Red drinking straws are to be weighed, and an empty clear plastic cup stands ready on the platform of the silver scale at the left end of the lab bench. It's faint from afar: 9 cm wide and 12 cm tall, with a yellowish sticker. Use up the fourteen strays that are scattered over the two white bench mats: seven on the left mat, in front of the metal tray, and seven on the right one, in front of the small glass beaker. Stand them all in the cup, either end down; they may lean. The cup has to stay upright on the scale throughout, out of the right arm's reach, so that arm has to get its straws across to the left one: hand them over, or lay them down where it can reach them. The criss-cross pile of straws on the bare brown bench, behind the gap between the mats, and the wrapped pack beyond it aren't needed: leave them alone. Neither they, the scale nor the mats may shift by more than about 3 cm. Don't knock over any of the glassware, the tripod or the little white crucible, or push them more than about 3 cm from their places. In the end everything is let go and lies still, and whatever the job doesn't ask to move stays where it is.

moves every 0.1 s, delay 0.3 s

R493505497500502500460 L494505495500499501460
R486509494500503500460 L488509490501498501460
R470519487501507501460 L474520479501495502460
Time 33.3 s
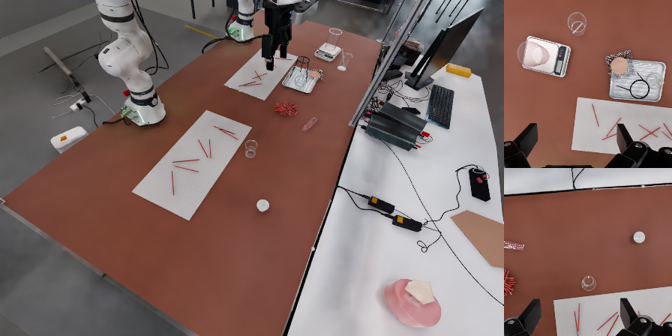C554 R529602425512599490448498415089e411555474 L625592652501600496466497406090e524553709

R455526481501510501460 L462528469501493503460
R440533477501513501460 L449536459501490504460
R431537476502514501469 L440542454501488504469
R426539478502515500479 L435545452501487505480
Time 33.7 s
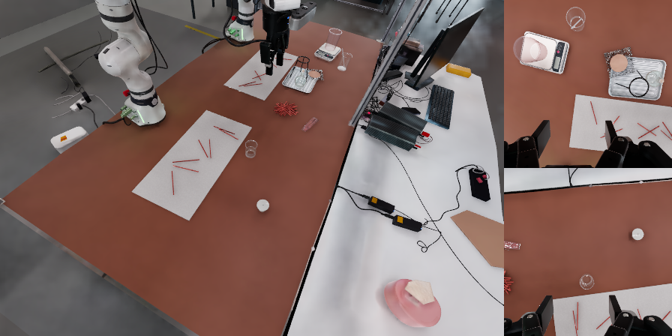C554 R527606422511599491446498416062e409554474 L622596650498600498468497405061e524553709

R425540479502515500488 L433547453501487505490
R425541481501515500500 L433547454500487505500
R426541482501515500500 L434547455500486505500
R427541481501515500500 L435547455500486505500
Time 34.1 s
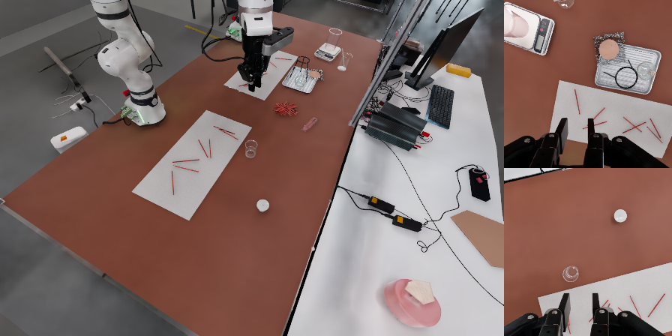C554 R510617413507599492435498424027e400552476 L606608635492600500477499403026e519552708

R428540480501515500500 L436547455500486505500
R429540479500515500500 L437547454499486505500
R430540479500515500500 L438547454499486505500
R431540480500515500500 L439548453499486505500
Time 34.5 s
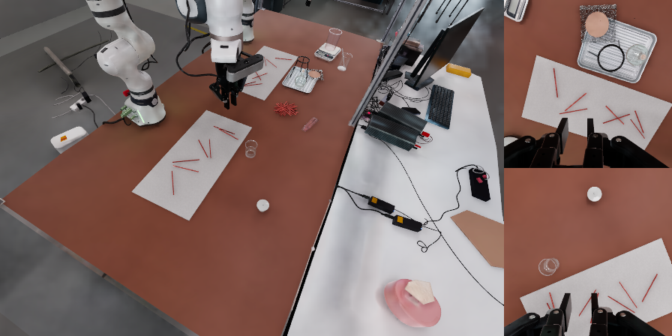C554 R490631405504600494425499434026e390550478 L586623620485599501489500401026e515551707

R432540480500515500500 L440549452499486505500
R433541480500515500500 L440551451499486506500
R435542480500515500500 L441552450499487506500
R437543480501514500500 L443554450499487507500
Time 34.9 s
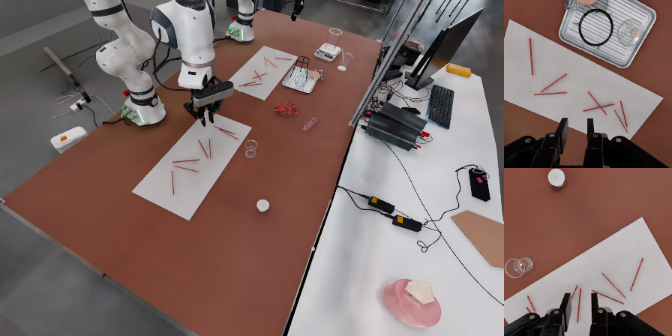C554 R470644397501600496416499446026e384549480 L567638607480598500501500400026e514551704

R439544480501514500500 L444556450498487507500
R442548480500513500500 L447560452498487506500
R446553479500512500500 L449563454498488506500
R453559481500510500500 L456565460498489506500
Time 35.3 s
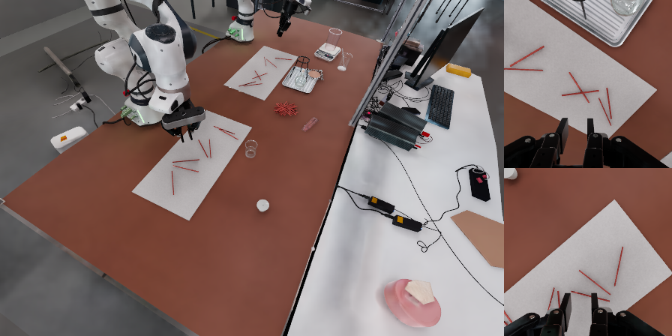C554 R451658390500600498409500459026e381549479 L549654593474597497513500401026e516553699

R459564483501508501500 L462566465498491505500
R471563487501505501500 L473562473499493504500
R481560490 L481558479499494503500
R490553492 L489551485499495502500
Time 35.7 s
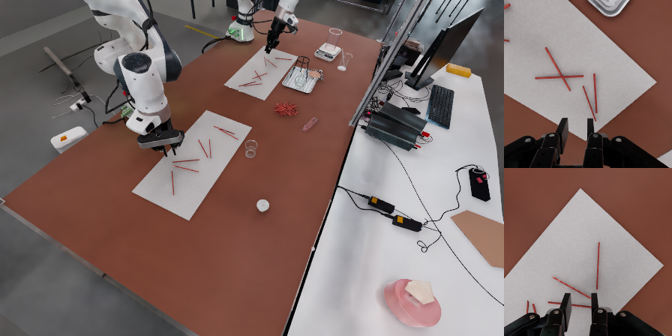C554 R435674385500600499404500472026e382550475 L534673581470595493523500403026e522557690

R494547493 L495545489499497500500
R496539494 L499538492
R498533495 L501532493
R499527496 L501527494
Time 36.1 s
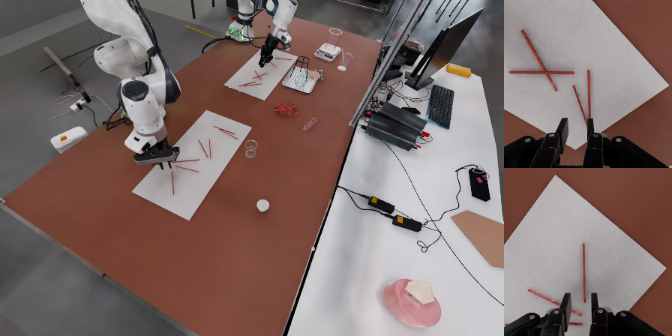C554 R429692383499600500403499476026e391551467 L528691576466594491527501404026e529564681

R501523497 L501523494
R501519497 L502520495
R501517497 L502517495
R501514497 L502515495
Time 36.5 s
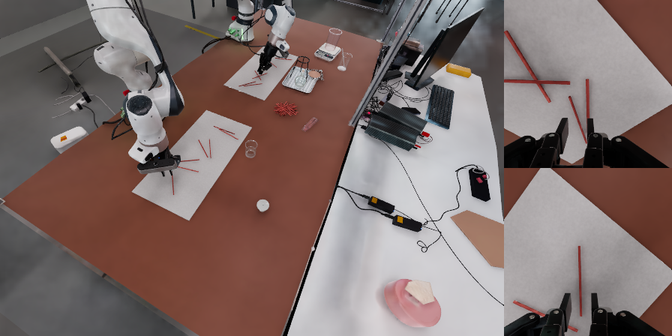C554 R428702382498600500403498476026e398554460 L527701576465593491528501404026e532568677

R501512497 L502513495
R500509496 L502511494
R500508496 L502509494
R500506495 L502508494
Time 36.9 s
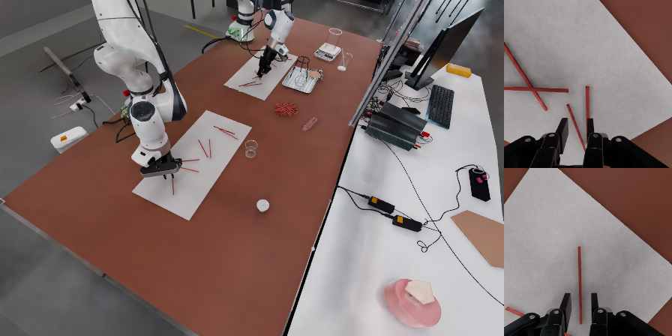C554 R428708383498600500403498476026e402556457 L527706576465593491529502404026e534570674

R501505495 L502507494
R501504495 L503506494
R501504495 L503506494
R501502495 L503504494
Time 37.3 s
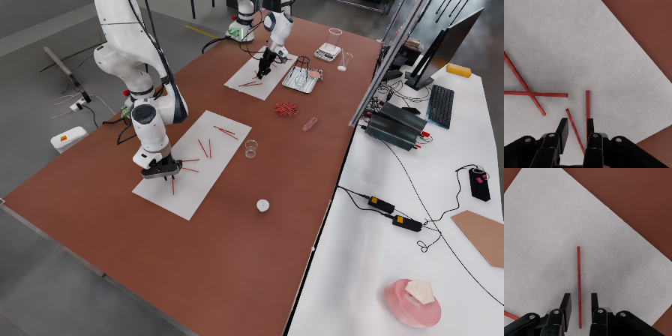C554 R428710383498600500403498476026e404557456 L527709576466593491529502404026e535571673

R501501495 L502503494
R501500495 L502501493
R502499495 L502501493
R502499495 L502501493
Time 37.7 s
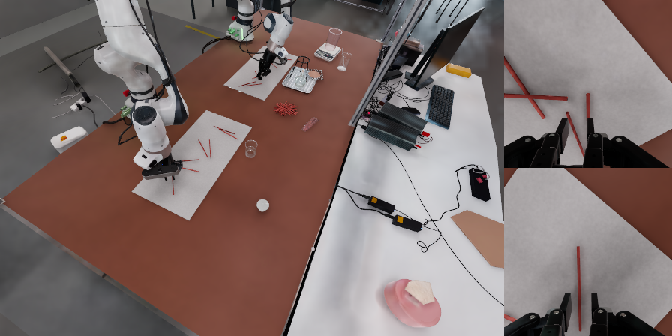C554 R428712383498600500403498476026e404558455 L527710576466593491529502404026e535572673

R501499495 L503501493
R501499496 L502501494
R501500497 L501500495
L501500497
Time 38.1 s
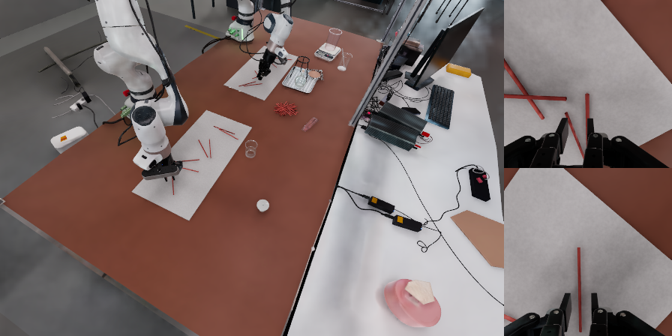C554 R428712382499600500403499475026e404558455 L527710576466594491529501404026e535572672

hold
hold
hold
hold
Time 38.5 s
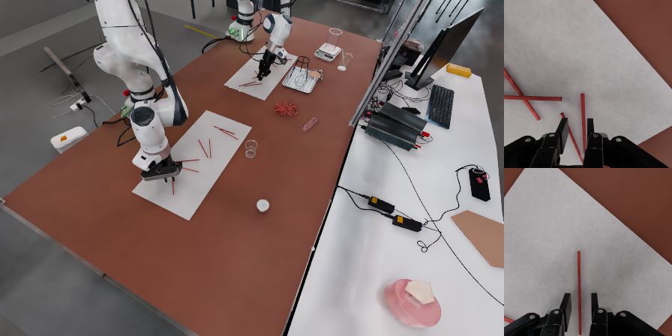C554 R428711381500600500403500475026e404558454 L528710575467594490528500404026e534572672

hold
hold
R499505504 L500506498
R499511507 L500512496
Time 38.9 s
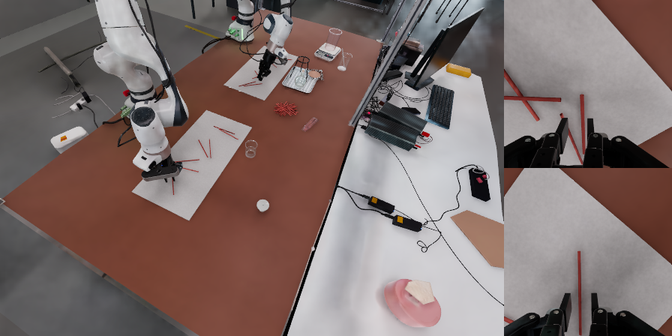C554 R428712381500600500403500475026e405558454 L528711575467594490529500404026e535573672

R498517507 L500517495
R498520507 L500520495
R497519505 L500518496
R496517504 L500516497
R497513503 L501512498
R498510501 L501509498
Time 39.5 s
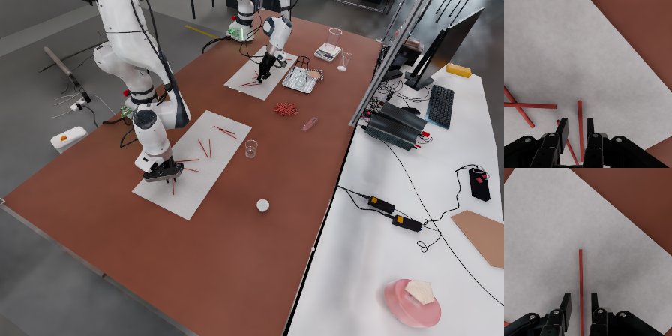C554 R429716383500600501403500475026e407560452 L528715574467594491529500404026e536575670

R498507501 L501507498
R499506500 L501505498
R499505500 L500506499
R499506500 L500507500
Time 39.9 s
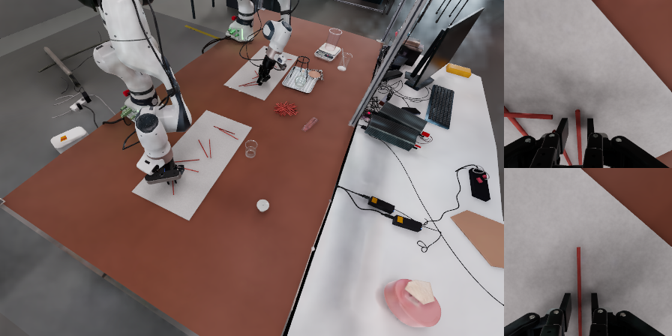C554 R428720384499600501403500475026e409562450 L528719574467594491529501404026e537578668

R499506500 L500508500
R499507500 L500509500
R499507500 L500508500
R499507500 L500508500
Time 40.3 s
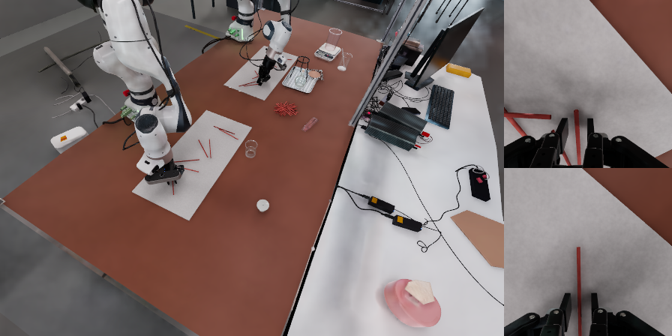C554 R428720384500600501403500475026e409562449 L528719573467594490529500404026e537578668

R499507500 L500508500
R499507500 L500508500
R499507500 L500508500
R498507500 L500508500
R498507500 L500508500
R498507501 L500508500
R498507501 L500508500
R498507501 L500508500
R498507501 L500508500
R498507501 L500508500
R498507501 L500508500
R499503501500500501474 L500504500500500500474
R499499501500500501474 L500500500500500500474
R498499501500501501477 L500500500500500500477
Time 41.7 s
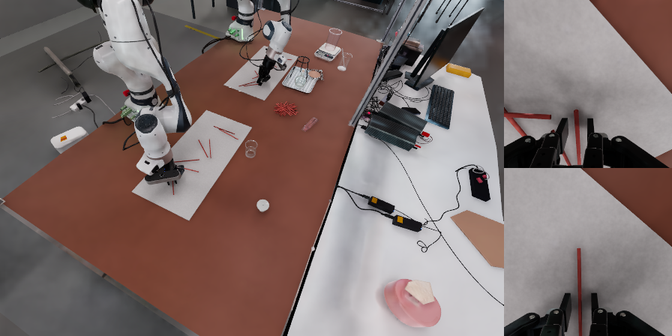C554 R428720383500600501403500475026e409562449 L528719573467594490529500404026e537578668

R497500501500501501487 L500500501500500500487
R497490501500501501495 L500491501500501499500
R497481501 L500482501501503498500
R498460503 L501462501501506495500
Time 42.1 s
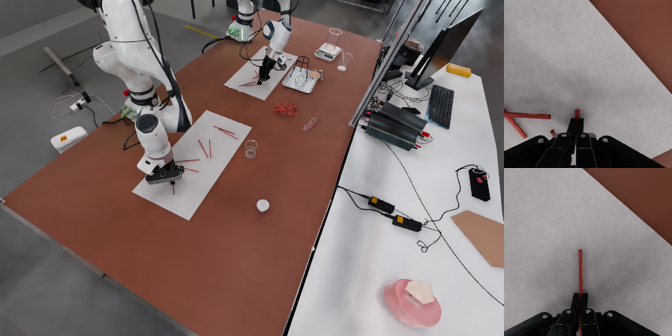C554 R429720383501600500403501475004e409562449 L528718573467594490529500404004e537578668

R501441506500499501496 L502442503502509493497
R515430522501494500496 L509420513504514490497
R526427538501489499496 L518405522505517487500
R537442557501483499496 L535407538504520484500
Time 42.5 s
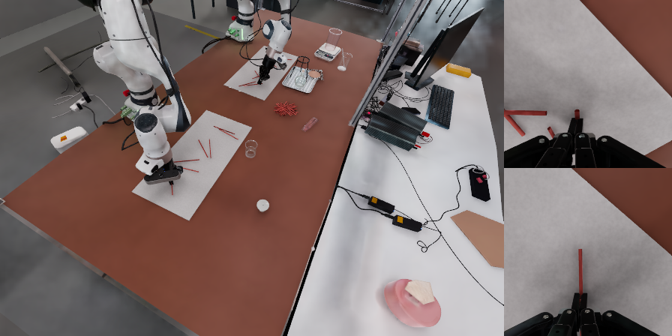C554 R428717382499600500403499474003e407561451 L528716571469595490526499403001e535576669

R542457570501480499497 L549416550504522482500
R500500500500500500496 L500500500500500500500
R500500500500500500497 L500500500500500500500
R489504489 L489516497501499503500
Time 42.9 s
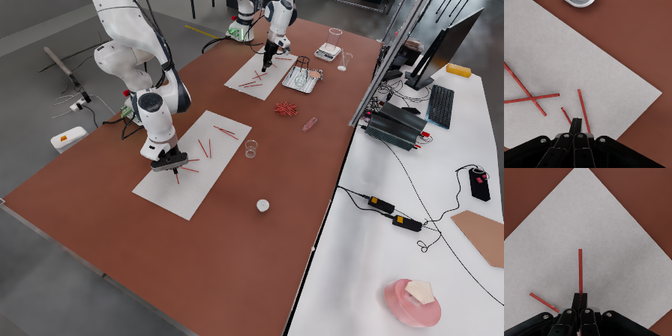C554 R437700387500600499408500461003e399554462 L535692573481598496510498400000e528567676

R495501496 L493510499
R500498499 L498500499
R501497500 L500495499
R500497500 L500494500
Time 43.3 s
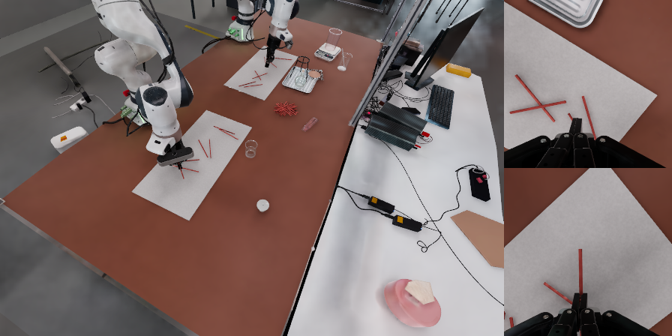C554 R439699390500600500409500459003e397553465 L537689574485599497506498400000e526564679

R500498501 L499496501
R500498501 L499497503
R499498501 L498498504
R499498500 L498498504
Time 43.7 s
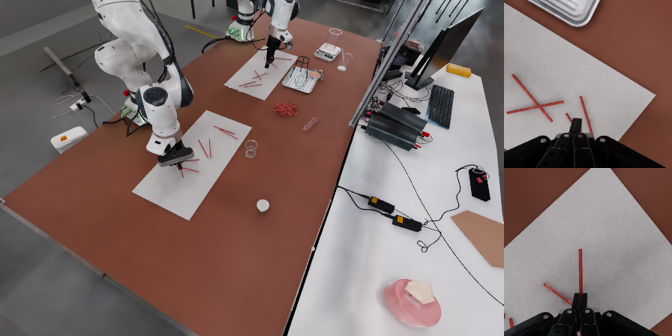C554 R439699389500600499409500459003e397553464 L537690573484599496507497400000e526564678

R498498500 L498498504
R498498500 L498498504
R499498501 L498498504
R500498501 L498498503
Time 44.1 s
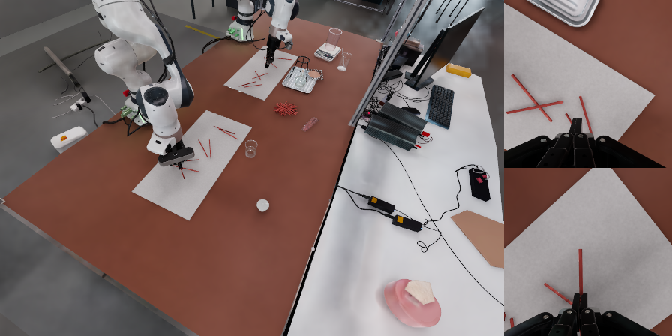C554 R440699389500600499409500458003e397553464 L537689573484599496507497400000e526564678

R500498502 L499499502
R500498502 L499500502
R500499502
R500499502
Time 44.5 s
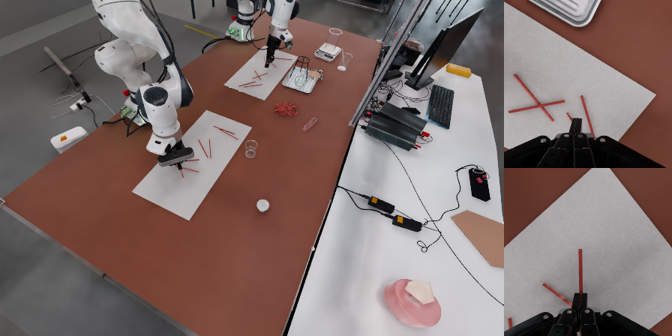C554 R439699389500600499409500458003e397553464 L537689573484599497507498400000e526564679

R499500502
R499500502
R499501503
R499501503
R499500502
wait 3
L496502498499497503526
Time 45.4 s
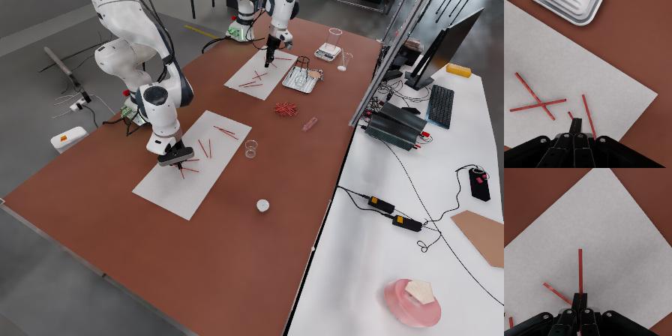C554 R439699389500600499409500458003e397553465 L537689574484599497507498400000e526564679

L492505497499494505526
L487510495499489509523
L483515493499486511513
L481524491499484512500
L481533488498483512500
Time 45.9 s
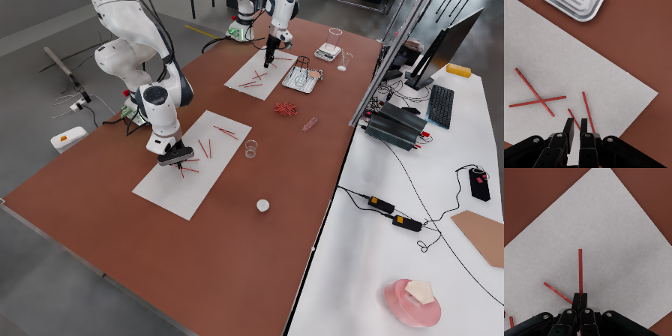C554 R439699390500600499409500458003e397553465 L535689574481598497511499401017e526564679

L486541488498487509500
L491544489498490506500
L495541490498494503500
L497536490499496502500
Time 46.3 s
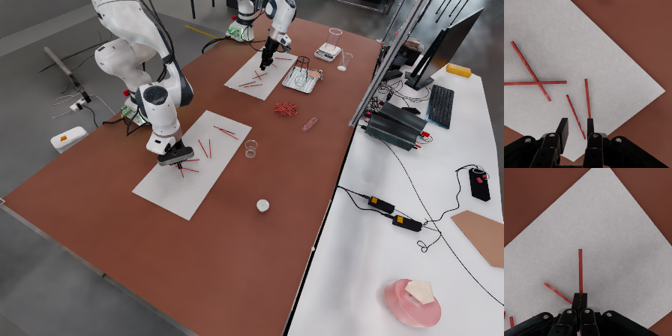C554 R439699390500600499409500458003e397553465 L530694574470595493525500403026e528566678

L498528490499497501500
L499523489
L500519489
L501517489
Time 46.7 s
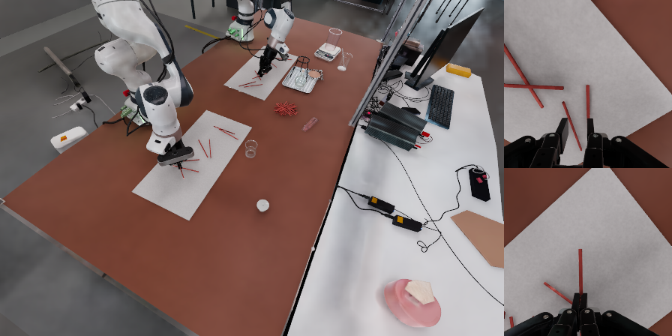C554 R439699390500600499409500458003e397553465 L528705574467594491530501405026e532570674

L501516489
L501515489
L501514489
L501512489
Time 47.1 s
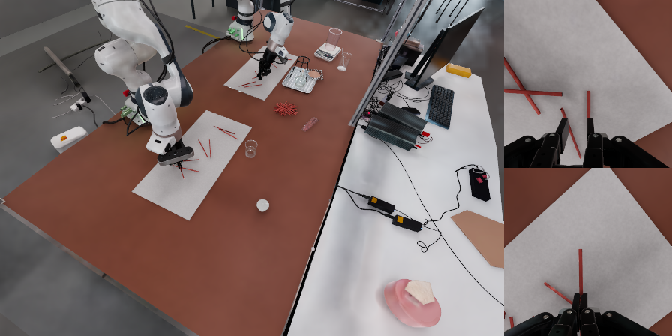C554 R439699390500600499409500458003e397553465 L528709574466594491531502405026e533572672

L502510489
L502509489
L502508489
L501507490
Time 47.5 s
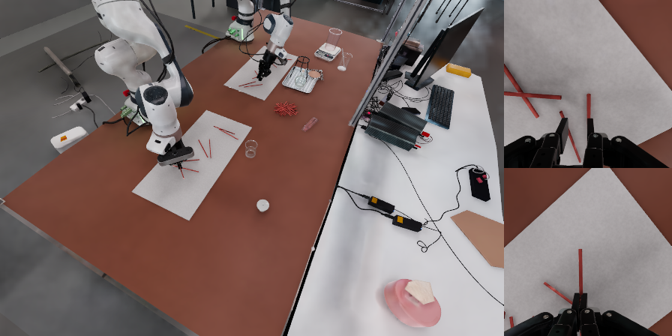C554 R439699390500600499409500458003e397553465 L527711574466594491531502405026e534573671

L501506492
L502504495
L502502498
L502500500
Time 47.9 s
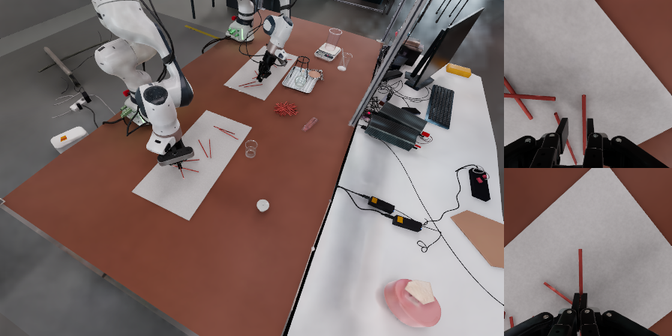C554 R439699390500600499409500458003e397553465 L527712572466593489532501405026e534574670

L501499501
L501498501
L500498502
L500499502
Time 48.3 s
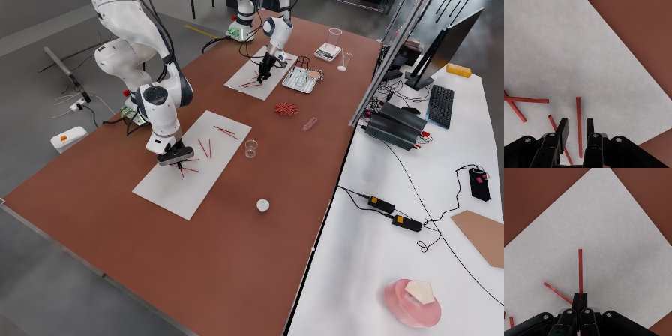C554 R439699390500600499409500458003e397553465 L528713571467594489532500405026e535575669

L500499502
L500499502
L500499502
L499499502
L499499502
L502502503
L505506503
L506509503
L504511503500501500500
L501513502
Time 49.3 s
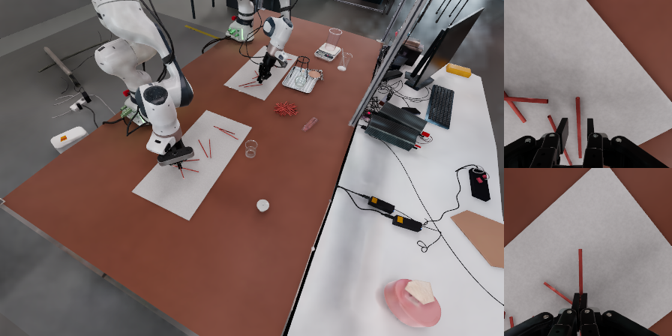C554 R439699390500600499409500458003e397553465 L528713571467594489532500405026e535575669

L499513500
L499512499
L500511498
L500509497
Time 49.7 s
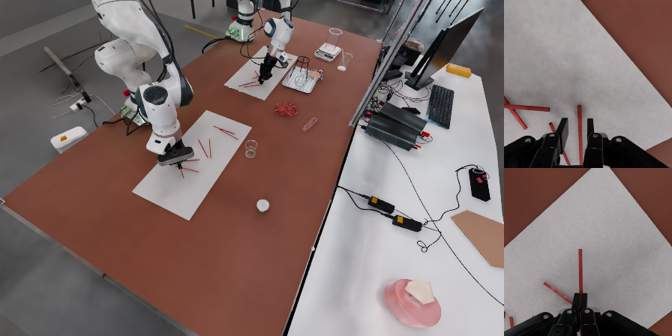C554 R439699390500600499409500458003e397553465 L530715572467594490532501405026e535576668

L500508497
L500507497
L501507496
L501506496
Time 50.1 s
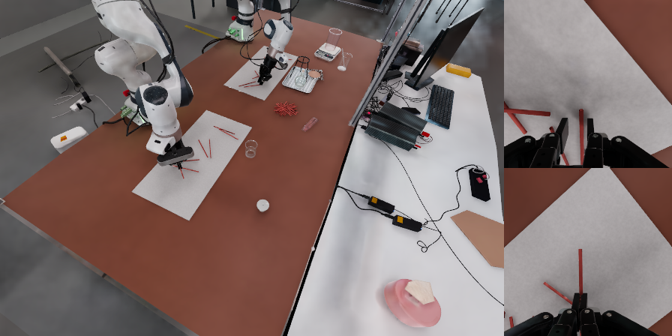C554 R439699390500600499409500458003e397553465 L529717573467594490532502405026e536577668

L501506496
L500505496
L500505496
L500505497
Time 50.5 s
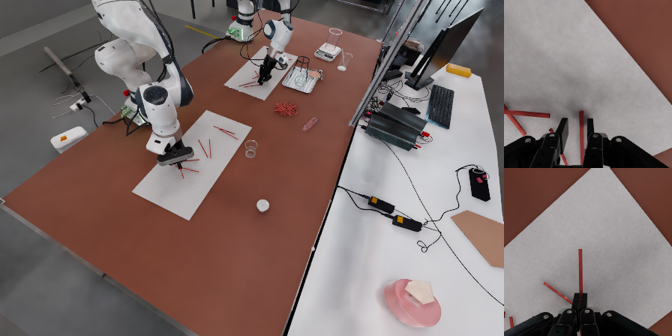C554 R439699390500600499409500458003e397553465 L529717573467594490532502405026e536577668

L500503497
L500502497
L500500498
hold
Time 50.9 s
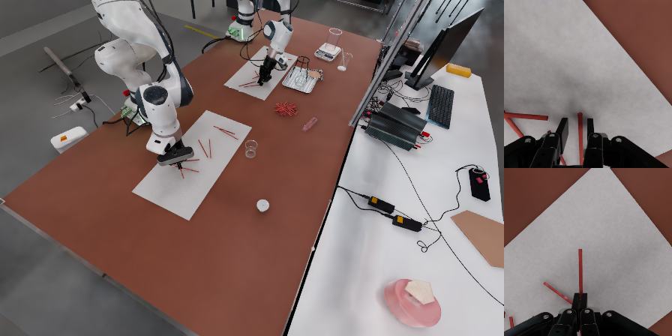C554 R439699390500600499409500458003e397553465 L529718572467594490532501405026e536578667

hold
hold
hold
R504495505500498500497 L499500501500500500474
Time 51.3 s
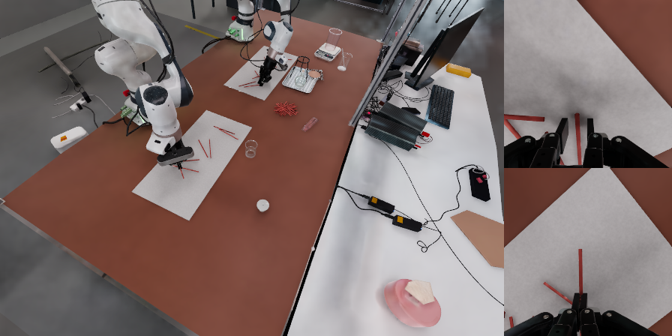C554 R439699390500600499409500458003e397553465 L530718572467594489531500405026e536578667

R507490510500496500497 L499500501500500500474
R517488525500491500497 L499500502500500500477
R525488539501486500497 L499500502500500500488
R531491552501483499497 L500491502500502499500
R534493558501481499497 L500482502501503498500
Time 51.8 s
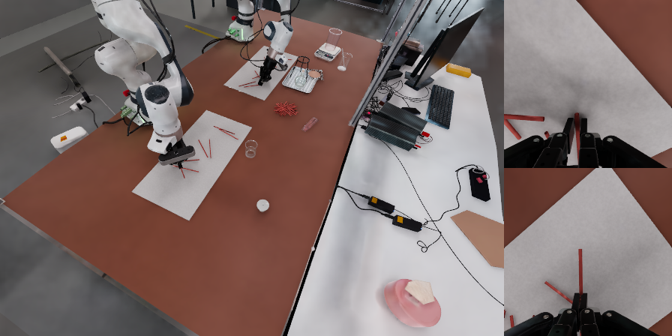C554 R440698390500600499410499456003e396552466 L530718572467594489531500405008e536578667

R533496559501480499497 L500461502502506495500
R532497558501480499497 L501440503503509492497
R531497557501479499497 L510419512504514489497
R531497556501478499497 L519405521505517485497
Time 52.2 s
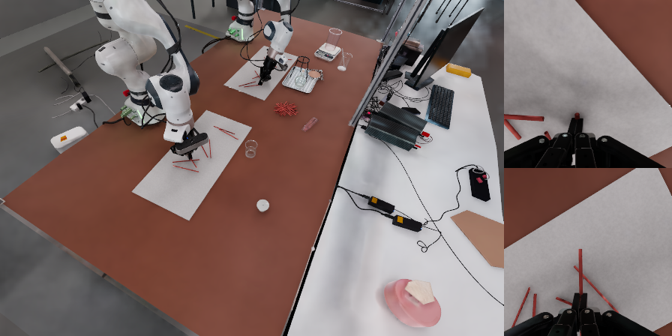C554 R450696403500600499419499441003e394551470 L529718571468594489530499404003e536577667

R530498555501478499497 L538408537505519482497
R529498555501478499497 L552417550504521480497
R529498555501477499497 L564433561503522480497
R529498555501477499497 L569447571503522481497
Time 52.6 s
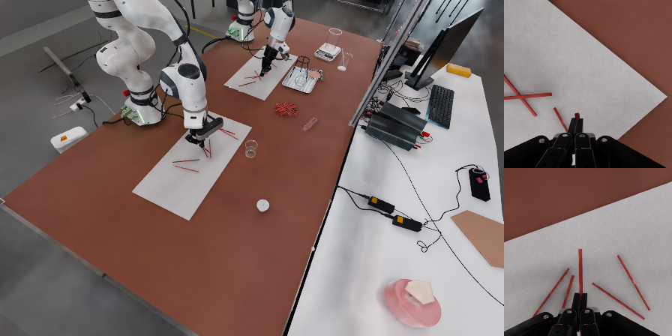C554 R460695419500600499432499426003e393550475 L532698571476597494515498401003e530569674

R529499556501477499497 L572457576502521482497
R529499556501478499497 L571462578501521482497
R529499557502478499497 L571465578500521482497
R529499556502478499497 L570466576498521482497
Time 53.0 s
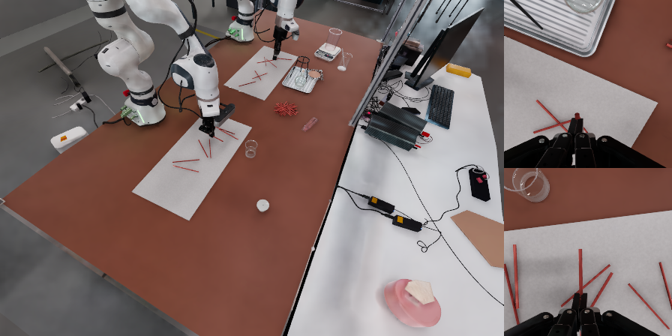C554 R470695435500600499450499414003e394550478 L551679582494600497491497400003e522559687

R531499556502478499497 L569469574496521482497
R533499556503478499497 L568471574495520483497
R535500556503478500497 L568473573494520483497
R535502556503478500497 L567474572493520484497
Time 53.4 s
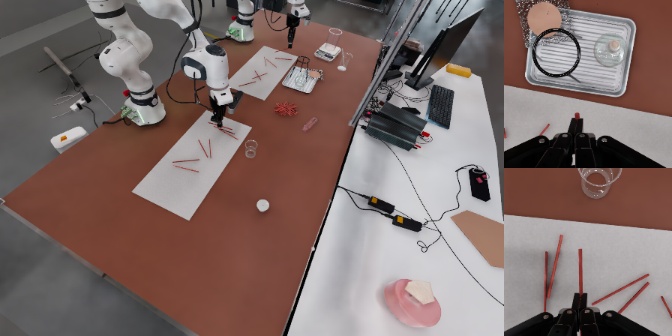C554 R477695451500600498469498405003e395550480 L575669600510599495469499405003e517553700

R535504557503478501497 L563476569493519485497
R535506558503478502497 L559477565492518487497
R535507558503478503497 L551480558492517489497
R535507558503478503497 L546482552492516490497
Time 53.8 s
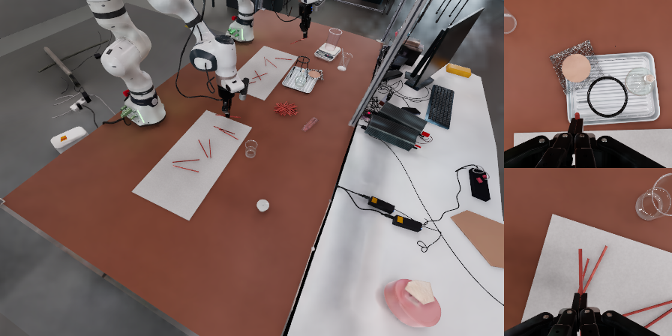C554 R486693467502600497491498400003e397550483 L599661619525596485449499414003e511550710

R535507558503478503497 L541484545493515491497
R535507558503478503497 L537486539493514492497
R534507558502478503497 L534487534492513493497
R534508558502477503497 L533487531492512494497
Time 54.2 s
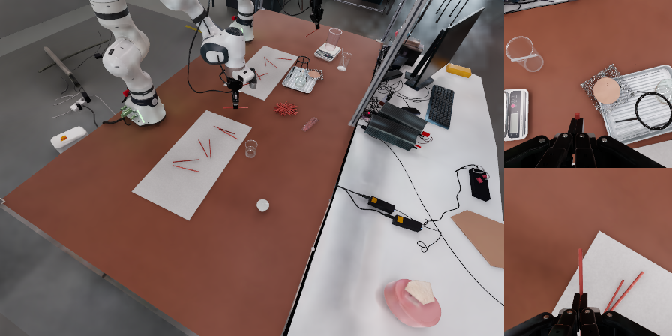C554 R495693483502600498512498401003e403552485 L619656636532590472435500424003e511550717

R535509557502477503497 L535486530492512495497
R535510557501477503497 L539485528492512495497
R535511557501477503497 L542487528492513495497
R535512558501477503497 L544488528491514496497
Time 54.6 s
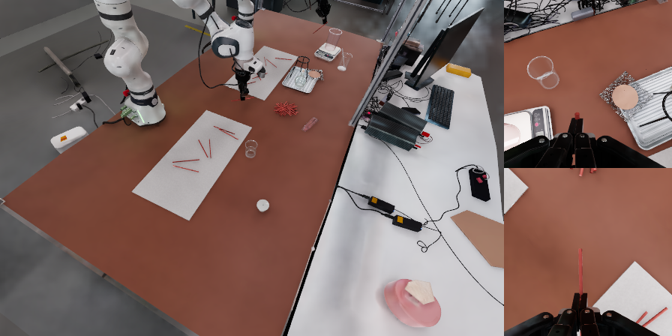C554 R504692500502600499532499405003e410554487 L631652649535585462425501434003e513550720

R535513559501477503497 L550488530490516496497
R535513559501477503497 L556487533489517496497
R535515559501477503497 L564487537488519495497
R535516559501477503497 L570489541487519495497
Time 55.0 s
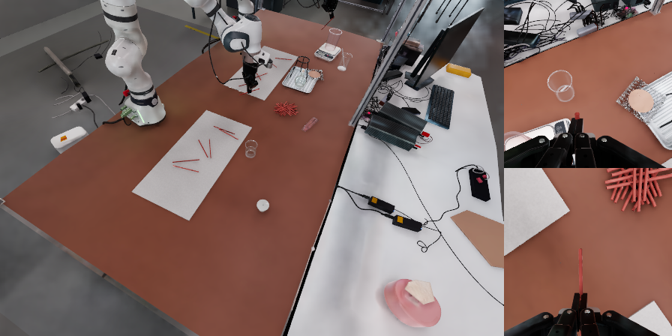C554 R513692516502600500551499414003e418558490 L644649660535580451418502443003e518551720

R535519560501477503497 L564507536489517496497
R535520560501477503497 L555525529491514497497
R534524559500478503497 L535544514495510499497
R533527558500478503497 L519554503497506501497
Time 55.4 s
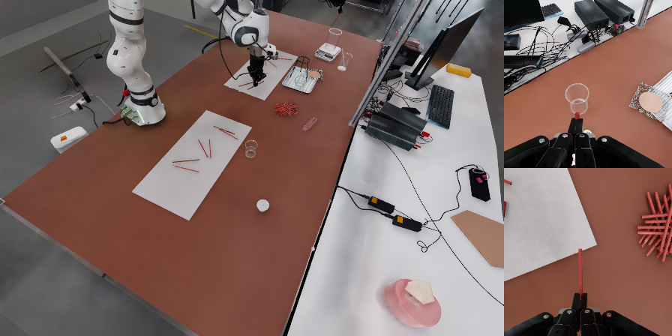C554 R521693532502600500568498427003e427563493 L660645674530570436409500458003e530554714

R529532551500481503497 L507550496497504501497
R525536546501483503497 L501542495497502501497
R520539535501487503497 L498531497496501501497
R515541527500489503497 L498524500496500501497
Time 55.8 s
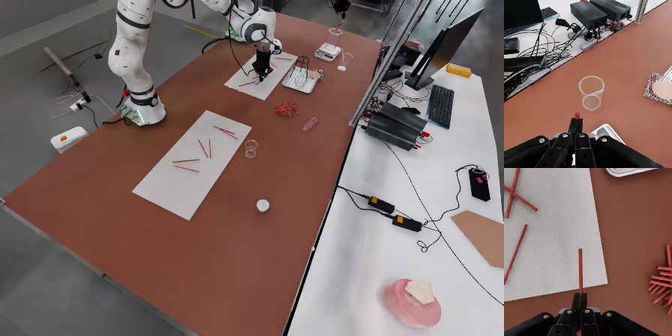C554 R530695547502600500581498442003e436571497 L670658681526568431406502467003e546562707

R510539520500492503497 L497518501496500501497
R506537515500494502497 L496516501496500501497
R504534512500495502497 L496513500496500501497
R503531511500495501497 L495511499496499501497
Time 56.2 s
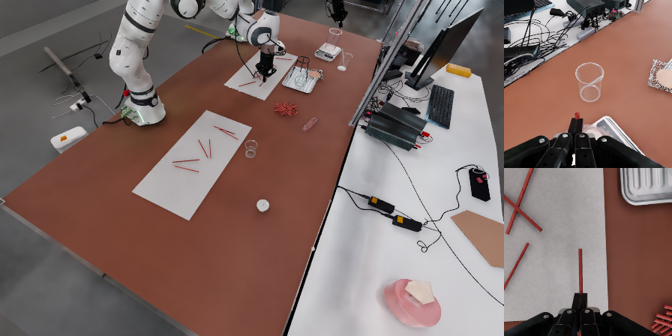C554 R535702555501600500587499451003e444579500 L670671681524568431405502469003e552567704

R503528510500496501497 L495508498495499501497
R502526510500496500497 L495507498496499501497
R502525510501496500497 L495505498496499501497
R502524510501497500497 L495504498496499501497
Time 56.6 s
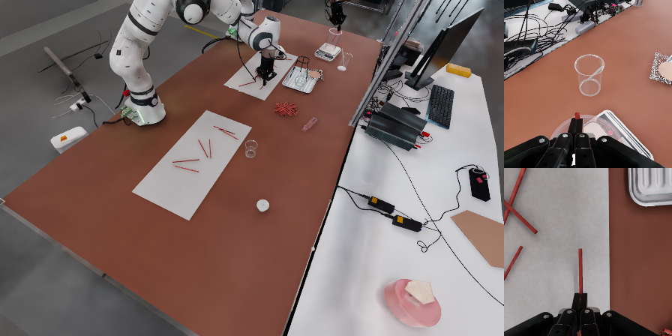C554 R536709556500600500588500452003e447584501 L670676682524568431405502469003e554569703

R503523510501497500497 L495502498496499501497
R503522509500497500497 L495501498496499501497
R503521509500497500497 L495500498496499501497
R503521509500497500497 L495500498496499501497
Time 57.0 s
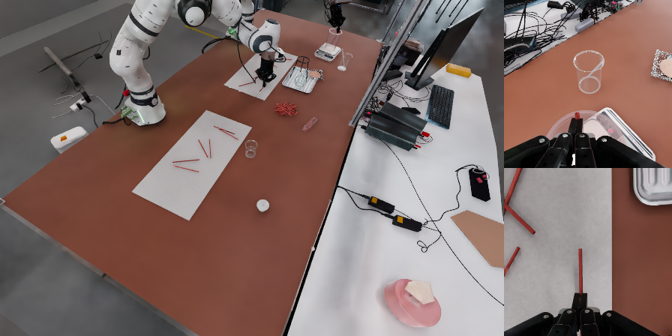C554 R536711556499600500588501453003e448585502 L670679682524568431405502469003e556570703

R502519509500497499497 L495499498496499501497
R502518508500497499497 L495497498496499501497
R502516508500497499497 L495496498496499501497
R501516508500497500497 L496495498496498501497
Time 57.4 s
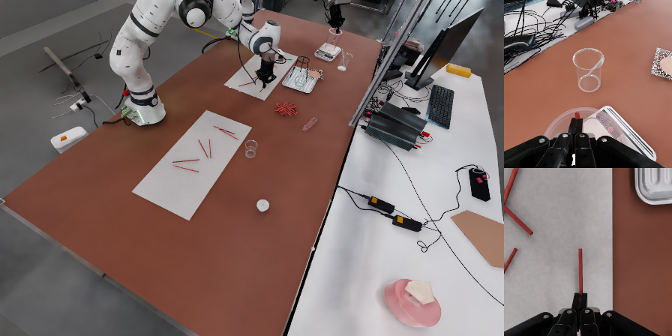C554 R536713556499600500588501453003e449586502 L670681682524568431405502469003e556571703

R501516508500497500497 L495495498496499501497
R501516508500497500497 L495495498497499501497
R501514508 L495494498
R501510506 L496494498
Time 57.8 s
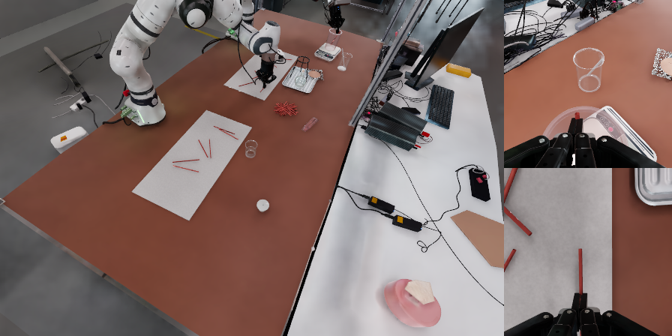C554 R536714556499600500588501453003e449587502 L670681682524568430405501469003e556571703

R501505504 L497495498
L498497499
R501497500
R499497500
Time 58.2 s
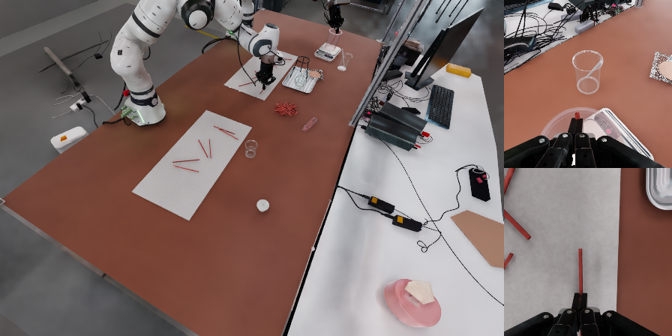C554 R536718558500600500589500455003e450589504 L669680682524566429405500468003e556570704

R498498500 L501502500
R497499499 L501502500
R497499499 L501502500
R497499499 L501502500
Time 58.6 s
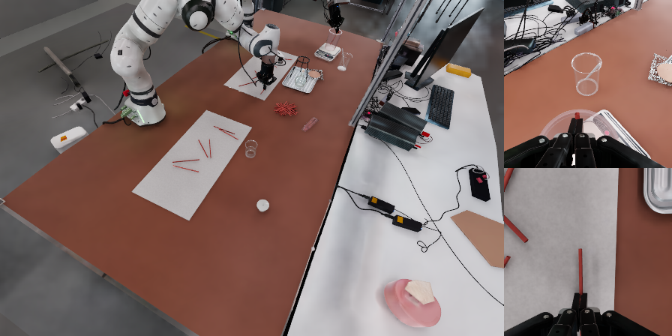C554 R537718559500600500589500455003e450590504 L668679681524566429405500468003e555570704

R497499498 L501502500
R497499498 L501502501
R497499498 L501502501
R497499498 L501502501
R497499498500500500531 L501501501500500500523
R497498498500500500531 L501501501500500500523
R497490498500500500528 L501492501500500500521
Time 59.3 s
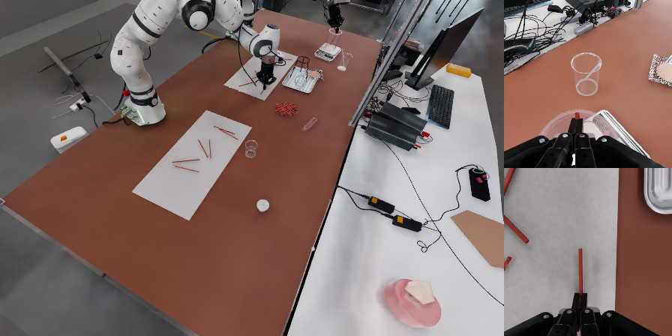C554 R537718559500600501589500455003e450590504 L668680681524566429405500468003e555570704

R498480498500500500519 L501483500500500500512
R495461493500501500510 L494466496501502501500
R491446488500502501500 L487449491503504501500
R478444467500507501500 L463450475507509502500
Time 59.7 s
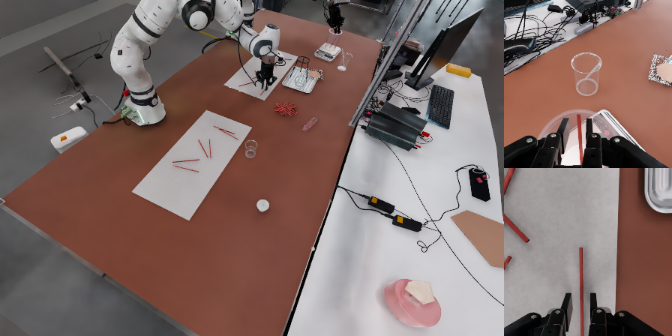C554 R537717559500600501589500455028e450589504 L668679681524566429405500468025e555569704

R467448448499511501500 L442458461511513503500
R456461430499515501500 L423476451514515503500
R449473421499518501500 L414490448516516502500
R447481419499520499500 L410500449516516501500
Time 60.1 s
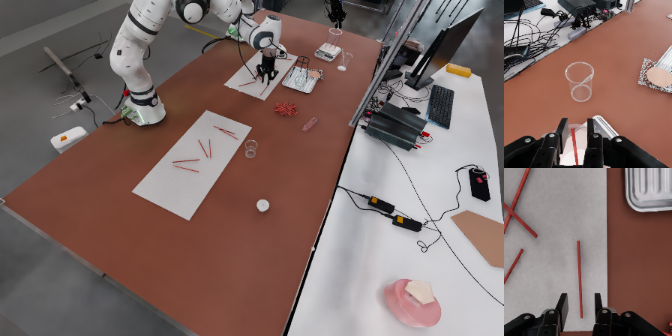C554 R536705555500600501588501452033e445581501 L664669677519569430403500474026e549565706

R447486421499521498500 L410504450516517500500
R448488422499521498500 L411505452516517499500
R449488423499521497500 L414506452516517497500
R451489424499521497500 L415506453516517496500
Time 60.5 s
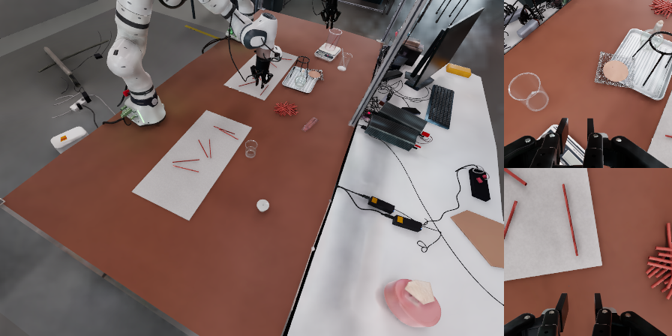C554 R525697532497600501579503439033e433568493 L641666661503580440400498493026e534556707

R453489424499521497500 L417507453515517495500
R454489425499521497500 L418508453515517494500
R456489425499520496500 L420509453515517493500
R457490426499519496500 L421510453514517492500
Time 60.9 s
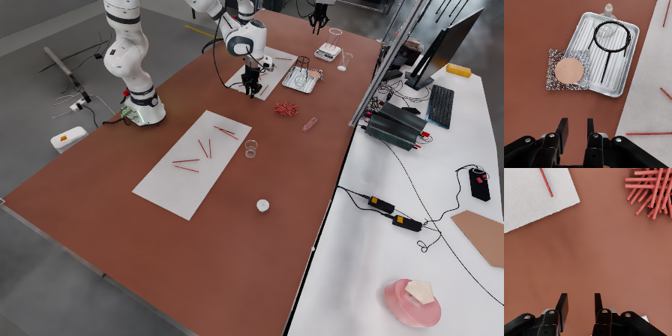C554 R511696507496600501565503424033e420558487 L615670644492589455401497513026e524552711

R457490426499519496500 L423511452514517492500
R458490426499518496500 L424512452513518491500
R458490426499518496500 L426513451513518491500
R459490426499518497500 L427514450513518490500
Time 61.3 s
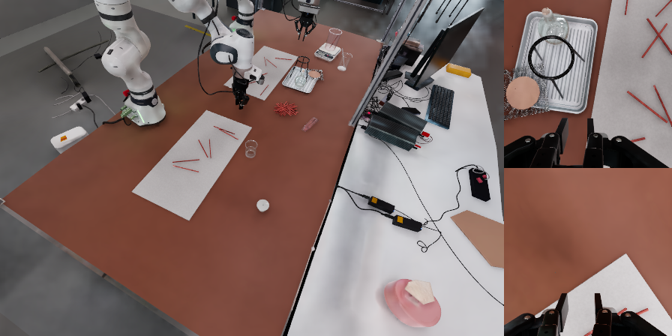C554 R497695484497600501547502412033e408553484 L590673628488596473405497531026e517551711

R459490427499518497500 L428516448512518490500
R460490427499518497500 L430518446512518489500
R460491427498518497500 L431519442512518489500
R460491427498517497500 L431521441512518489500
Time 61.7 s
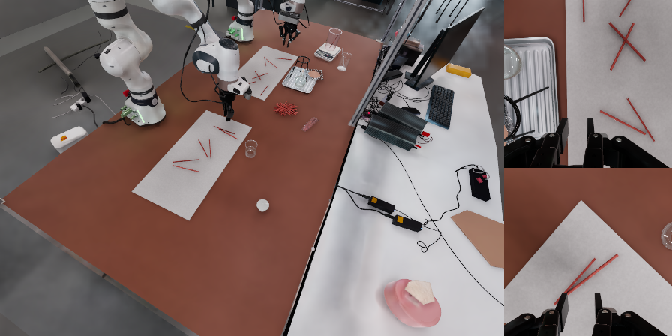C554 R483695460497600501528502404033e399551482 L565677614492599489413498549026e513551706

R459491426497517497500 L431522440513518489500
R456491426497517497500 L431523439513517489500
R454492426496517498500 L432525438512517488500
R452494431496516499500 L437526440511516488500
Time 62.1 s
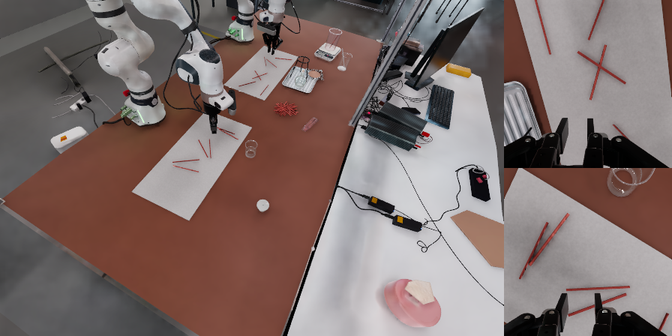C554 R469694438498600503508503400033e393550479 L541682599502600502424501565026e511554696

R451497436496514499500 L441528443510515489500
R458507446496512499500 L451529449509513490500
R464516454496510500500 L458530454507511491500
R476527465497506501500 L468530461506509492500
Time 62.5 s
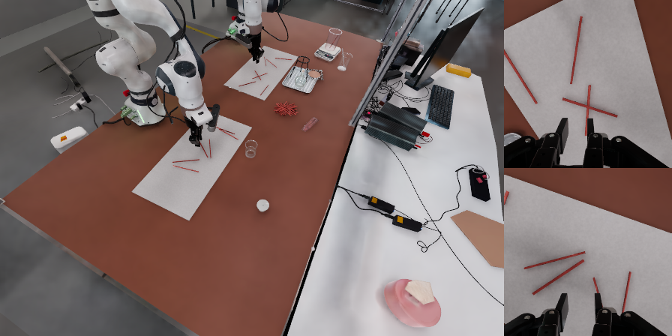C554 R453693418499600503488503401033e389550476 L519689585515598511438501578026e509561679

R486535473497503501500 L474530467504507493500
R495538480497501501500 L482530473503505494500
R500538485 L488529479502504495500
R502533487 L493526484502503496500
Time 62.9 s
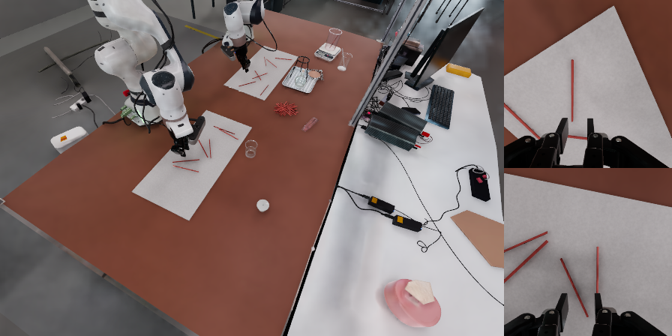C554 R442697407501600502477502403033e390550473 L505698574524596516447500585026e505571665

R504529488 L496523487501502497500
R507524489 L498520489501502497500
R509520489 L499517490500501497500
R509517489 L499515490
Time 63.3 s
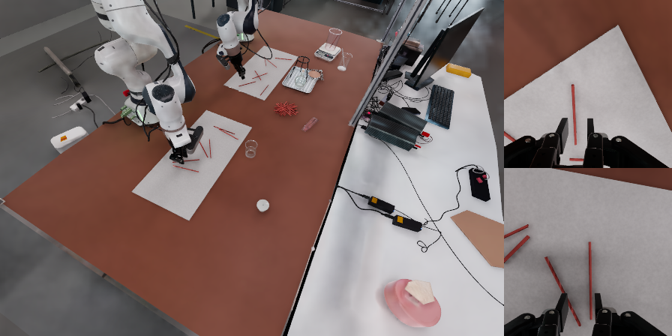C554 R439708405500600502475502403033e398553466 L501707570527595517450499587026e503578658

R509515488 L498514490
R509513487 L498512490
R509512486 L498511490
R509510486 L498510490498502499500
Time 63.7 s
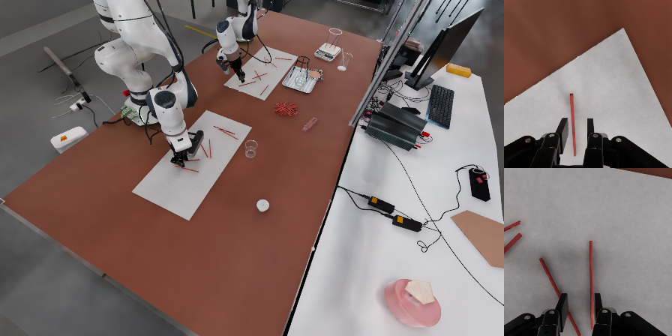C554 R438714406499600502475502403033e403555463 L501712570528594518450498587026e503582655

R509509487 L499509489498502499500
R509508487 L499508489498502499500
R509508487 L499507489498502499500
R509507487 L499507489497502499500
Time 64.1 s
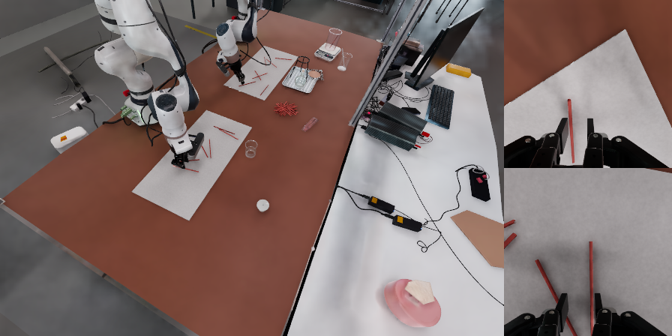C554 R438717405499600502475501403033e406556461 L500715570528594519450497586026e503584653

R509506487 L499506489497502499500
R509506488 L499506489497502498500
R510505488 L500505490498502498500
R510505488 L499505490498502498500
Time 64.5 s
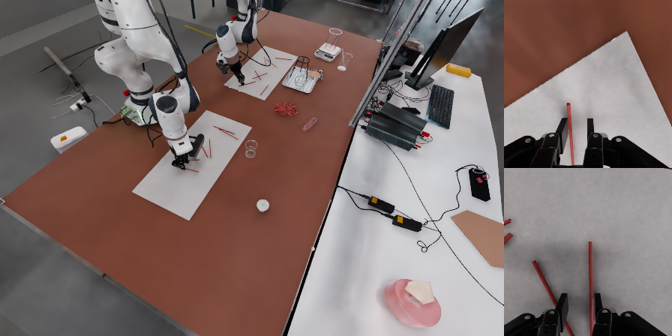C554 R438718405499600502475501403033e407557459 L500717570528594519450497586026e503584653

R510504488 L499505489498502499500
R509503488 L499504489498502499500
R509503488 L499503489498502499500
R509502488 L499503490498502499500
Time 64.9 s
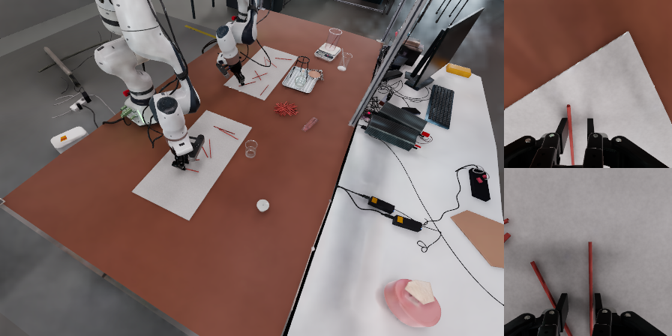C554 R438719405499600502475501403033e408558459 L500718570528594519450497587026e503585652

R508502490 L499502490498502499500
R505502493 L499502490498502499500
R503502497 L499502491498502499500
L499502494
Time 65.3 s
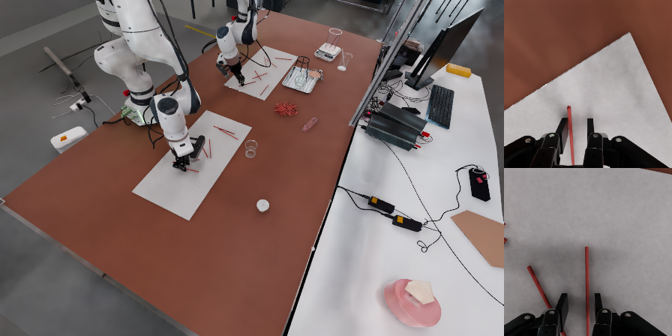C554 R440719404500600501476500403033e409558458 L500718570528594519450498587026e503585652

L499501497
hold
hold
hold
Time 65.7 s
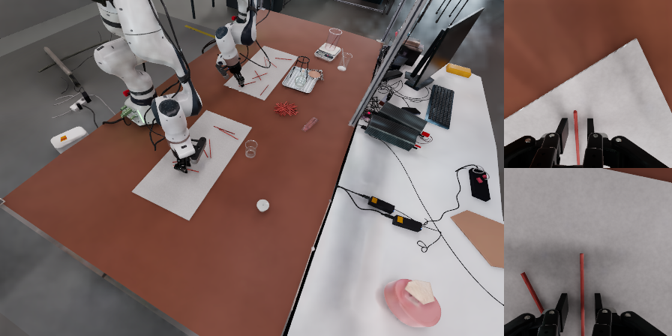C554 R441720402500600500476500403033e410559457 L500718568529594517451499587026e502586652

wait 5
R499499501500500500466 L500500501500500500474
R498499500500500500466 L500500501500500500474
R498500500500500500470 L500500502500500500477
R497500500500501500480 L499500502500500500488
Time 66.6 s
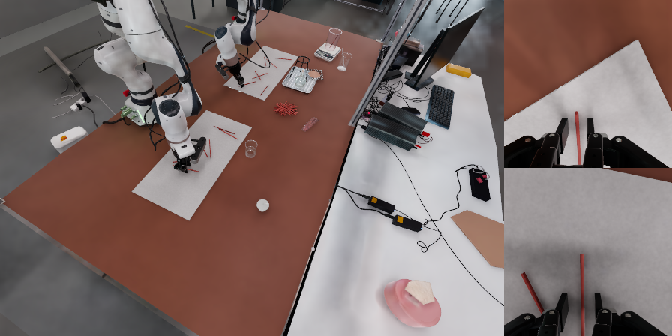C554 R441720402500600500476500403031e410559457 L500718567530594517451500587024e502586652

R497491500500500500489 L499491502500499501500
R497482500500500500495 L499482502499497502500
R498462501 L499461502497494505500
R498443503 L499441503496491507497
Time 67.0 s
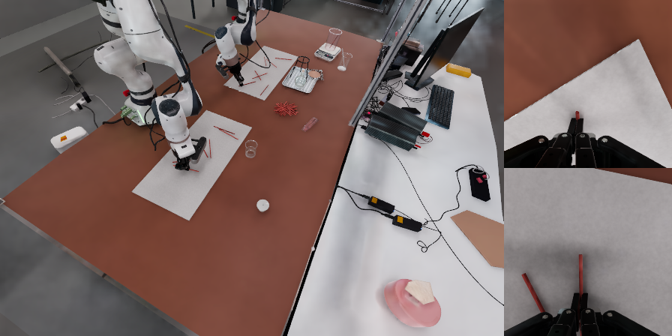C554 R441720402500600500476500403004e409559457 L500719567530594517452500587003e502586652

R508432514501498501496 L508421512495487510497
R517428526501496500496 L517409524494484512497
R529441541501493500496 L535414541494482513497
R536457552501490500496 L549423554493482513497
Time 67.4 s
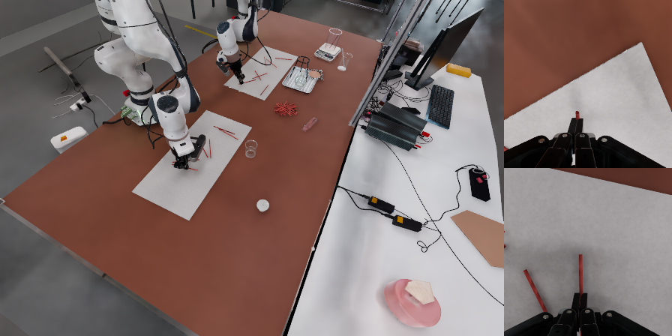C554 R441713400500600499478499403003e405556461 L500711564526596514447502585003e504582655

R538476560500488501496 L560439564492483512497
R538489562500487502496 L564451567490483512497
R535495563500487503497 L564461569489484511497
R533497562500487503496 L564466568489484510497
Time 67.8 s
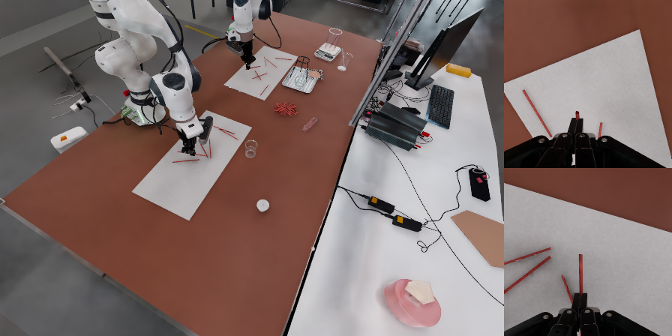C554 R452697409502600500487500401003e394551472 L512687569512599509432501573003e510567670

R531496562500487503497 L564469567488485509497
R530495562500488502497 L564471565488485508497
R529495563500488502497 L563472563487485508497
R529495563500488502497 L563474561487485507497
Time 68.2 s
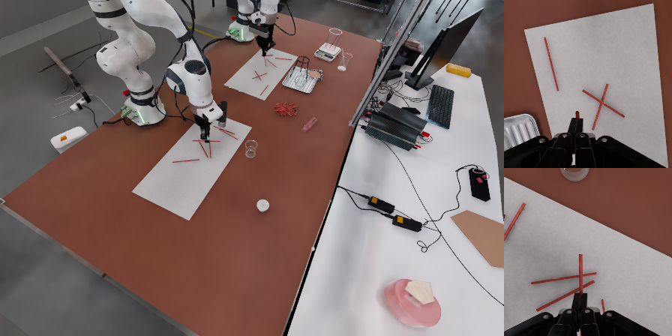C554 R466696427502600500503500400003e394550476 L535675585500600500420500560003e513556689

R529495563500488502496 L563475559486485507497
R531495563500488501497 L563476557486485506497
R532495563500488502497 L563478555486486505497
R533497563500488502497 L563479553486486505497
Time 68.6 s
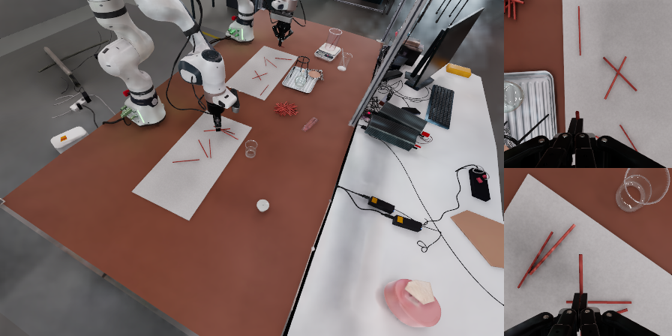C554 R476696446501600500519500402003e396550479 L558668602493599487411500546003e512551705

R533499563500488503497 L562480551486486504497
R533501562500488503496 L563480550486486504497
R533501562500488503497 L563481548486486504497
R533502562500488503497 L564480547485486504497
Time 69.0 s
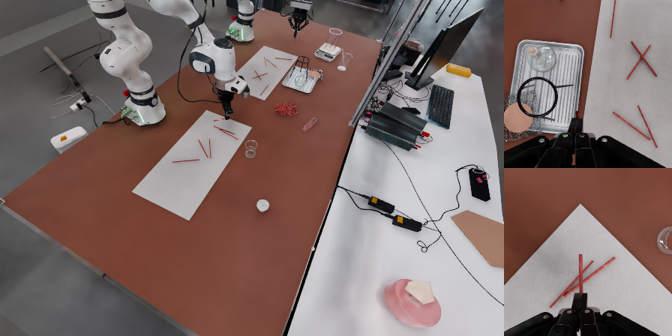C554 R486695465502600500535499406003e398551483 L582661618492596473405500530003e511550714

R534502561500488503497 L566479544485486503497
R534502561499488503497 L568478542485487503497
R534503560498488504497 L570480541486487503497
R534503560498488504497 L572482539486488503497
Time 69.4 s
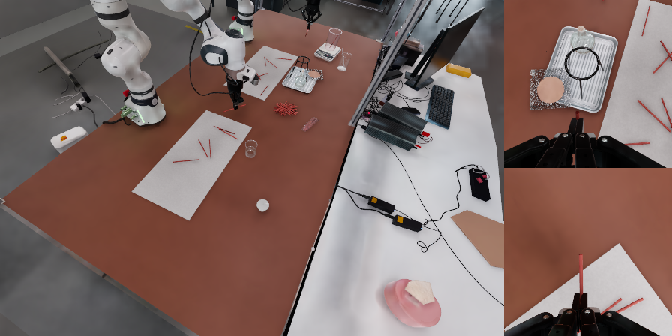C554 R496694485503600501549500413003e404552485 L604657635496591459401501514003e513550718

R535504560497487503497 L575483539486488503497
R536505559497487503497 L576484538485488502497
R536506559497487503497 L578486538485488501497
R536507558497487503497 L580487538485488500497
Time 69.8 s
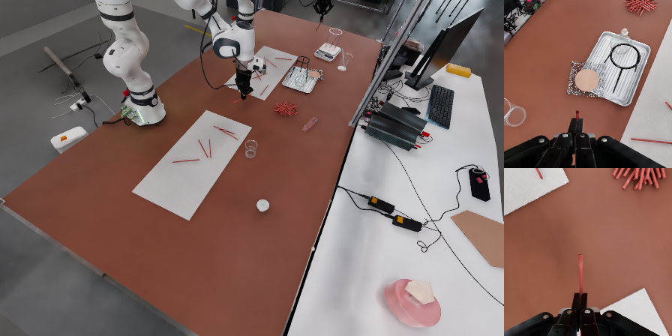C554 R505694504502600503561501421003e412555487 L626651651504584446400502497003e518551718

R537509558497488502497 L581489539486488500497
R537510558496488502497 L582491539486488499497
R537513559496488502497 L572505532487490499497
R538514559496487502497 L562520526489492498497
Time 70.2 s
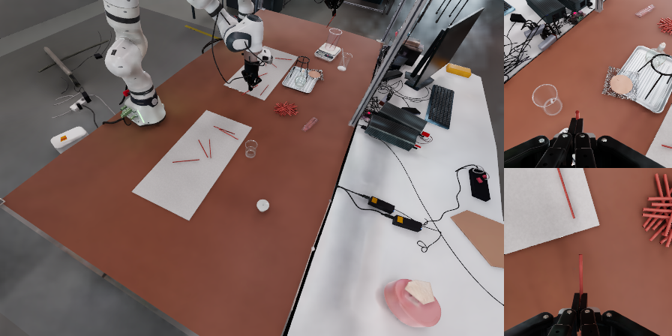C554 R515694524502600503573501432003e422560490 L649647666514576436402502480003e528554715

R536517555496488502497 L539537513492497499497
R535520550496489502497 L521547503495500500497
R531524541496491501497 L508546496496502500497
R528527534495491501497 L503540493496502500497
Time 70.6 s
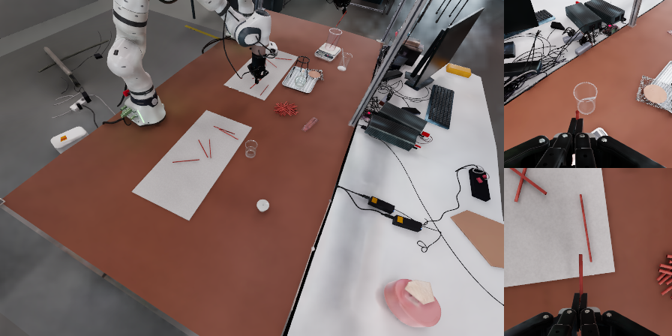C554 R524696543501600504583501444003e432567495 L669650679524569431405501468003e542559712

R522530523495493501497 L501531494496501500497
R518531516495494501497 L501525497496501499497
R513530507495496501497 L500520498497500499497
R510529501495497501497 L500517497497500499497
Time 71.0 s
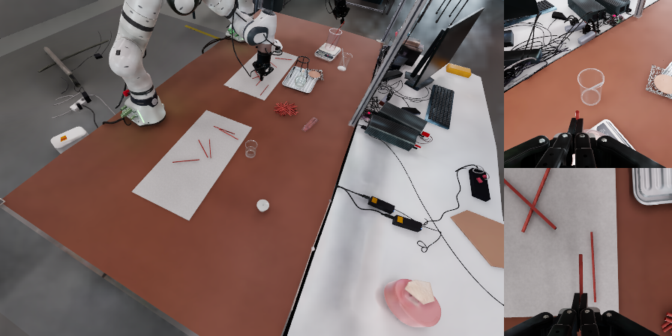C554 R531701557501600504588502452003e441576500 L671665681524568431405500468003e550565709

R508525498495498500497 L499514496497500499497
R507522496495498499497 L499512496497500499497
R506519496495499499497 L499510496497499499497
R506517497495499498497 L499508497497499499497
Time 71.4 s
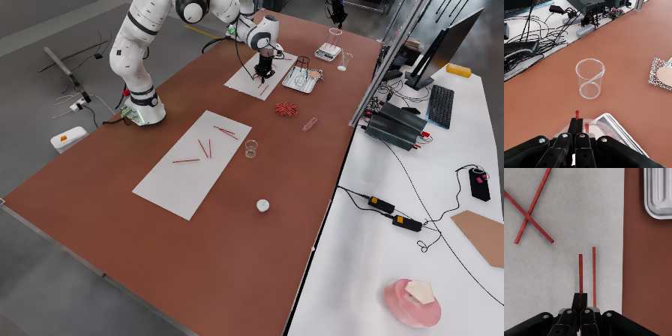C554 R533709561499600505589503454003e446583502 L671673682523568430405500469003e554568708

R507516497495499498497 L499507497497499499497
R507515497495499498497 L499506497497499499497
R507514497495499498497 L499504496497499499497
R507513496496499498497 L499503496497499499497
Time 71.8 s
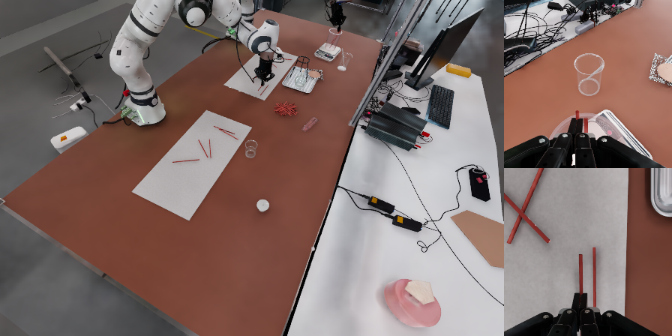C554 R533713561498600504589504455003e448586502 L671677682522568430405499469003e556569708

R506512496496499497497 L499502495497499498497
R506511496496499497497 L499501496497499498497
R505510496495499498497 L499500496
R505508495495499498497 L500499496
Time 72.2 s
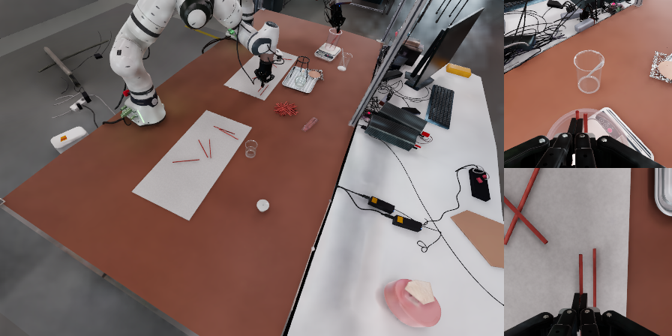C554 R533715561498600504589504455003e449587503 L670680682522568430405499469003e557570708

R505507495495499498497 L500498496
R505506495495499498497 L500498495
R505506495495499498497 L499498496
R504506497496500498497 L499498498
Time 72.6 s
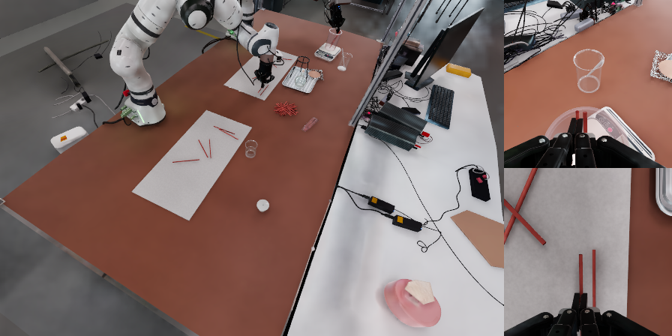C554 R534716561498600504589504455003e450588503 L670680682523567429405500469003e557570708

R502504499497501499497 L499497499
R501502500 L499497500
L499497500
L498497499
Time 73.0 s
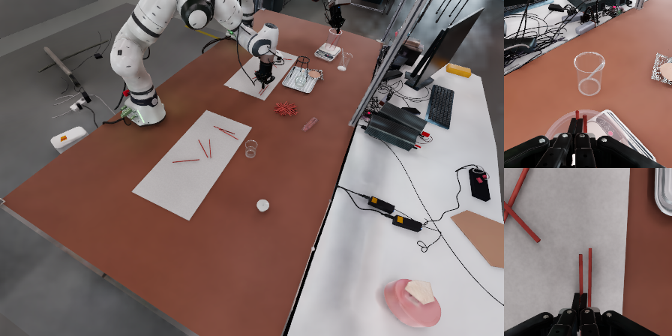C554 R535717560499600501590501457003e450589504 L670681681524566429405500468003e557570708

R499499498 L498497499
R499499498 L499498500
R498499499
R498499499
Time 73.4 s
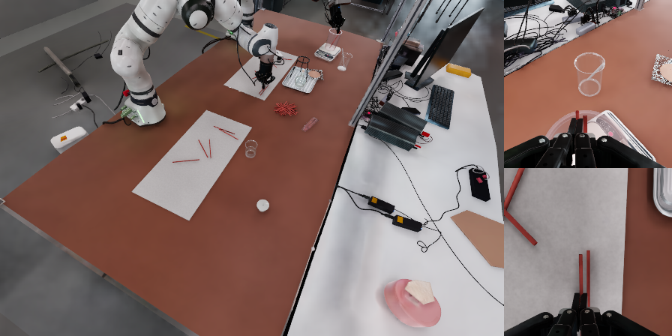C554 R535718560500600500590500456003e450589505 L670680681524565428405500468003e557570709

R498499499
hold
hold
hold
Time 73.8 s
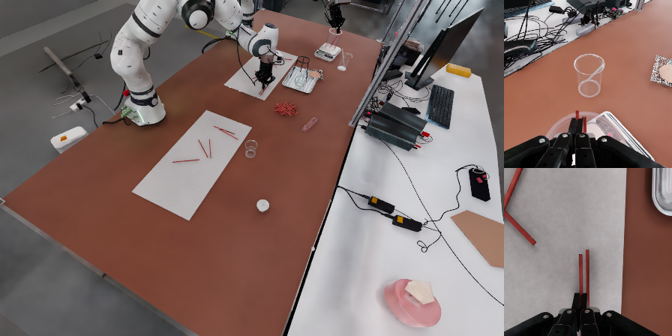C554 R535718560500600500589500455003e450589505 L670680681524565428405500468003e556570709

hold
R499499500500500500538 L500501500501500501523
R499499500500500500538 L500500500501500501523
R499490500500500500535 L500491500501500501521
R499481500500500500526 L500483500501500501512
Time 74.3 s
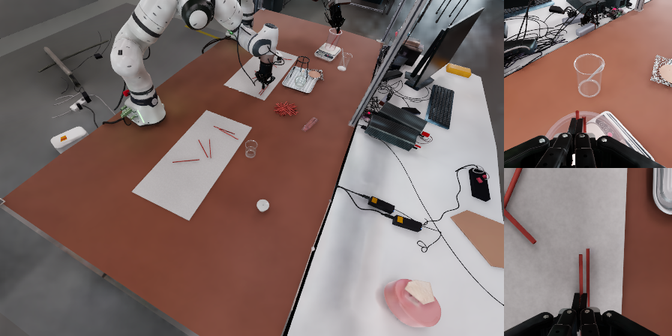C554 R535718560500600500589500455004e450589505 L670680681524565428405500468004e556570709

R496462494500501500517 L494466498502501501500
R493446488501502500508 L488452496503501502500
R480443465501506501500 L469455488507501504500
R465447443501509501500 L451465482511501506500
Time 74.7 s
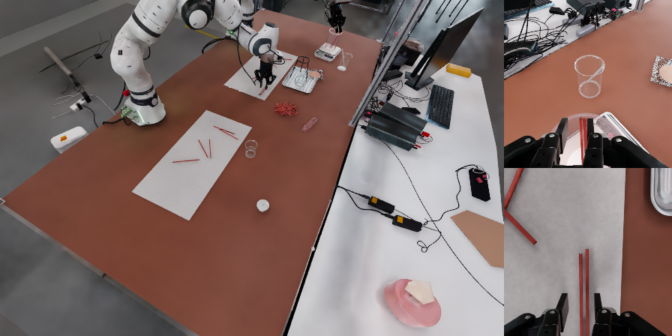C554 R536716560500600499589500455037e449588504 L670677681524565428405501468026e555568709

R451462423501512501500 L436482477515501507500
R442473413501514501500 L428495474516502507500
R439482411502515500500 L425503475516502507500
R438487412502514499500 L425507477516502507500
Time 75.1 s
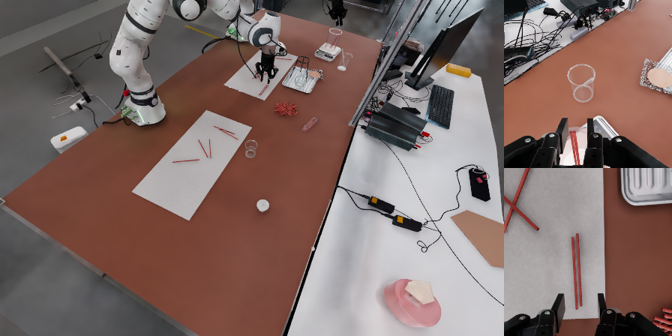C554 R535701551500600499587499450041e443578499 L664666678521571433404502471026e545562710

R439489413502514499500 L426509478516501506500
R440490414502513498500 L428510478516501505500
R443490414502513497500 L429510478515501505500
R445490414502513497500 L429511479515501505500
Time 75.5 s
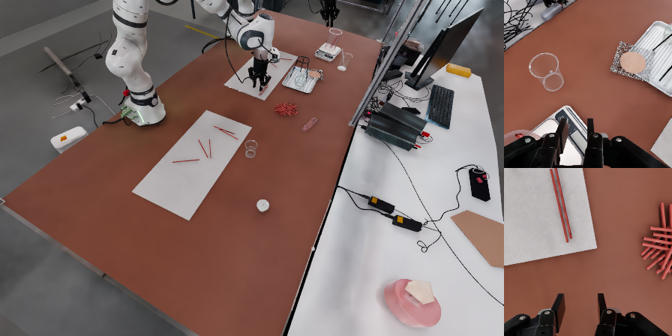C554 R522696525498600498578501437041e430565490 L644667670514583447403501475026e531555712

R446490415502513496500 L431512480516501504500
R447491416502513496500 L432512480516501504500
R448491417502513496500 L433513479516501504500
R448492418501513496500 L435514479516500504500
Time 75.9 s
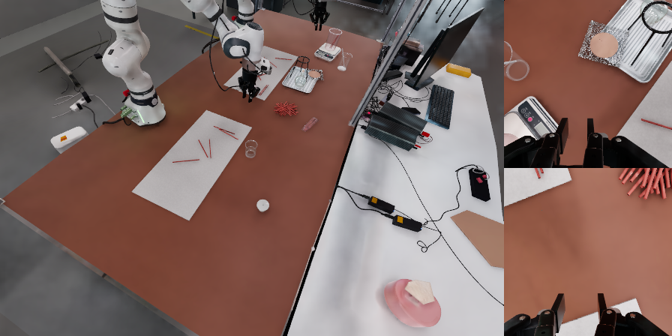C554 R507695498496600498567502426041e417557485 L624671662508592461402500479026e520551716

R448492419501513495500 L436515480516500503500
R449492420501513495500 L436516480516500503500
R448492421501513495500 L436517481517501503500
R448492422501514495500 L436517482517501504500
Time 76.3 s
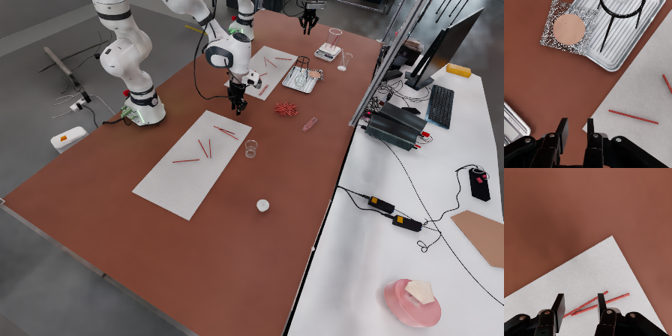C554 R493694472495600499555502417041e406552482 L604675654504597477401500483026e512550718

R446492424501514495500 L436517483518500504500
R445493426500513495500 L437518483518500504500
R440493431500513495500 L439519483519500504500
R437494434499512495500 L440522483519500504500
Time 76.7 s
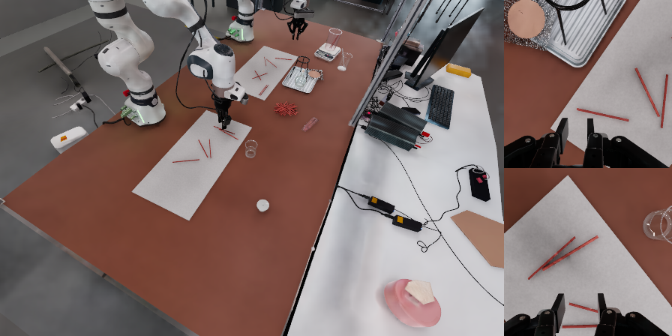C554 R478694446495600500541502409041e397551480 L585680646502600493401501487026e508550716

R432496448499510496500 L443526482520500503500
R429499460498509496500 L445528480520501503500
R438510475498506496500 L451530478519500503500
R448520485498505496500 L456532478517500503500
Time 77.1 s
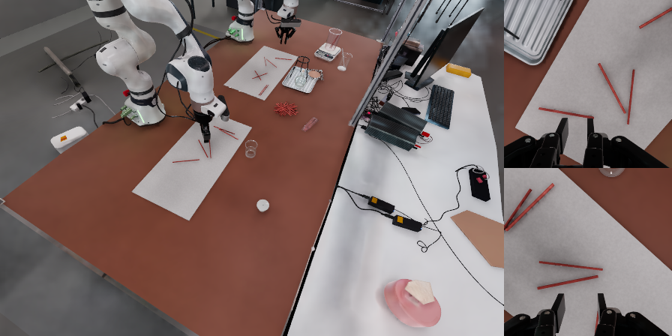C554 R460693424496600502526503404041e391550477 L565686641500600509400501490026e507550712

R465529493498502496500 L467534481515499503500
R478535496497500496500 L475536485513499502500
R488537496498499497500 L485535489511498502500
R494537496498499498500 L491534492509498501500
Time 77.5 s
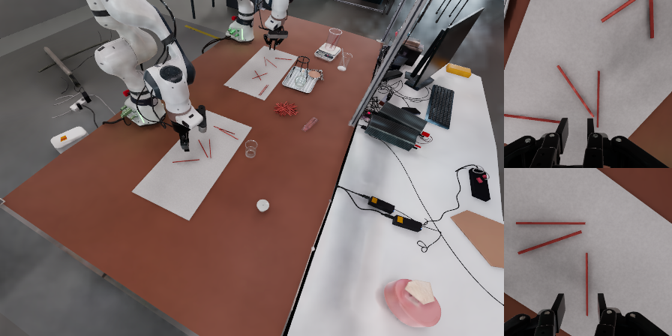C554 R441697415497600502517503401041e387550476 L548694635499597523400501494026e511552703

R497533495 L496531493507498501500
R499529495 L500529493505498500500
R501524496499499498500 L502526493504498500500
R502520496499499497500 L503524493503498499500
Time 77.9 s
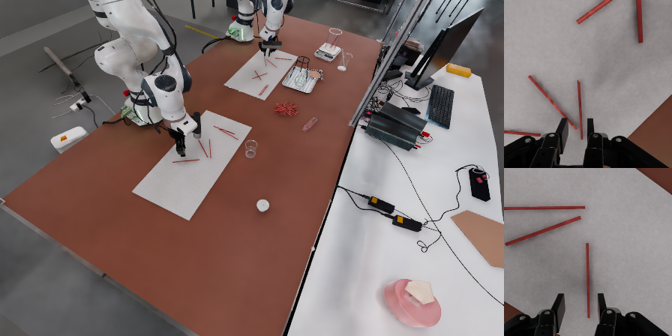C554 R437706415498600501516502401041e392551472 L541704633498595531400499494026e518555693

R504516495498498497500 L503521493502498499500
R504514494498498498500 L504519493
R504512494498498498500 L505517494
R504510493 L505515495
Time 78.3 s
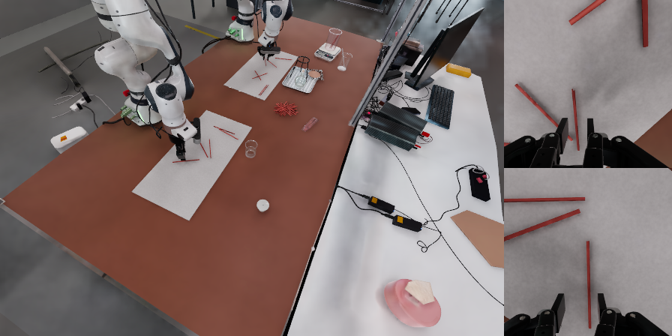C554 R436713415498600502515502401041e399553467 L540710633497594533400499494026e522558688

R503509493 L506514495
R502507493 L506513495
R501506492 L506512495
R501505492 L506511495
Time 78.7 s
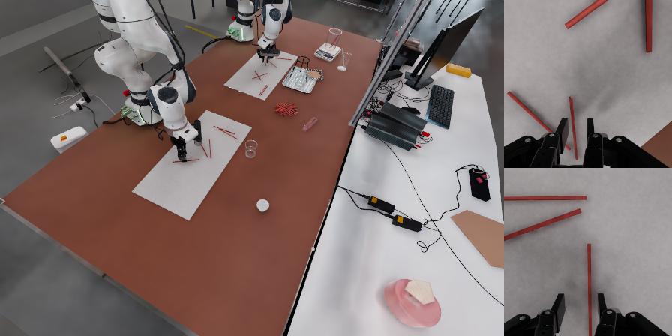C554 R436717416498600502516502401041e402554464 L540714633497594533400498494026e524560685

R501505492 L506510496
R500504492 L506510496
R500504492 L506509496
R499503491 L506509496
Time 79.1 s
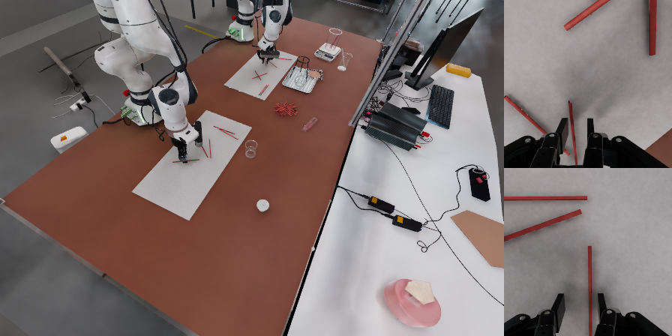C554 R437719416498600502517502401041e405555463 L540716633496594533400498494026e525561684

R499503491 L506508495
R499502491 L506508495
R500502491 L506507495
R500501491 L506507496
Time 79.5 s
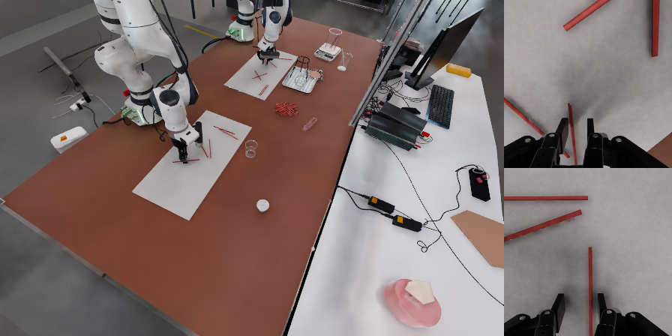C554 R437720416498600502517502401041e406556462 L540717633496594533400498494026e525561683

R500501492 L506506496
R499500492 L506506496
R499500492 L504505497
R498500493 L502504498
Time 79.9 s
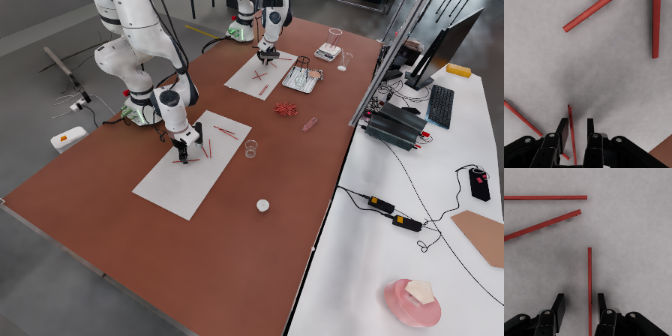C554 R437720416498600502517502401041e406556462 L540717632496594533400498494026e526562683

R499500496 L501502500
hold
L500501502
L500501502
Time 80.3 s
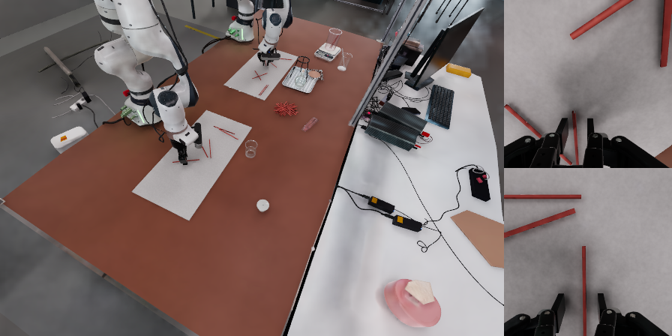C554 R437720414499600501517501401041e406556461 L541719631497594533400500493026e526563681

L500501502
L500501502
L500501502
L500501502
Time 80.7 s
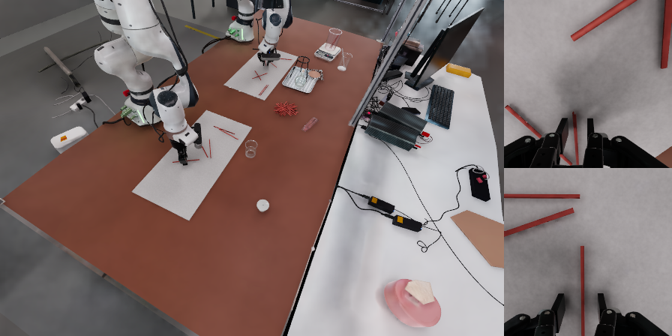C554 R437720414500600500517500402041e406556461 L541719631497594534400500493026e526563681

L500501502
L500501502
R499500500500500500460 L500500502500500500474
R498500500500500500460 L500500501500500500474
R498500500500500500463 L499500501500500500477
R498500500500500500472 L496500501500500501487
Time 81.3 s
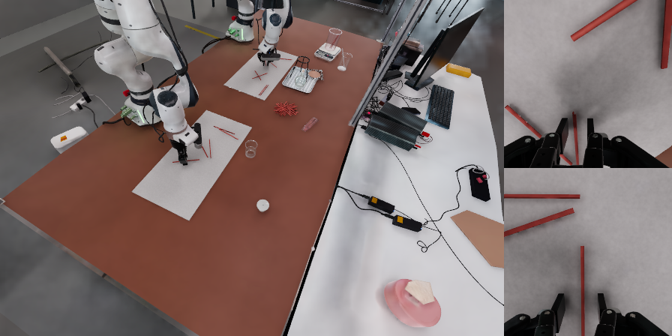C554 R437720414500600500517500402039e406556461 L541719631497594534400500493024e526563681

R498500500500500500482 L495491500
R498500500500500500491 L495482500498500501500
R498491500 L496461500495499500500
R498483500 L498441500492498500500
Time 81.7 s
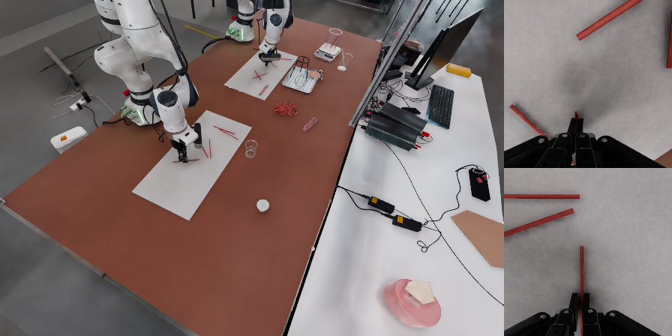C554 R437720414500600500517500402006e406556461 L542719631498594534400500493003e526563681

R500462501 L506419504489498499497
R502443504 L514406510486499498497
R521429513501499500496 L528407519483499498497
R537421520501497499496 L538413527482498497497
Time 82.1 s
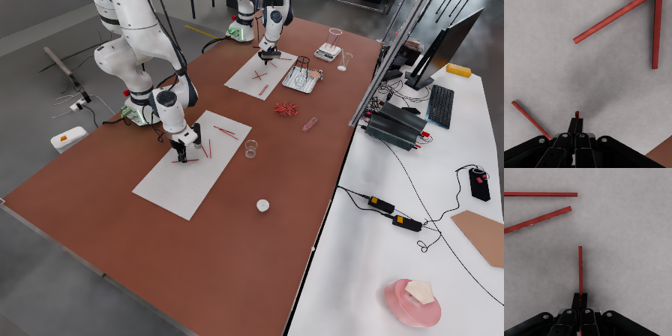C554 R436719413500600500518500402003e404555462 L541713629496595531400499490003e523560685

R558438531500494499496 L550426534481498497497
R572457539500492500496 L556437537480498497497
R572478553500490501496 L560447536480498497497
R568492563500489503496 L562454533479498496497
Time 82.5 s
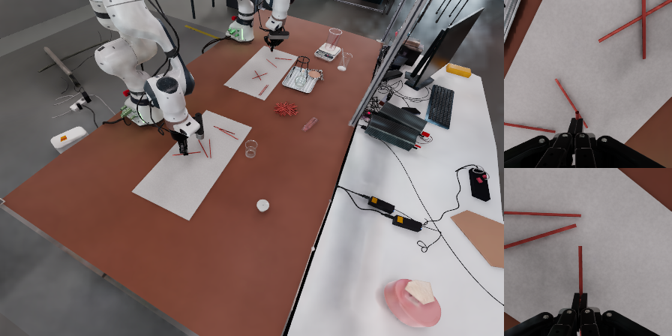C554 R443703414500600501521500402003e393551472 L550689630497599517401499487003e511552704

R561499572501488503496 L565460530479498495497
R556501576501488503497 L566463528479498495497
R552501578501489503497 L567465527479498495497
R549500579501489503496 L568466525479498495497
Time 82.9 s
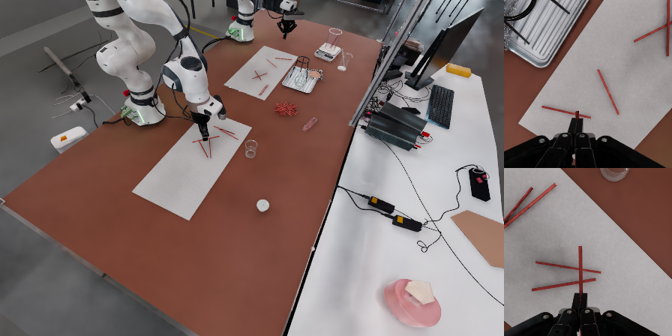C554 R464695429502600499534498406003e391550478 L570675640499600500401499483003e503549718

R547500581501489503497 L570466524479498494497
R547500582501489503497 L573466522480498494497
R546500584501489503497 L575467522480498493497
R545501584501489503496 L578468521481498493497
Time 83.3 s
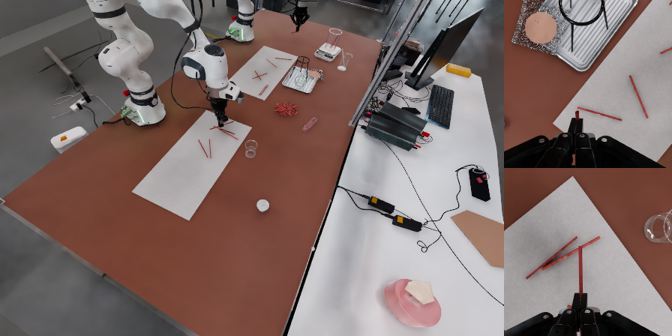C554 R480695452502600499549498413003e396550481 L591667650502598482402498480003e503549724

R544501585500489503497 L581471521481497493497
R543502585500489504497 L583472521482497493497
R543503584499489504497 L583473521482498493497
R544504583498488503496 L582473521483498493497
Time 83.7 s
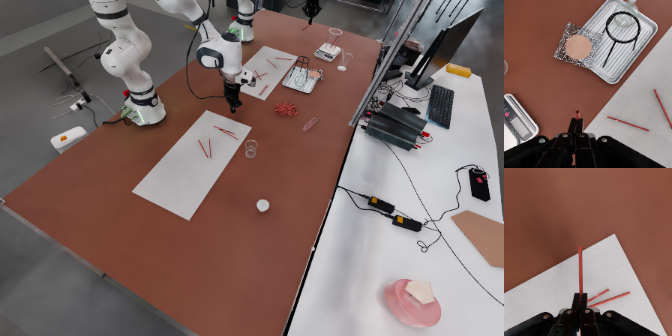C554 R493694478503600500561499421003e402552484 L611658658507593463403497476003e507550725

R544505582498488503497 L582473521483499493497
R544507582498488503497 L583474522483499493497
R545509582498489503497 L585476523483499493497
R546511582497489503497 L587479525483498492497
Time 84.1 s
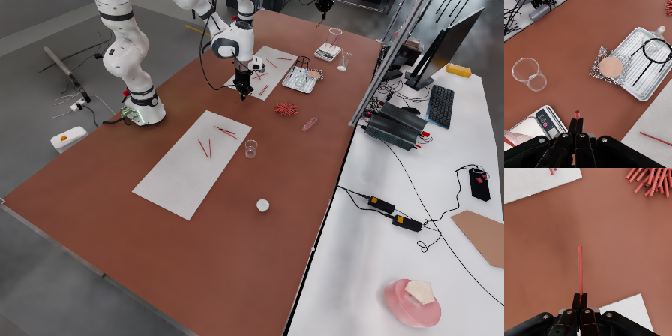C554 R505694504503600502572500431003e412555487 L634653666514584448404498471003e517551721

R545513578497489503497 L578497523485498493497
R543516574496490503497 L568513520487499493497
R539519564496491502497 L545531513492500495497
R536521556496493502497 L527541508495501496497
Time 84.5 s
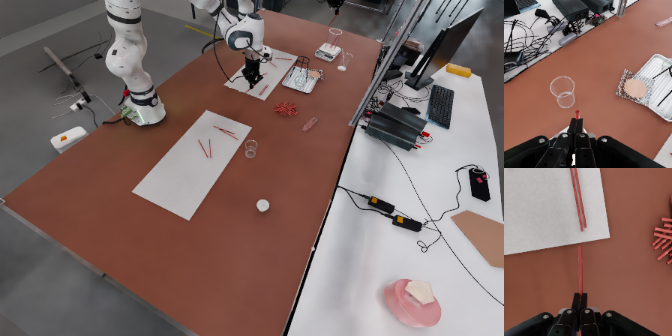C554 R516695529502600503582500442003e424561492 L656648673520573435405498468003e531555714

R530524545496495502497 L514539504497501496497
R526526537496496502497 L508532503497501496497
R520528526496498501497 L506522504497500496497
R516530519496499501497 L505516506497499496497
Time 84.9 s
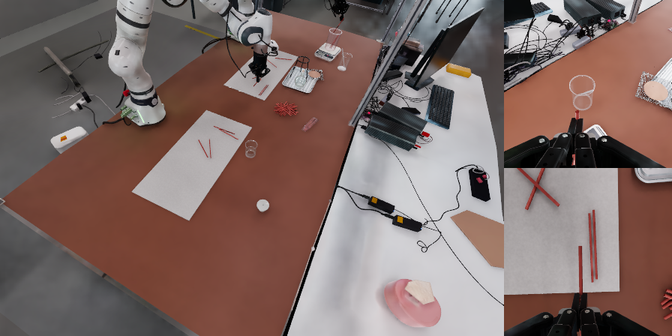C554 R526698549501600504588501452003e436570497 L667660678522569430405497468003e546562708

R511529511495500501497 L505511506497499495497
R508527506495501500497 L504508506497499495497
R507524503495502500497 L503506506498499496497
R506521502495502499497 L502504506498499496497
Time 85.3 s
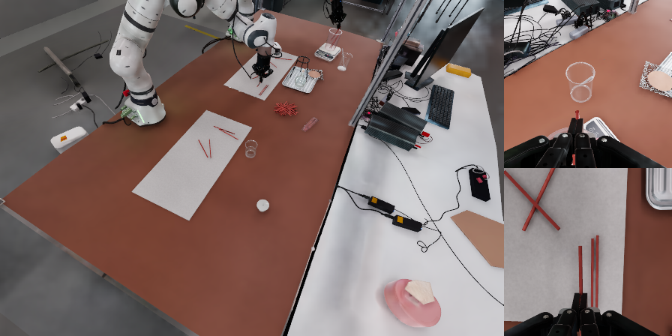C554 R530705558500600504590502457003e443578501 L667672678520568430405497469003e551566706

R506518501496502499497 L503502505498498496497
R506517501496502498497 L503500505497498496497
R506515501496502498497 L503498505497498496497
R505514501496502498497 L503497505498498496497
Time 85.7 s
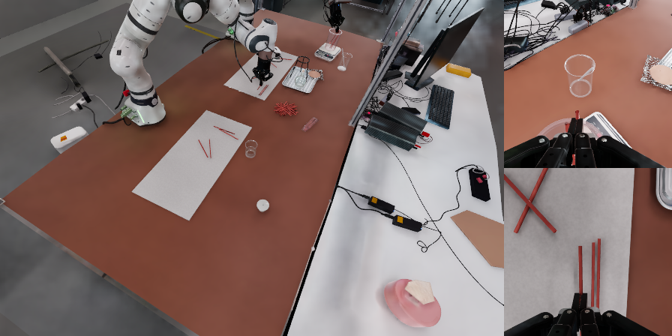C554 R531711559498600504590504457003e446583502 L667678679520568430405497470003e554568705

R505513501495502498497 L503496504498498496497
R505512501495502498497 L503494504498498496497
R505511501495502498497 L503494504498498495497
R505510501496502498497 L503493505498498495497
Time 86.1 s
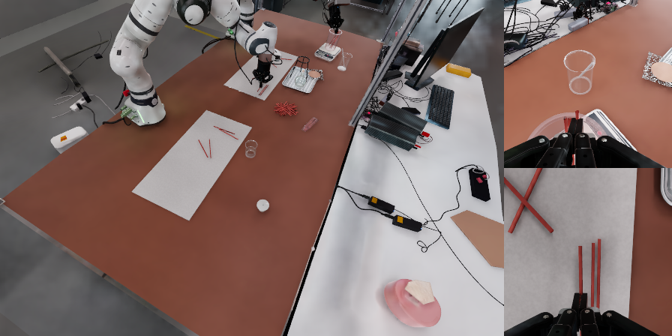C554 R531714559498600504590504457003e447584502 L666681679520568430405497469003e555569705

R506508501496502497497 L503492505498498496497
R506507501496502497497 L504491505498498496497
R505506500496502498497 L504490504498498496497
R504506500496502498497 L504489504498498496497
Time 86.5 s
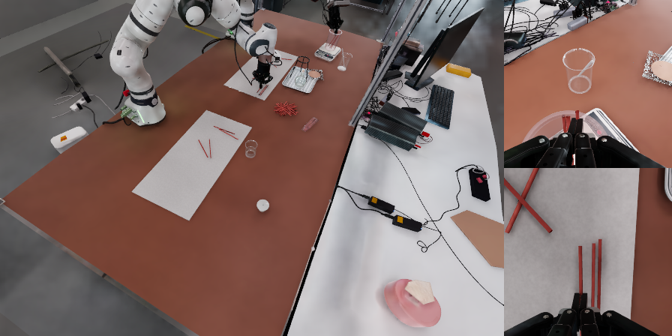C554 R531716559497600504590504457003e448585502 L666682679520568429405497470003e556570705

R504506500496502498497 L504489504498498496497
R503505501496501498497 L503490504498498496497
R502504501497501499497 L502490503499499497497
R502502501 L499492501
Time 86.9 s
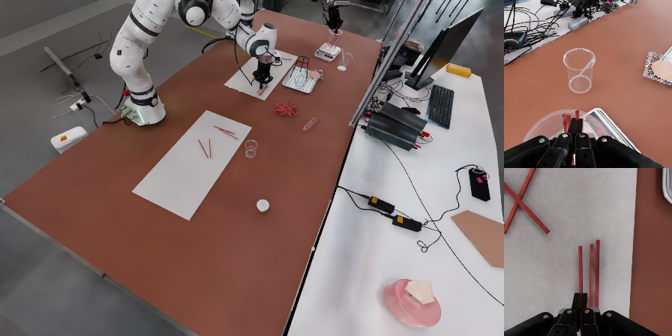C554 R531716559498600503590503457003e448586503 L666682679521567429405497469003e556570705

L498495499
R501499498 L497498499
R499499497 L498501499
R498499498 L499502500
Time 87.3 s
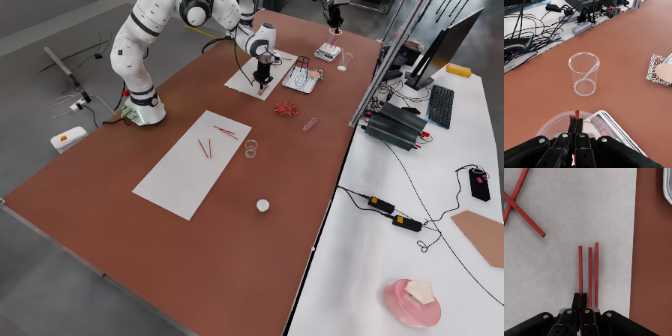C554 R532718560500600500590500456003e448587505 L668680680523566428405500468003e555569706

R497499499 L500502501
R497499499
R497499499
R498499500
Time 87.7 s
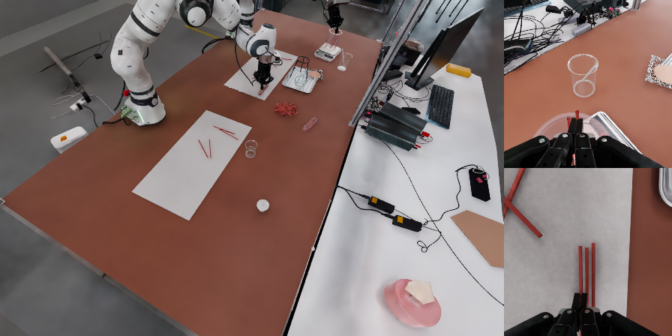C554 R533718559500600500589500455003e448587505 L667679680524566428405500468003e554568707

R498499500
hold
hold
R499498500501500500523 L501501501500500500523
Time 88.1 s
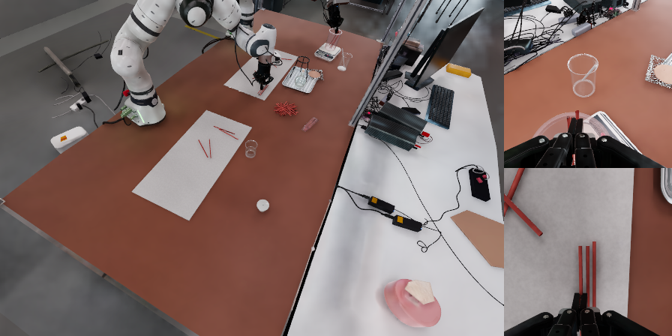C554 R532718559500600500589500455003e448587505 L667679680524566428405500468003e554568707

R499498500501500500523 L501501500500500500523
R499489500501500500520 L501492500500500500521
R499480500501500500511 L501483501500500500512
R496462494500502500500 L495464498502499501500
R492446488500505500500 L489448495504499502500
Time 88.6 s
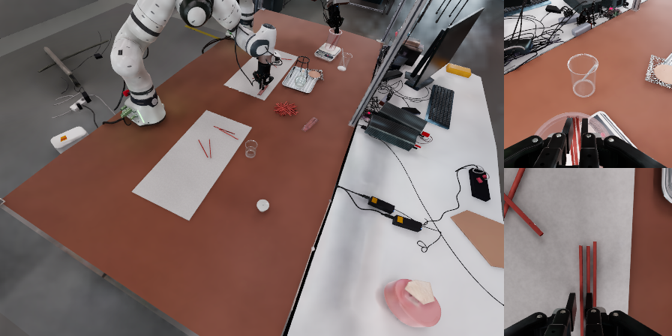C554 R532718559500600500590500455018e448587505 L667679680524566428405500468019e554568707

R477443465500516500500 L464452483511496505500
R460446444501527501500 L439463471516494507500
R444460424501536501500 L419483463519493509500
R435472413501541501500 L409497459520493510500
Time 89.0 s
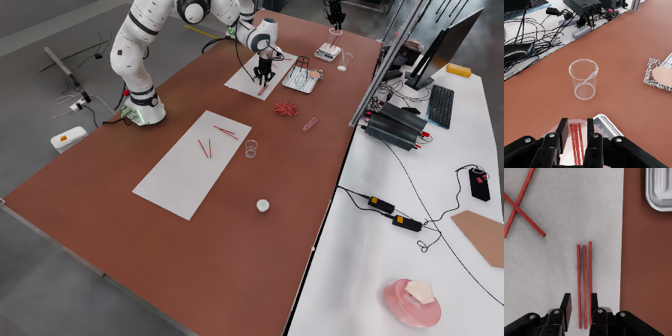C554 R533709558501600500588499453025e445582503 L667672680524568431405501469026e549565708

R432481409501543500500 L411506465518493510500
R431486410501544499500 L417510470517493509500
R432488412501545498500 L425511475515493508500
R433488413501545497500 L430512477515493508500
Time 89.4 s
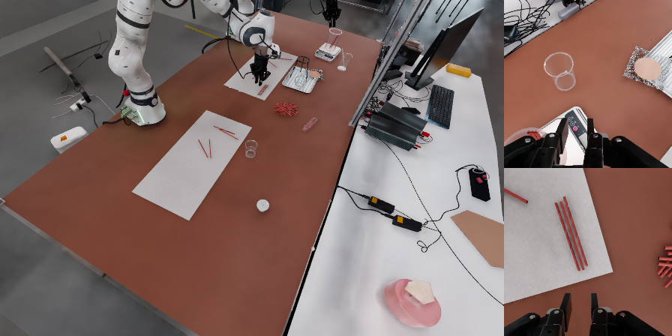C554 R523698539498600499568501427025e433568496 L649667669521583449406501465026e532555710

R434488415501545496500 L432513477515492508500
R436488416501545496500 L433514476516492508500
R437489417500545496500 L430516473517492509500
R439490417500545496500 L427518471518492510500
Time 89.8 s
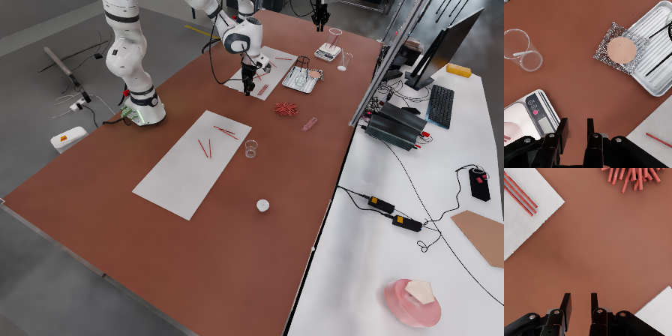C554 R506696512496600499530500405025e417557489 L627671660515593466408501461026e521551714

R440492418500545495500 L421522470520491512500
R441494419501545495500 L419524471521491513500
R442496421501545495500 L419527471523491513500
R444498422501545495500 L421530471523491513500
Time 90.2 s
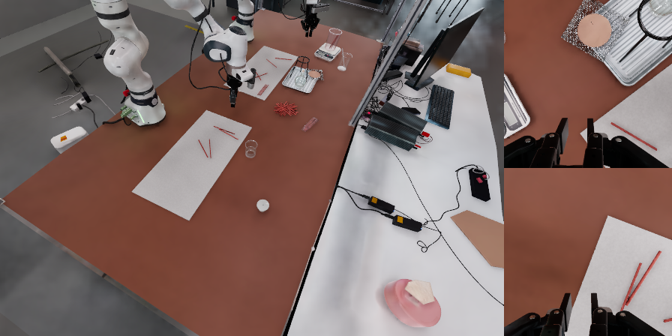C554 R489695485495600499487498401025e402552485 L607677650509598484410501456026e516550714

R449501428500542495500 L429533472523491513500
R454504433499539495500 L438535472522492512500
R461509443499534496500 L451536476520493510500
R466512450498529496500 L460537478517493509500
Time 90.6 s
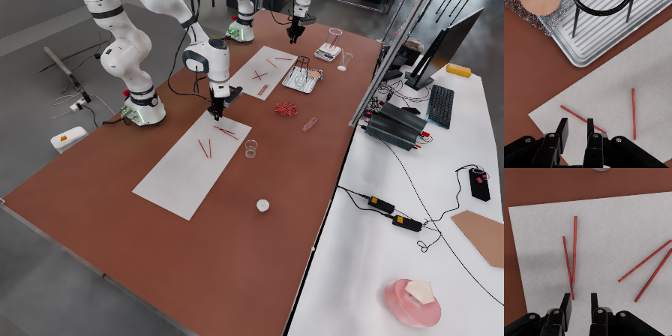C554 R472695460495600500445498416025e391550483 L580684640496600504413499451026e515551709

R474518460498523497500 L471537483514494508500
R479523467498519497500 L478536487512494507500
R486528476499514498500 L485533490509495506500
R491532482499510498500 L489531492507495505500
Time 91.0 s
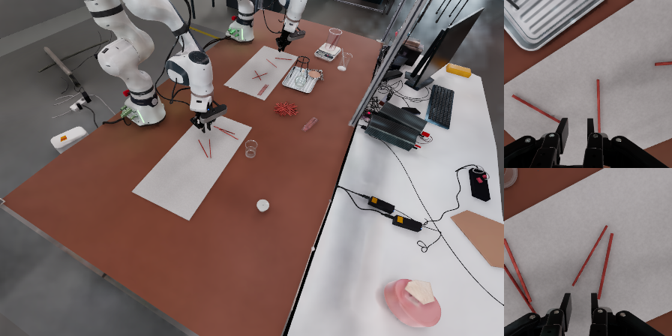C554 R460698442497600501420499440025e388549481 L563695633487597520415499447026e520554697

R495531487499507498500 L493527493505496503500
R498530491499505498500 L495524494504496502500
R499526494499504498500 L497522493502497501500
R501522494499504498500 L498520493501497501500
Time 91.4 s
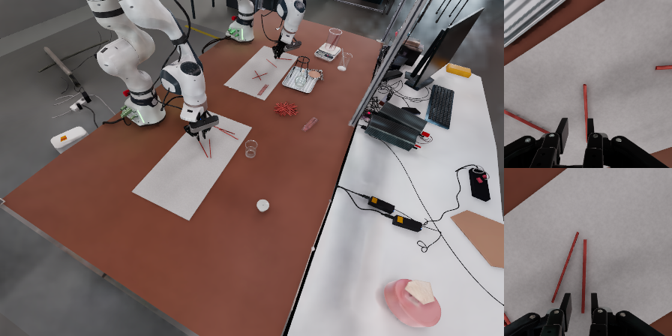C554 R455705436498600501414499450025e393550477 L559705631483595527416500446026e525559688

R502518495500503498500 L499518493501497501500
R503516495 L500516494501497501500
R504513495 L500514494501497501500
R505512494 L500513494501497500500
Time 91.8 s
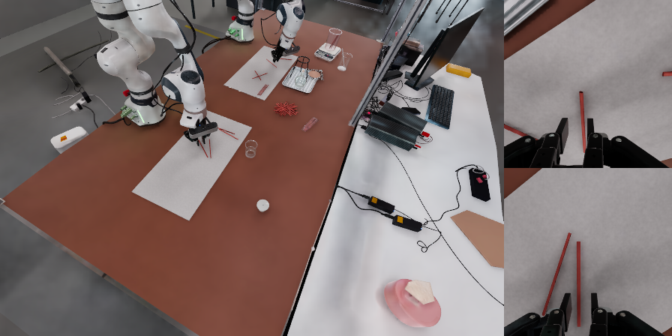C554 R454712435498600501412499452025e401552472 L558711631481594528416500445026e528562684

R505510494 L500512494501497500500
R505509493 L500511495501497500500
R504508493 L500509495501497500500
R504507493 L500508495
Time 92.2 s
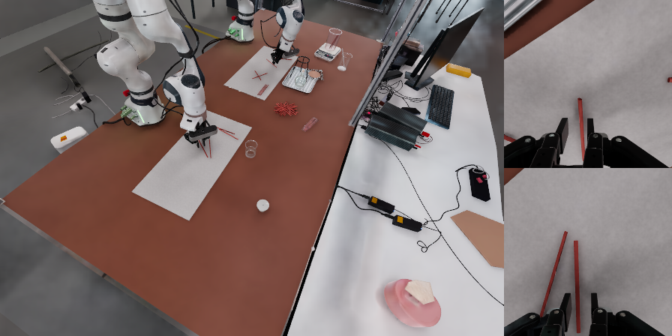C554 R453716435498600501411499454025e405554470 L557715631481594528416499445026e529563682

R503506493 L501508495
R503505493 L501507495
R503504492 L501507495
R503504492 L501506495
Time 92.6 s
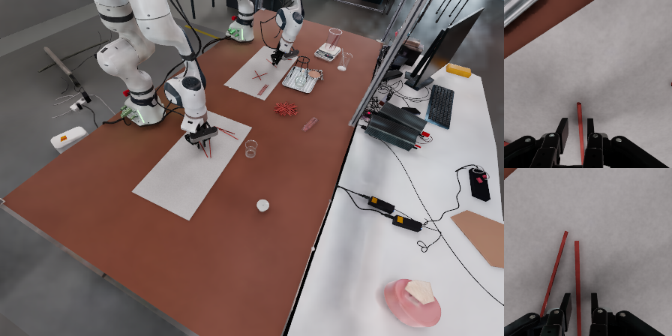C554 R454718436498600502411499454025e408555469 L557717631481594528417499445026e530564681

R503503492 L501506495
R502503492 L500506496
R502503492 L500505496
R502502492 L500504496
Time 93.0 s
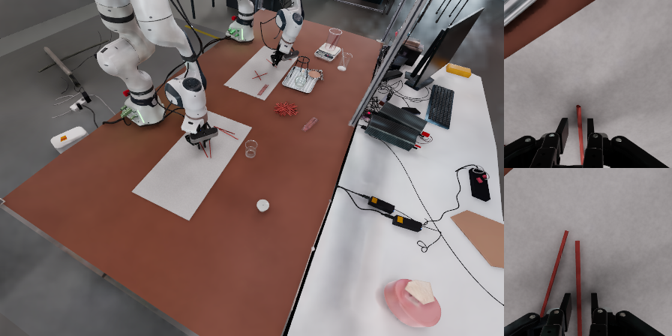C554 R454719436498600502411499454025e409555469 L557718631481594528417499445026e531565680

R502501492 L501503496
R502501492 L501503496
R502500491 L500503496
R502501493 L500502497
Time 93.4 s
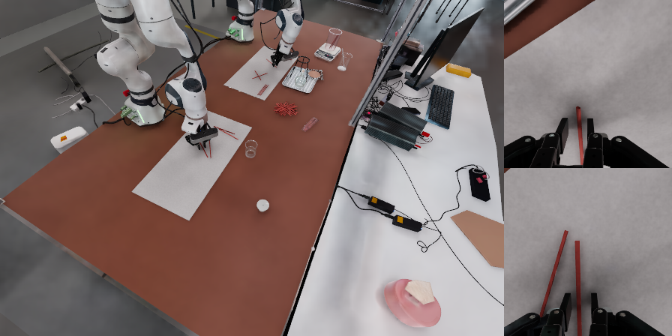C554 R454720436498600502411499454025e410555468 L557718630481594528417499445026e531565680

R501501495 L499501499
R501501498
L498501501
L498501501
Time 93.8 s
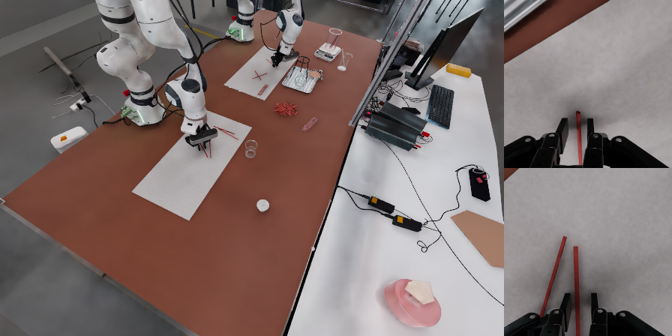C554 R454720434500600501411500454025e410556468 L558719629481594528418500443026e531566679

L498501501
L498501501
L498501501
L498501501
L498501501
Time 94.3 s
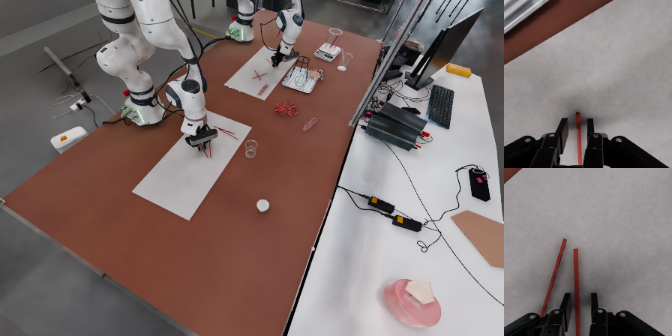C554 R454720434500600501411500454025e411556468 L558719629481594528418500443026e531566679

L499501501
R499500500500500500474 L499500501500500501474
R499499500500500500474 L500500502500500501474
R498500500500500501478 L500500502500500500477
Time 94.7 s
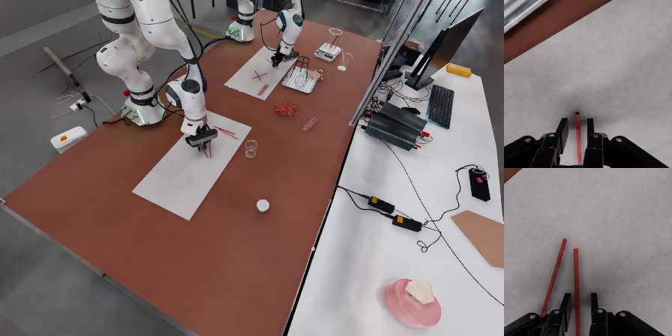C554 R454720434500600501411500454025e411556468 L558719629481594528418500443026e531566679

R498500500500500501488 L500501501500501500487
R498491500500500501495 L501490501499501499494
R498482500 L501481501498501499495
R500462504500498501500 L502460501496502497495
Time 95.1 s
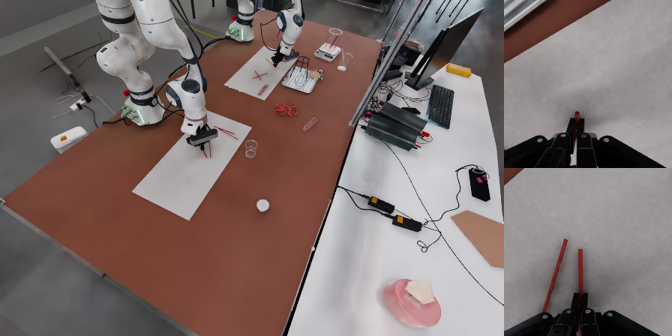C554 R455720434500600501411500454004e410556468 L558719629480594528418500442006e531566679

R504443509500497500496 L503440502493502496495
R515435528500490499496 L509417507490503493495
R524435546500482499496 L514402513487504492495
R530448563500475499496 L528402525484506490495
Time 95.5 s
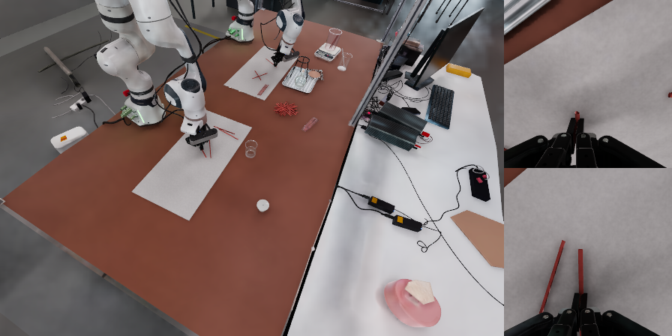C554 R454717433499600501412499452003e407555469 L558716628481594527418500443005e530565681

R532461573499470500496 L541408536482507489495
R532474575499467500496 L555423546481507488495
R531482572499466501496 L564435550480507488495
R533487569500465501496 L569447549479507487495
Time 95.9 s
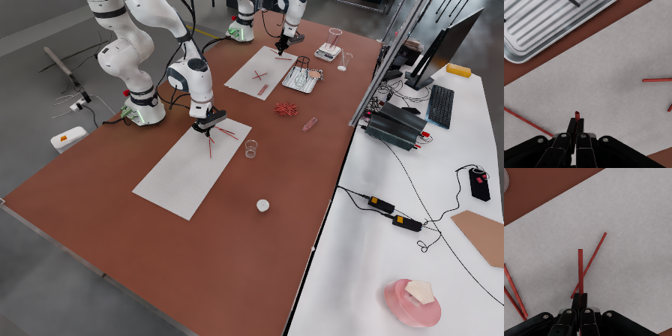C554 R463702444500600501422501437003e394550478 L564693626489598516417500445005e521555695

R536489568500465501496 L571455546479507487495
R539491568500465501496 L572460544479507487495
R540495569501465502496 L572463542479507487495
R541498570501465502496 L573465541479507487495
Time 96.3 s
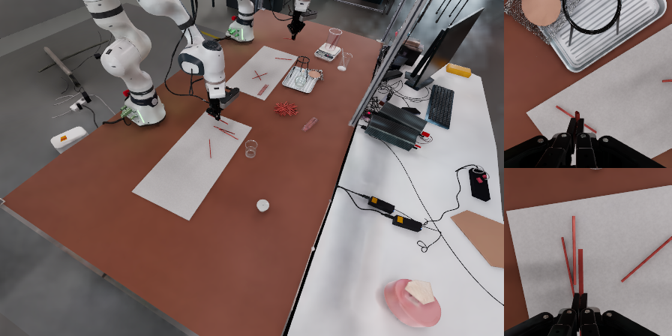C554 R474697466501600500449500414003e391550483 L585673638499600498414498449005e512550713

R542500570501466503496 L574466541480507487495
R543502570500466503496 L575467539481507487495
R543503570500465503496 L577466537481507487495
R544504569500465502496 L579468535482507487495
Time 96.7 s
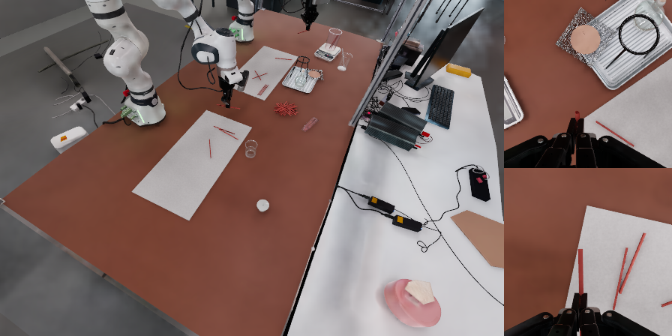C554 R486694486502600500483500401003e397550486 L607664649508597477412497453005e510550721

R544504567499465502496 L581472534483507487495
R545505566498464502496 L583475534484507488495
R546506566498464502496 L584476534484507489495
R546508567498464502496 L587479536483507490495
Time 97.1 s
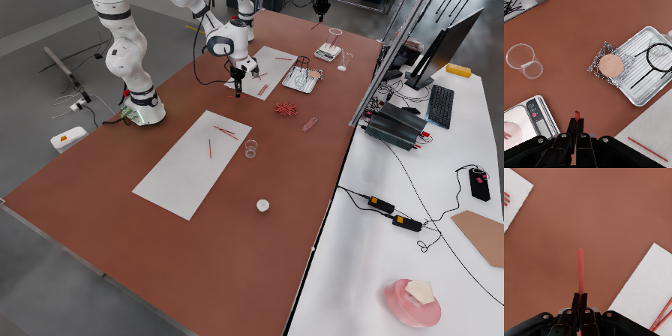C554 R498694508502600502518501402003e408553489 L629654661516588456409496458005e514550723

R547509567498465502496 L591482539483507490495
R546512566498465502496 L580503537487506491495
R546513565497466501496 L568525534491505492495
R542516559497469501496 L544545524496504495495
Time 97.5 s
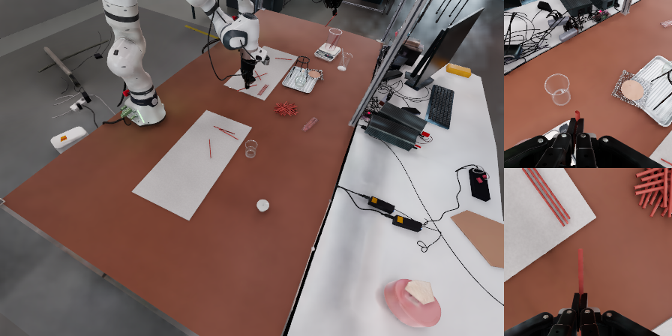C554 R510695529501600502552501414003e420559493 L651647669522575438407496463005e526553716

R539519554497472501496 L524554517499503497495
R533522544498477501496 L511551513
R529524536498481501496 L504542512
R523526525497486500496 L501531514
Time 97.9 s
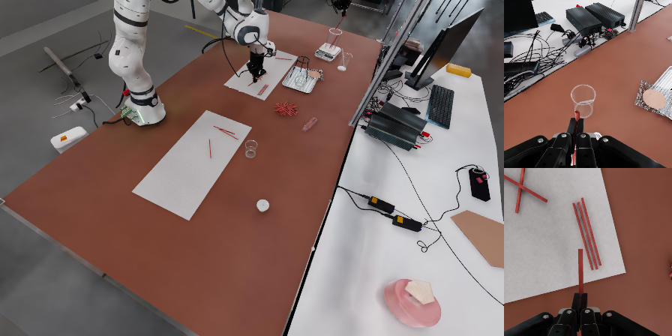C554 R521697548501600502577501436003e433568497 L668654677523567429406498467005e544561707

R518527519497489500496 L500525516
R512526512497493500496 L500520516499499497495
R508524508497495500496 L499517516
R506520505497496500496 L498515515
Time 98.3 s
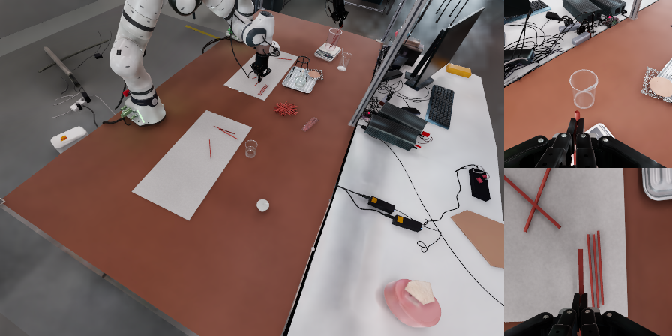C554 R528704558500600503587502451003e441577501 L669669677521567429405498469005e551567704

R506517504497497499496 L496513515
R506514503497497498496 L496511514
R505513503497498498496 L496509514
R505512503498498498496 L496507514
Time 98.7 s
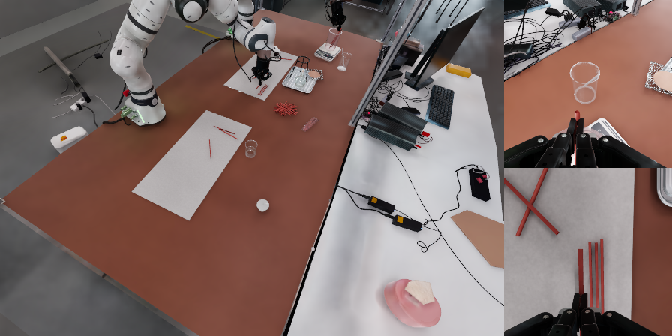C554 R529711560498600502589503454003e446582502 L669675678522566428405498469005e554569703

R506511503498498497496 L496505513
R506509502498498497496 L497504513
R506508502497498497496 L497503513
R505507502497498497496 L497502513
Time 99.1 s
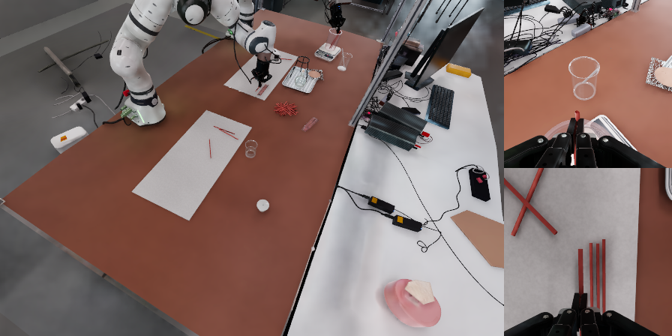C554 R529715560497600502589504454003e447584503 L669679678522566428405498469005e556571703

R506507502497499497496 L497502513
R505505502498499497496 L497500513
R506504502498499497496 L497499513
R505503502498499497496 L497498513
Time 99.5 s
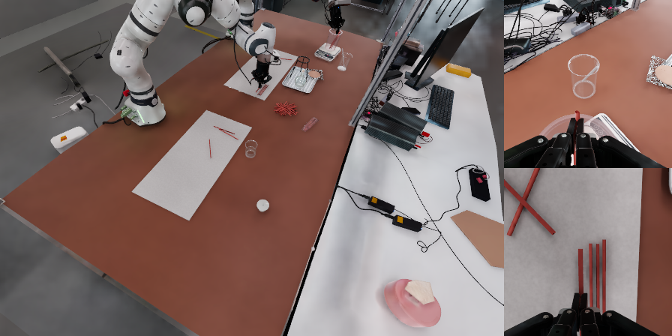C554 R529716560497600502589503455003e448585503 L669681678522566428405498469005e556571703

R505503502497499498496 L497498513
R505502502497499498496 L497498513
R504502502498499498496 L497497512
R502502502 L497496508
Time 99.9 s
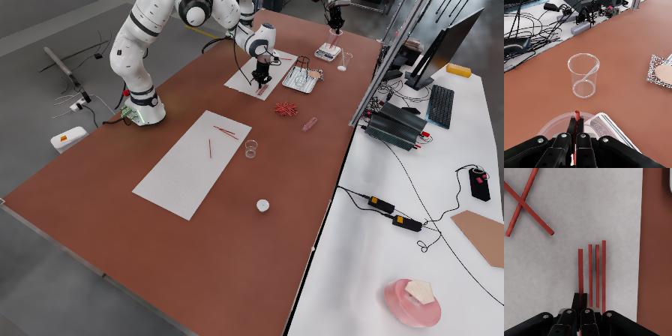C554 R530717560498600502589503455003e448586503 L669681678522566428405498469005e557571703

L498495503
L498495499
L499497498
hold
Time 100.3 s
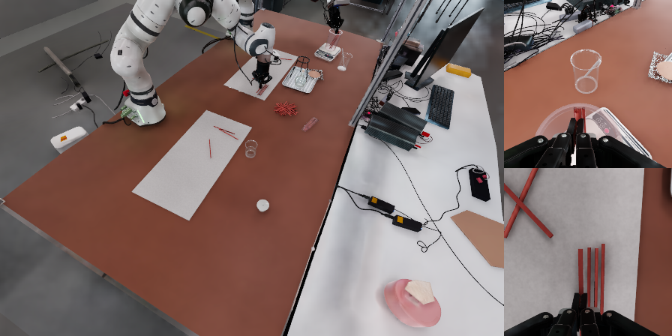C554 R531718561499600501590501457003e448586504 L668682682523566428405499468005e557571704

hold
L500502501
L500502501
L500502501
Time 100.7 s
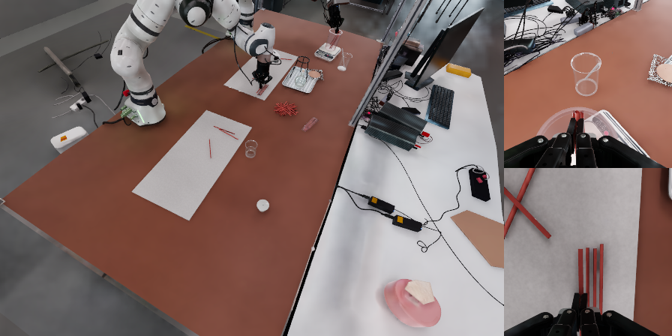C554 R531718561500600500590500456003e448587505 L668680681524565428405500468005e555570705

L500502501
L500502501
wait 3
R499499500500500500530 L500501501501500501521
R499499500500500500530 L500501501501500501521
R499490500500500500528 L501492501501500501520
R499482500500500500519 L501483500501500500510
R497462495500499500510 L498464498502498501500
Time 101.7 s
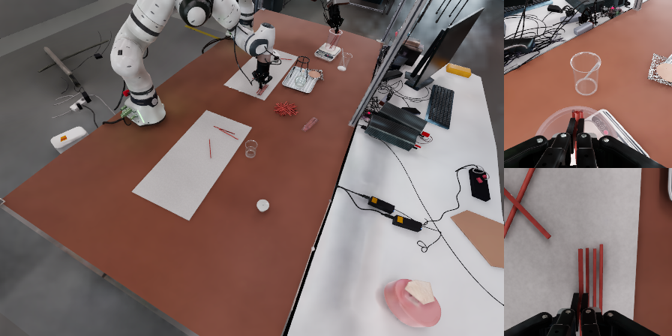C554 R531718561500600500590500456010e448587504 L668680681524565428405500468010e555570705

R493445489 L494447496503496502500
R479440467499496501500 L477450489508489505500
R464443446499493502500 L459460484513482507500
R450456428499490503500 L446478480515480509500
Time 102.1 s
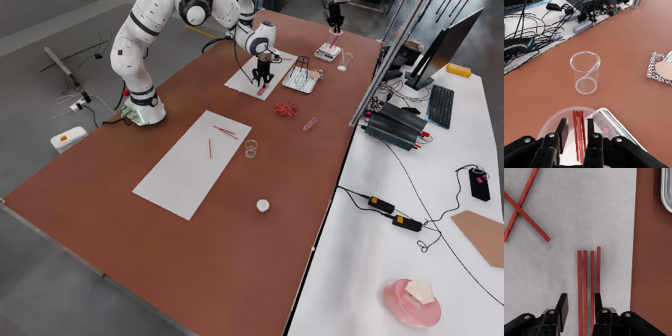C554 R532714561501600501590499456033e447585504 L668677682524568430405501469026e553568705

R442468418500489504500 L439491477514480510500
R438477416500488503500 L441500482511481510500
R438482418501487502500 L447504487510482509500
R438485420501487501500 L453505491508483509500
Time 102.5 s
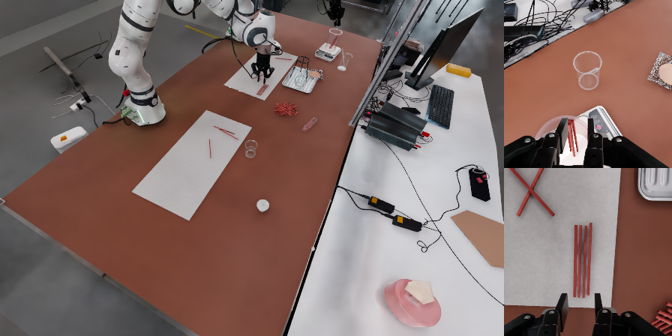C554 R529700549502600500592498460033e439573497 L661667678529579447411502455026e539559707

R439485422501487501500 L458505491507484509500
R440486422501488500500 L461505490506485509500
R442486423501488499500 L463505489506485508500
R443487423501487499500 L463506489507484509500
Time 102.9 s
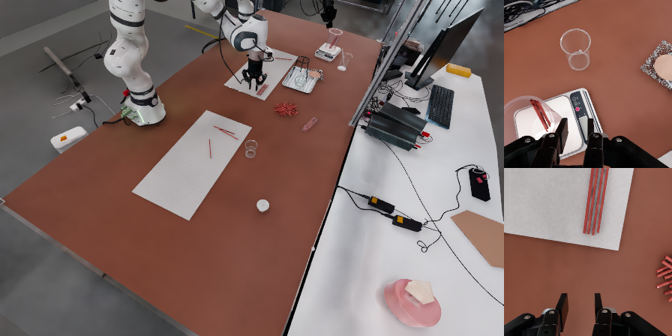C554 R516697525499600500596500471033e426562489 L647670674529588463419502441026e528554710

R444487423500487499500 L462507488507484509500
R445488423500487498500 L460508487507483511500
R447489423500488498500 L456511487508482513500
R448491424500488498500 L448515486509479517500
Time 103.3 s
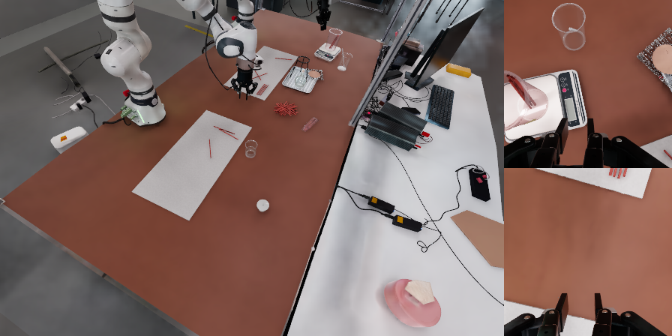C554 R502696502498600500598502482033e413555485 L637673671525594476428502431026e524552713

R449492425501488498500 L442518485511476520500
R450495426501488498500 L434523482512473523500
R451497427501488498500 L430526480513470526500
R453500431501488498500 L433531480513470527500
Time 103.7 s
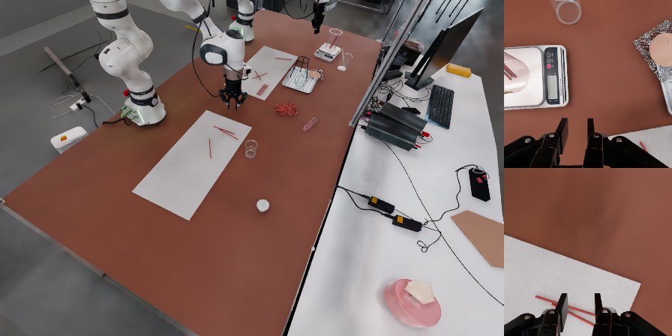C554 R489695478498600499600502493033e401551485 L625677666516598489441501419026e522552714

R455503435501488498500 L439534480512471527500
R460507443501489498500 L449537481509474524500
R465511449500490498500 L458539482507478522500
R472516460500491498500 L469539485505482517500
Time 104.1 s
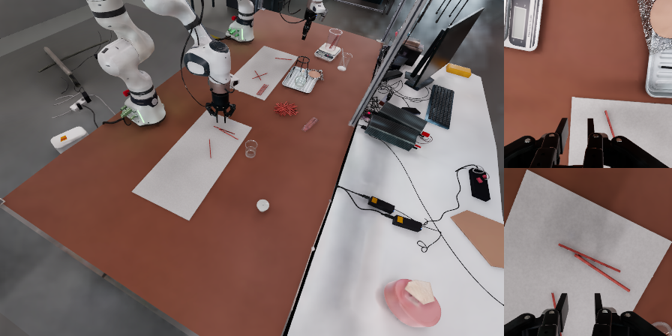C554 R476696455498600500600502503033e395550483 L603686660493600501464499407026e522552709

R477522468500492499500 L477537487503486514500
R484527478500494500500 L485534489502490510500
R488530484500495500500 L492531490502493508500
R492529490500496500500 L498527491501495505500
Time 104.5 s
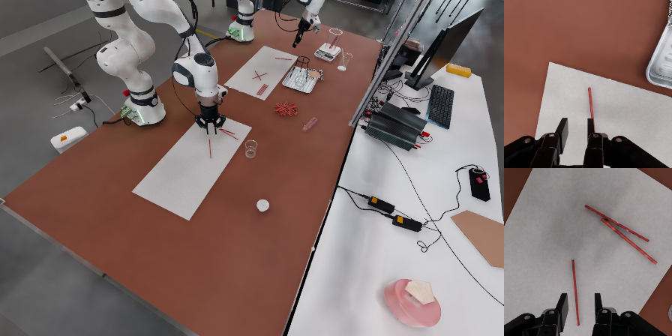C554 R467700440500600500599500510033e395550479 L589698657474596504484500401026e527555700

R493527493501496500500 L502525491500496504500
R495523494501497500500 L504522492499497503500
R496520495 L504520493498497502500
R497516495 L505518493498498502500
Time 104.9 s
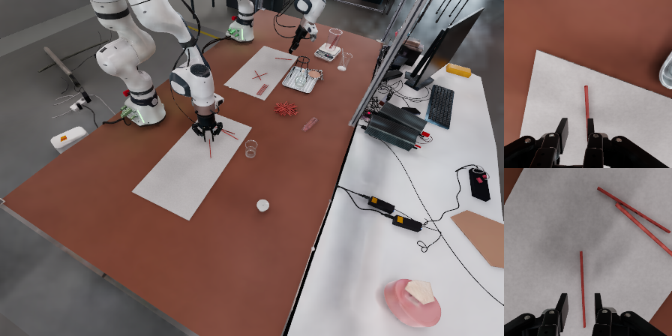C554 R464708436500600500599500513033e401552475 L585707656467594505489502401026e532559693

R498514495 L504516493
R499512495 L504513493
R500510494 L504512493
R500509494 L504510493
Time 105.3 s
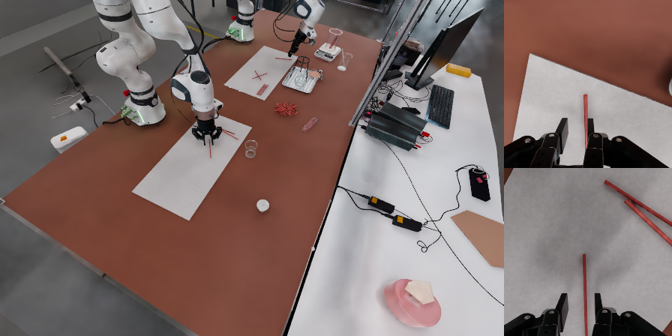C554 R463714436499600500599501514033e407554471 L585713656466594505491503400026e535562690

R500508494 L504510493
R500506495 L504509493
R500506495 L504508493
R500504495 L504507493
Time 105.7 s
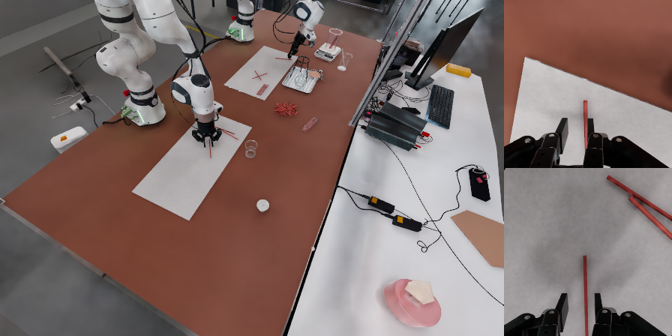C554 R463717436499600500599501515033e410555469 L585716656466594506491503400026e536563688

R500504495 L504506492497499501500
R500503495 L504506492497499501500
R501503496 L504505493497500501500
R501502496 L503505493
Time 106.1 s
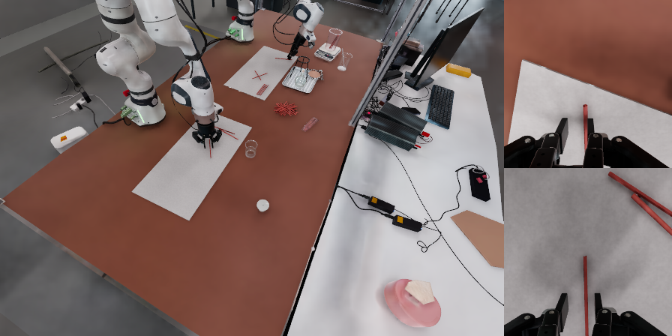C554 R463719436499600500599501515033e411556468 L585717656466594506491503400026e537564687

R501502496 L503504493
R500501496 L503504493498499502500
R500501496 L503503493498499502500
R500500496 L503503493497499502500
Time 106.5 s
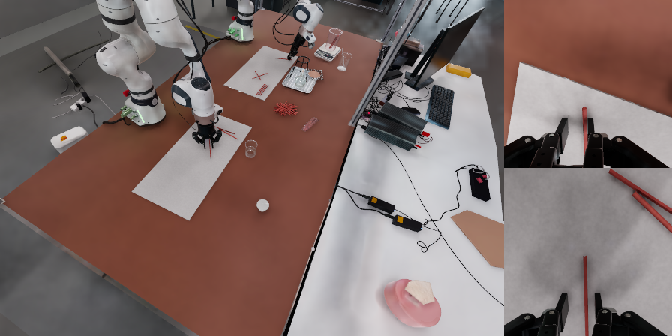C554 R463720436499600500599501515033e412557468 L585718656467594505491503400026e538565687

R500500496 L503502493497499502500
R500500497 L503502493497499502500
L503502495
L501501497
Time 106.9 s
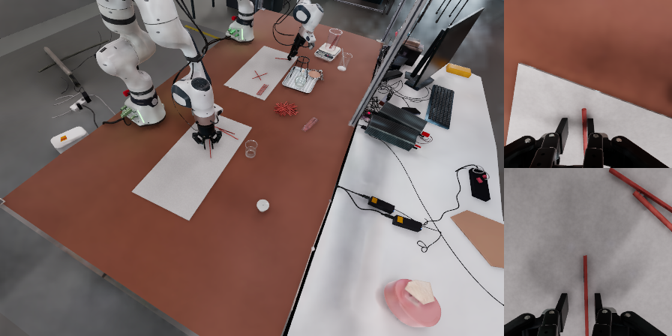C554 R463720435499600500599501515033e413557467 L585719655467594505491502400026e538565686

L500501498
L498501499
L498501500
L498501500
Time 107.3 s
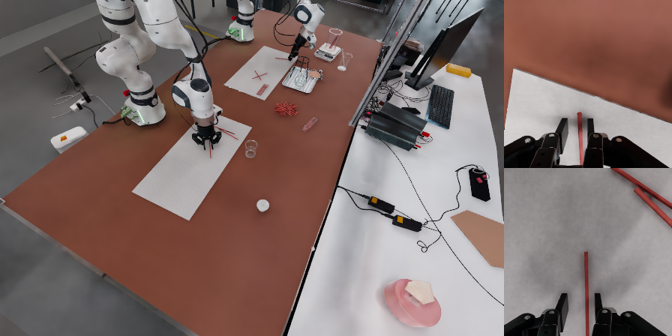C554 R463720435500600500599500515033e413557467 L586719654466594503492500400026e539565686

L498501500
L498501500
L498501500
L498501501
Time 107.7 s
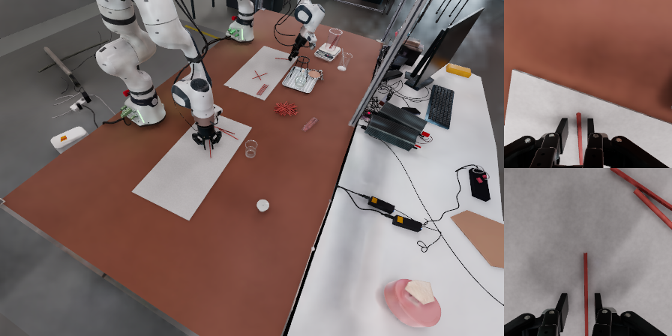C554 R463720435500600501599500516033e413557467 L586719654465594503492500400026e539566686

L498501501
R500499500500500500466 L499501501501500500474
R499499500500500500466 L500501501501500500474
R499499500500500500470 L500501501501500500477
R499500501500500500480 L500501501501500500487
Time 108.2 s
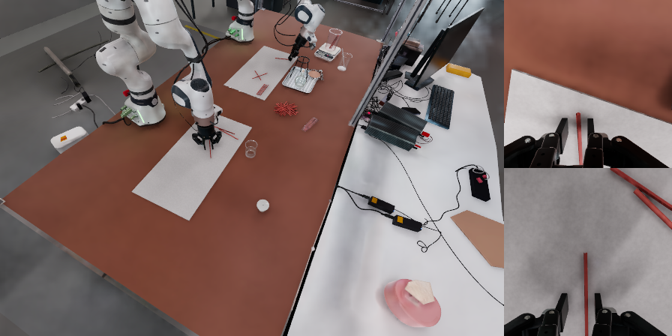C554 R463720435500600501599500516031e413557467 L586719654465594503492500400024e539566686

R499491501500500500489 L501492501500501498494
R499482501 L501483501500502497495
R501462504 L502463501500505494495
R502443508 L502442501500507492495
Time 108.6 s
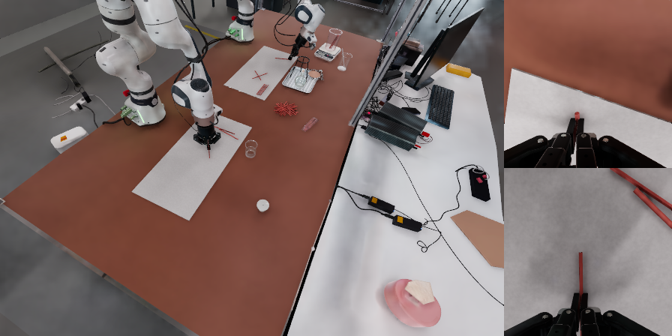C554 R463720435500600501599500515004e412557467 L586719654465594503492500400005e539566686

R511436525500503500496 L507416504498511487495
R518436542499506500496 L510399509497512484495
R524449560499508500496 L523395517495516480495
R527463570499510500496 L533399524493519477495
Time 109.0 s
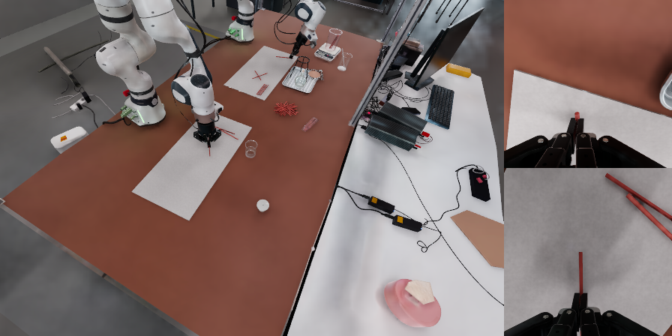C554 R464713435500600501599500515003e407554471 L588713652469595505485500401005e536563689

R527476574499511501496 L547412530490522474495
R527484573499512501496 L557424533488525474495
R529488571500512501496 L565438534485526474495
R532489569500513501496 L568447533484526474495
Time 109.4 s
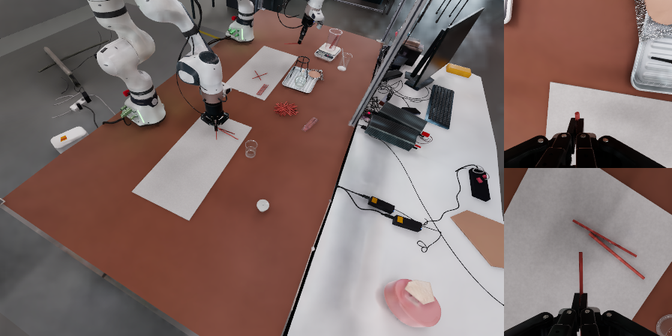C554 R473699450501600501600499510003e396550481 L599685653488599504467500406005e524553705

R533491569500513501496 L564457530485524476495
R535494569500513502497 L558463524485523479495
R536498569500512502497 L550469518485520482495
R537501569500512502497 L546471515486518484495
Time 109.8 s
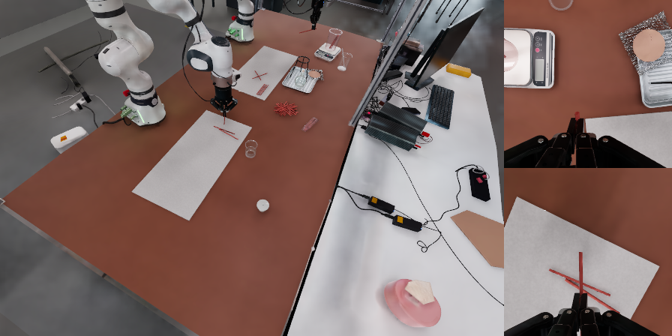C554 R482696472501600500600499500003e396550486 L620667662513599490444499417005e517550718

R537503567499512502497 L545472512487517486495
R538504567499512503497 L546473510488515487495
R538505567499512503497 L548475510488514488495
R539505567499512502497 L548478511489514488495
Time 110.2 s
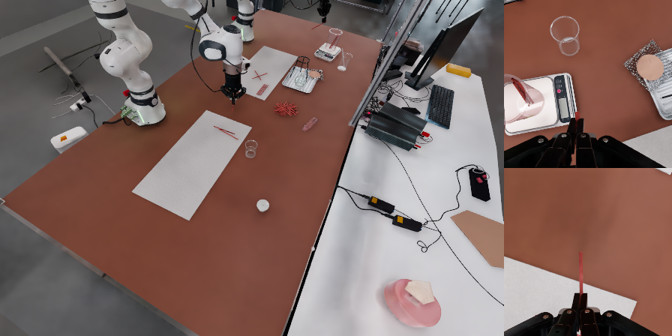C554 R493694493502600501599498490003e402551487 L636659669525593471427498431005e517551721

R540507567498512502497 L550479513488515490495
R540508567498512502497 L552479514488516490495
R540509568498512502497 L559479517486518490495
R541511568498511502497 L564481520485519490495
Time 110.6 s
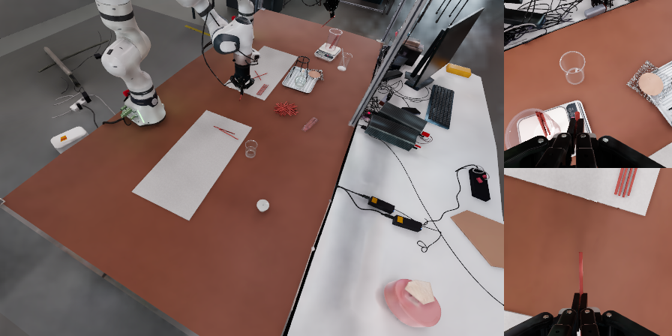C554 R503694514501600502598499480003e412555488 L648652672530584454418498443005e522552719

R541513567498511502497 L558502521488516492495
R541515565497511502497 L550523520491512494495
R539519559497511501497 L532543514496507497495
R537522552496510501497 L517553509499504499495
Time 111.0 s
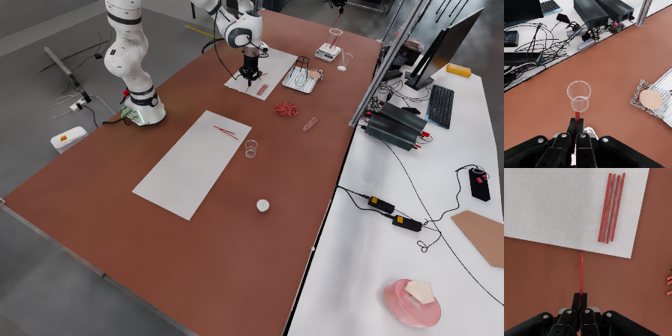C554 R513694535501600503595500470003e424561491 L663646675527571435408498460005e533556710

R532526542496509501497 L506548507
R528529534495508500497 L501539507
R522531523495506500497 L499528509
R517532516495505500497 L498521511
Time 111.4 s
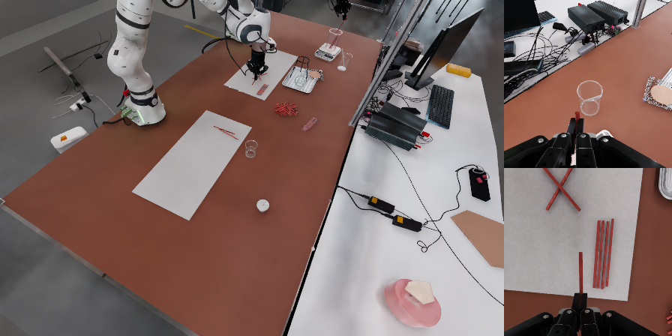C554 R523698554500600504592502462003e436570497 L672659678524566429405500468005e548565703

R512531509495504500497 L498517511
R509529504495503499497 L497514511
R507525501495502499497 L496511510
R506522500495502498497 L495509510
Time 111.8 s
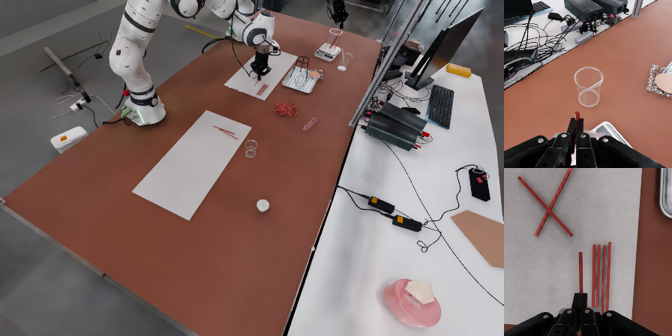C554 R527705562499600504591503458003e443578501 L672671678523566429405500470005e554570700

R506519500496502498497 L495507509
R506517501496502497497 L495505509
R506516501496501497497 L495504509
R505515501496501497497 L495502509
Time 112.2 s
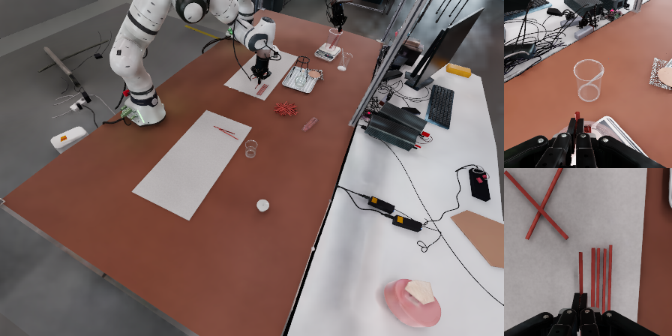C554 R528711562497600503590504457003e446583502 L671677679523566429405500470005e556572700

R505514501496501497497 L495501508
R505513501496501497497 L495500508
R505512501496501497497 L495499508
R505511501496502496497 L496498508
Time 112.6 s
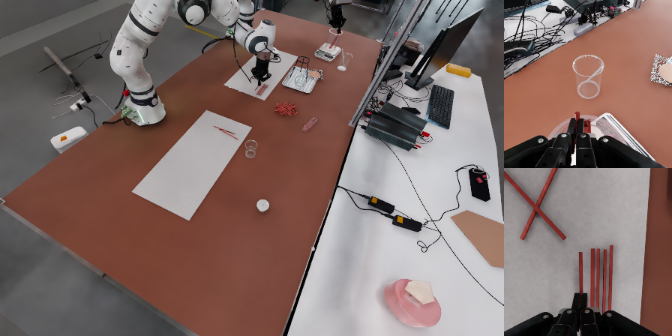C554 R528714562497600503590504457003e447585503 L671680679523566428405500470005e557573699

R505509500496502496497 L496497508
R505508500496501497497 L496495508
R504507500497501497497 L496494508
R504506500497501497497 L496494508
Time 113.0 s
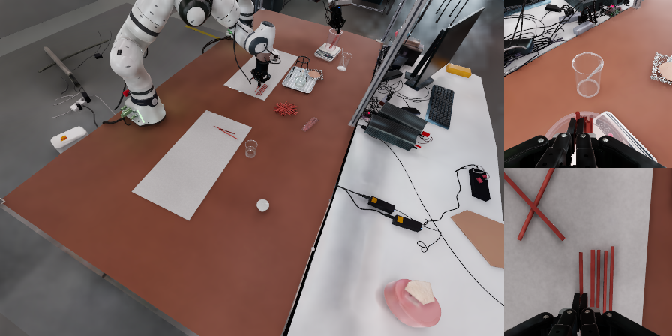C554 R528716563497600503590504457003e448586503 L671681679523566428405500470005e558574699

R504506500497501497497 L496494508
R503506500497501498497 L496494507
R502504501 L496493505
R502502501 L496493502
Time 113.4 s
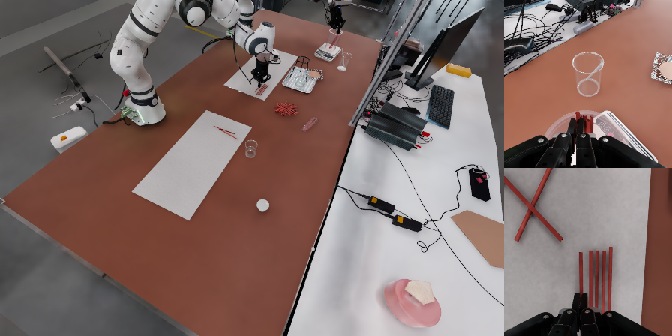C554 R529716562498600502590503456003e448586504 L671682680523566428405500470005e558574699

L497495501
L498498501
hold
L499503500
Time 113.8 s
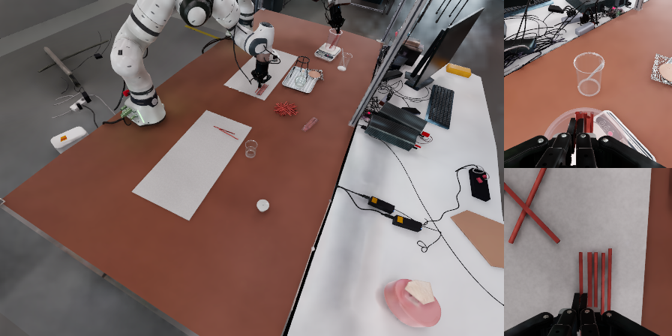C554 R529718563499600500590501456003e448587505 L670680681524565428405500468005e557573700

L500503499
L500503499
L501502499
hold
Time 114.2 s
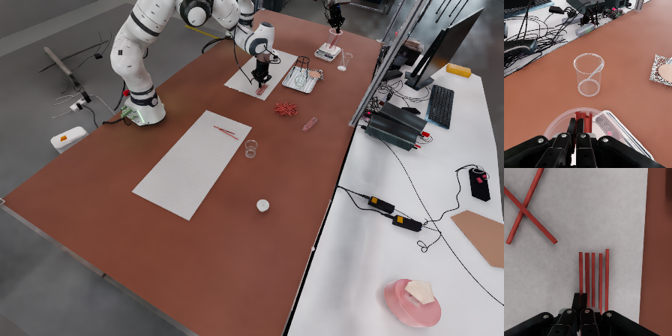C554 R530718563500600500590500456003e448587505 L670680682524565428405500468005e556572701

hold
hold
R498500500500500500523 L501501500500499501521
R498500500500500500523 L501500500500500501521
R498491500500500500520 L501491500500500501520
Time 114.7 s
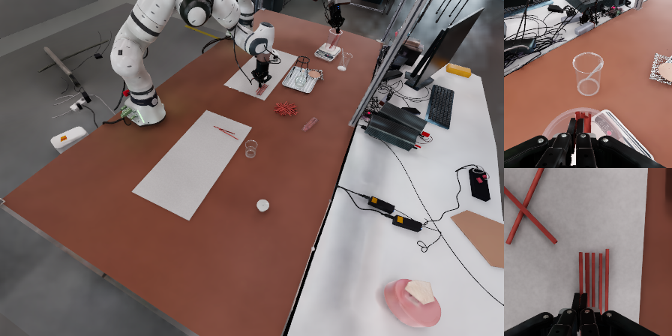C554 R530718563500600500590500456003e448587505 L670680681524566429405500468005e556572701

R498482500500500500511 L501482500500500500511
R497465496500501500500 L496464495502500500500
R496448492500503500500 L490448491503500500500
R489443477500509501500 L466451475508500502500
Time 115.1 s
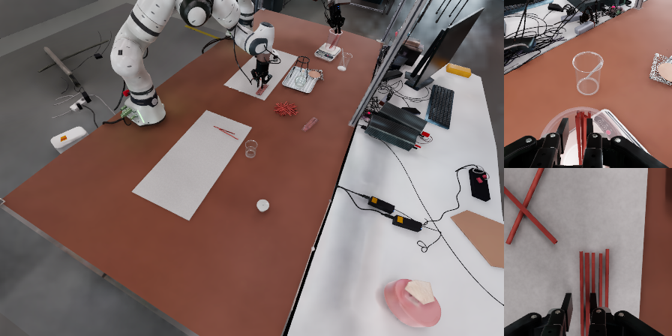C554 R530717563500600500590500456024e448586505 L669680682523566429405499468025e556571701

R482445464500515502500 L443460462511500504500
R473457451500520502500 L422479450514500505500
R467468442500523502500 L411492445514500506500
R464477438500525502500 L407502447514500506500
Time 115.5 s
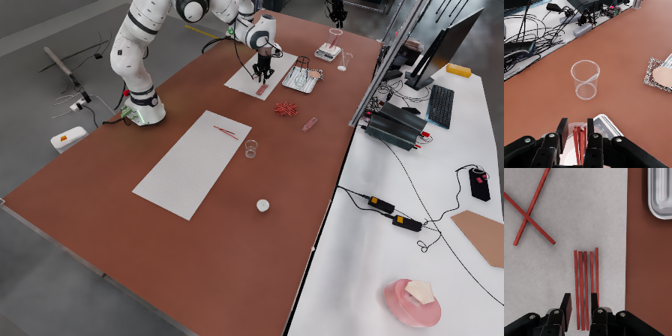C554 R532707561502600500588499452025e445582503 L667669678522572434405500469026e548565702

R464481437501526502500 L407506450514500506500
R465484438501527500500 L411508454513499506500
R466485439501528500500 L415508456513499506500
R467486440501528499500 L419509458513499506500
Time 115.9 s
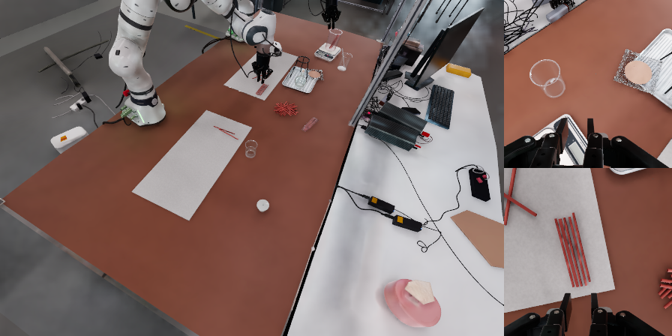C554 R528698546500600499575500434025e437572497 L645667661518584449405501469026e530555706

R467486441501528499500 L422511460513499506500
R468487441501528499500 L422514459514499506500
R468488441501528498500 L422516458515499506500
R469489441501528498500 L421518457516499506500
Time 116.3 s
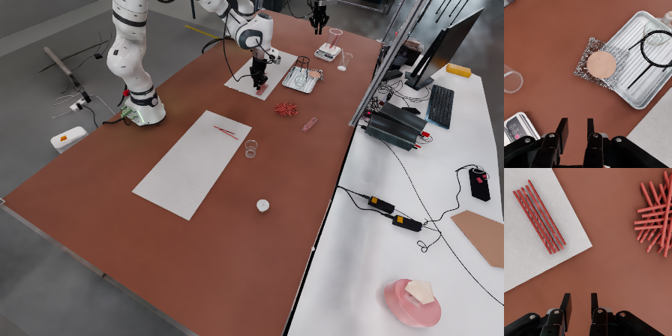C554 R522696528498600499555500416025e430565492 L621670645512592464405501469026e520551713

R469489442502528498500 L420520457518498508500
R469490443502528498500 L420522458519498509500
R470490443502528498500 L423523458521498509500
R470491444501528498500 L428525456522498508500
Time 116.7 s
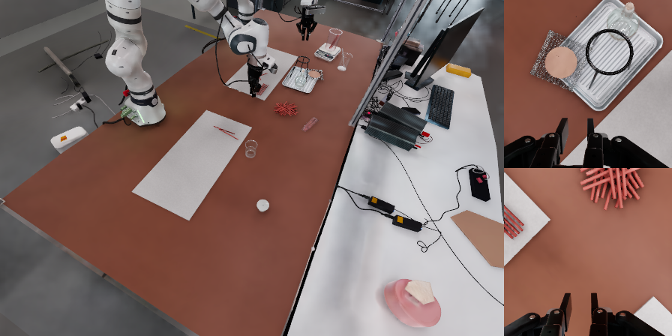C554 R516695509498600498530499405025e422560488 L597673629509597478405502470026e516551712

R471492445501527498500 L431527454522498508500
R472494446501527498500 L433529452523499508500
R472495446502528498500 L434531451523499508500
R473497446502528498500 L439532453522499507500
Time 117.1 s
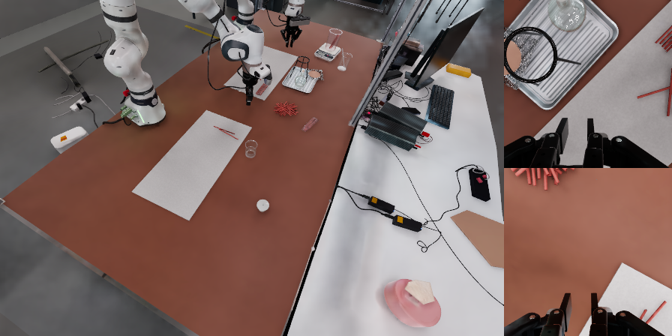C554 R509694491498600499503499400025e416556485 L570678614502600494405500470026e514552704

R473498446501528498500 L443533455521499507500
R474502449501527498500 L453533461519499507500
R476506452501526498500 L460533466517498506500
R479512461501522497500 L469532473514498506500
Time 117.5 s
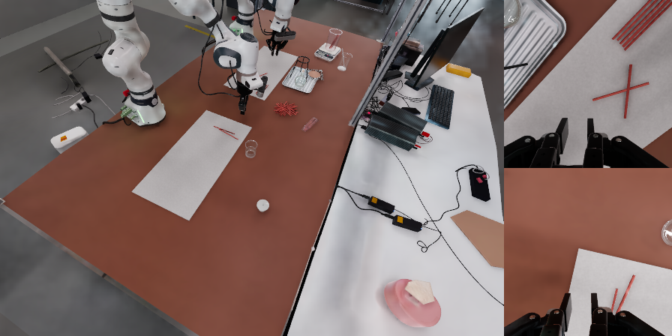C554 R503695473498600499477498403025e412555482 L548685600496599513405500470026e515557688

R482516469502519497500 L474532478512498506500
R487521480502514498500 L481531485510498506500
R491525488502510499500 L486530490509498505500
R496526495501507499500 L491527495507498505500
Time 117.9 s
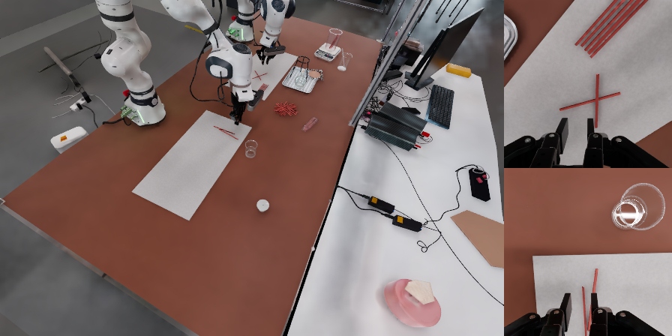C554 R497698458498600499454498411025e412555479 L534694590494597525405502470026e516565673

R498525498501505499500 L494524498506498504500
R499522500501503499500 L496521500505498504500
R499519500501503498500 L497518500504499504500
R499515500501502498500 L497516500503499504500
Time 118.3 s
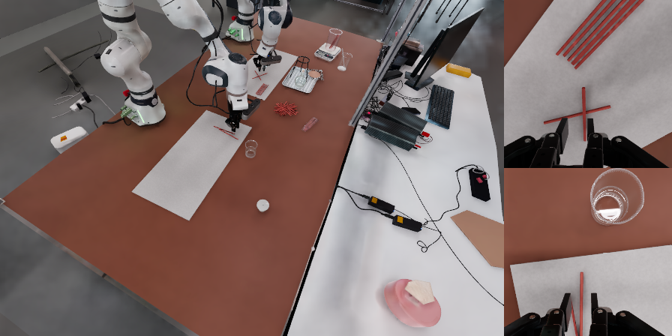C554 R495704453498600499447498415025e415556476 L531703586493595529405502470026e516572665

R499512500501502498500 L497515499503499504500
R499510500 L497514499502499503500
R499508500 L497514498502499503500
R499507500 L498513498502499503500
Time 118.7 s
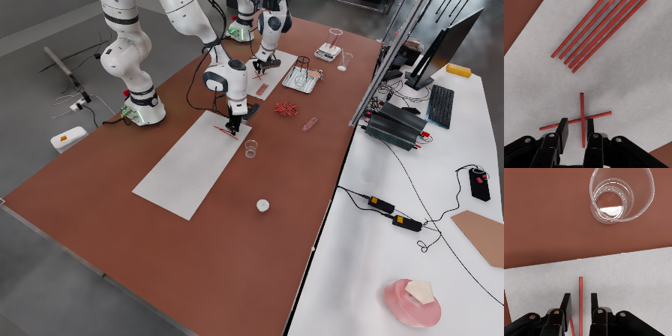C554 R495710453499600499446498416025e419558475 L530707587492595532405502470026e517575662

R499506500 L498512498502499503500
R499505500 L498511498501499503500
R499505500 L498511499501499503500
R499503500 L498509499501499503500
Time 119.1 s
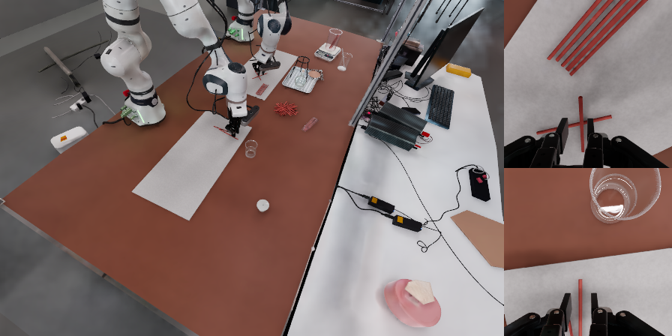C554 R495713453499600499446498416025e421559475 L530710587492594532405502470026e517576661

L498507500502499503500
L498506500502499503500
L499506500502499503500
L499505500502499503500
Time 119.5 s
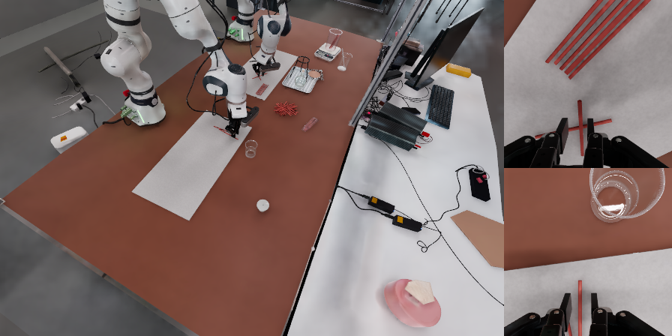C554 R495714453499600499446498416025e422560475 L530711586492594532405502470026e517577660

L500503501
L501501502
R498500500 L502498503
L502497502
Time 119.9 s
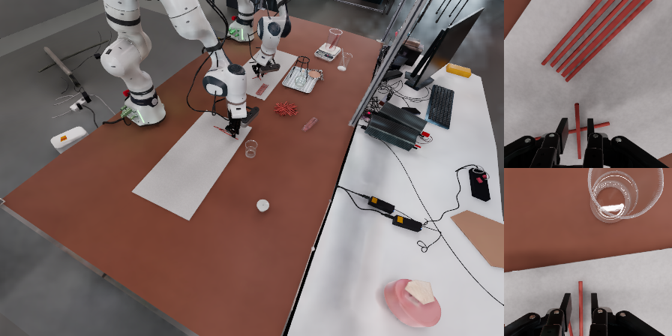C554 R495714453500600499445499417025e422560475 L529713586490594532405501468026e517578659

L501497502
L500498501
hold
hold
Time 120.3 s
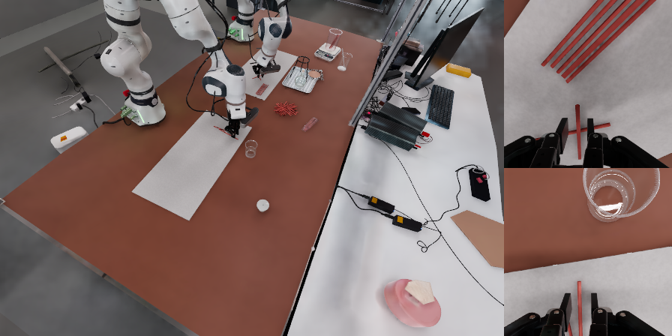C554 R495714453500600500444500417025e422560474 L530713586489594533405500468026e518579659

hold
R501503499 L500504501
R502506498 L500508500
R502509498 L500511500
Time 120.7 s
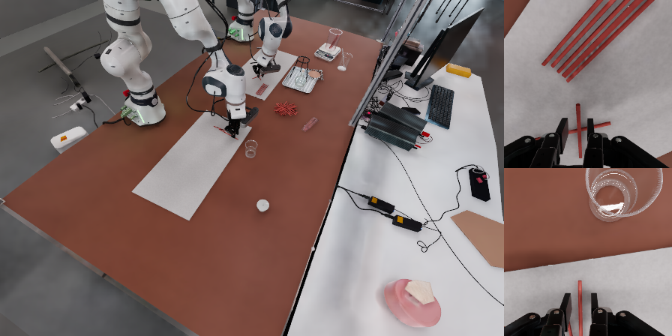C554 R495714453500600500445500417025e422560474 L530713586489594534405500469026e518579659

R502512498 L501513499
R502513498 L501513498
R502513499 L501512496
R503512499 L502511495
R503510499 L502510494
R504508499 L502509494497500499500
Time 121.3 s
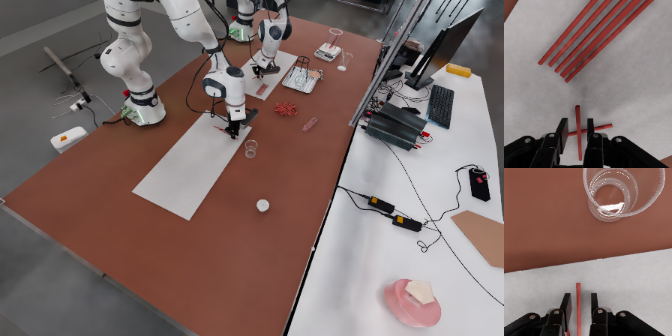C554 R494716453500600500445500417025e424561474 L529715588488593535405500469026e518580658

R504507499 L502508493497500499500
R504506499 L502508493497500499500
R505506499 L502507493497500499500
R505506499 L502507493497500499500
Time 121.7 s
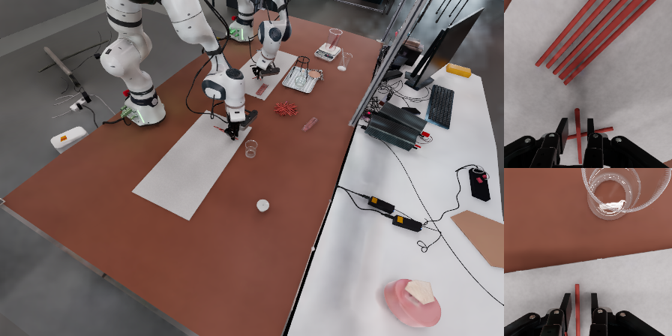C554 R494718453500600500445500417025e425562473 L529717588488593536405500469026e518581657

R505505499 L502506494497500499500
R505505498 L502506494497500499500
R505504498 L502505494497500499500
R505504498 L502505494497500499500
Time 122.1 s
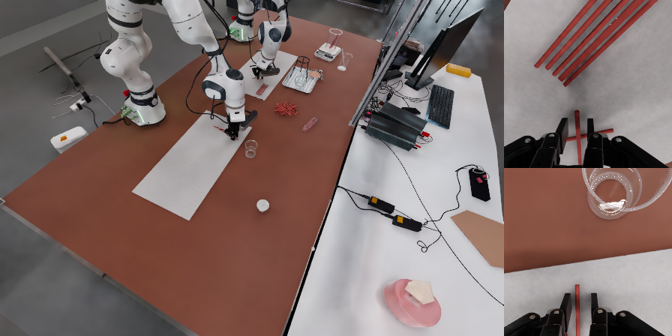C554 R494719453500600500445500417025e425562473 L529717588488593536405500469026e518581657

R505504498 L501505496
R504503499 L501503498
R502502499
hold
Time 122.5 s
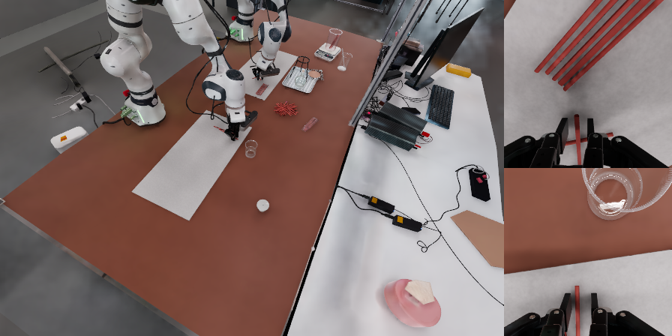C554 R494719453500600500445500417025e426563473 L530718586489593534405500469026e518581657

hold
hold
hold
R499499500500500501474 L500501501500500500473
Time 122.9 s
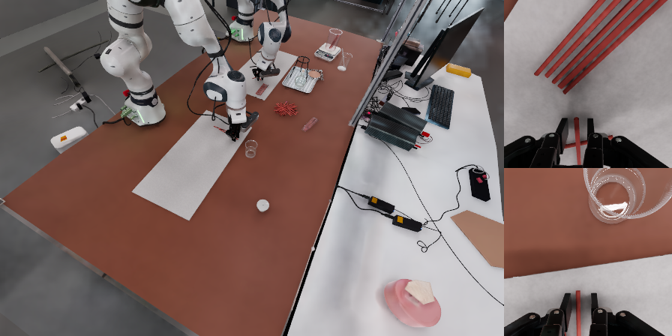C554 R495720452500600500445500417025e427563473 L530719586489594533405500469026e518582656

R499499500500500500474 L500500501500500500473
R499499500500500501478 L499500502500500500477
R498499500500500501488 L498500503501500500487
R498490500500500501495 L498491503500500500495
R498481500 L498482503499500499500
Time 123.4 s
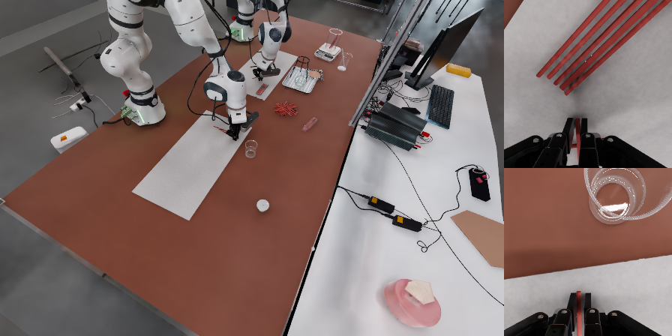C554 R495720452500600500445500417008e427563473 L530718586489594533405500469009e519582657

R499464502 L498462503496500499500
R499448504500499500496 L498442505494500498500
R502442516500494500496 L506420513491500497496
R503441527500489500496 L513406521488500496496
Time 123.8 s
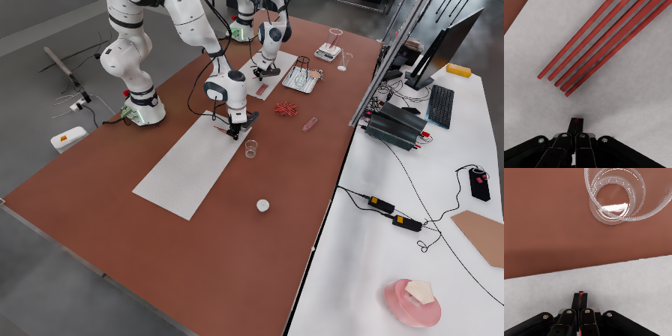C554 R496719452500600500445500417003e426563473 L531718585489594532405500469004e518580658

R505452542500484500496 L532408536485500494496
R507463550499481500496 L547416550484501494496
R508475555499479500496 L560432562484500493496
R509482555499478501496 L566445569484500494496
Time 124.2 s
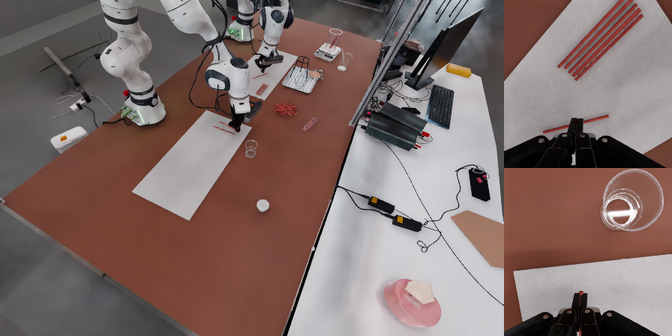C554 R498706456500600501450501413003e418558476 L533699583492597521405499468003e517570668

R510487553498477501496 L568455571484500494496
R512488551498477501496 L567461570484501494496
R514490551498477501496 L565465567484501494496
R515491550498477501496 L563467565484501494496
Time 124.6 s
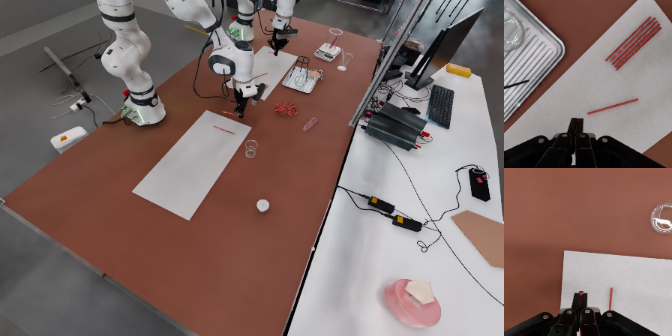C554 R502699473501600502469502405003e413555481 L554678595498600503405499468003e515556690

R516494550498477501496 L562469562484500495496
R517497550497477501496 L562471560483500496496
R518500551497476501496 L563473558483501496496
R519502551498476501496 L563474556483501496496
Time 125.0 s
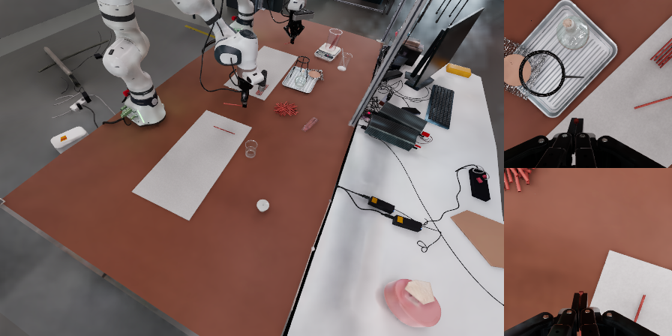C554 R506695490501600502491502400003e414555484 L579668613506599487405501468003e513551709

R520503552498476501496 L563475554484501496496
R520503551498477500496 L564476551484501496496
R521503551497477500496 L565477549484501496496
R521503552497477500496 L568476546484501496496
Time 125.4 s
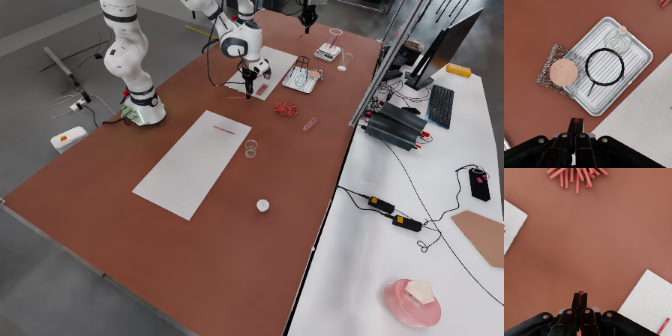C554 R511694507500600502515502401003e417557487 L603660631512595470405501467003e512550720

R521504552497477501496 L572475544484502496496
R522505553498477501496 L575477542484502496496
R522506553498476501496 L577479540484503497496
R523507553498476500496 L579481538485503497496
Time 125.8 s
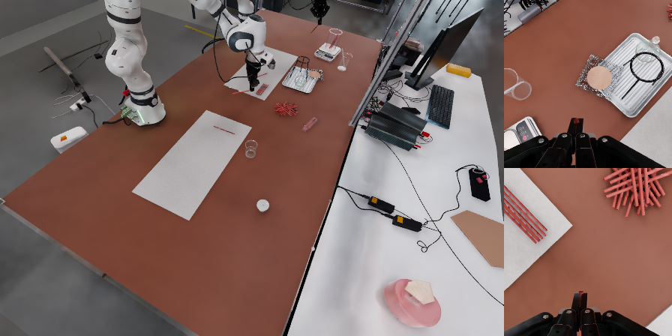C554 R516694523501600502537502407003e423560490 L624654649518587454406502466003e514550724

R523508553497477500496 L582484538485504497496
R523509553497477500496 L584487538486504496496
R523511554497477500496 L573506529489504497496
R524512554498477500496 L560525521491504498496
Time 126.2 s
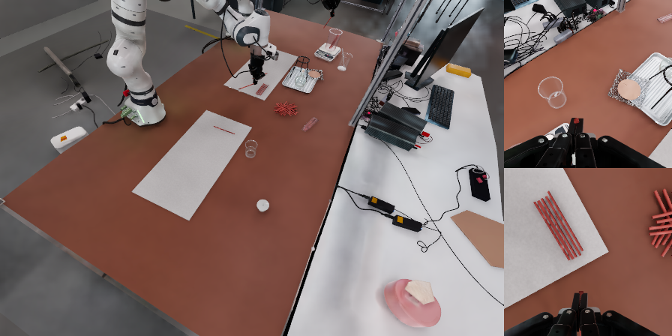C554 R521695539500600503558502419003e430565494 L647647666523576440406501465003e523552719

R524515553498477500496 L536543506495505500496
R524518552497478499496 L519552496497505501496
R522523546497481499496 L506548490498504502496
R519527540497483499496 L500540489497504501496
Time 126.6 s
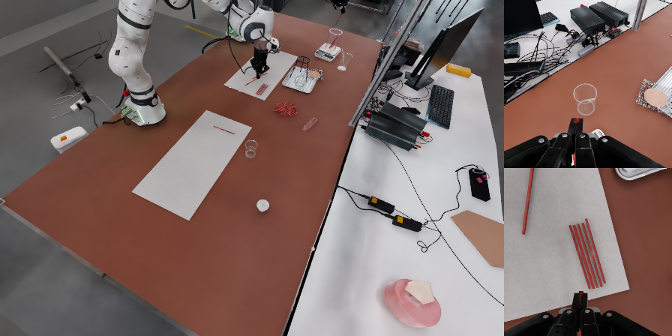C554 R525696556499600502575502434003e437572499 L666649679527567431407502464003e538558708

R516530530497487499496 L498529491496503501496
R514531521497491499496 L497523493496503501496
R511529513497494499496 L496518493496502501496
R509527508497496499496 L495515492495502501496
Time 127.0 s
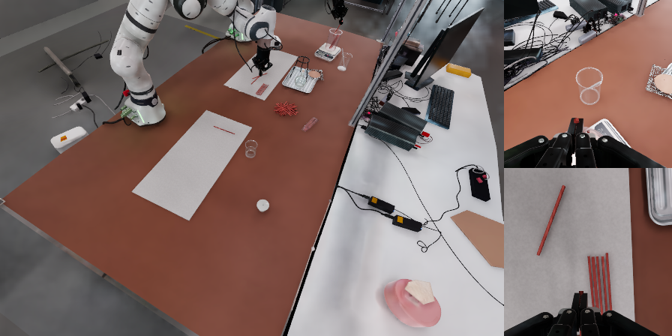C554 R530701569499600502586502450003e444581504 L669666680526568432406502466003e548565702

R507523505497497499496 L495512491495502501496
R506520504497498498496 L494510491495502501496
R506518503497498497496 L494508491496502501496
R506516503497498497496 L494506490495502501496
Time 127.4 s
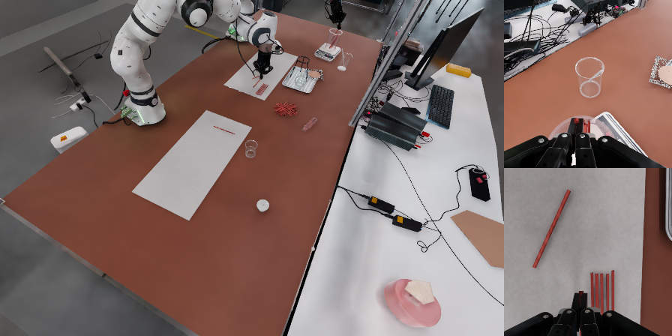C554 R531709572498600502589503454003e448588506 L669674682526569432406502466003e551568701

R506514503498498497496 L495504490495502501496
R506513503498499496496 L495503490495502501496
R507512503498499496496 L495501490495502501496
R506512503498499496496 L495500489495502501496
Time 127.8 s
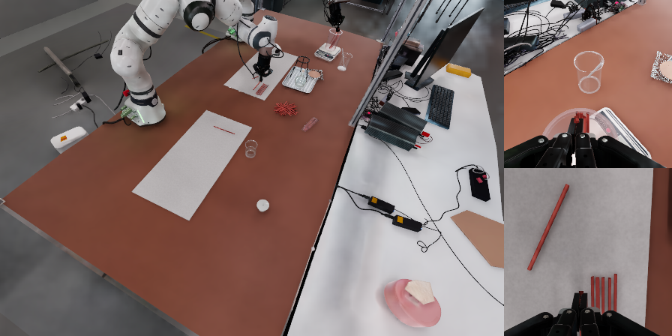C554 R531713572496600502589504455003e450590507 L668678682526569432406502466003e553569700

R506511503497499496496 L495499489495502501496
R506510503497499496496 L495498489495502501496
R506508503497499496496 L495497489495502501496
R507506503498499496496 L495496489495502501496
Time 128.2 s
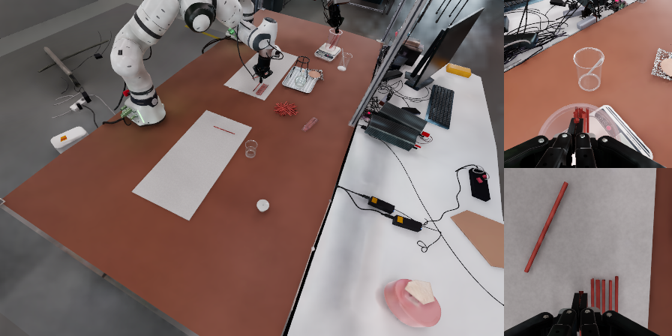C554 R531715572496600502589504455003e451592507 L668680683526569432406502466003e554570700

R507506503498499496496 L495495488495502501496
R506505503498499496496 L495494488495502501496
R504505503498499497496 L496494490496502501496
R502504503 L497495494497501500496
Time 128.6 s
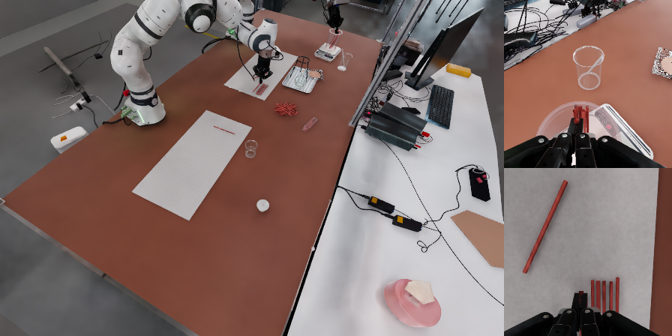C554 R531716573496600502589504455003e451592507 L668681682525569432406502467003e554570700

R502502502 L499495497
L500496498
R501499499 L500496499
R500499498 L500497499
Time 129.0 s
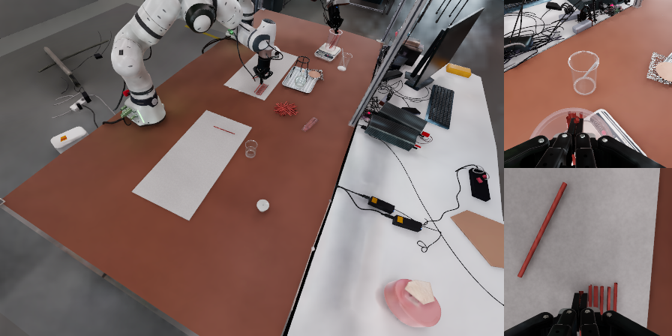C554 R532718573499600500590501457003e451593509 L667681680524566429405500468003e555570700

L499498500
hold
hold
hold
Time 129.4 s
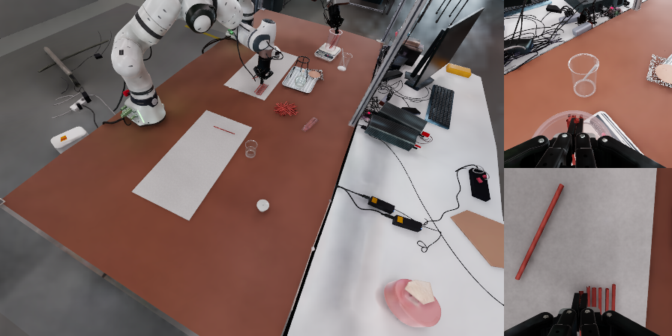C554 R533718573500600500590500456003e451593509 L667680680524566429405500468003e554570700

hold
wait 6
R498499500500500500522 L501500500501500500522
R498499500500500500522 L501500500501500500522
R498490500500500500520 L501491500501500500520
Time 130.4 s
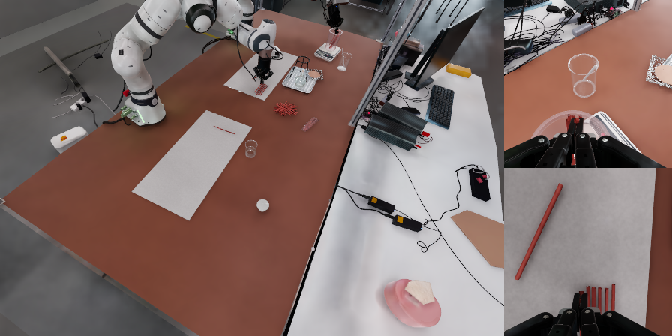C554 R533718573500600500590500456003e451593509 L667679680524566428405500468003e554570700

R498481500500500500511 L501483500501500501511
R497464496500501500500 L494466497502502501500
R494449491499503500500 L487452493504503502500
R485446476499508501500 L464456479509507504500
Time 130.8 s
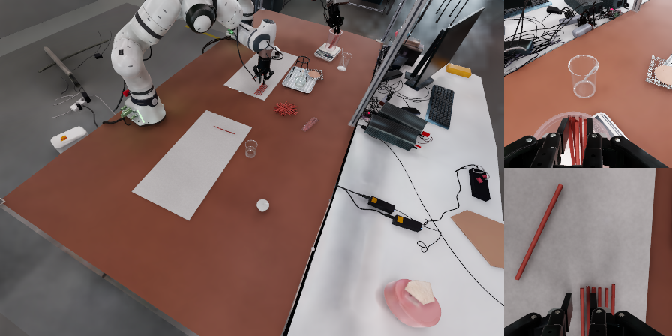C554 R533717574500600500590500456024e451593509 L667678679524565428405500468025e553569701

R475448463499514502500 L442466466513511505500
R466460450499518503500 L424484456517514505500
R460470442499521503500 L416497452518516505500
R457478440500523503500 L413506452519517503500
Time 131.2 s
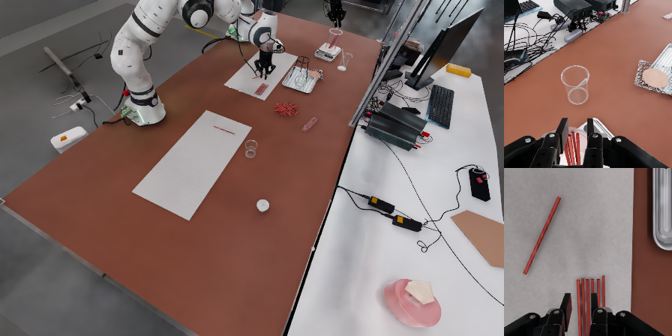C554 R534706572502600501588499452025e448587506 L662667676518569430403501476026e546564704

R457482441501524501500 L414510455519517502500
R458485441501524500500 L415512456519516500500
R459486441500524500500 L416512456519516499500
R460486441500525499500 L418513457519516498500
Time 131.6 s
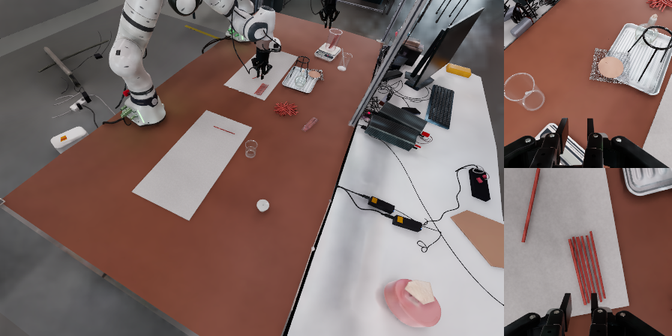C554 R527698556500600500576500435025e440574499 L638666661502582443400500496026e532555707

R461486442501525499500 L419514457518516497500
R462486443501525499500 L422515457518516495500
R463487442501525499500 L423517457518515494500
R464487443501525498500 L425519457518515493500
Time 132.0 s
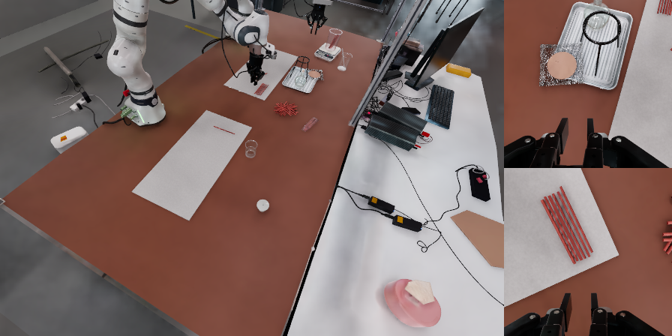C554 R517697539499600499559500419025e430565494 L612670645492592461402499518026e521552713

R465488444501525498500 L426520456517515492500
R465489445501525498500 L428521456517516491500
R466489446501525498500 L429522455517516490500
R467490446501525498500 L430525454517516490500
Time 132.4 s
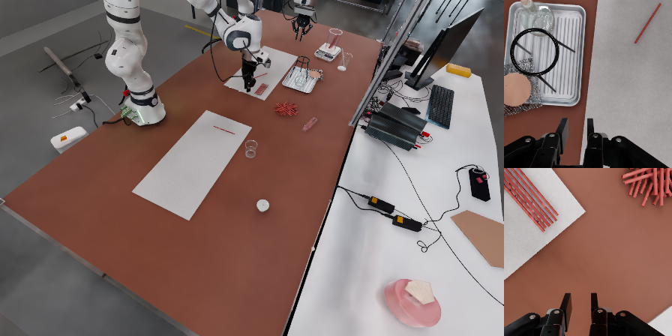C554 R508696521498600499538500407025e420558490 L586675631491598481408499538026e516551713

R468490446501525497500 L431529454517515489500
R468492447501525497500 L433531452517515489500
R469493447501525497500 L435532450517515488500
R469495448502525497500 L441533451516514488500
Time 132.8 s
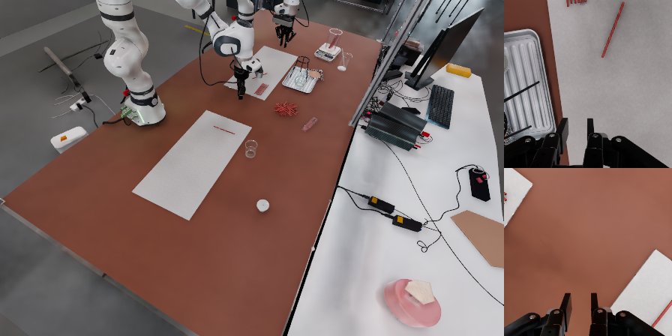C554 R498696504497600499514499401025e410554488 L561680617500600498418501557026e512551707

R471497448502525497500 L447534453515512488500
R472502450501524497500 L457536459513509489500
R474506453501523497500 L466537463511507490500
R479512461501519498500 L476538469509505491500
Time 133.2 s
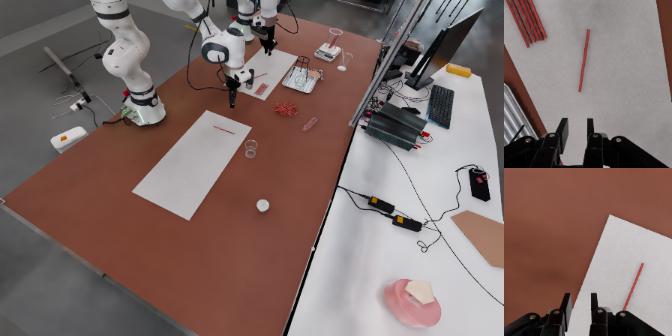C554 R489697487497600499490499401025e403552486 L538687605512599510431501573026e510554695

R484517468501516498500 L483538474508503492500
R491521479501512498500 L491537480506501494500
R497525486501508498500 L496536484505500495500
R501526492501505498500 L501533488504499496500
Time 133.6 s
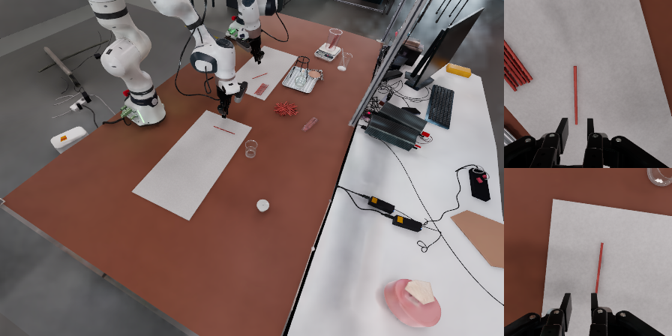C554 R480701472498600499469499405025e401551483 L524696596522596516440501580026e508560681

R504526495501504499500 L503531490503498496500
R506523496 L503528490502497497500
R507520496 L503526490501497497500
R508517495 L503524490500497497500
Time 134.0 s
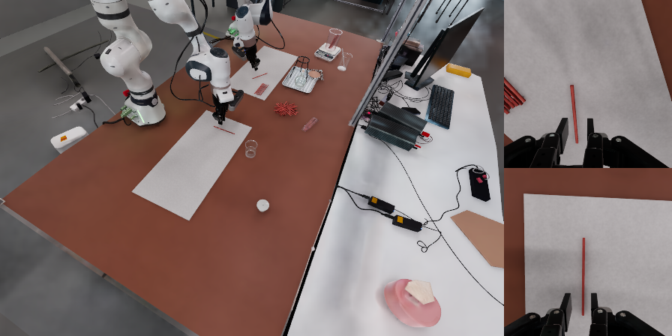C554 R477708468499600500462500407025e405552481 L521705593525595519443499582026e507565672

R509514495 L503523490500498497500
R509512494 L503521491500498498500
R510510494 L503519491500498498500
R511509494 L504518491500497498500
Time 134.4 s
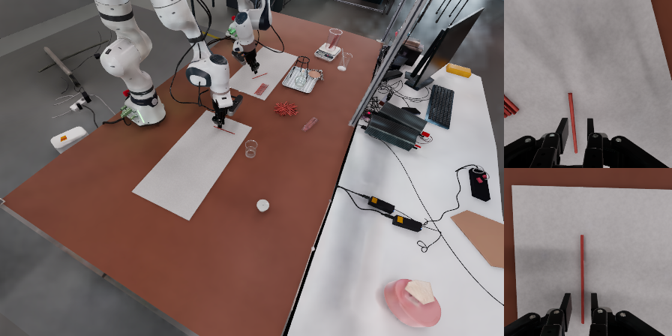C554 R476714469499600501461500408025e411554479 L521710593526594520443498582026e507568669

R511508494 L504517491499497498500
R511507494 L505516491499497498500
R511506495 L505515492499497498500
R511505495 L506514492500497497500
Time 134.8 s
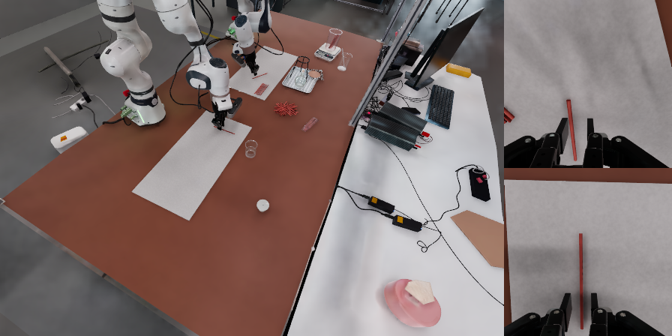C554 R475717469499600501460500408025e414556478 L520713593526594520443498582026e507569667

R511504495 L506513492500498497500
R511503495 L506513492500498497500
R511503494 L505513492500498498500
R511503494 L505513492500497498500
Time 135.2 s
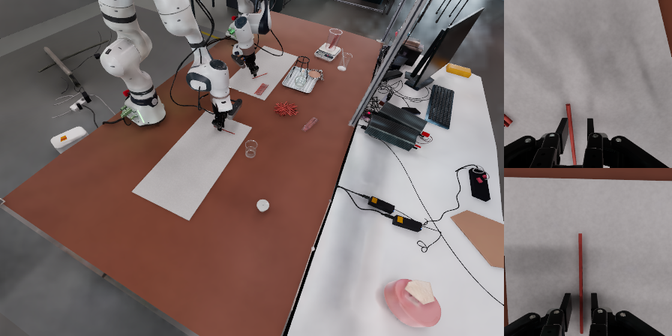C554 R475719469499600501460500408025e416556478 L520715593526594520443498582026e507570666

R511503494 L505512492499497498500
R511502495 L505511493499497498500
R511501495 L505511493500497498500
R511500495 L506510494500497498500
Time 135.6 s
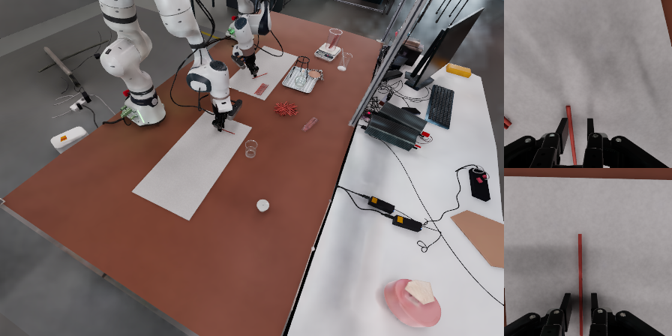C554 R475720469499600501460500408025e417557477 L520716593526594520443498582026e507570665

R511500495 L506510494500497498500
R509500496 L505509494
R506501498 L504507495
R503501500 L502504496
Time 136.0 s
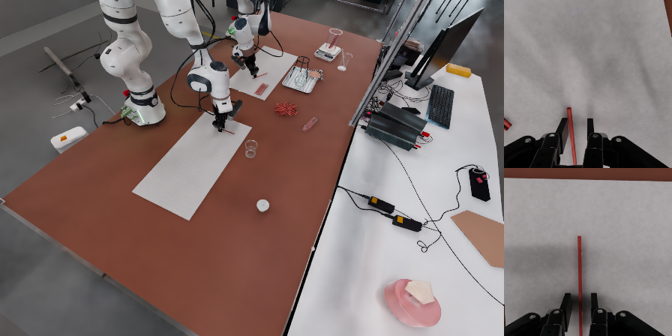C554 R476720468499600501460500408025e417557477 L520717592526594520442498582026e507571665

L500501498
hold
L500501502
L500501502
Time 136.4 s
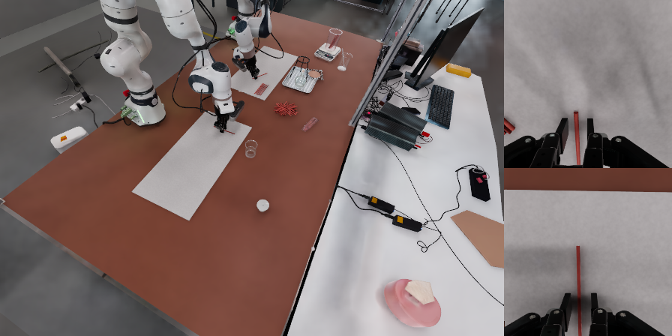C554 R478720467500600501460500408025e419558477 L522719591527594520441499581026e507573663

L500501502
L500501502
L500501502
L500501502
L500501502
L500501502
R499499500500500500474 L500500502500500500474
R499499500500500500474 L500500501500500500474
R499499500500500500478 L499500502500500500477
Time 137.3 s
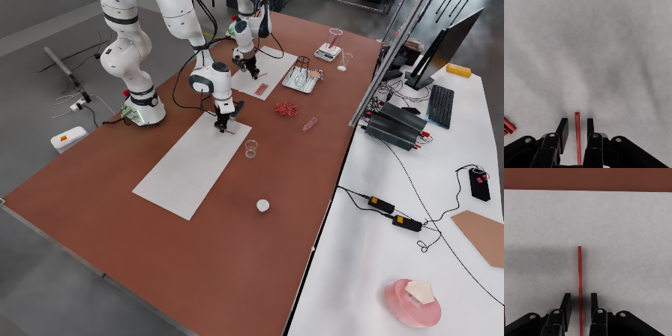C554 R479720467500600500460500408025e419558477 L522719591527594520441500581026e507573663

R499499500500500500488 L498500502500500500488
R499490500500500500495 L498491502500499501500
R499481500 L498482502499497502500
R499468501 L498461502497495504500
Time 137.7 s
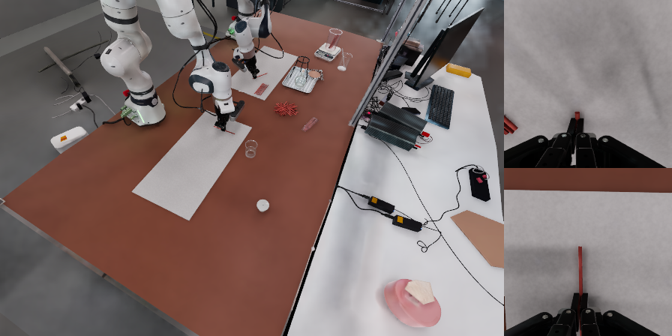C554 R479720467500600500460500408004e419558477 L522719590528594520441500581004e507573662

R499456502 L499440502495492507497
R502449508500497500496 L507417508493488509497
R504448515500494500496 L515401517491486511497
R507454526501489499496 L532404531489485513497
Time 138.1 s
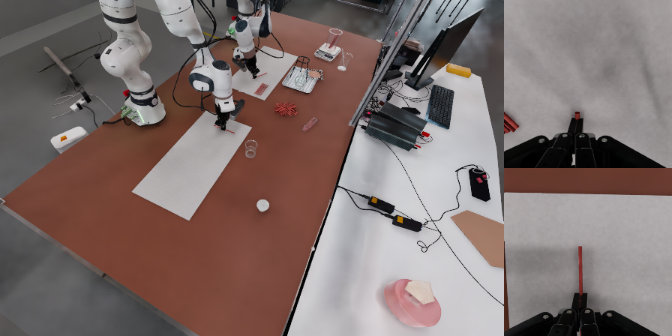C554 R479717467499600500460500408003e415556478 L522717590526595520439500579003e507571664

R511462534501486499496 L545412544488484514497
R515471540502483500496 L556428554487484513497
R517478543502481500496 L562440559486484512497
R520484543502480500496 L563450559485485511497
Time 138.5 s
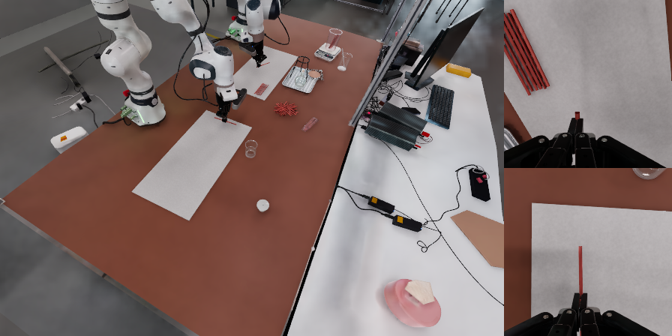C554 R481704470499600499465499406003e404552482 L528694590514598514427501568003e510561678

R521488544502479500496 L563456556483485510497
R521490544502479501496 L564461553482485509497
R522493544502479501496 L564463551481485507497
R523496544502479502496 L565465549481485506497
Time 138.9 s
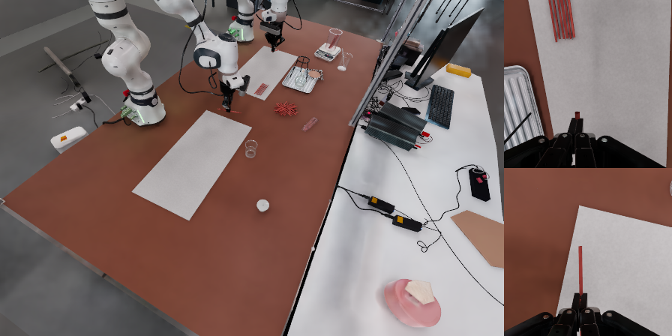C554 R486698482500600498482498402003e401551485 L550678604501600504415498553003e512553699

R524499544502479502496 L565467547481485505497
R525501544502478502496 L566468546481485504497
R526502544502478502496 L567469545481486504497
R526503544501478502496 L568471544481486503497
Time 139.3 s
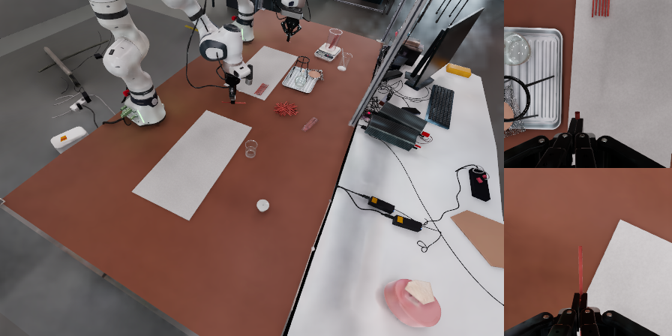C554 R491695495501600498501498400003e402551487 L573669620493599489407498537003e512550712

R526504544501478502496 L570471542481486502497
R526504544501477502496 L573470540481485501497
R526505545501477502496 L575469539481485500497
R527505545501478502496 L576471538482486500497
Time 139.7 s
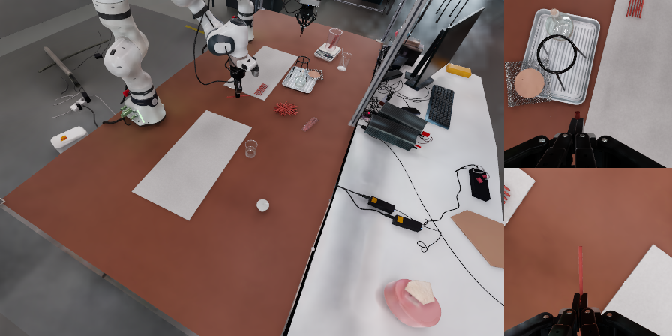C554 R497694507501600499520499402003e407553489 L595662635492596472402498521003e513550719

R527505545501478502496 L577473538483487500497
R527506546501478502496 L579474538483487500497
R527507546501477502496 L581475539483487499497
R527508546501477502496 L583477539483486498497
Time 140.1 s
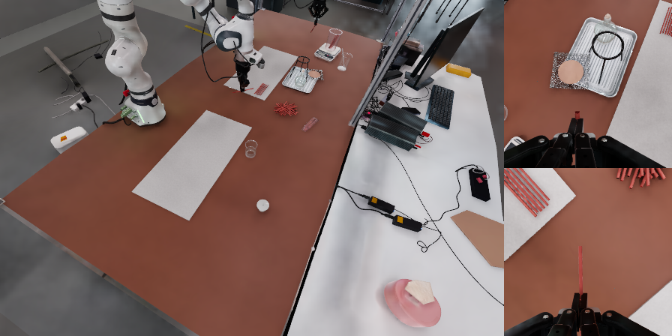C554 R503694519501600499539498408003e413555490 L618655650498589454400500503003e516550720

R527508546501478502496 L585478540483486497497
R527509547502478502496 L586481540484486496497
R527510547502478502496 L587484541484487495497
R526511547502478502496 L575501535487489495497
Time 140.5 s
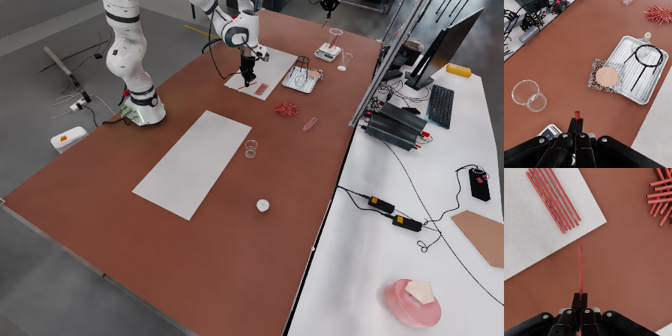C554 R509694531501600499557498418003e420559493 L641650664508580440401499486003e525552716

R526513547501478502496 L563517528489492496497
R526516547501478502496 L540534517493496497497
R526518548501478502496 L523543508495498497497
R524523544502480503496 L511541502496500497497
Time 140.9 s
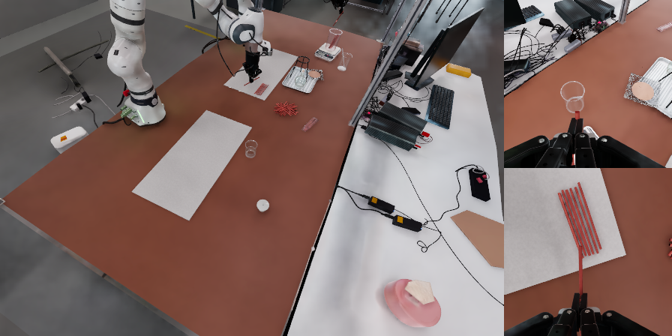C554 R515695543502600499572498431003e428564495 L663648677520570432404499470003e538558710

R523527540502482503496 L506534500497501497497
R519531531502486502496 L504525502497500497497
R516533524502489502496 L503519503497500497497
R511532518501492502496 L503513504497499496497
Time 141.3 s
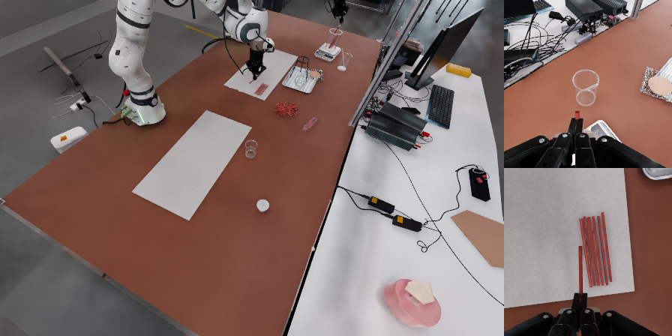C554 R521699555501600499584498445003e435570499 L669664680522569431405498468003e549564706

R509529514502494501496 L502511504497499496497
R508525511502495501496 L502508503497499496497
R508522509502496500496 L501506503497499496497
R508519508502497499496 L501504502497499496497
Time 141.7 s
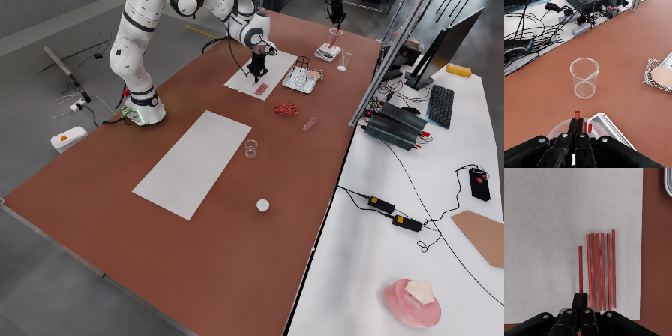C554 R523707560500600498588499452003e442577501 L668674681521569430405497469003e553568704

R508518508502497499496 L501502502497499496497
R507516509502497499496 L502500502497498497497
R507515509502497499496 L502499502497498497497
R507513509503497499496 L502498502497498497497
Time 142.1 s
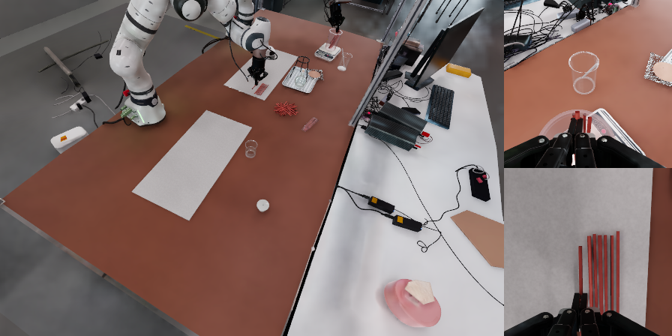C554 R523712560499600498588500453003e444581502 L668678681521568430405498469003e555569704

R507512509503498499496 L502497502498499496497
R506511508502498499496 L502496502498499496497
R506511508502498499496 L502495502497499496497
R506510508502498499496 L503493501497498496497
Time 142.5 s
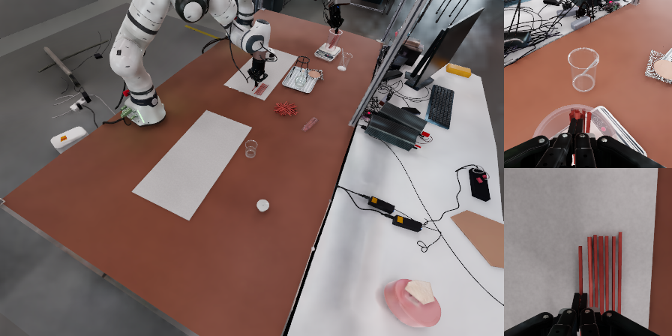C554 R524715561499600498589500454003e445582502 L668681681521568430405497469003e556570704

R506508509502498499496 L503492501497498496497
R506507508502498499496 L502491501498498497497
R506507508502498499496 L502491501498498497497
R505506507 L502491501498498497497
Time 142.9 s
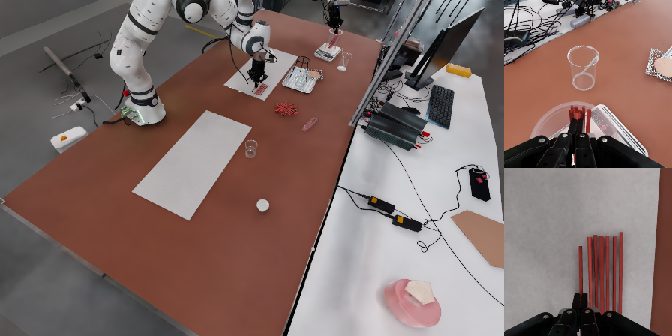C554 R524716561499600498589500454003e446583503 L667682682521568430405497469003e556571704

R504505505 L502491501498499497497
R503503502 L500492501498499497497
L499493500
L498495500
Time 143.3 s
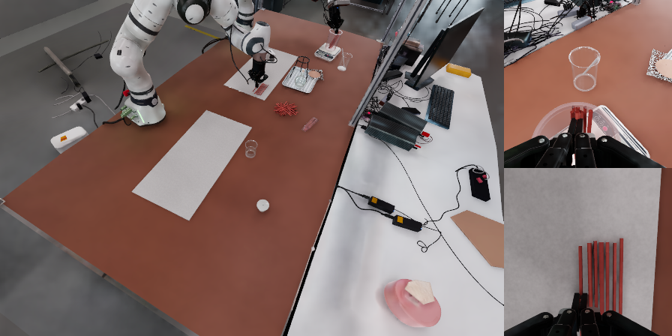C554 R525717562500600499589500455003e447584503 L668682682522567429405498469003e556571704

R499498500 L498497499
R498498500
R498498500
R498498500 L500502500
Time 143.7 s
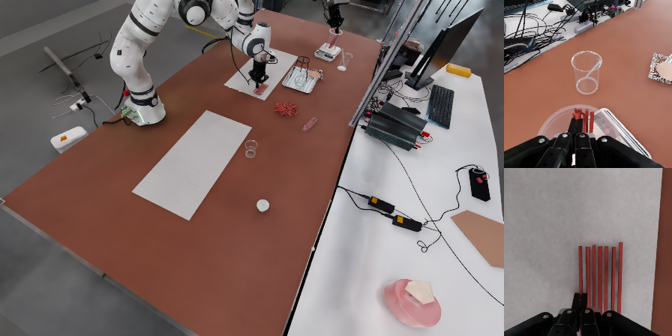C554 R526718563500600500590500456003e447585503 L668680682524566429405500468003e556570705

R498499500 L501502501
R498499500 L501502501
R498499500 L501502501
R498499499 L501502501
R498499499 L501502501
R498499499 L501502500
R498499499 L501502500
R498498499500500500522 L501501500501500500525
R498498499500500500522 L501501500501500500525
R498489499500500500520 L501492500501500501523
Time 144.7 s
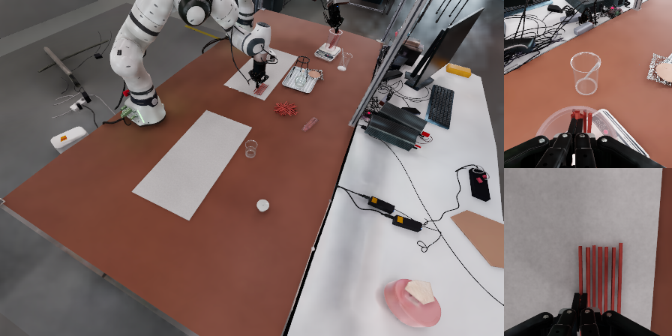C554 R526718563500600500590500456003e447585504 L668680682524566428405500468003e555569705

R498480499500500500511 L501483500500500501514
R497466499 L495466494502501501500
R495454497 L489449489503502502500
R491448491500502502500 L468450471508505504500
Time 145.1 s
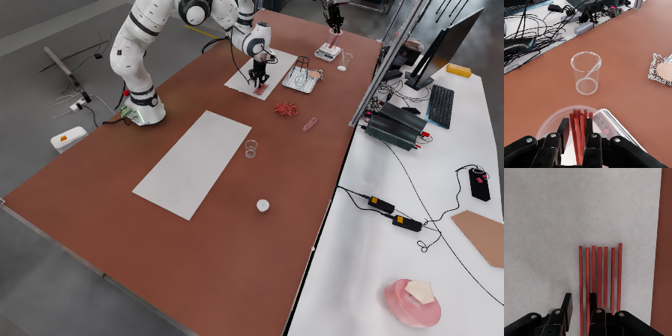C554 R526717563500600500590500456024e447584503 L668680682524566429405500468026e554569705

R488446484500503502500 L449458455511507505500
R483452473500505502500 L432476442514508506500
R478459464500507503500 L422490437515508506500
R474469456500508503500 L418499437516508505500
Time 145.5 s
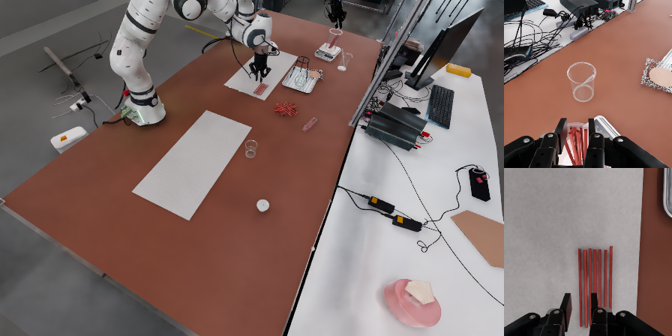C554 R527706564502600500589498455025e443579502 L665669677521569431404502472028e549564706

R471475451500510502500 L418503440516509505500
R470481449499510502500 L420505442516509504500
R469484449500511501500 L422506444516509503500
R470487451500511501500 L425507445516508502500
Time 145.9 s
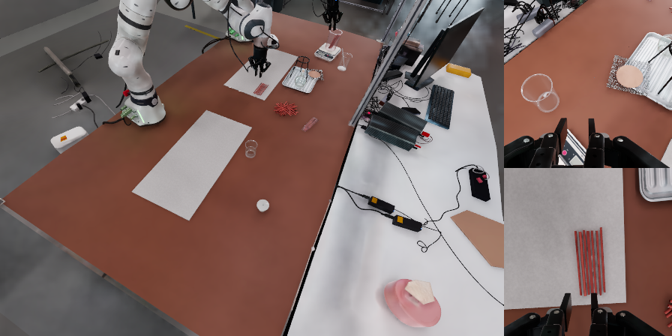C554 R524694555501600500586499449025e436570498 L646667657511580441401501483028e535557706

R471488451501512500500 L426508445516508502500
R473489451501512499500 L428509445516508501500
R474490451501512499500 L430510445517508501500
R474491451500512499500 L432511445517508500500
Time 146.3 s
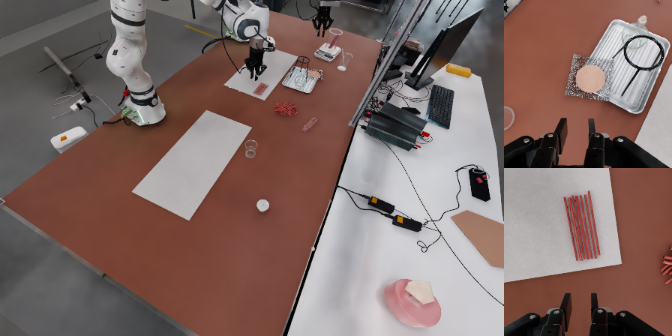C554 R517690540499600499580501440025e427563493 L623670637503589455400500495028e526554706

R474491451500512498500 L434512445517507499500
R475491451500512498500 L436515445517507498500
R475492451501512498500 L438517444518507498500
R476492451501512498500 L441518442519508498500
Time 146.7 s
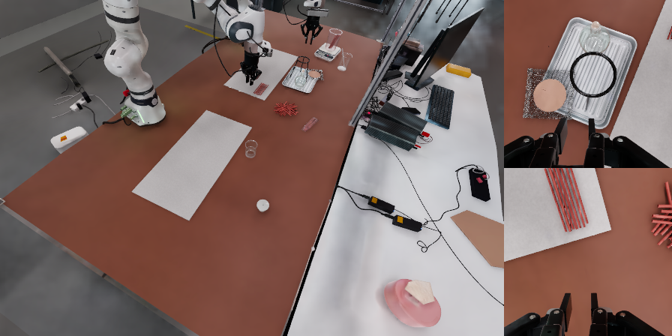C554 R511688526498600500572501430025e418558490 L601673618498596471400500507028e522553702

R476492450500511498500 L443519440519508498500
R476492451500511498500 L445519439520508497500
R477492452500511498500 L446520439520507497500
R477492452500511498500 L447521438520507496500
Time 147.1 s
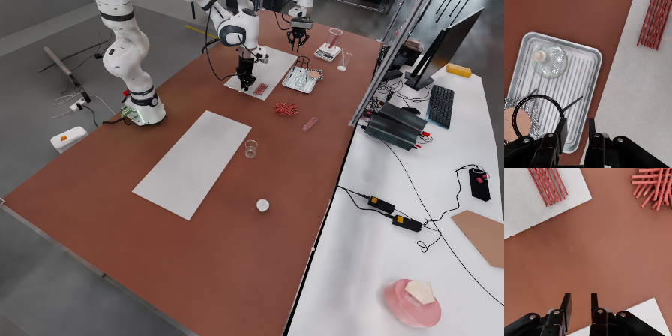C554 R504687512498600500562501422025e410554489 L578677600498599485402501518028e519555694

R478493452500512498500 L449522437520507494500
R478493452500512498500 L450524436520507493500
R478493453501512498500 L451525435520507492500
R478493453501511498500 L457526438518506492500
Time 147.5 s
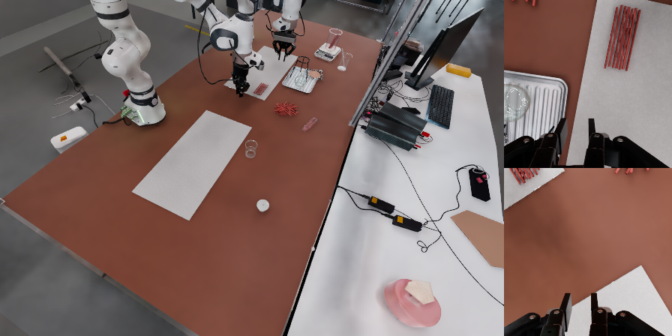C554 R498686497498600500552501415025e403552488 L557683582500600502404499529028e518562679

R479493453500511498500 L464527442516505492500
R479494453500511498500 L474526451513504492500
R479494453500511498500 L482525459512503492500
R481494456500511498500 L489523468510501493500
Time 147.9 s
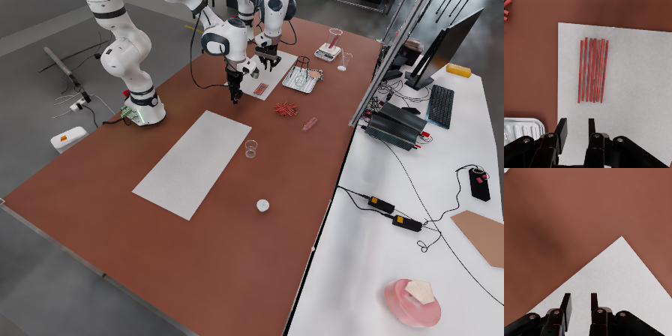C554 R491686483498600500541501409025e396550487 L537690564505598518408498539028e514576661

R482494459500510498500 L494522473508500494500
R485494464500509498500 L499522480506499494500
R487494468500507498500 L502521485505499495500
R489495473500506498500 L505519490504498495500
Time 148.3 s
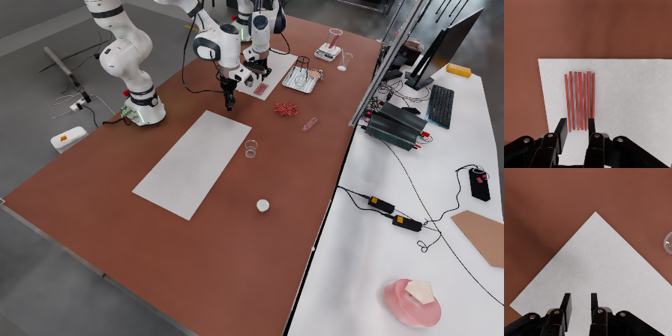C554 R485685469498600500530501405025e392550486 L527698553510596526411497545028e510593648

R491495476499505498500 L506517494503498495500
R492495480499504498500 L507514497502498495500
R494495482499504498500 L507511499502498496500
R495495483499503498500 L507508499502498496500
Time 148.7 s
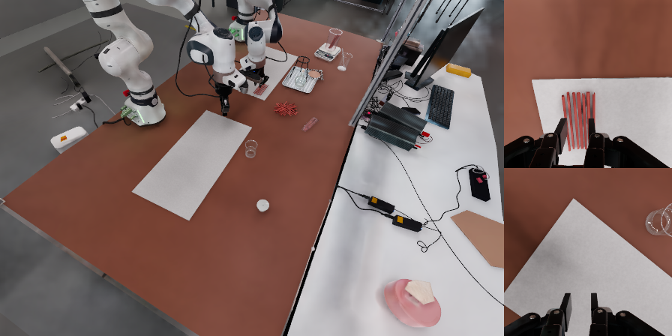C554 R481685460498600501522501403025e389549485 L525706549512595529411497546028e509604643

R495495484499503498500 L507507498501497496500
R496496486 L507507498501497496500
R496496487 L507506498501498496500
R497496488499501499500 L507505498501498496500
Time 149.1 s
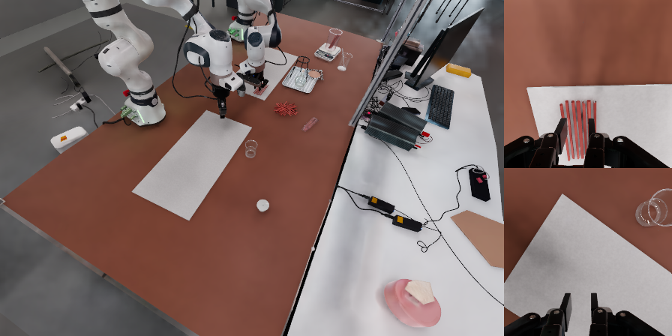C554 R479685456498600501518501402025e388549485 L525711549512595530411497546028e509608642

R497496489 L507504498501498496500
R498496489 L507504498501498496500
R498496490 L507503498500498496500
R498496491 L507501498500498496500
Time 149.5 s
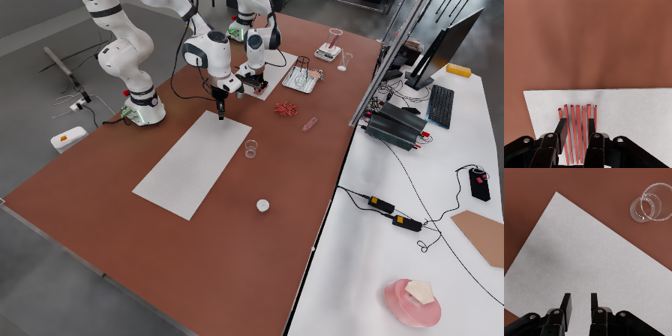C554 R478685453499600501516501401025e388549485 L525713549512594531411496546028e509610641

R499496493 L507500497500498496500
R499496493 L507499497500498496500
R499496494 L508499497500498496500
R499496494 L508499497500498496500
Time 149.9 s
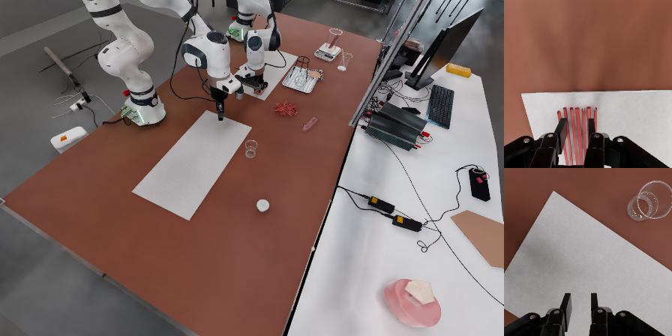C554 R478685452499600501515501401025e387549485 L525714549512594531411496546028e509611641

R499497496 L506499498500498497500
R499498498 L503500500
L502499501
L501499502
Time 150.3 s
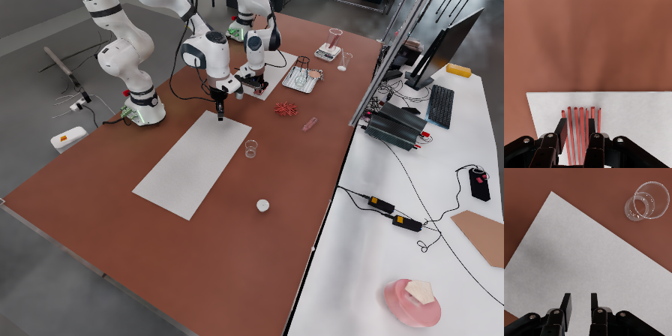C554 R477684451500600501516501401025e387549485 L526714548514594530411499545028e509611641

L500498503
L500498503
L500499502
hold
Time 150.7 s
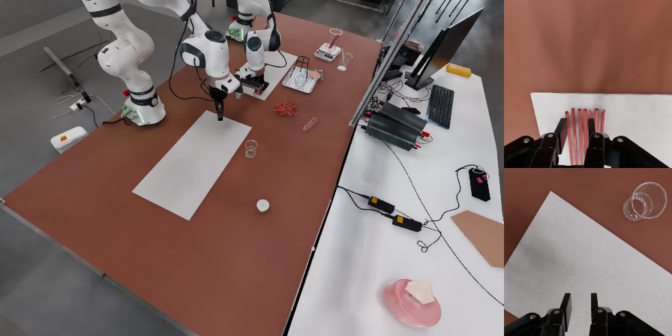C554 R477683451500600500516500401025e386549485 L527714548515594530410500544028e509612640

hold
hold
hold
L499501503501500500534
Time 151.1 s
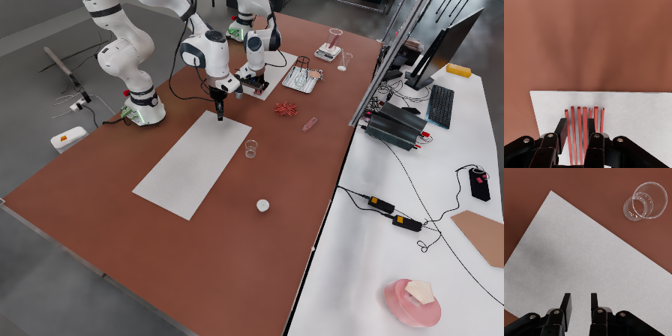C554 R477683451500600500516500401025e386549485 L527714548515594531410500544028e509613640

L499502506501500500534
L499504508500500500531
L499506510500500500522
L499508510500500500512
L499508509
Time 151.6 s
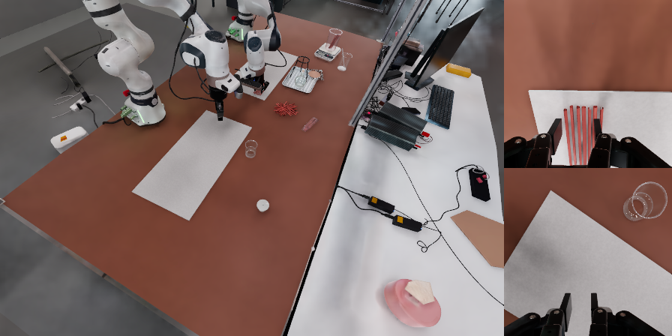C554 R477683451500600500516500401025e386549485 L527714549515594531410499544045e509613640

L499508506
L500507504
L500506503
L500506502
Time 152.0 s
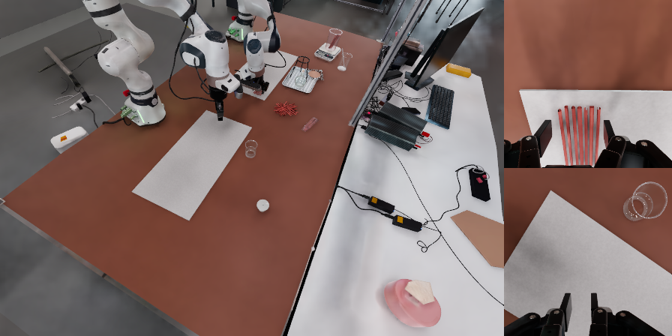C554 R477683451500600500516500401025e386549485 L527717551515593533410498544062e509613640

L500505501
L500505501
L500505500
L500504500
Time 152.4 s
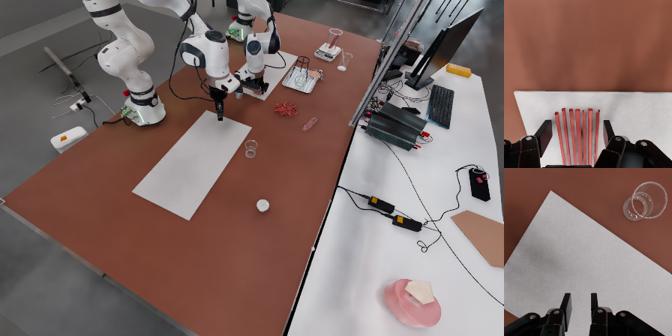C554 R477683451500600500516500401025e386549485 L527718552515593533410498544062e509613640

L500504500
L500503500
L501503500
L500502502
L500500503
L500500503
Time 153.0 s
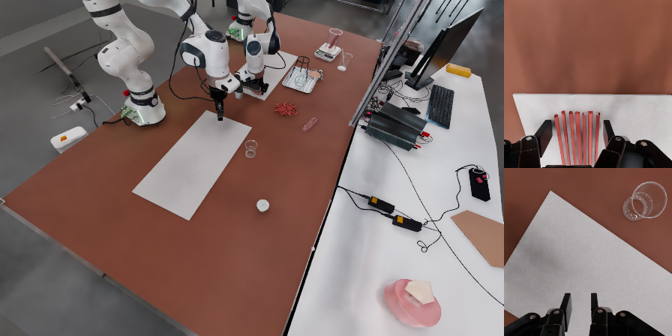C554 R477683451500600500516500401025e386549485 L526719551515593532410499544062e509612640

L500500503
L500500503
hold
hold
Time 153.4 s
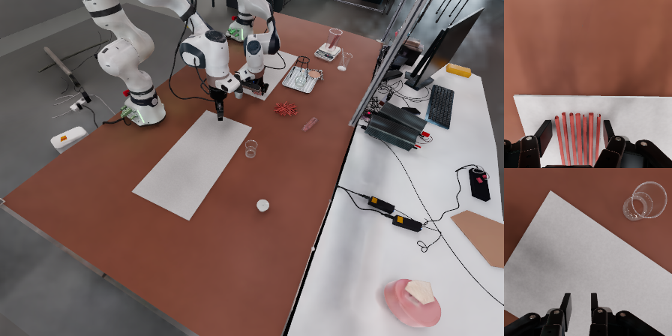C554 R477683451500600500516500401025e386549485 L527720551515594531410499544062e509611641

hold
hold
hold
L500500500500500500460
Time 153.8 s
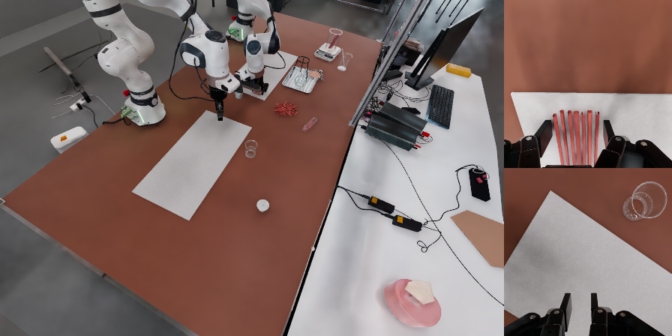C554 R477683451500600500516500401025e386549485 L527720552515594531410499544062e509610641

L500500501500500500460
L499500501500500500460
L498501502500500500460
L497502502500500500461
L497502502500500500468
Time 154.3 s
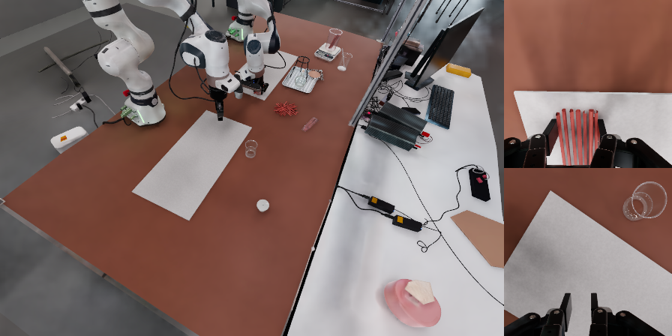C554 R477683451500600500516500401025e386549485 L527719552515594531410500544044e509610641

L497502502500500500469
L498502502500500500470
L498493501499500501470
L498484501498499501490
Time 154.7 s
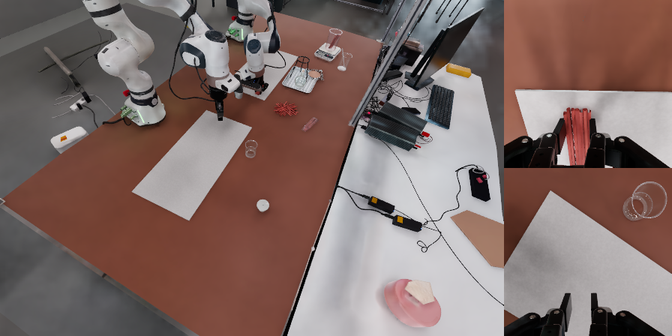C554 R477683451500600500516500401025e386549485 L527718552515594531410500544030e509609641

L498463501496497502490
L500443501494495504490
L509423508490493505490
L517411517487491507490
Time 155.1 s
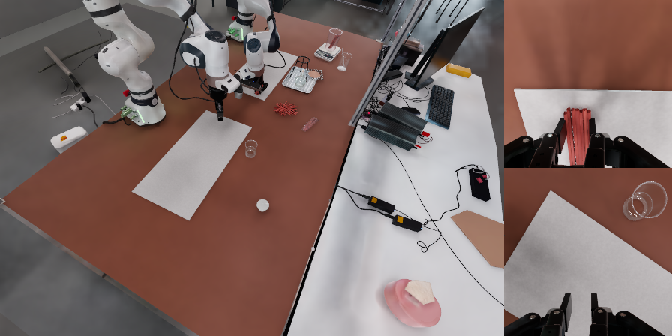C554 R477683451500600500516500401025e386549485 L527717552515594530410500544029e510606642

L533415536485489508490
L544423552485488508490
L554438566485488508490
L558450573484489508490
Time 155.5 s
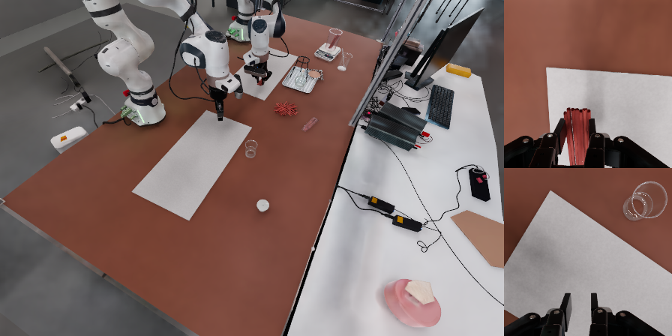C554 R477683451500600500516500401025e386549485 L530698551510597521408502538029e512591650

L559460576484491507490
L560464575484492506490
L561466573483492505490
L562467569483492504490
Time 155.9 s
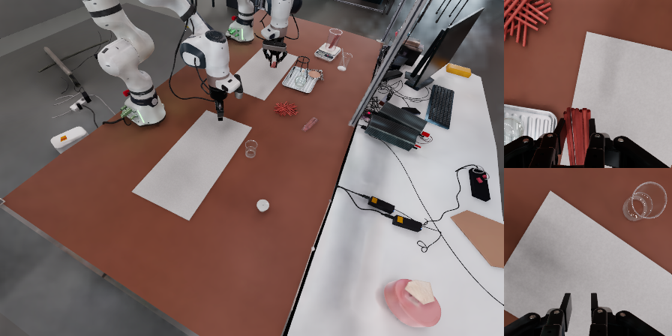C554 R477683451500600500516500401025e386549485 L548679566502600506403501525029e518569670

L563468567483492503490
L564468565483492502490
L565469562482492501490
L567469560482493501490
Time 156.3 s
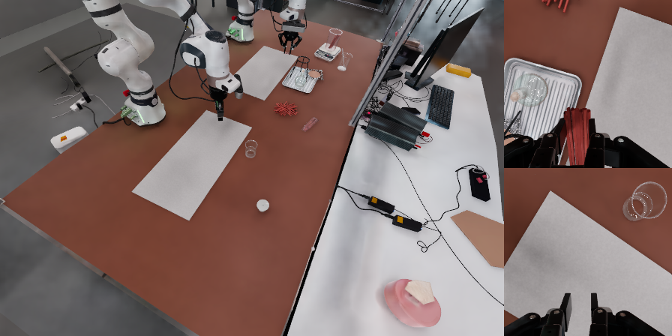C554 R477683450500600500516500401025e386549485 L569671588498600491401499514029e519557690

L568470559482493500490
L570471558482493500490
L571472556483493499490
L572472555483493498490
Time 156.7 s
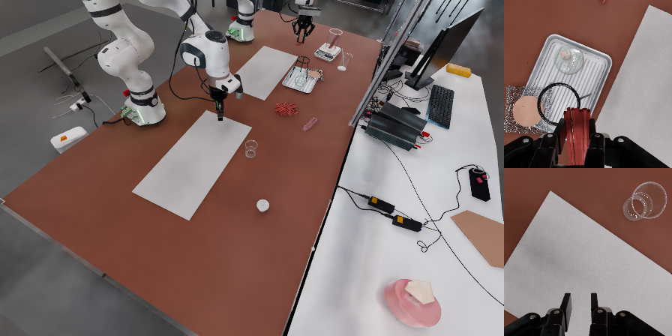C554 R477683450500600500516500401025e386549485 L590664608498597475400499503029e517552705

L573472554483493497490
L574472553483493497490
L576472553483493497490
L578470552483494497490
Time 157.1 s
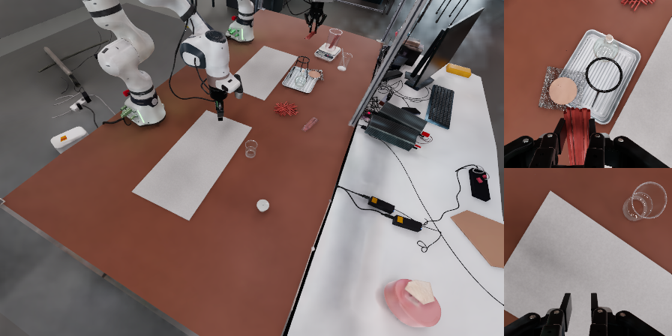C554 R477683450500600500516500401025e386549485 L611658629502592460400499493029e517551713

L581470551483494497490
L585472551483495496490
L587476550484495495490
L589479549485495495490
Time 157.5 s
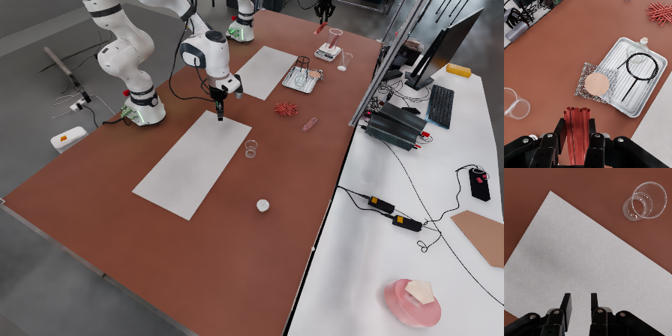C554 R477683450500600500516500401025e386549485 L630653649509584446402499481029e520551716

L586483545486496495490
L583486542487496494490
L570501531490498494490
L558513522493500494490
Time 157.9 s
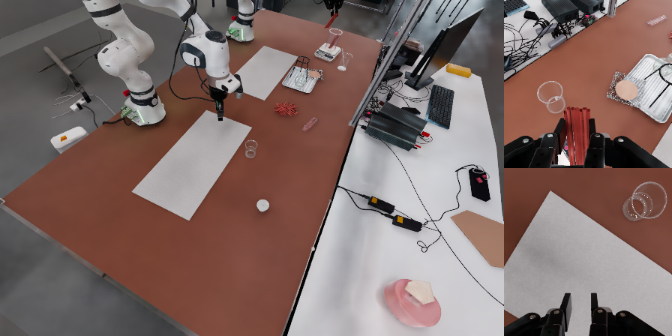C554 R477683450500600500516500401025e386549485 L650648668518574435404498471029e528553715

L541526509496502495490
L529532500497504496490
L522531495498504496490
L519528494498504496490
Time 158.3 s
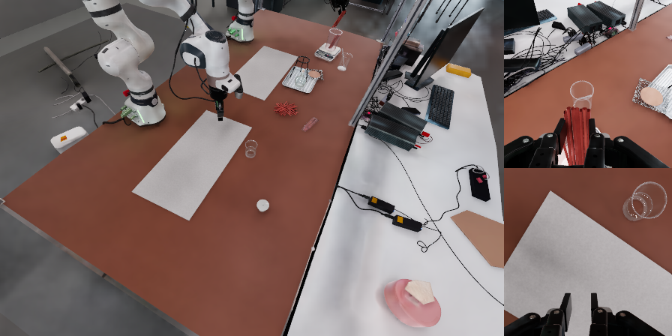C554 R477683450500600500516500401025e386549485 L665651681525567430406497465029e540558713

L518522496498504496490
L518519498498503496490
L518515498498503495490
L518513498498503495490
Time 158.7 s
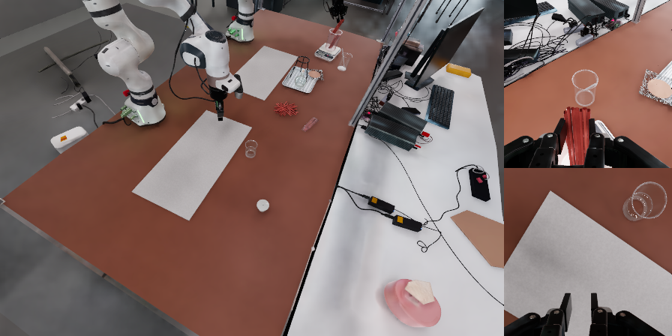C554 R477683450500600500516500401025e386549485 L667664681524567429406496465029e547562711

L517510497498503495490
L517509497499503495490
L516506497499503495490
L516505497499503495490
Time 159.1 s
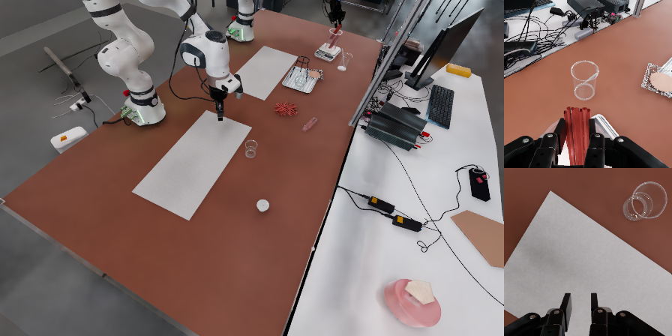C554 R477683451500600500516500401025e386549485 L667672682523567429406496466029e551565710

L516503497498502495490
L516503497498502495490
L515502497499502495490
L514501498499502495490
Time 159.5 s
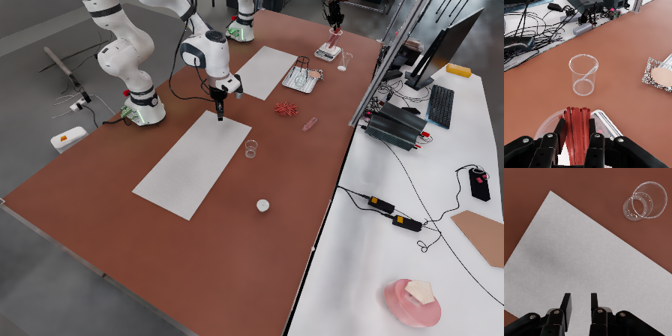C554 R477683451500600500516500401025e386549485 L666676682522567429406496466029e553567710

L514500497499502495490
L513499498499502495490
L513498498499502495490
L513498498499502495490
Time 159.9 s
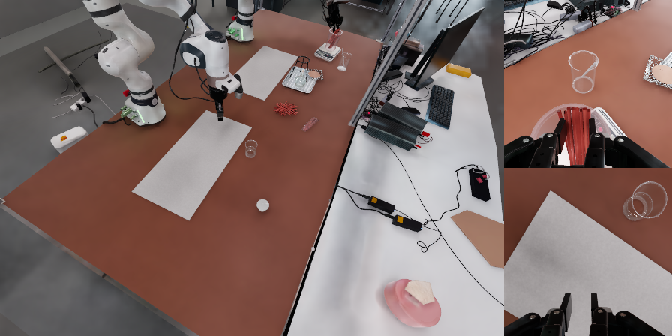C554 R477683451499600500516500401025e386549485 L666679683522567429406496467029e554567710

L513497497499502495490
L512497497498501495490
L513496497498501495490
L513496497499501495490
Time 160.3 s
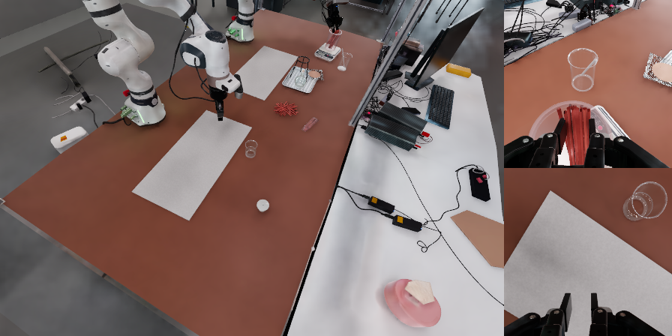C554 R477683451499600500516500401025e386549485 L666680683522567429406496467029e554568710

L514495497499502495490
L514494497499502495490
L515494497499502495490
L515494497499502495490
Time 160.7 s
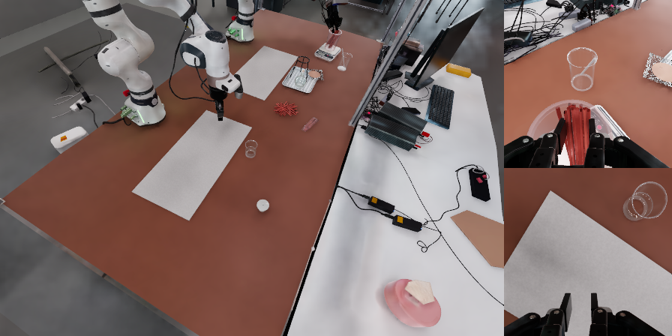C554 R477683451499600500516500401025e386549485 L665681683522566428406496467029e555568710

L514494498499501496490
L512496498500501497490
L508498499
L505500499
L502500499
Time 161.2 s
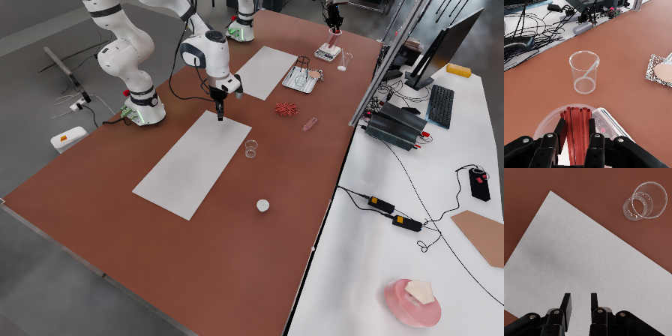C554 R477683451499600500516500401025e386549485 L667680682524565428405499467029e555568710

hold
hold
L498499500
L498499500
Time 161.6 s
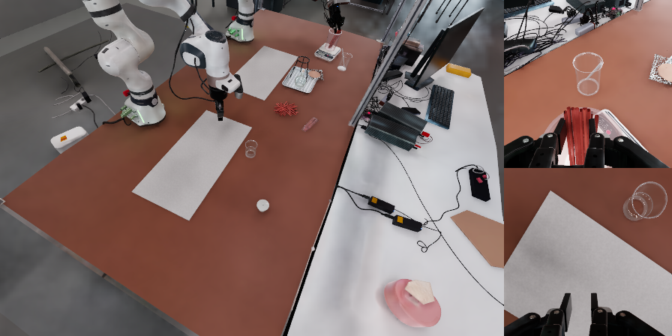C554 R477683451499600500516500401025e386549485 L669680682524565428405500468029e556569709

L498499500
L498499500
L498499500
L498499500
L498499500
L498499500499500500514
L498498500499500500514
L499491500500500500514
L499484500500500500508
L499475500
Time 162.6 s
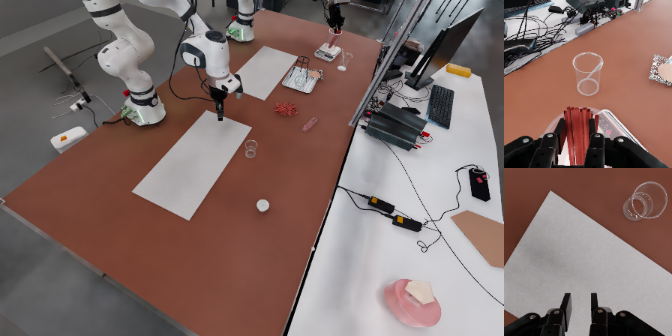C554 R477683451499600500516500401025e386549485 L669680682524565428405500468032e556569709

L498469500
L496467501
L495467501
L495472502
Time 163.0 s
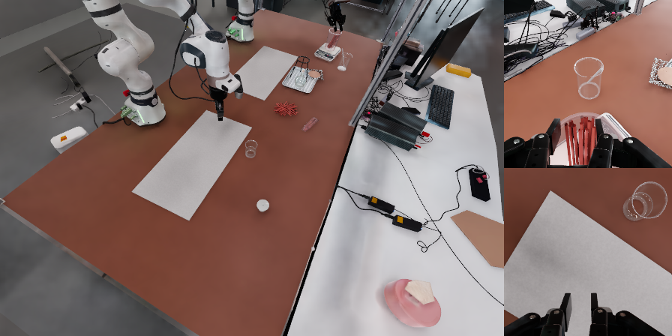C554 R477683451500600500516500401025e386549485 L670676682525564427405501468043e555568710

L495477502501500503500
L494484502502500503500
L495488502502500503500
L495492502502500503500
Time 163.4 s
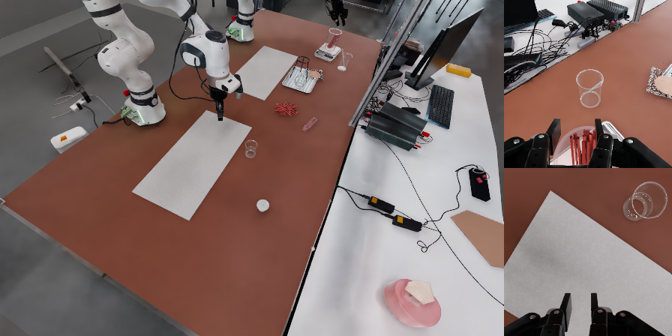C554 R477683451500600500516500401025e386549485 L670667682526563427405502468043e551565711

L496493502502499503500
L496496502502499503500
L496497502502500503500
L496499502502500503500
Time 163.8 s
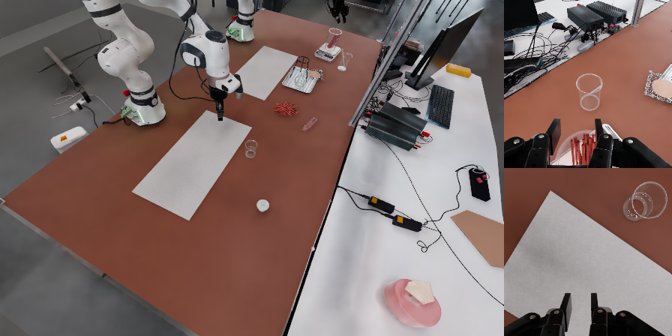C554 R477683451500600500516500401025e386549485 L670663682525563427405501468043e549564712

L496499502502500503500
L496499502502500502500
L496499502502500502500
L497499501
L498499500
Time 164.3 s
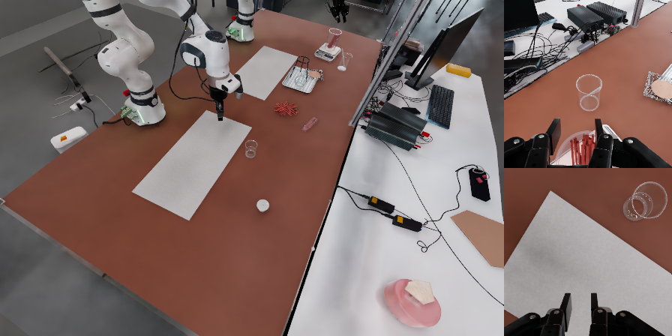C554 R477683451500600500516500401025e386549485 L670662682525563427405501468043e549563712

hold
hold
hold
hold
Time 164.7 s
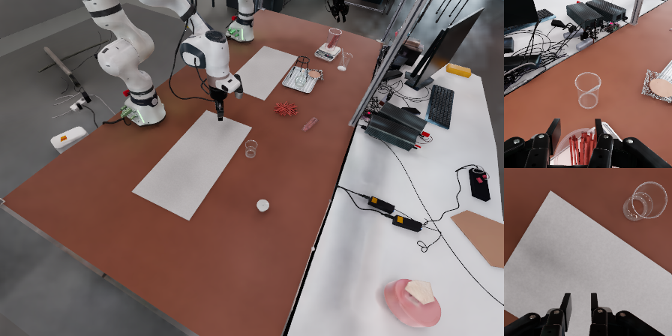C554 R477683451500600500516500401025e386549485 L669662682524565428405500468043e548563712

hold
hold
hold
hold
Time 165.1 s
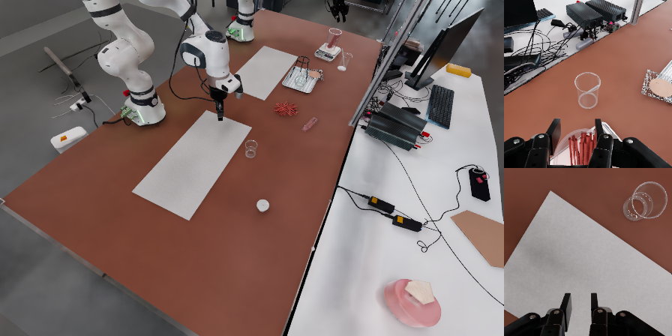C554 R477683451500600500516500401025e386549485 L669662682524565428405500468043e548563712

hold
hold
hold
hold
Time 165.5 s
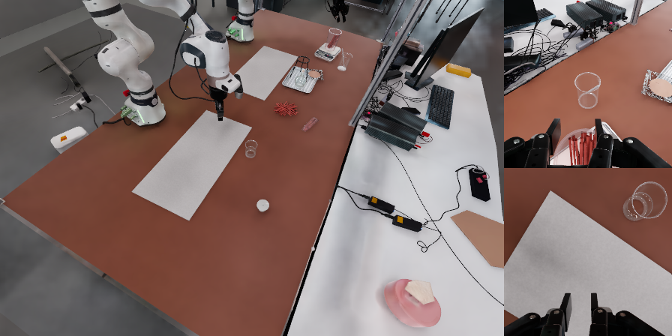C554 R477683451500600500516500401025e386549485 L669662682524565428405500468043e548563712

hold
hold
hold
hold
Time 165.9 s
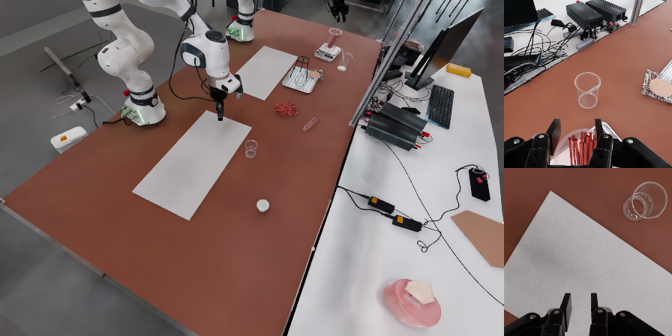C554 R477683451499600500516500401025e386549485 L669662682524565428405500468043e548563712

done
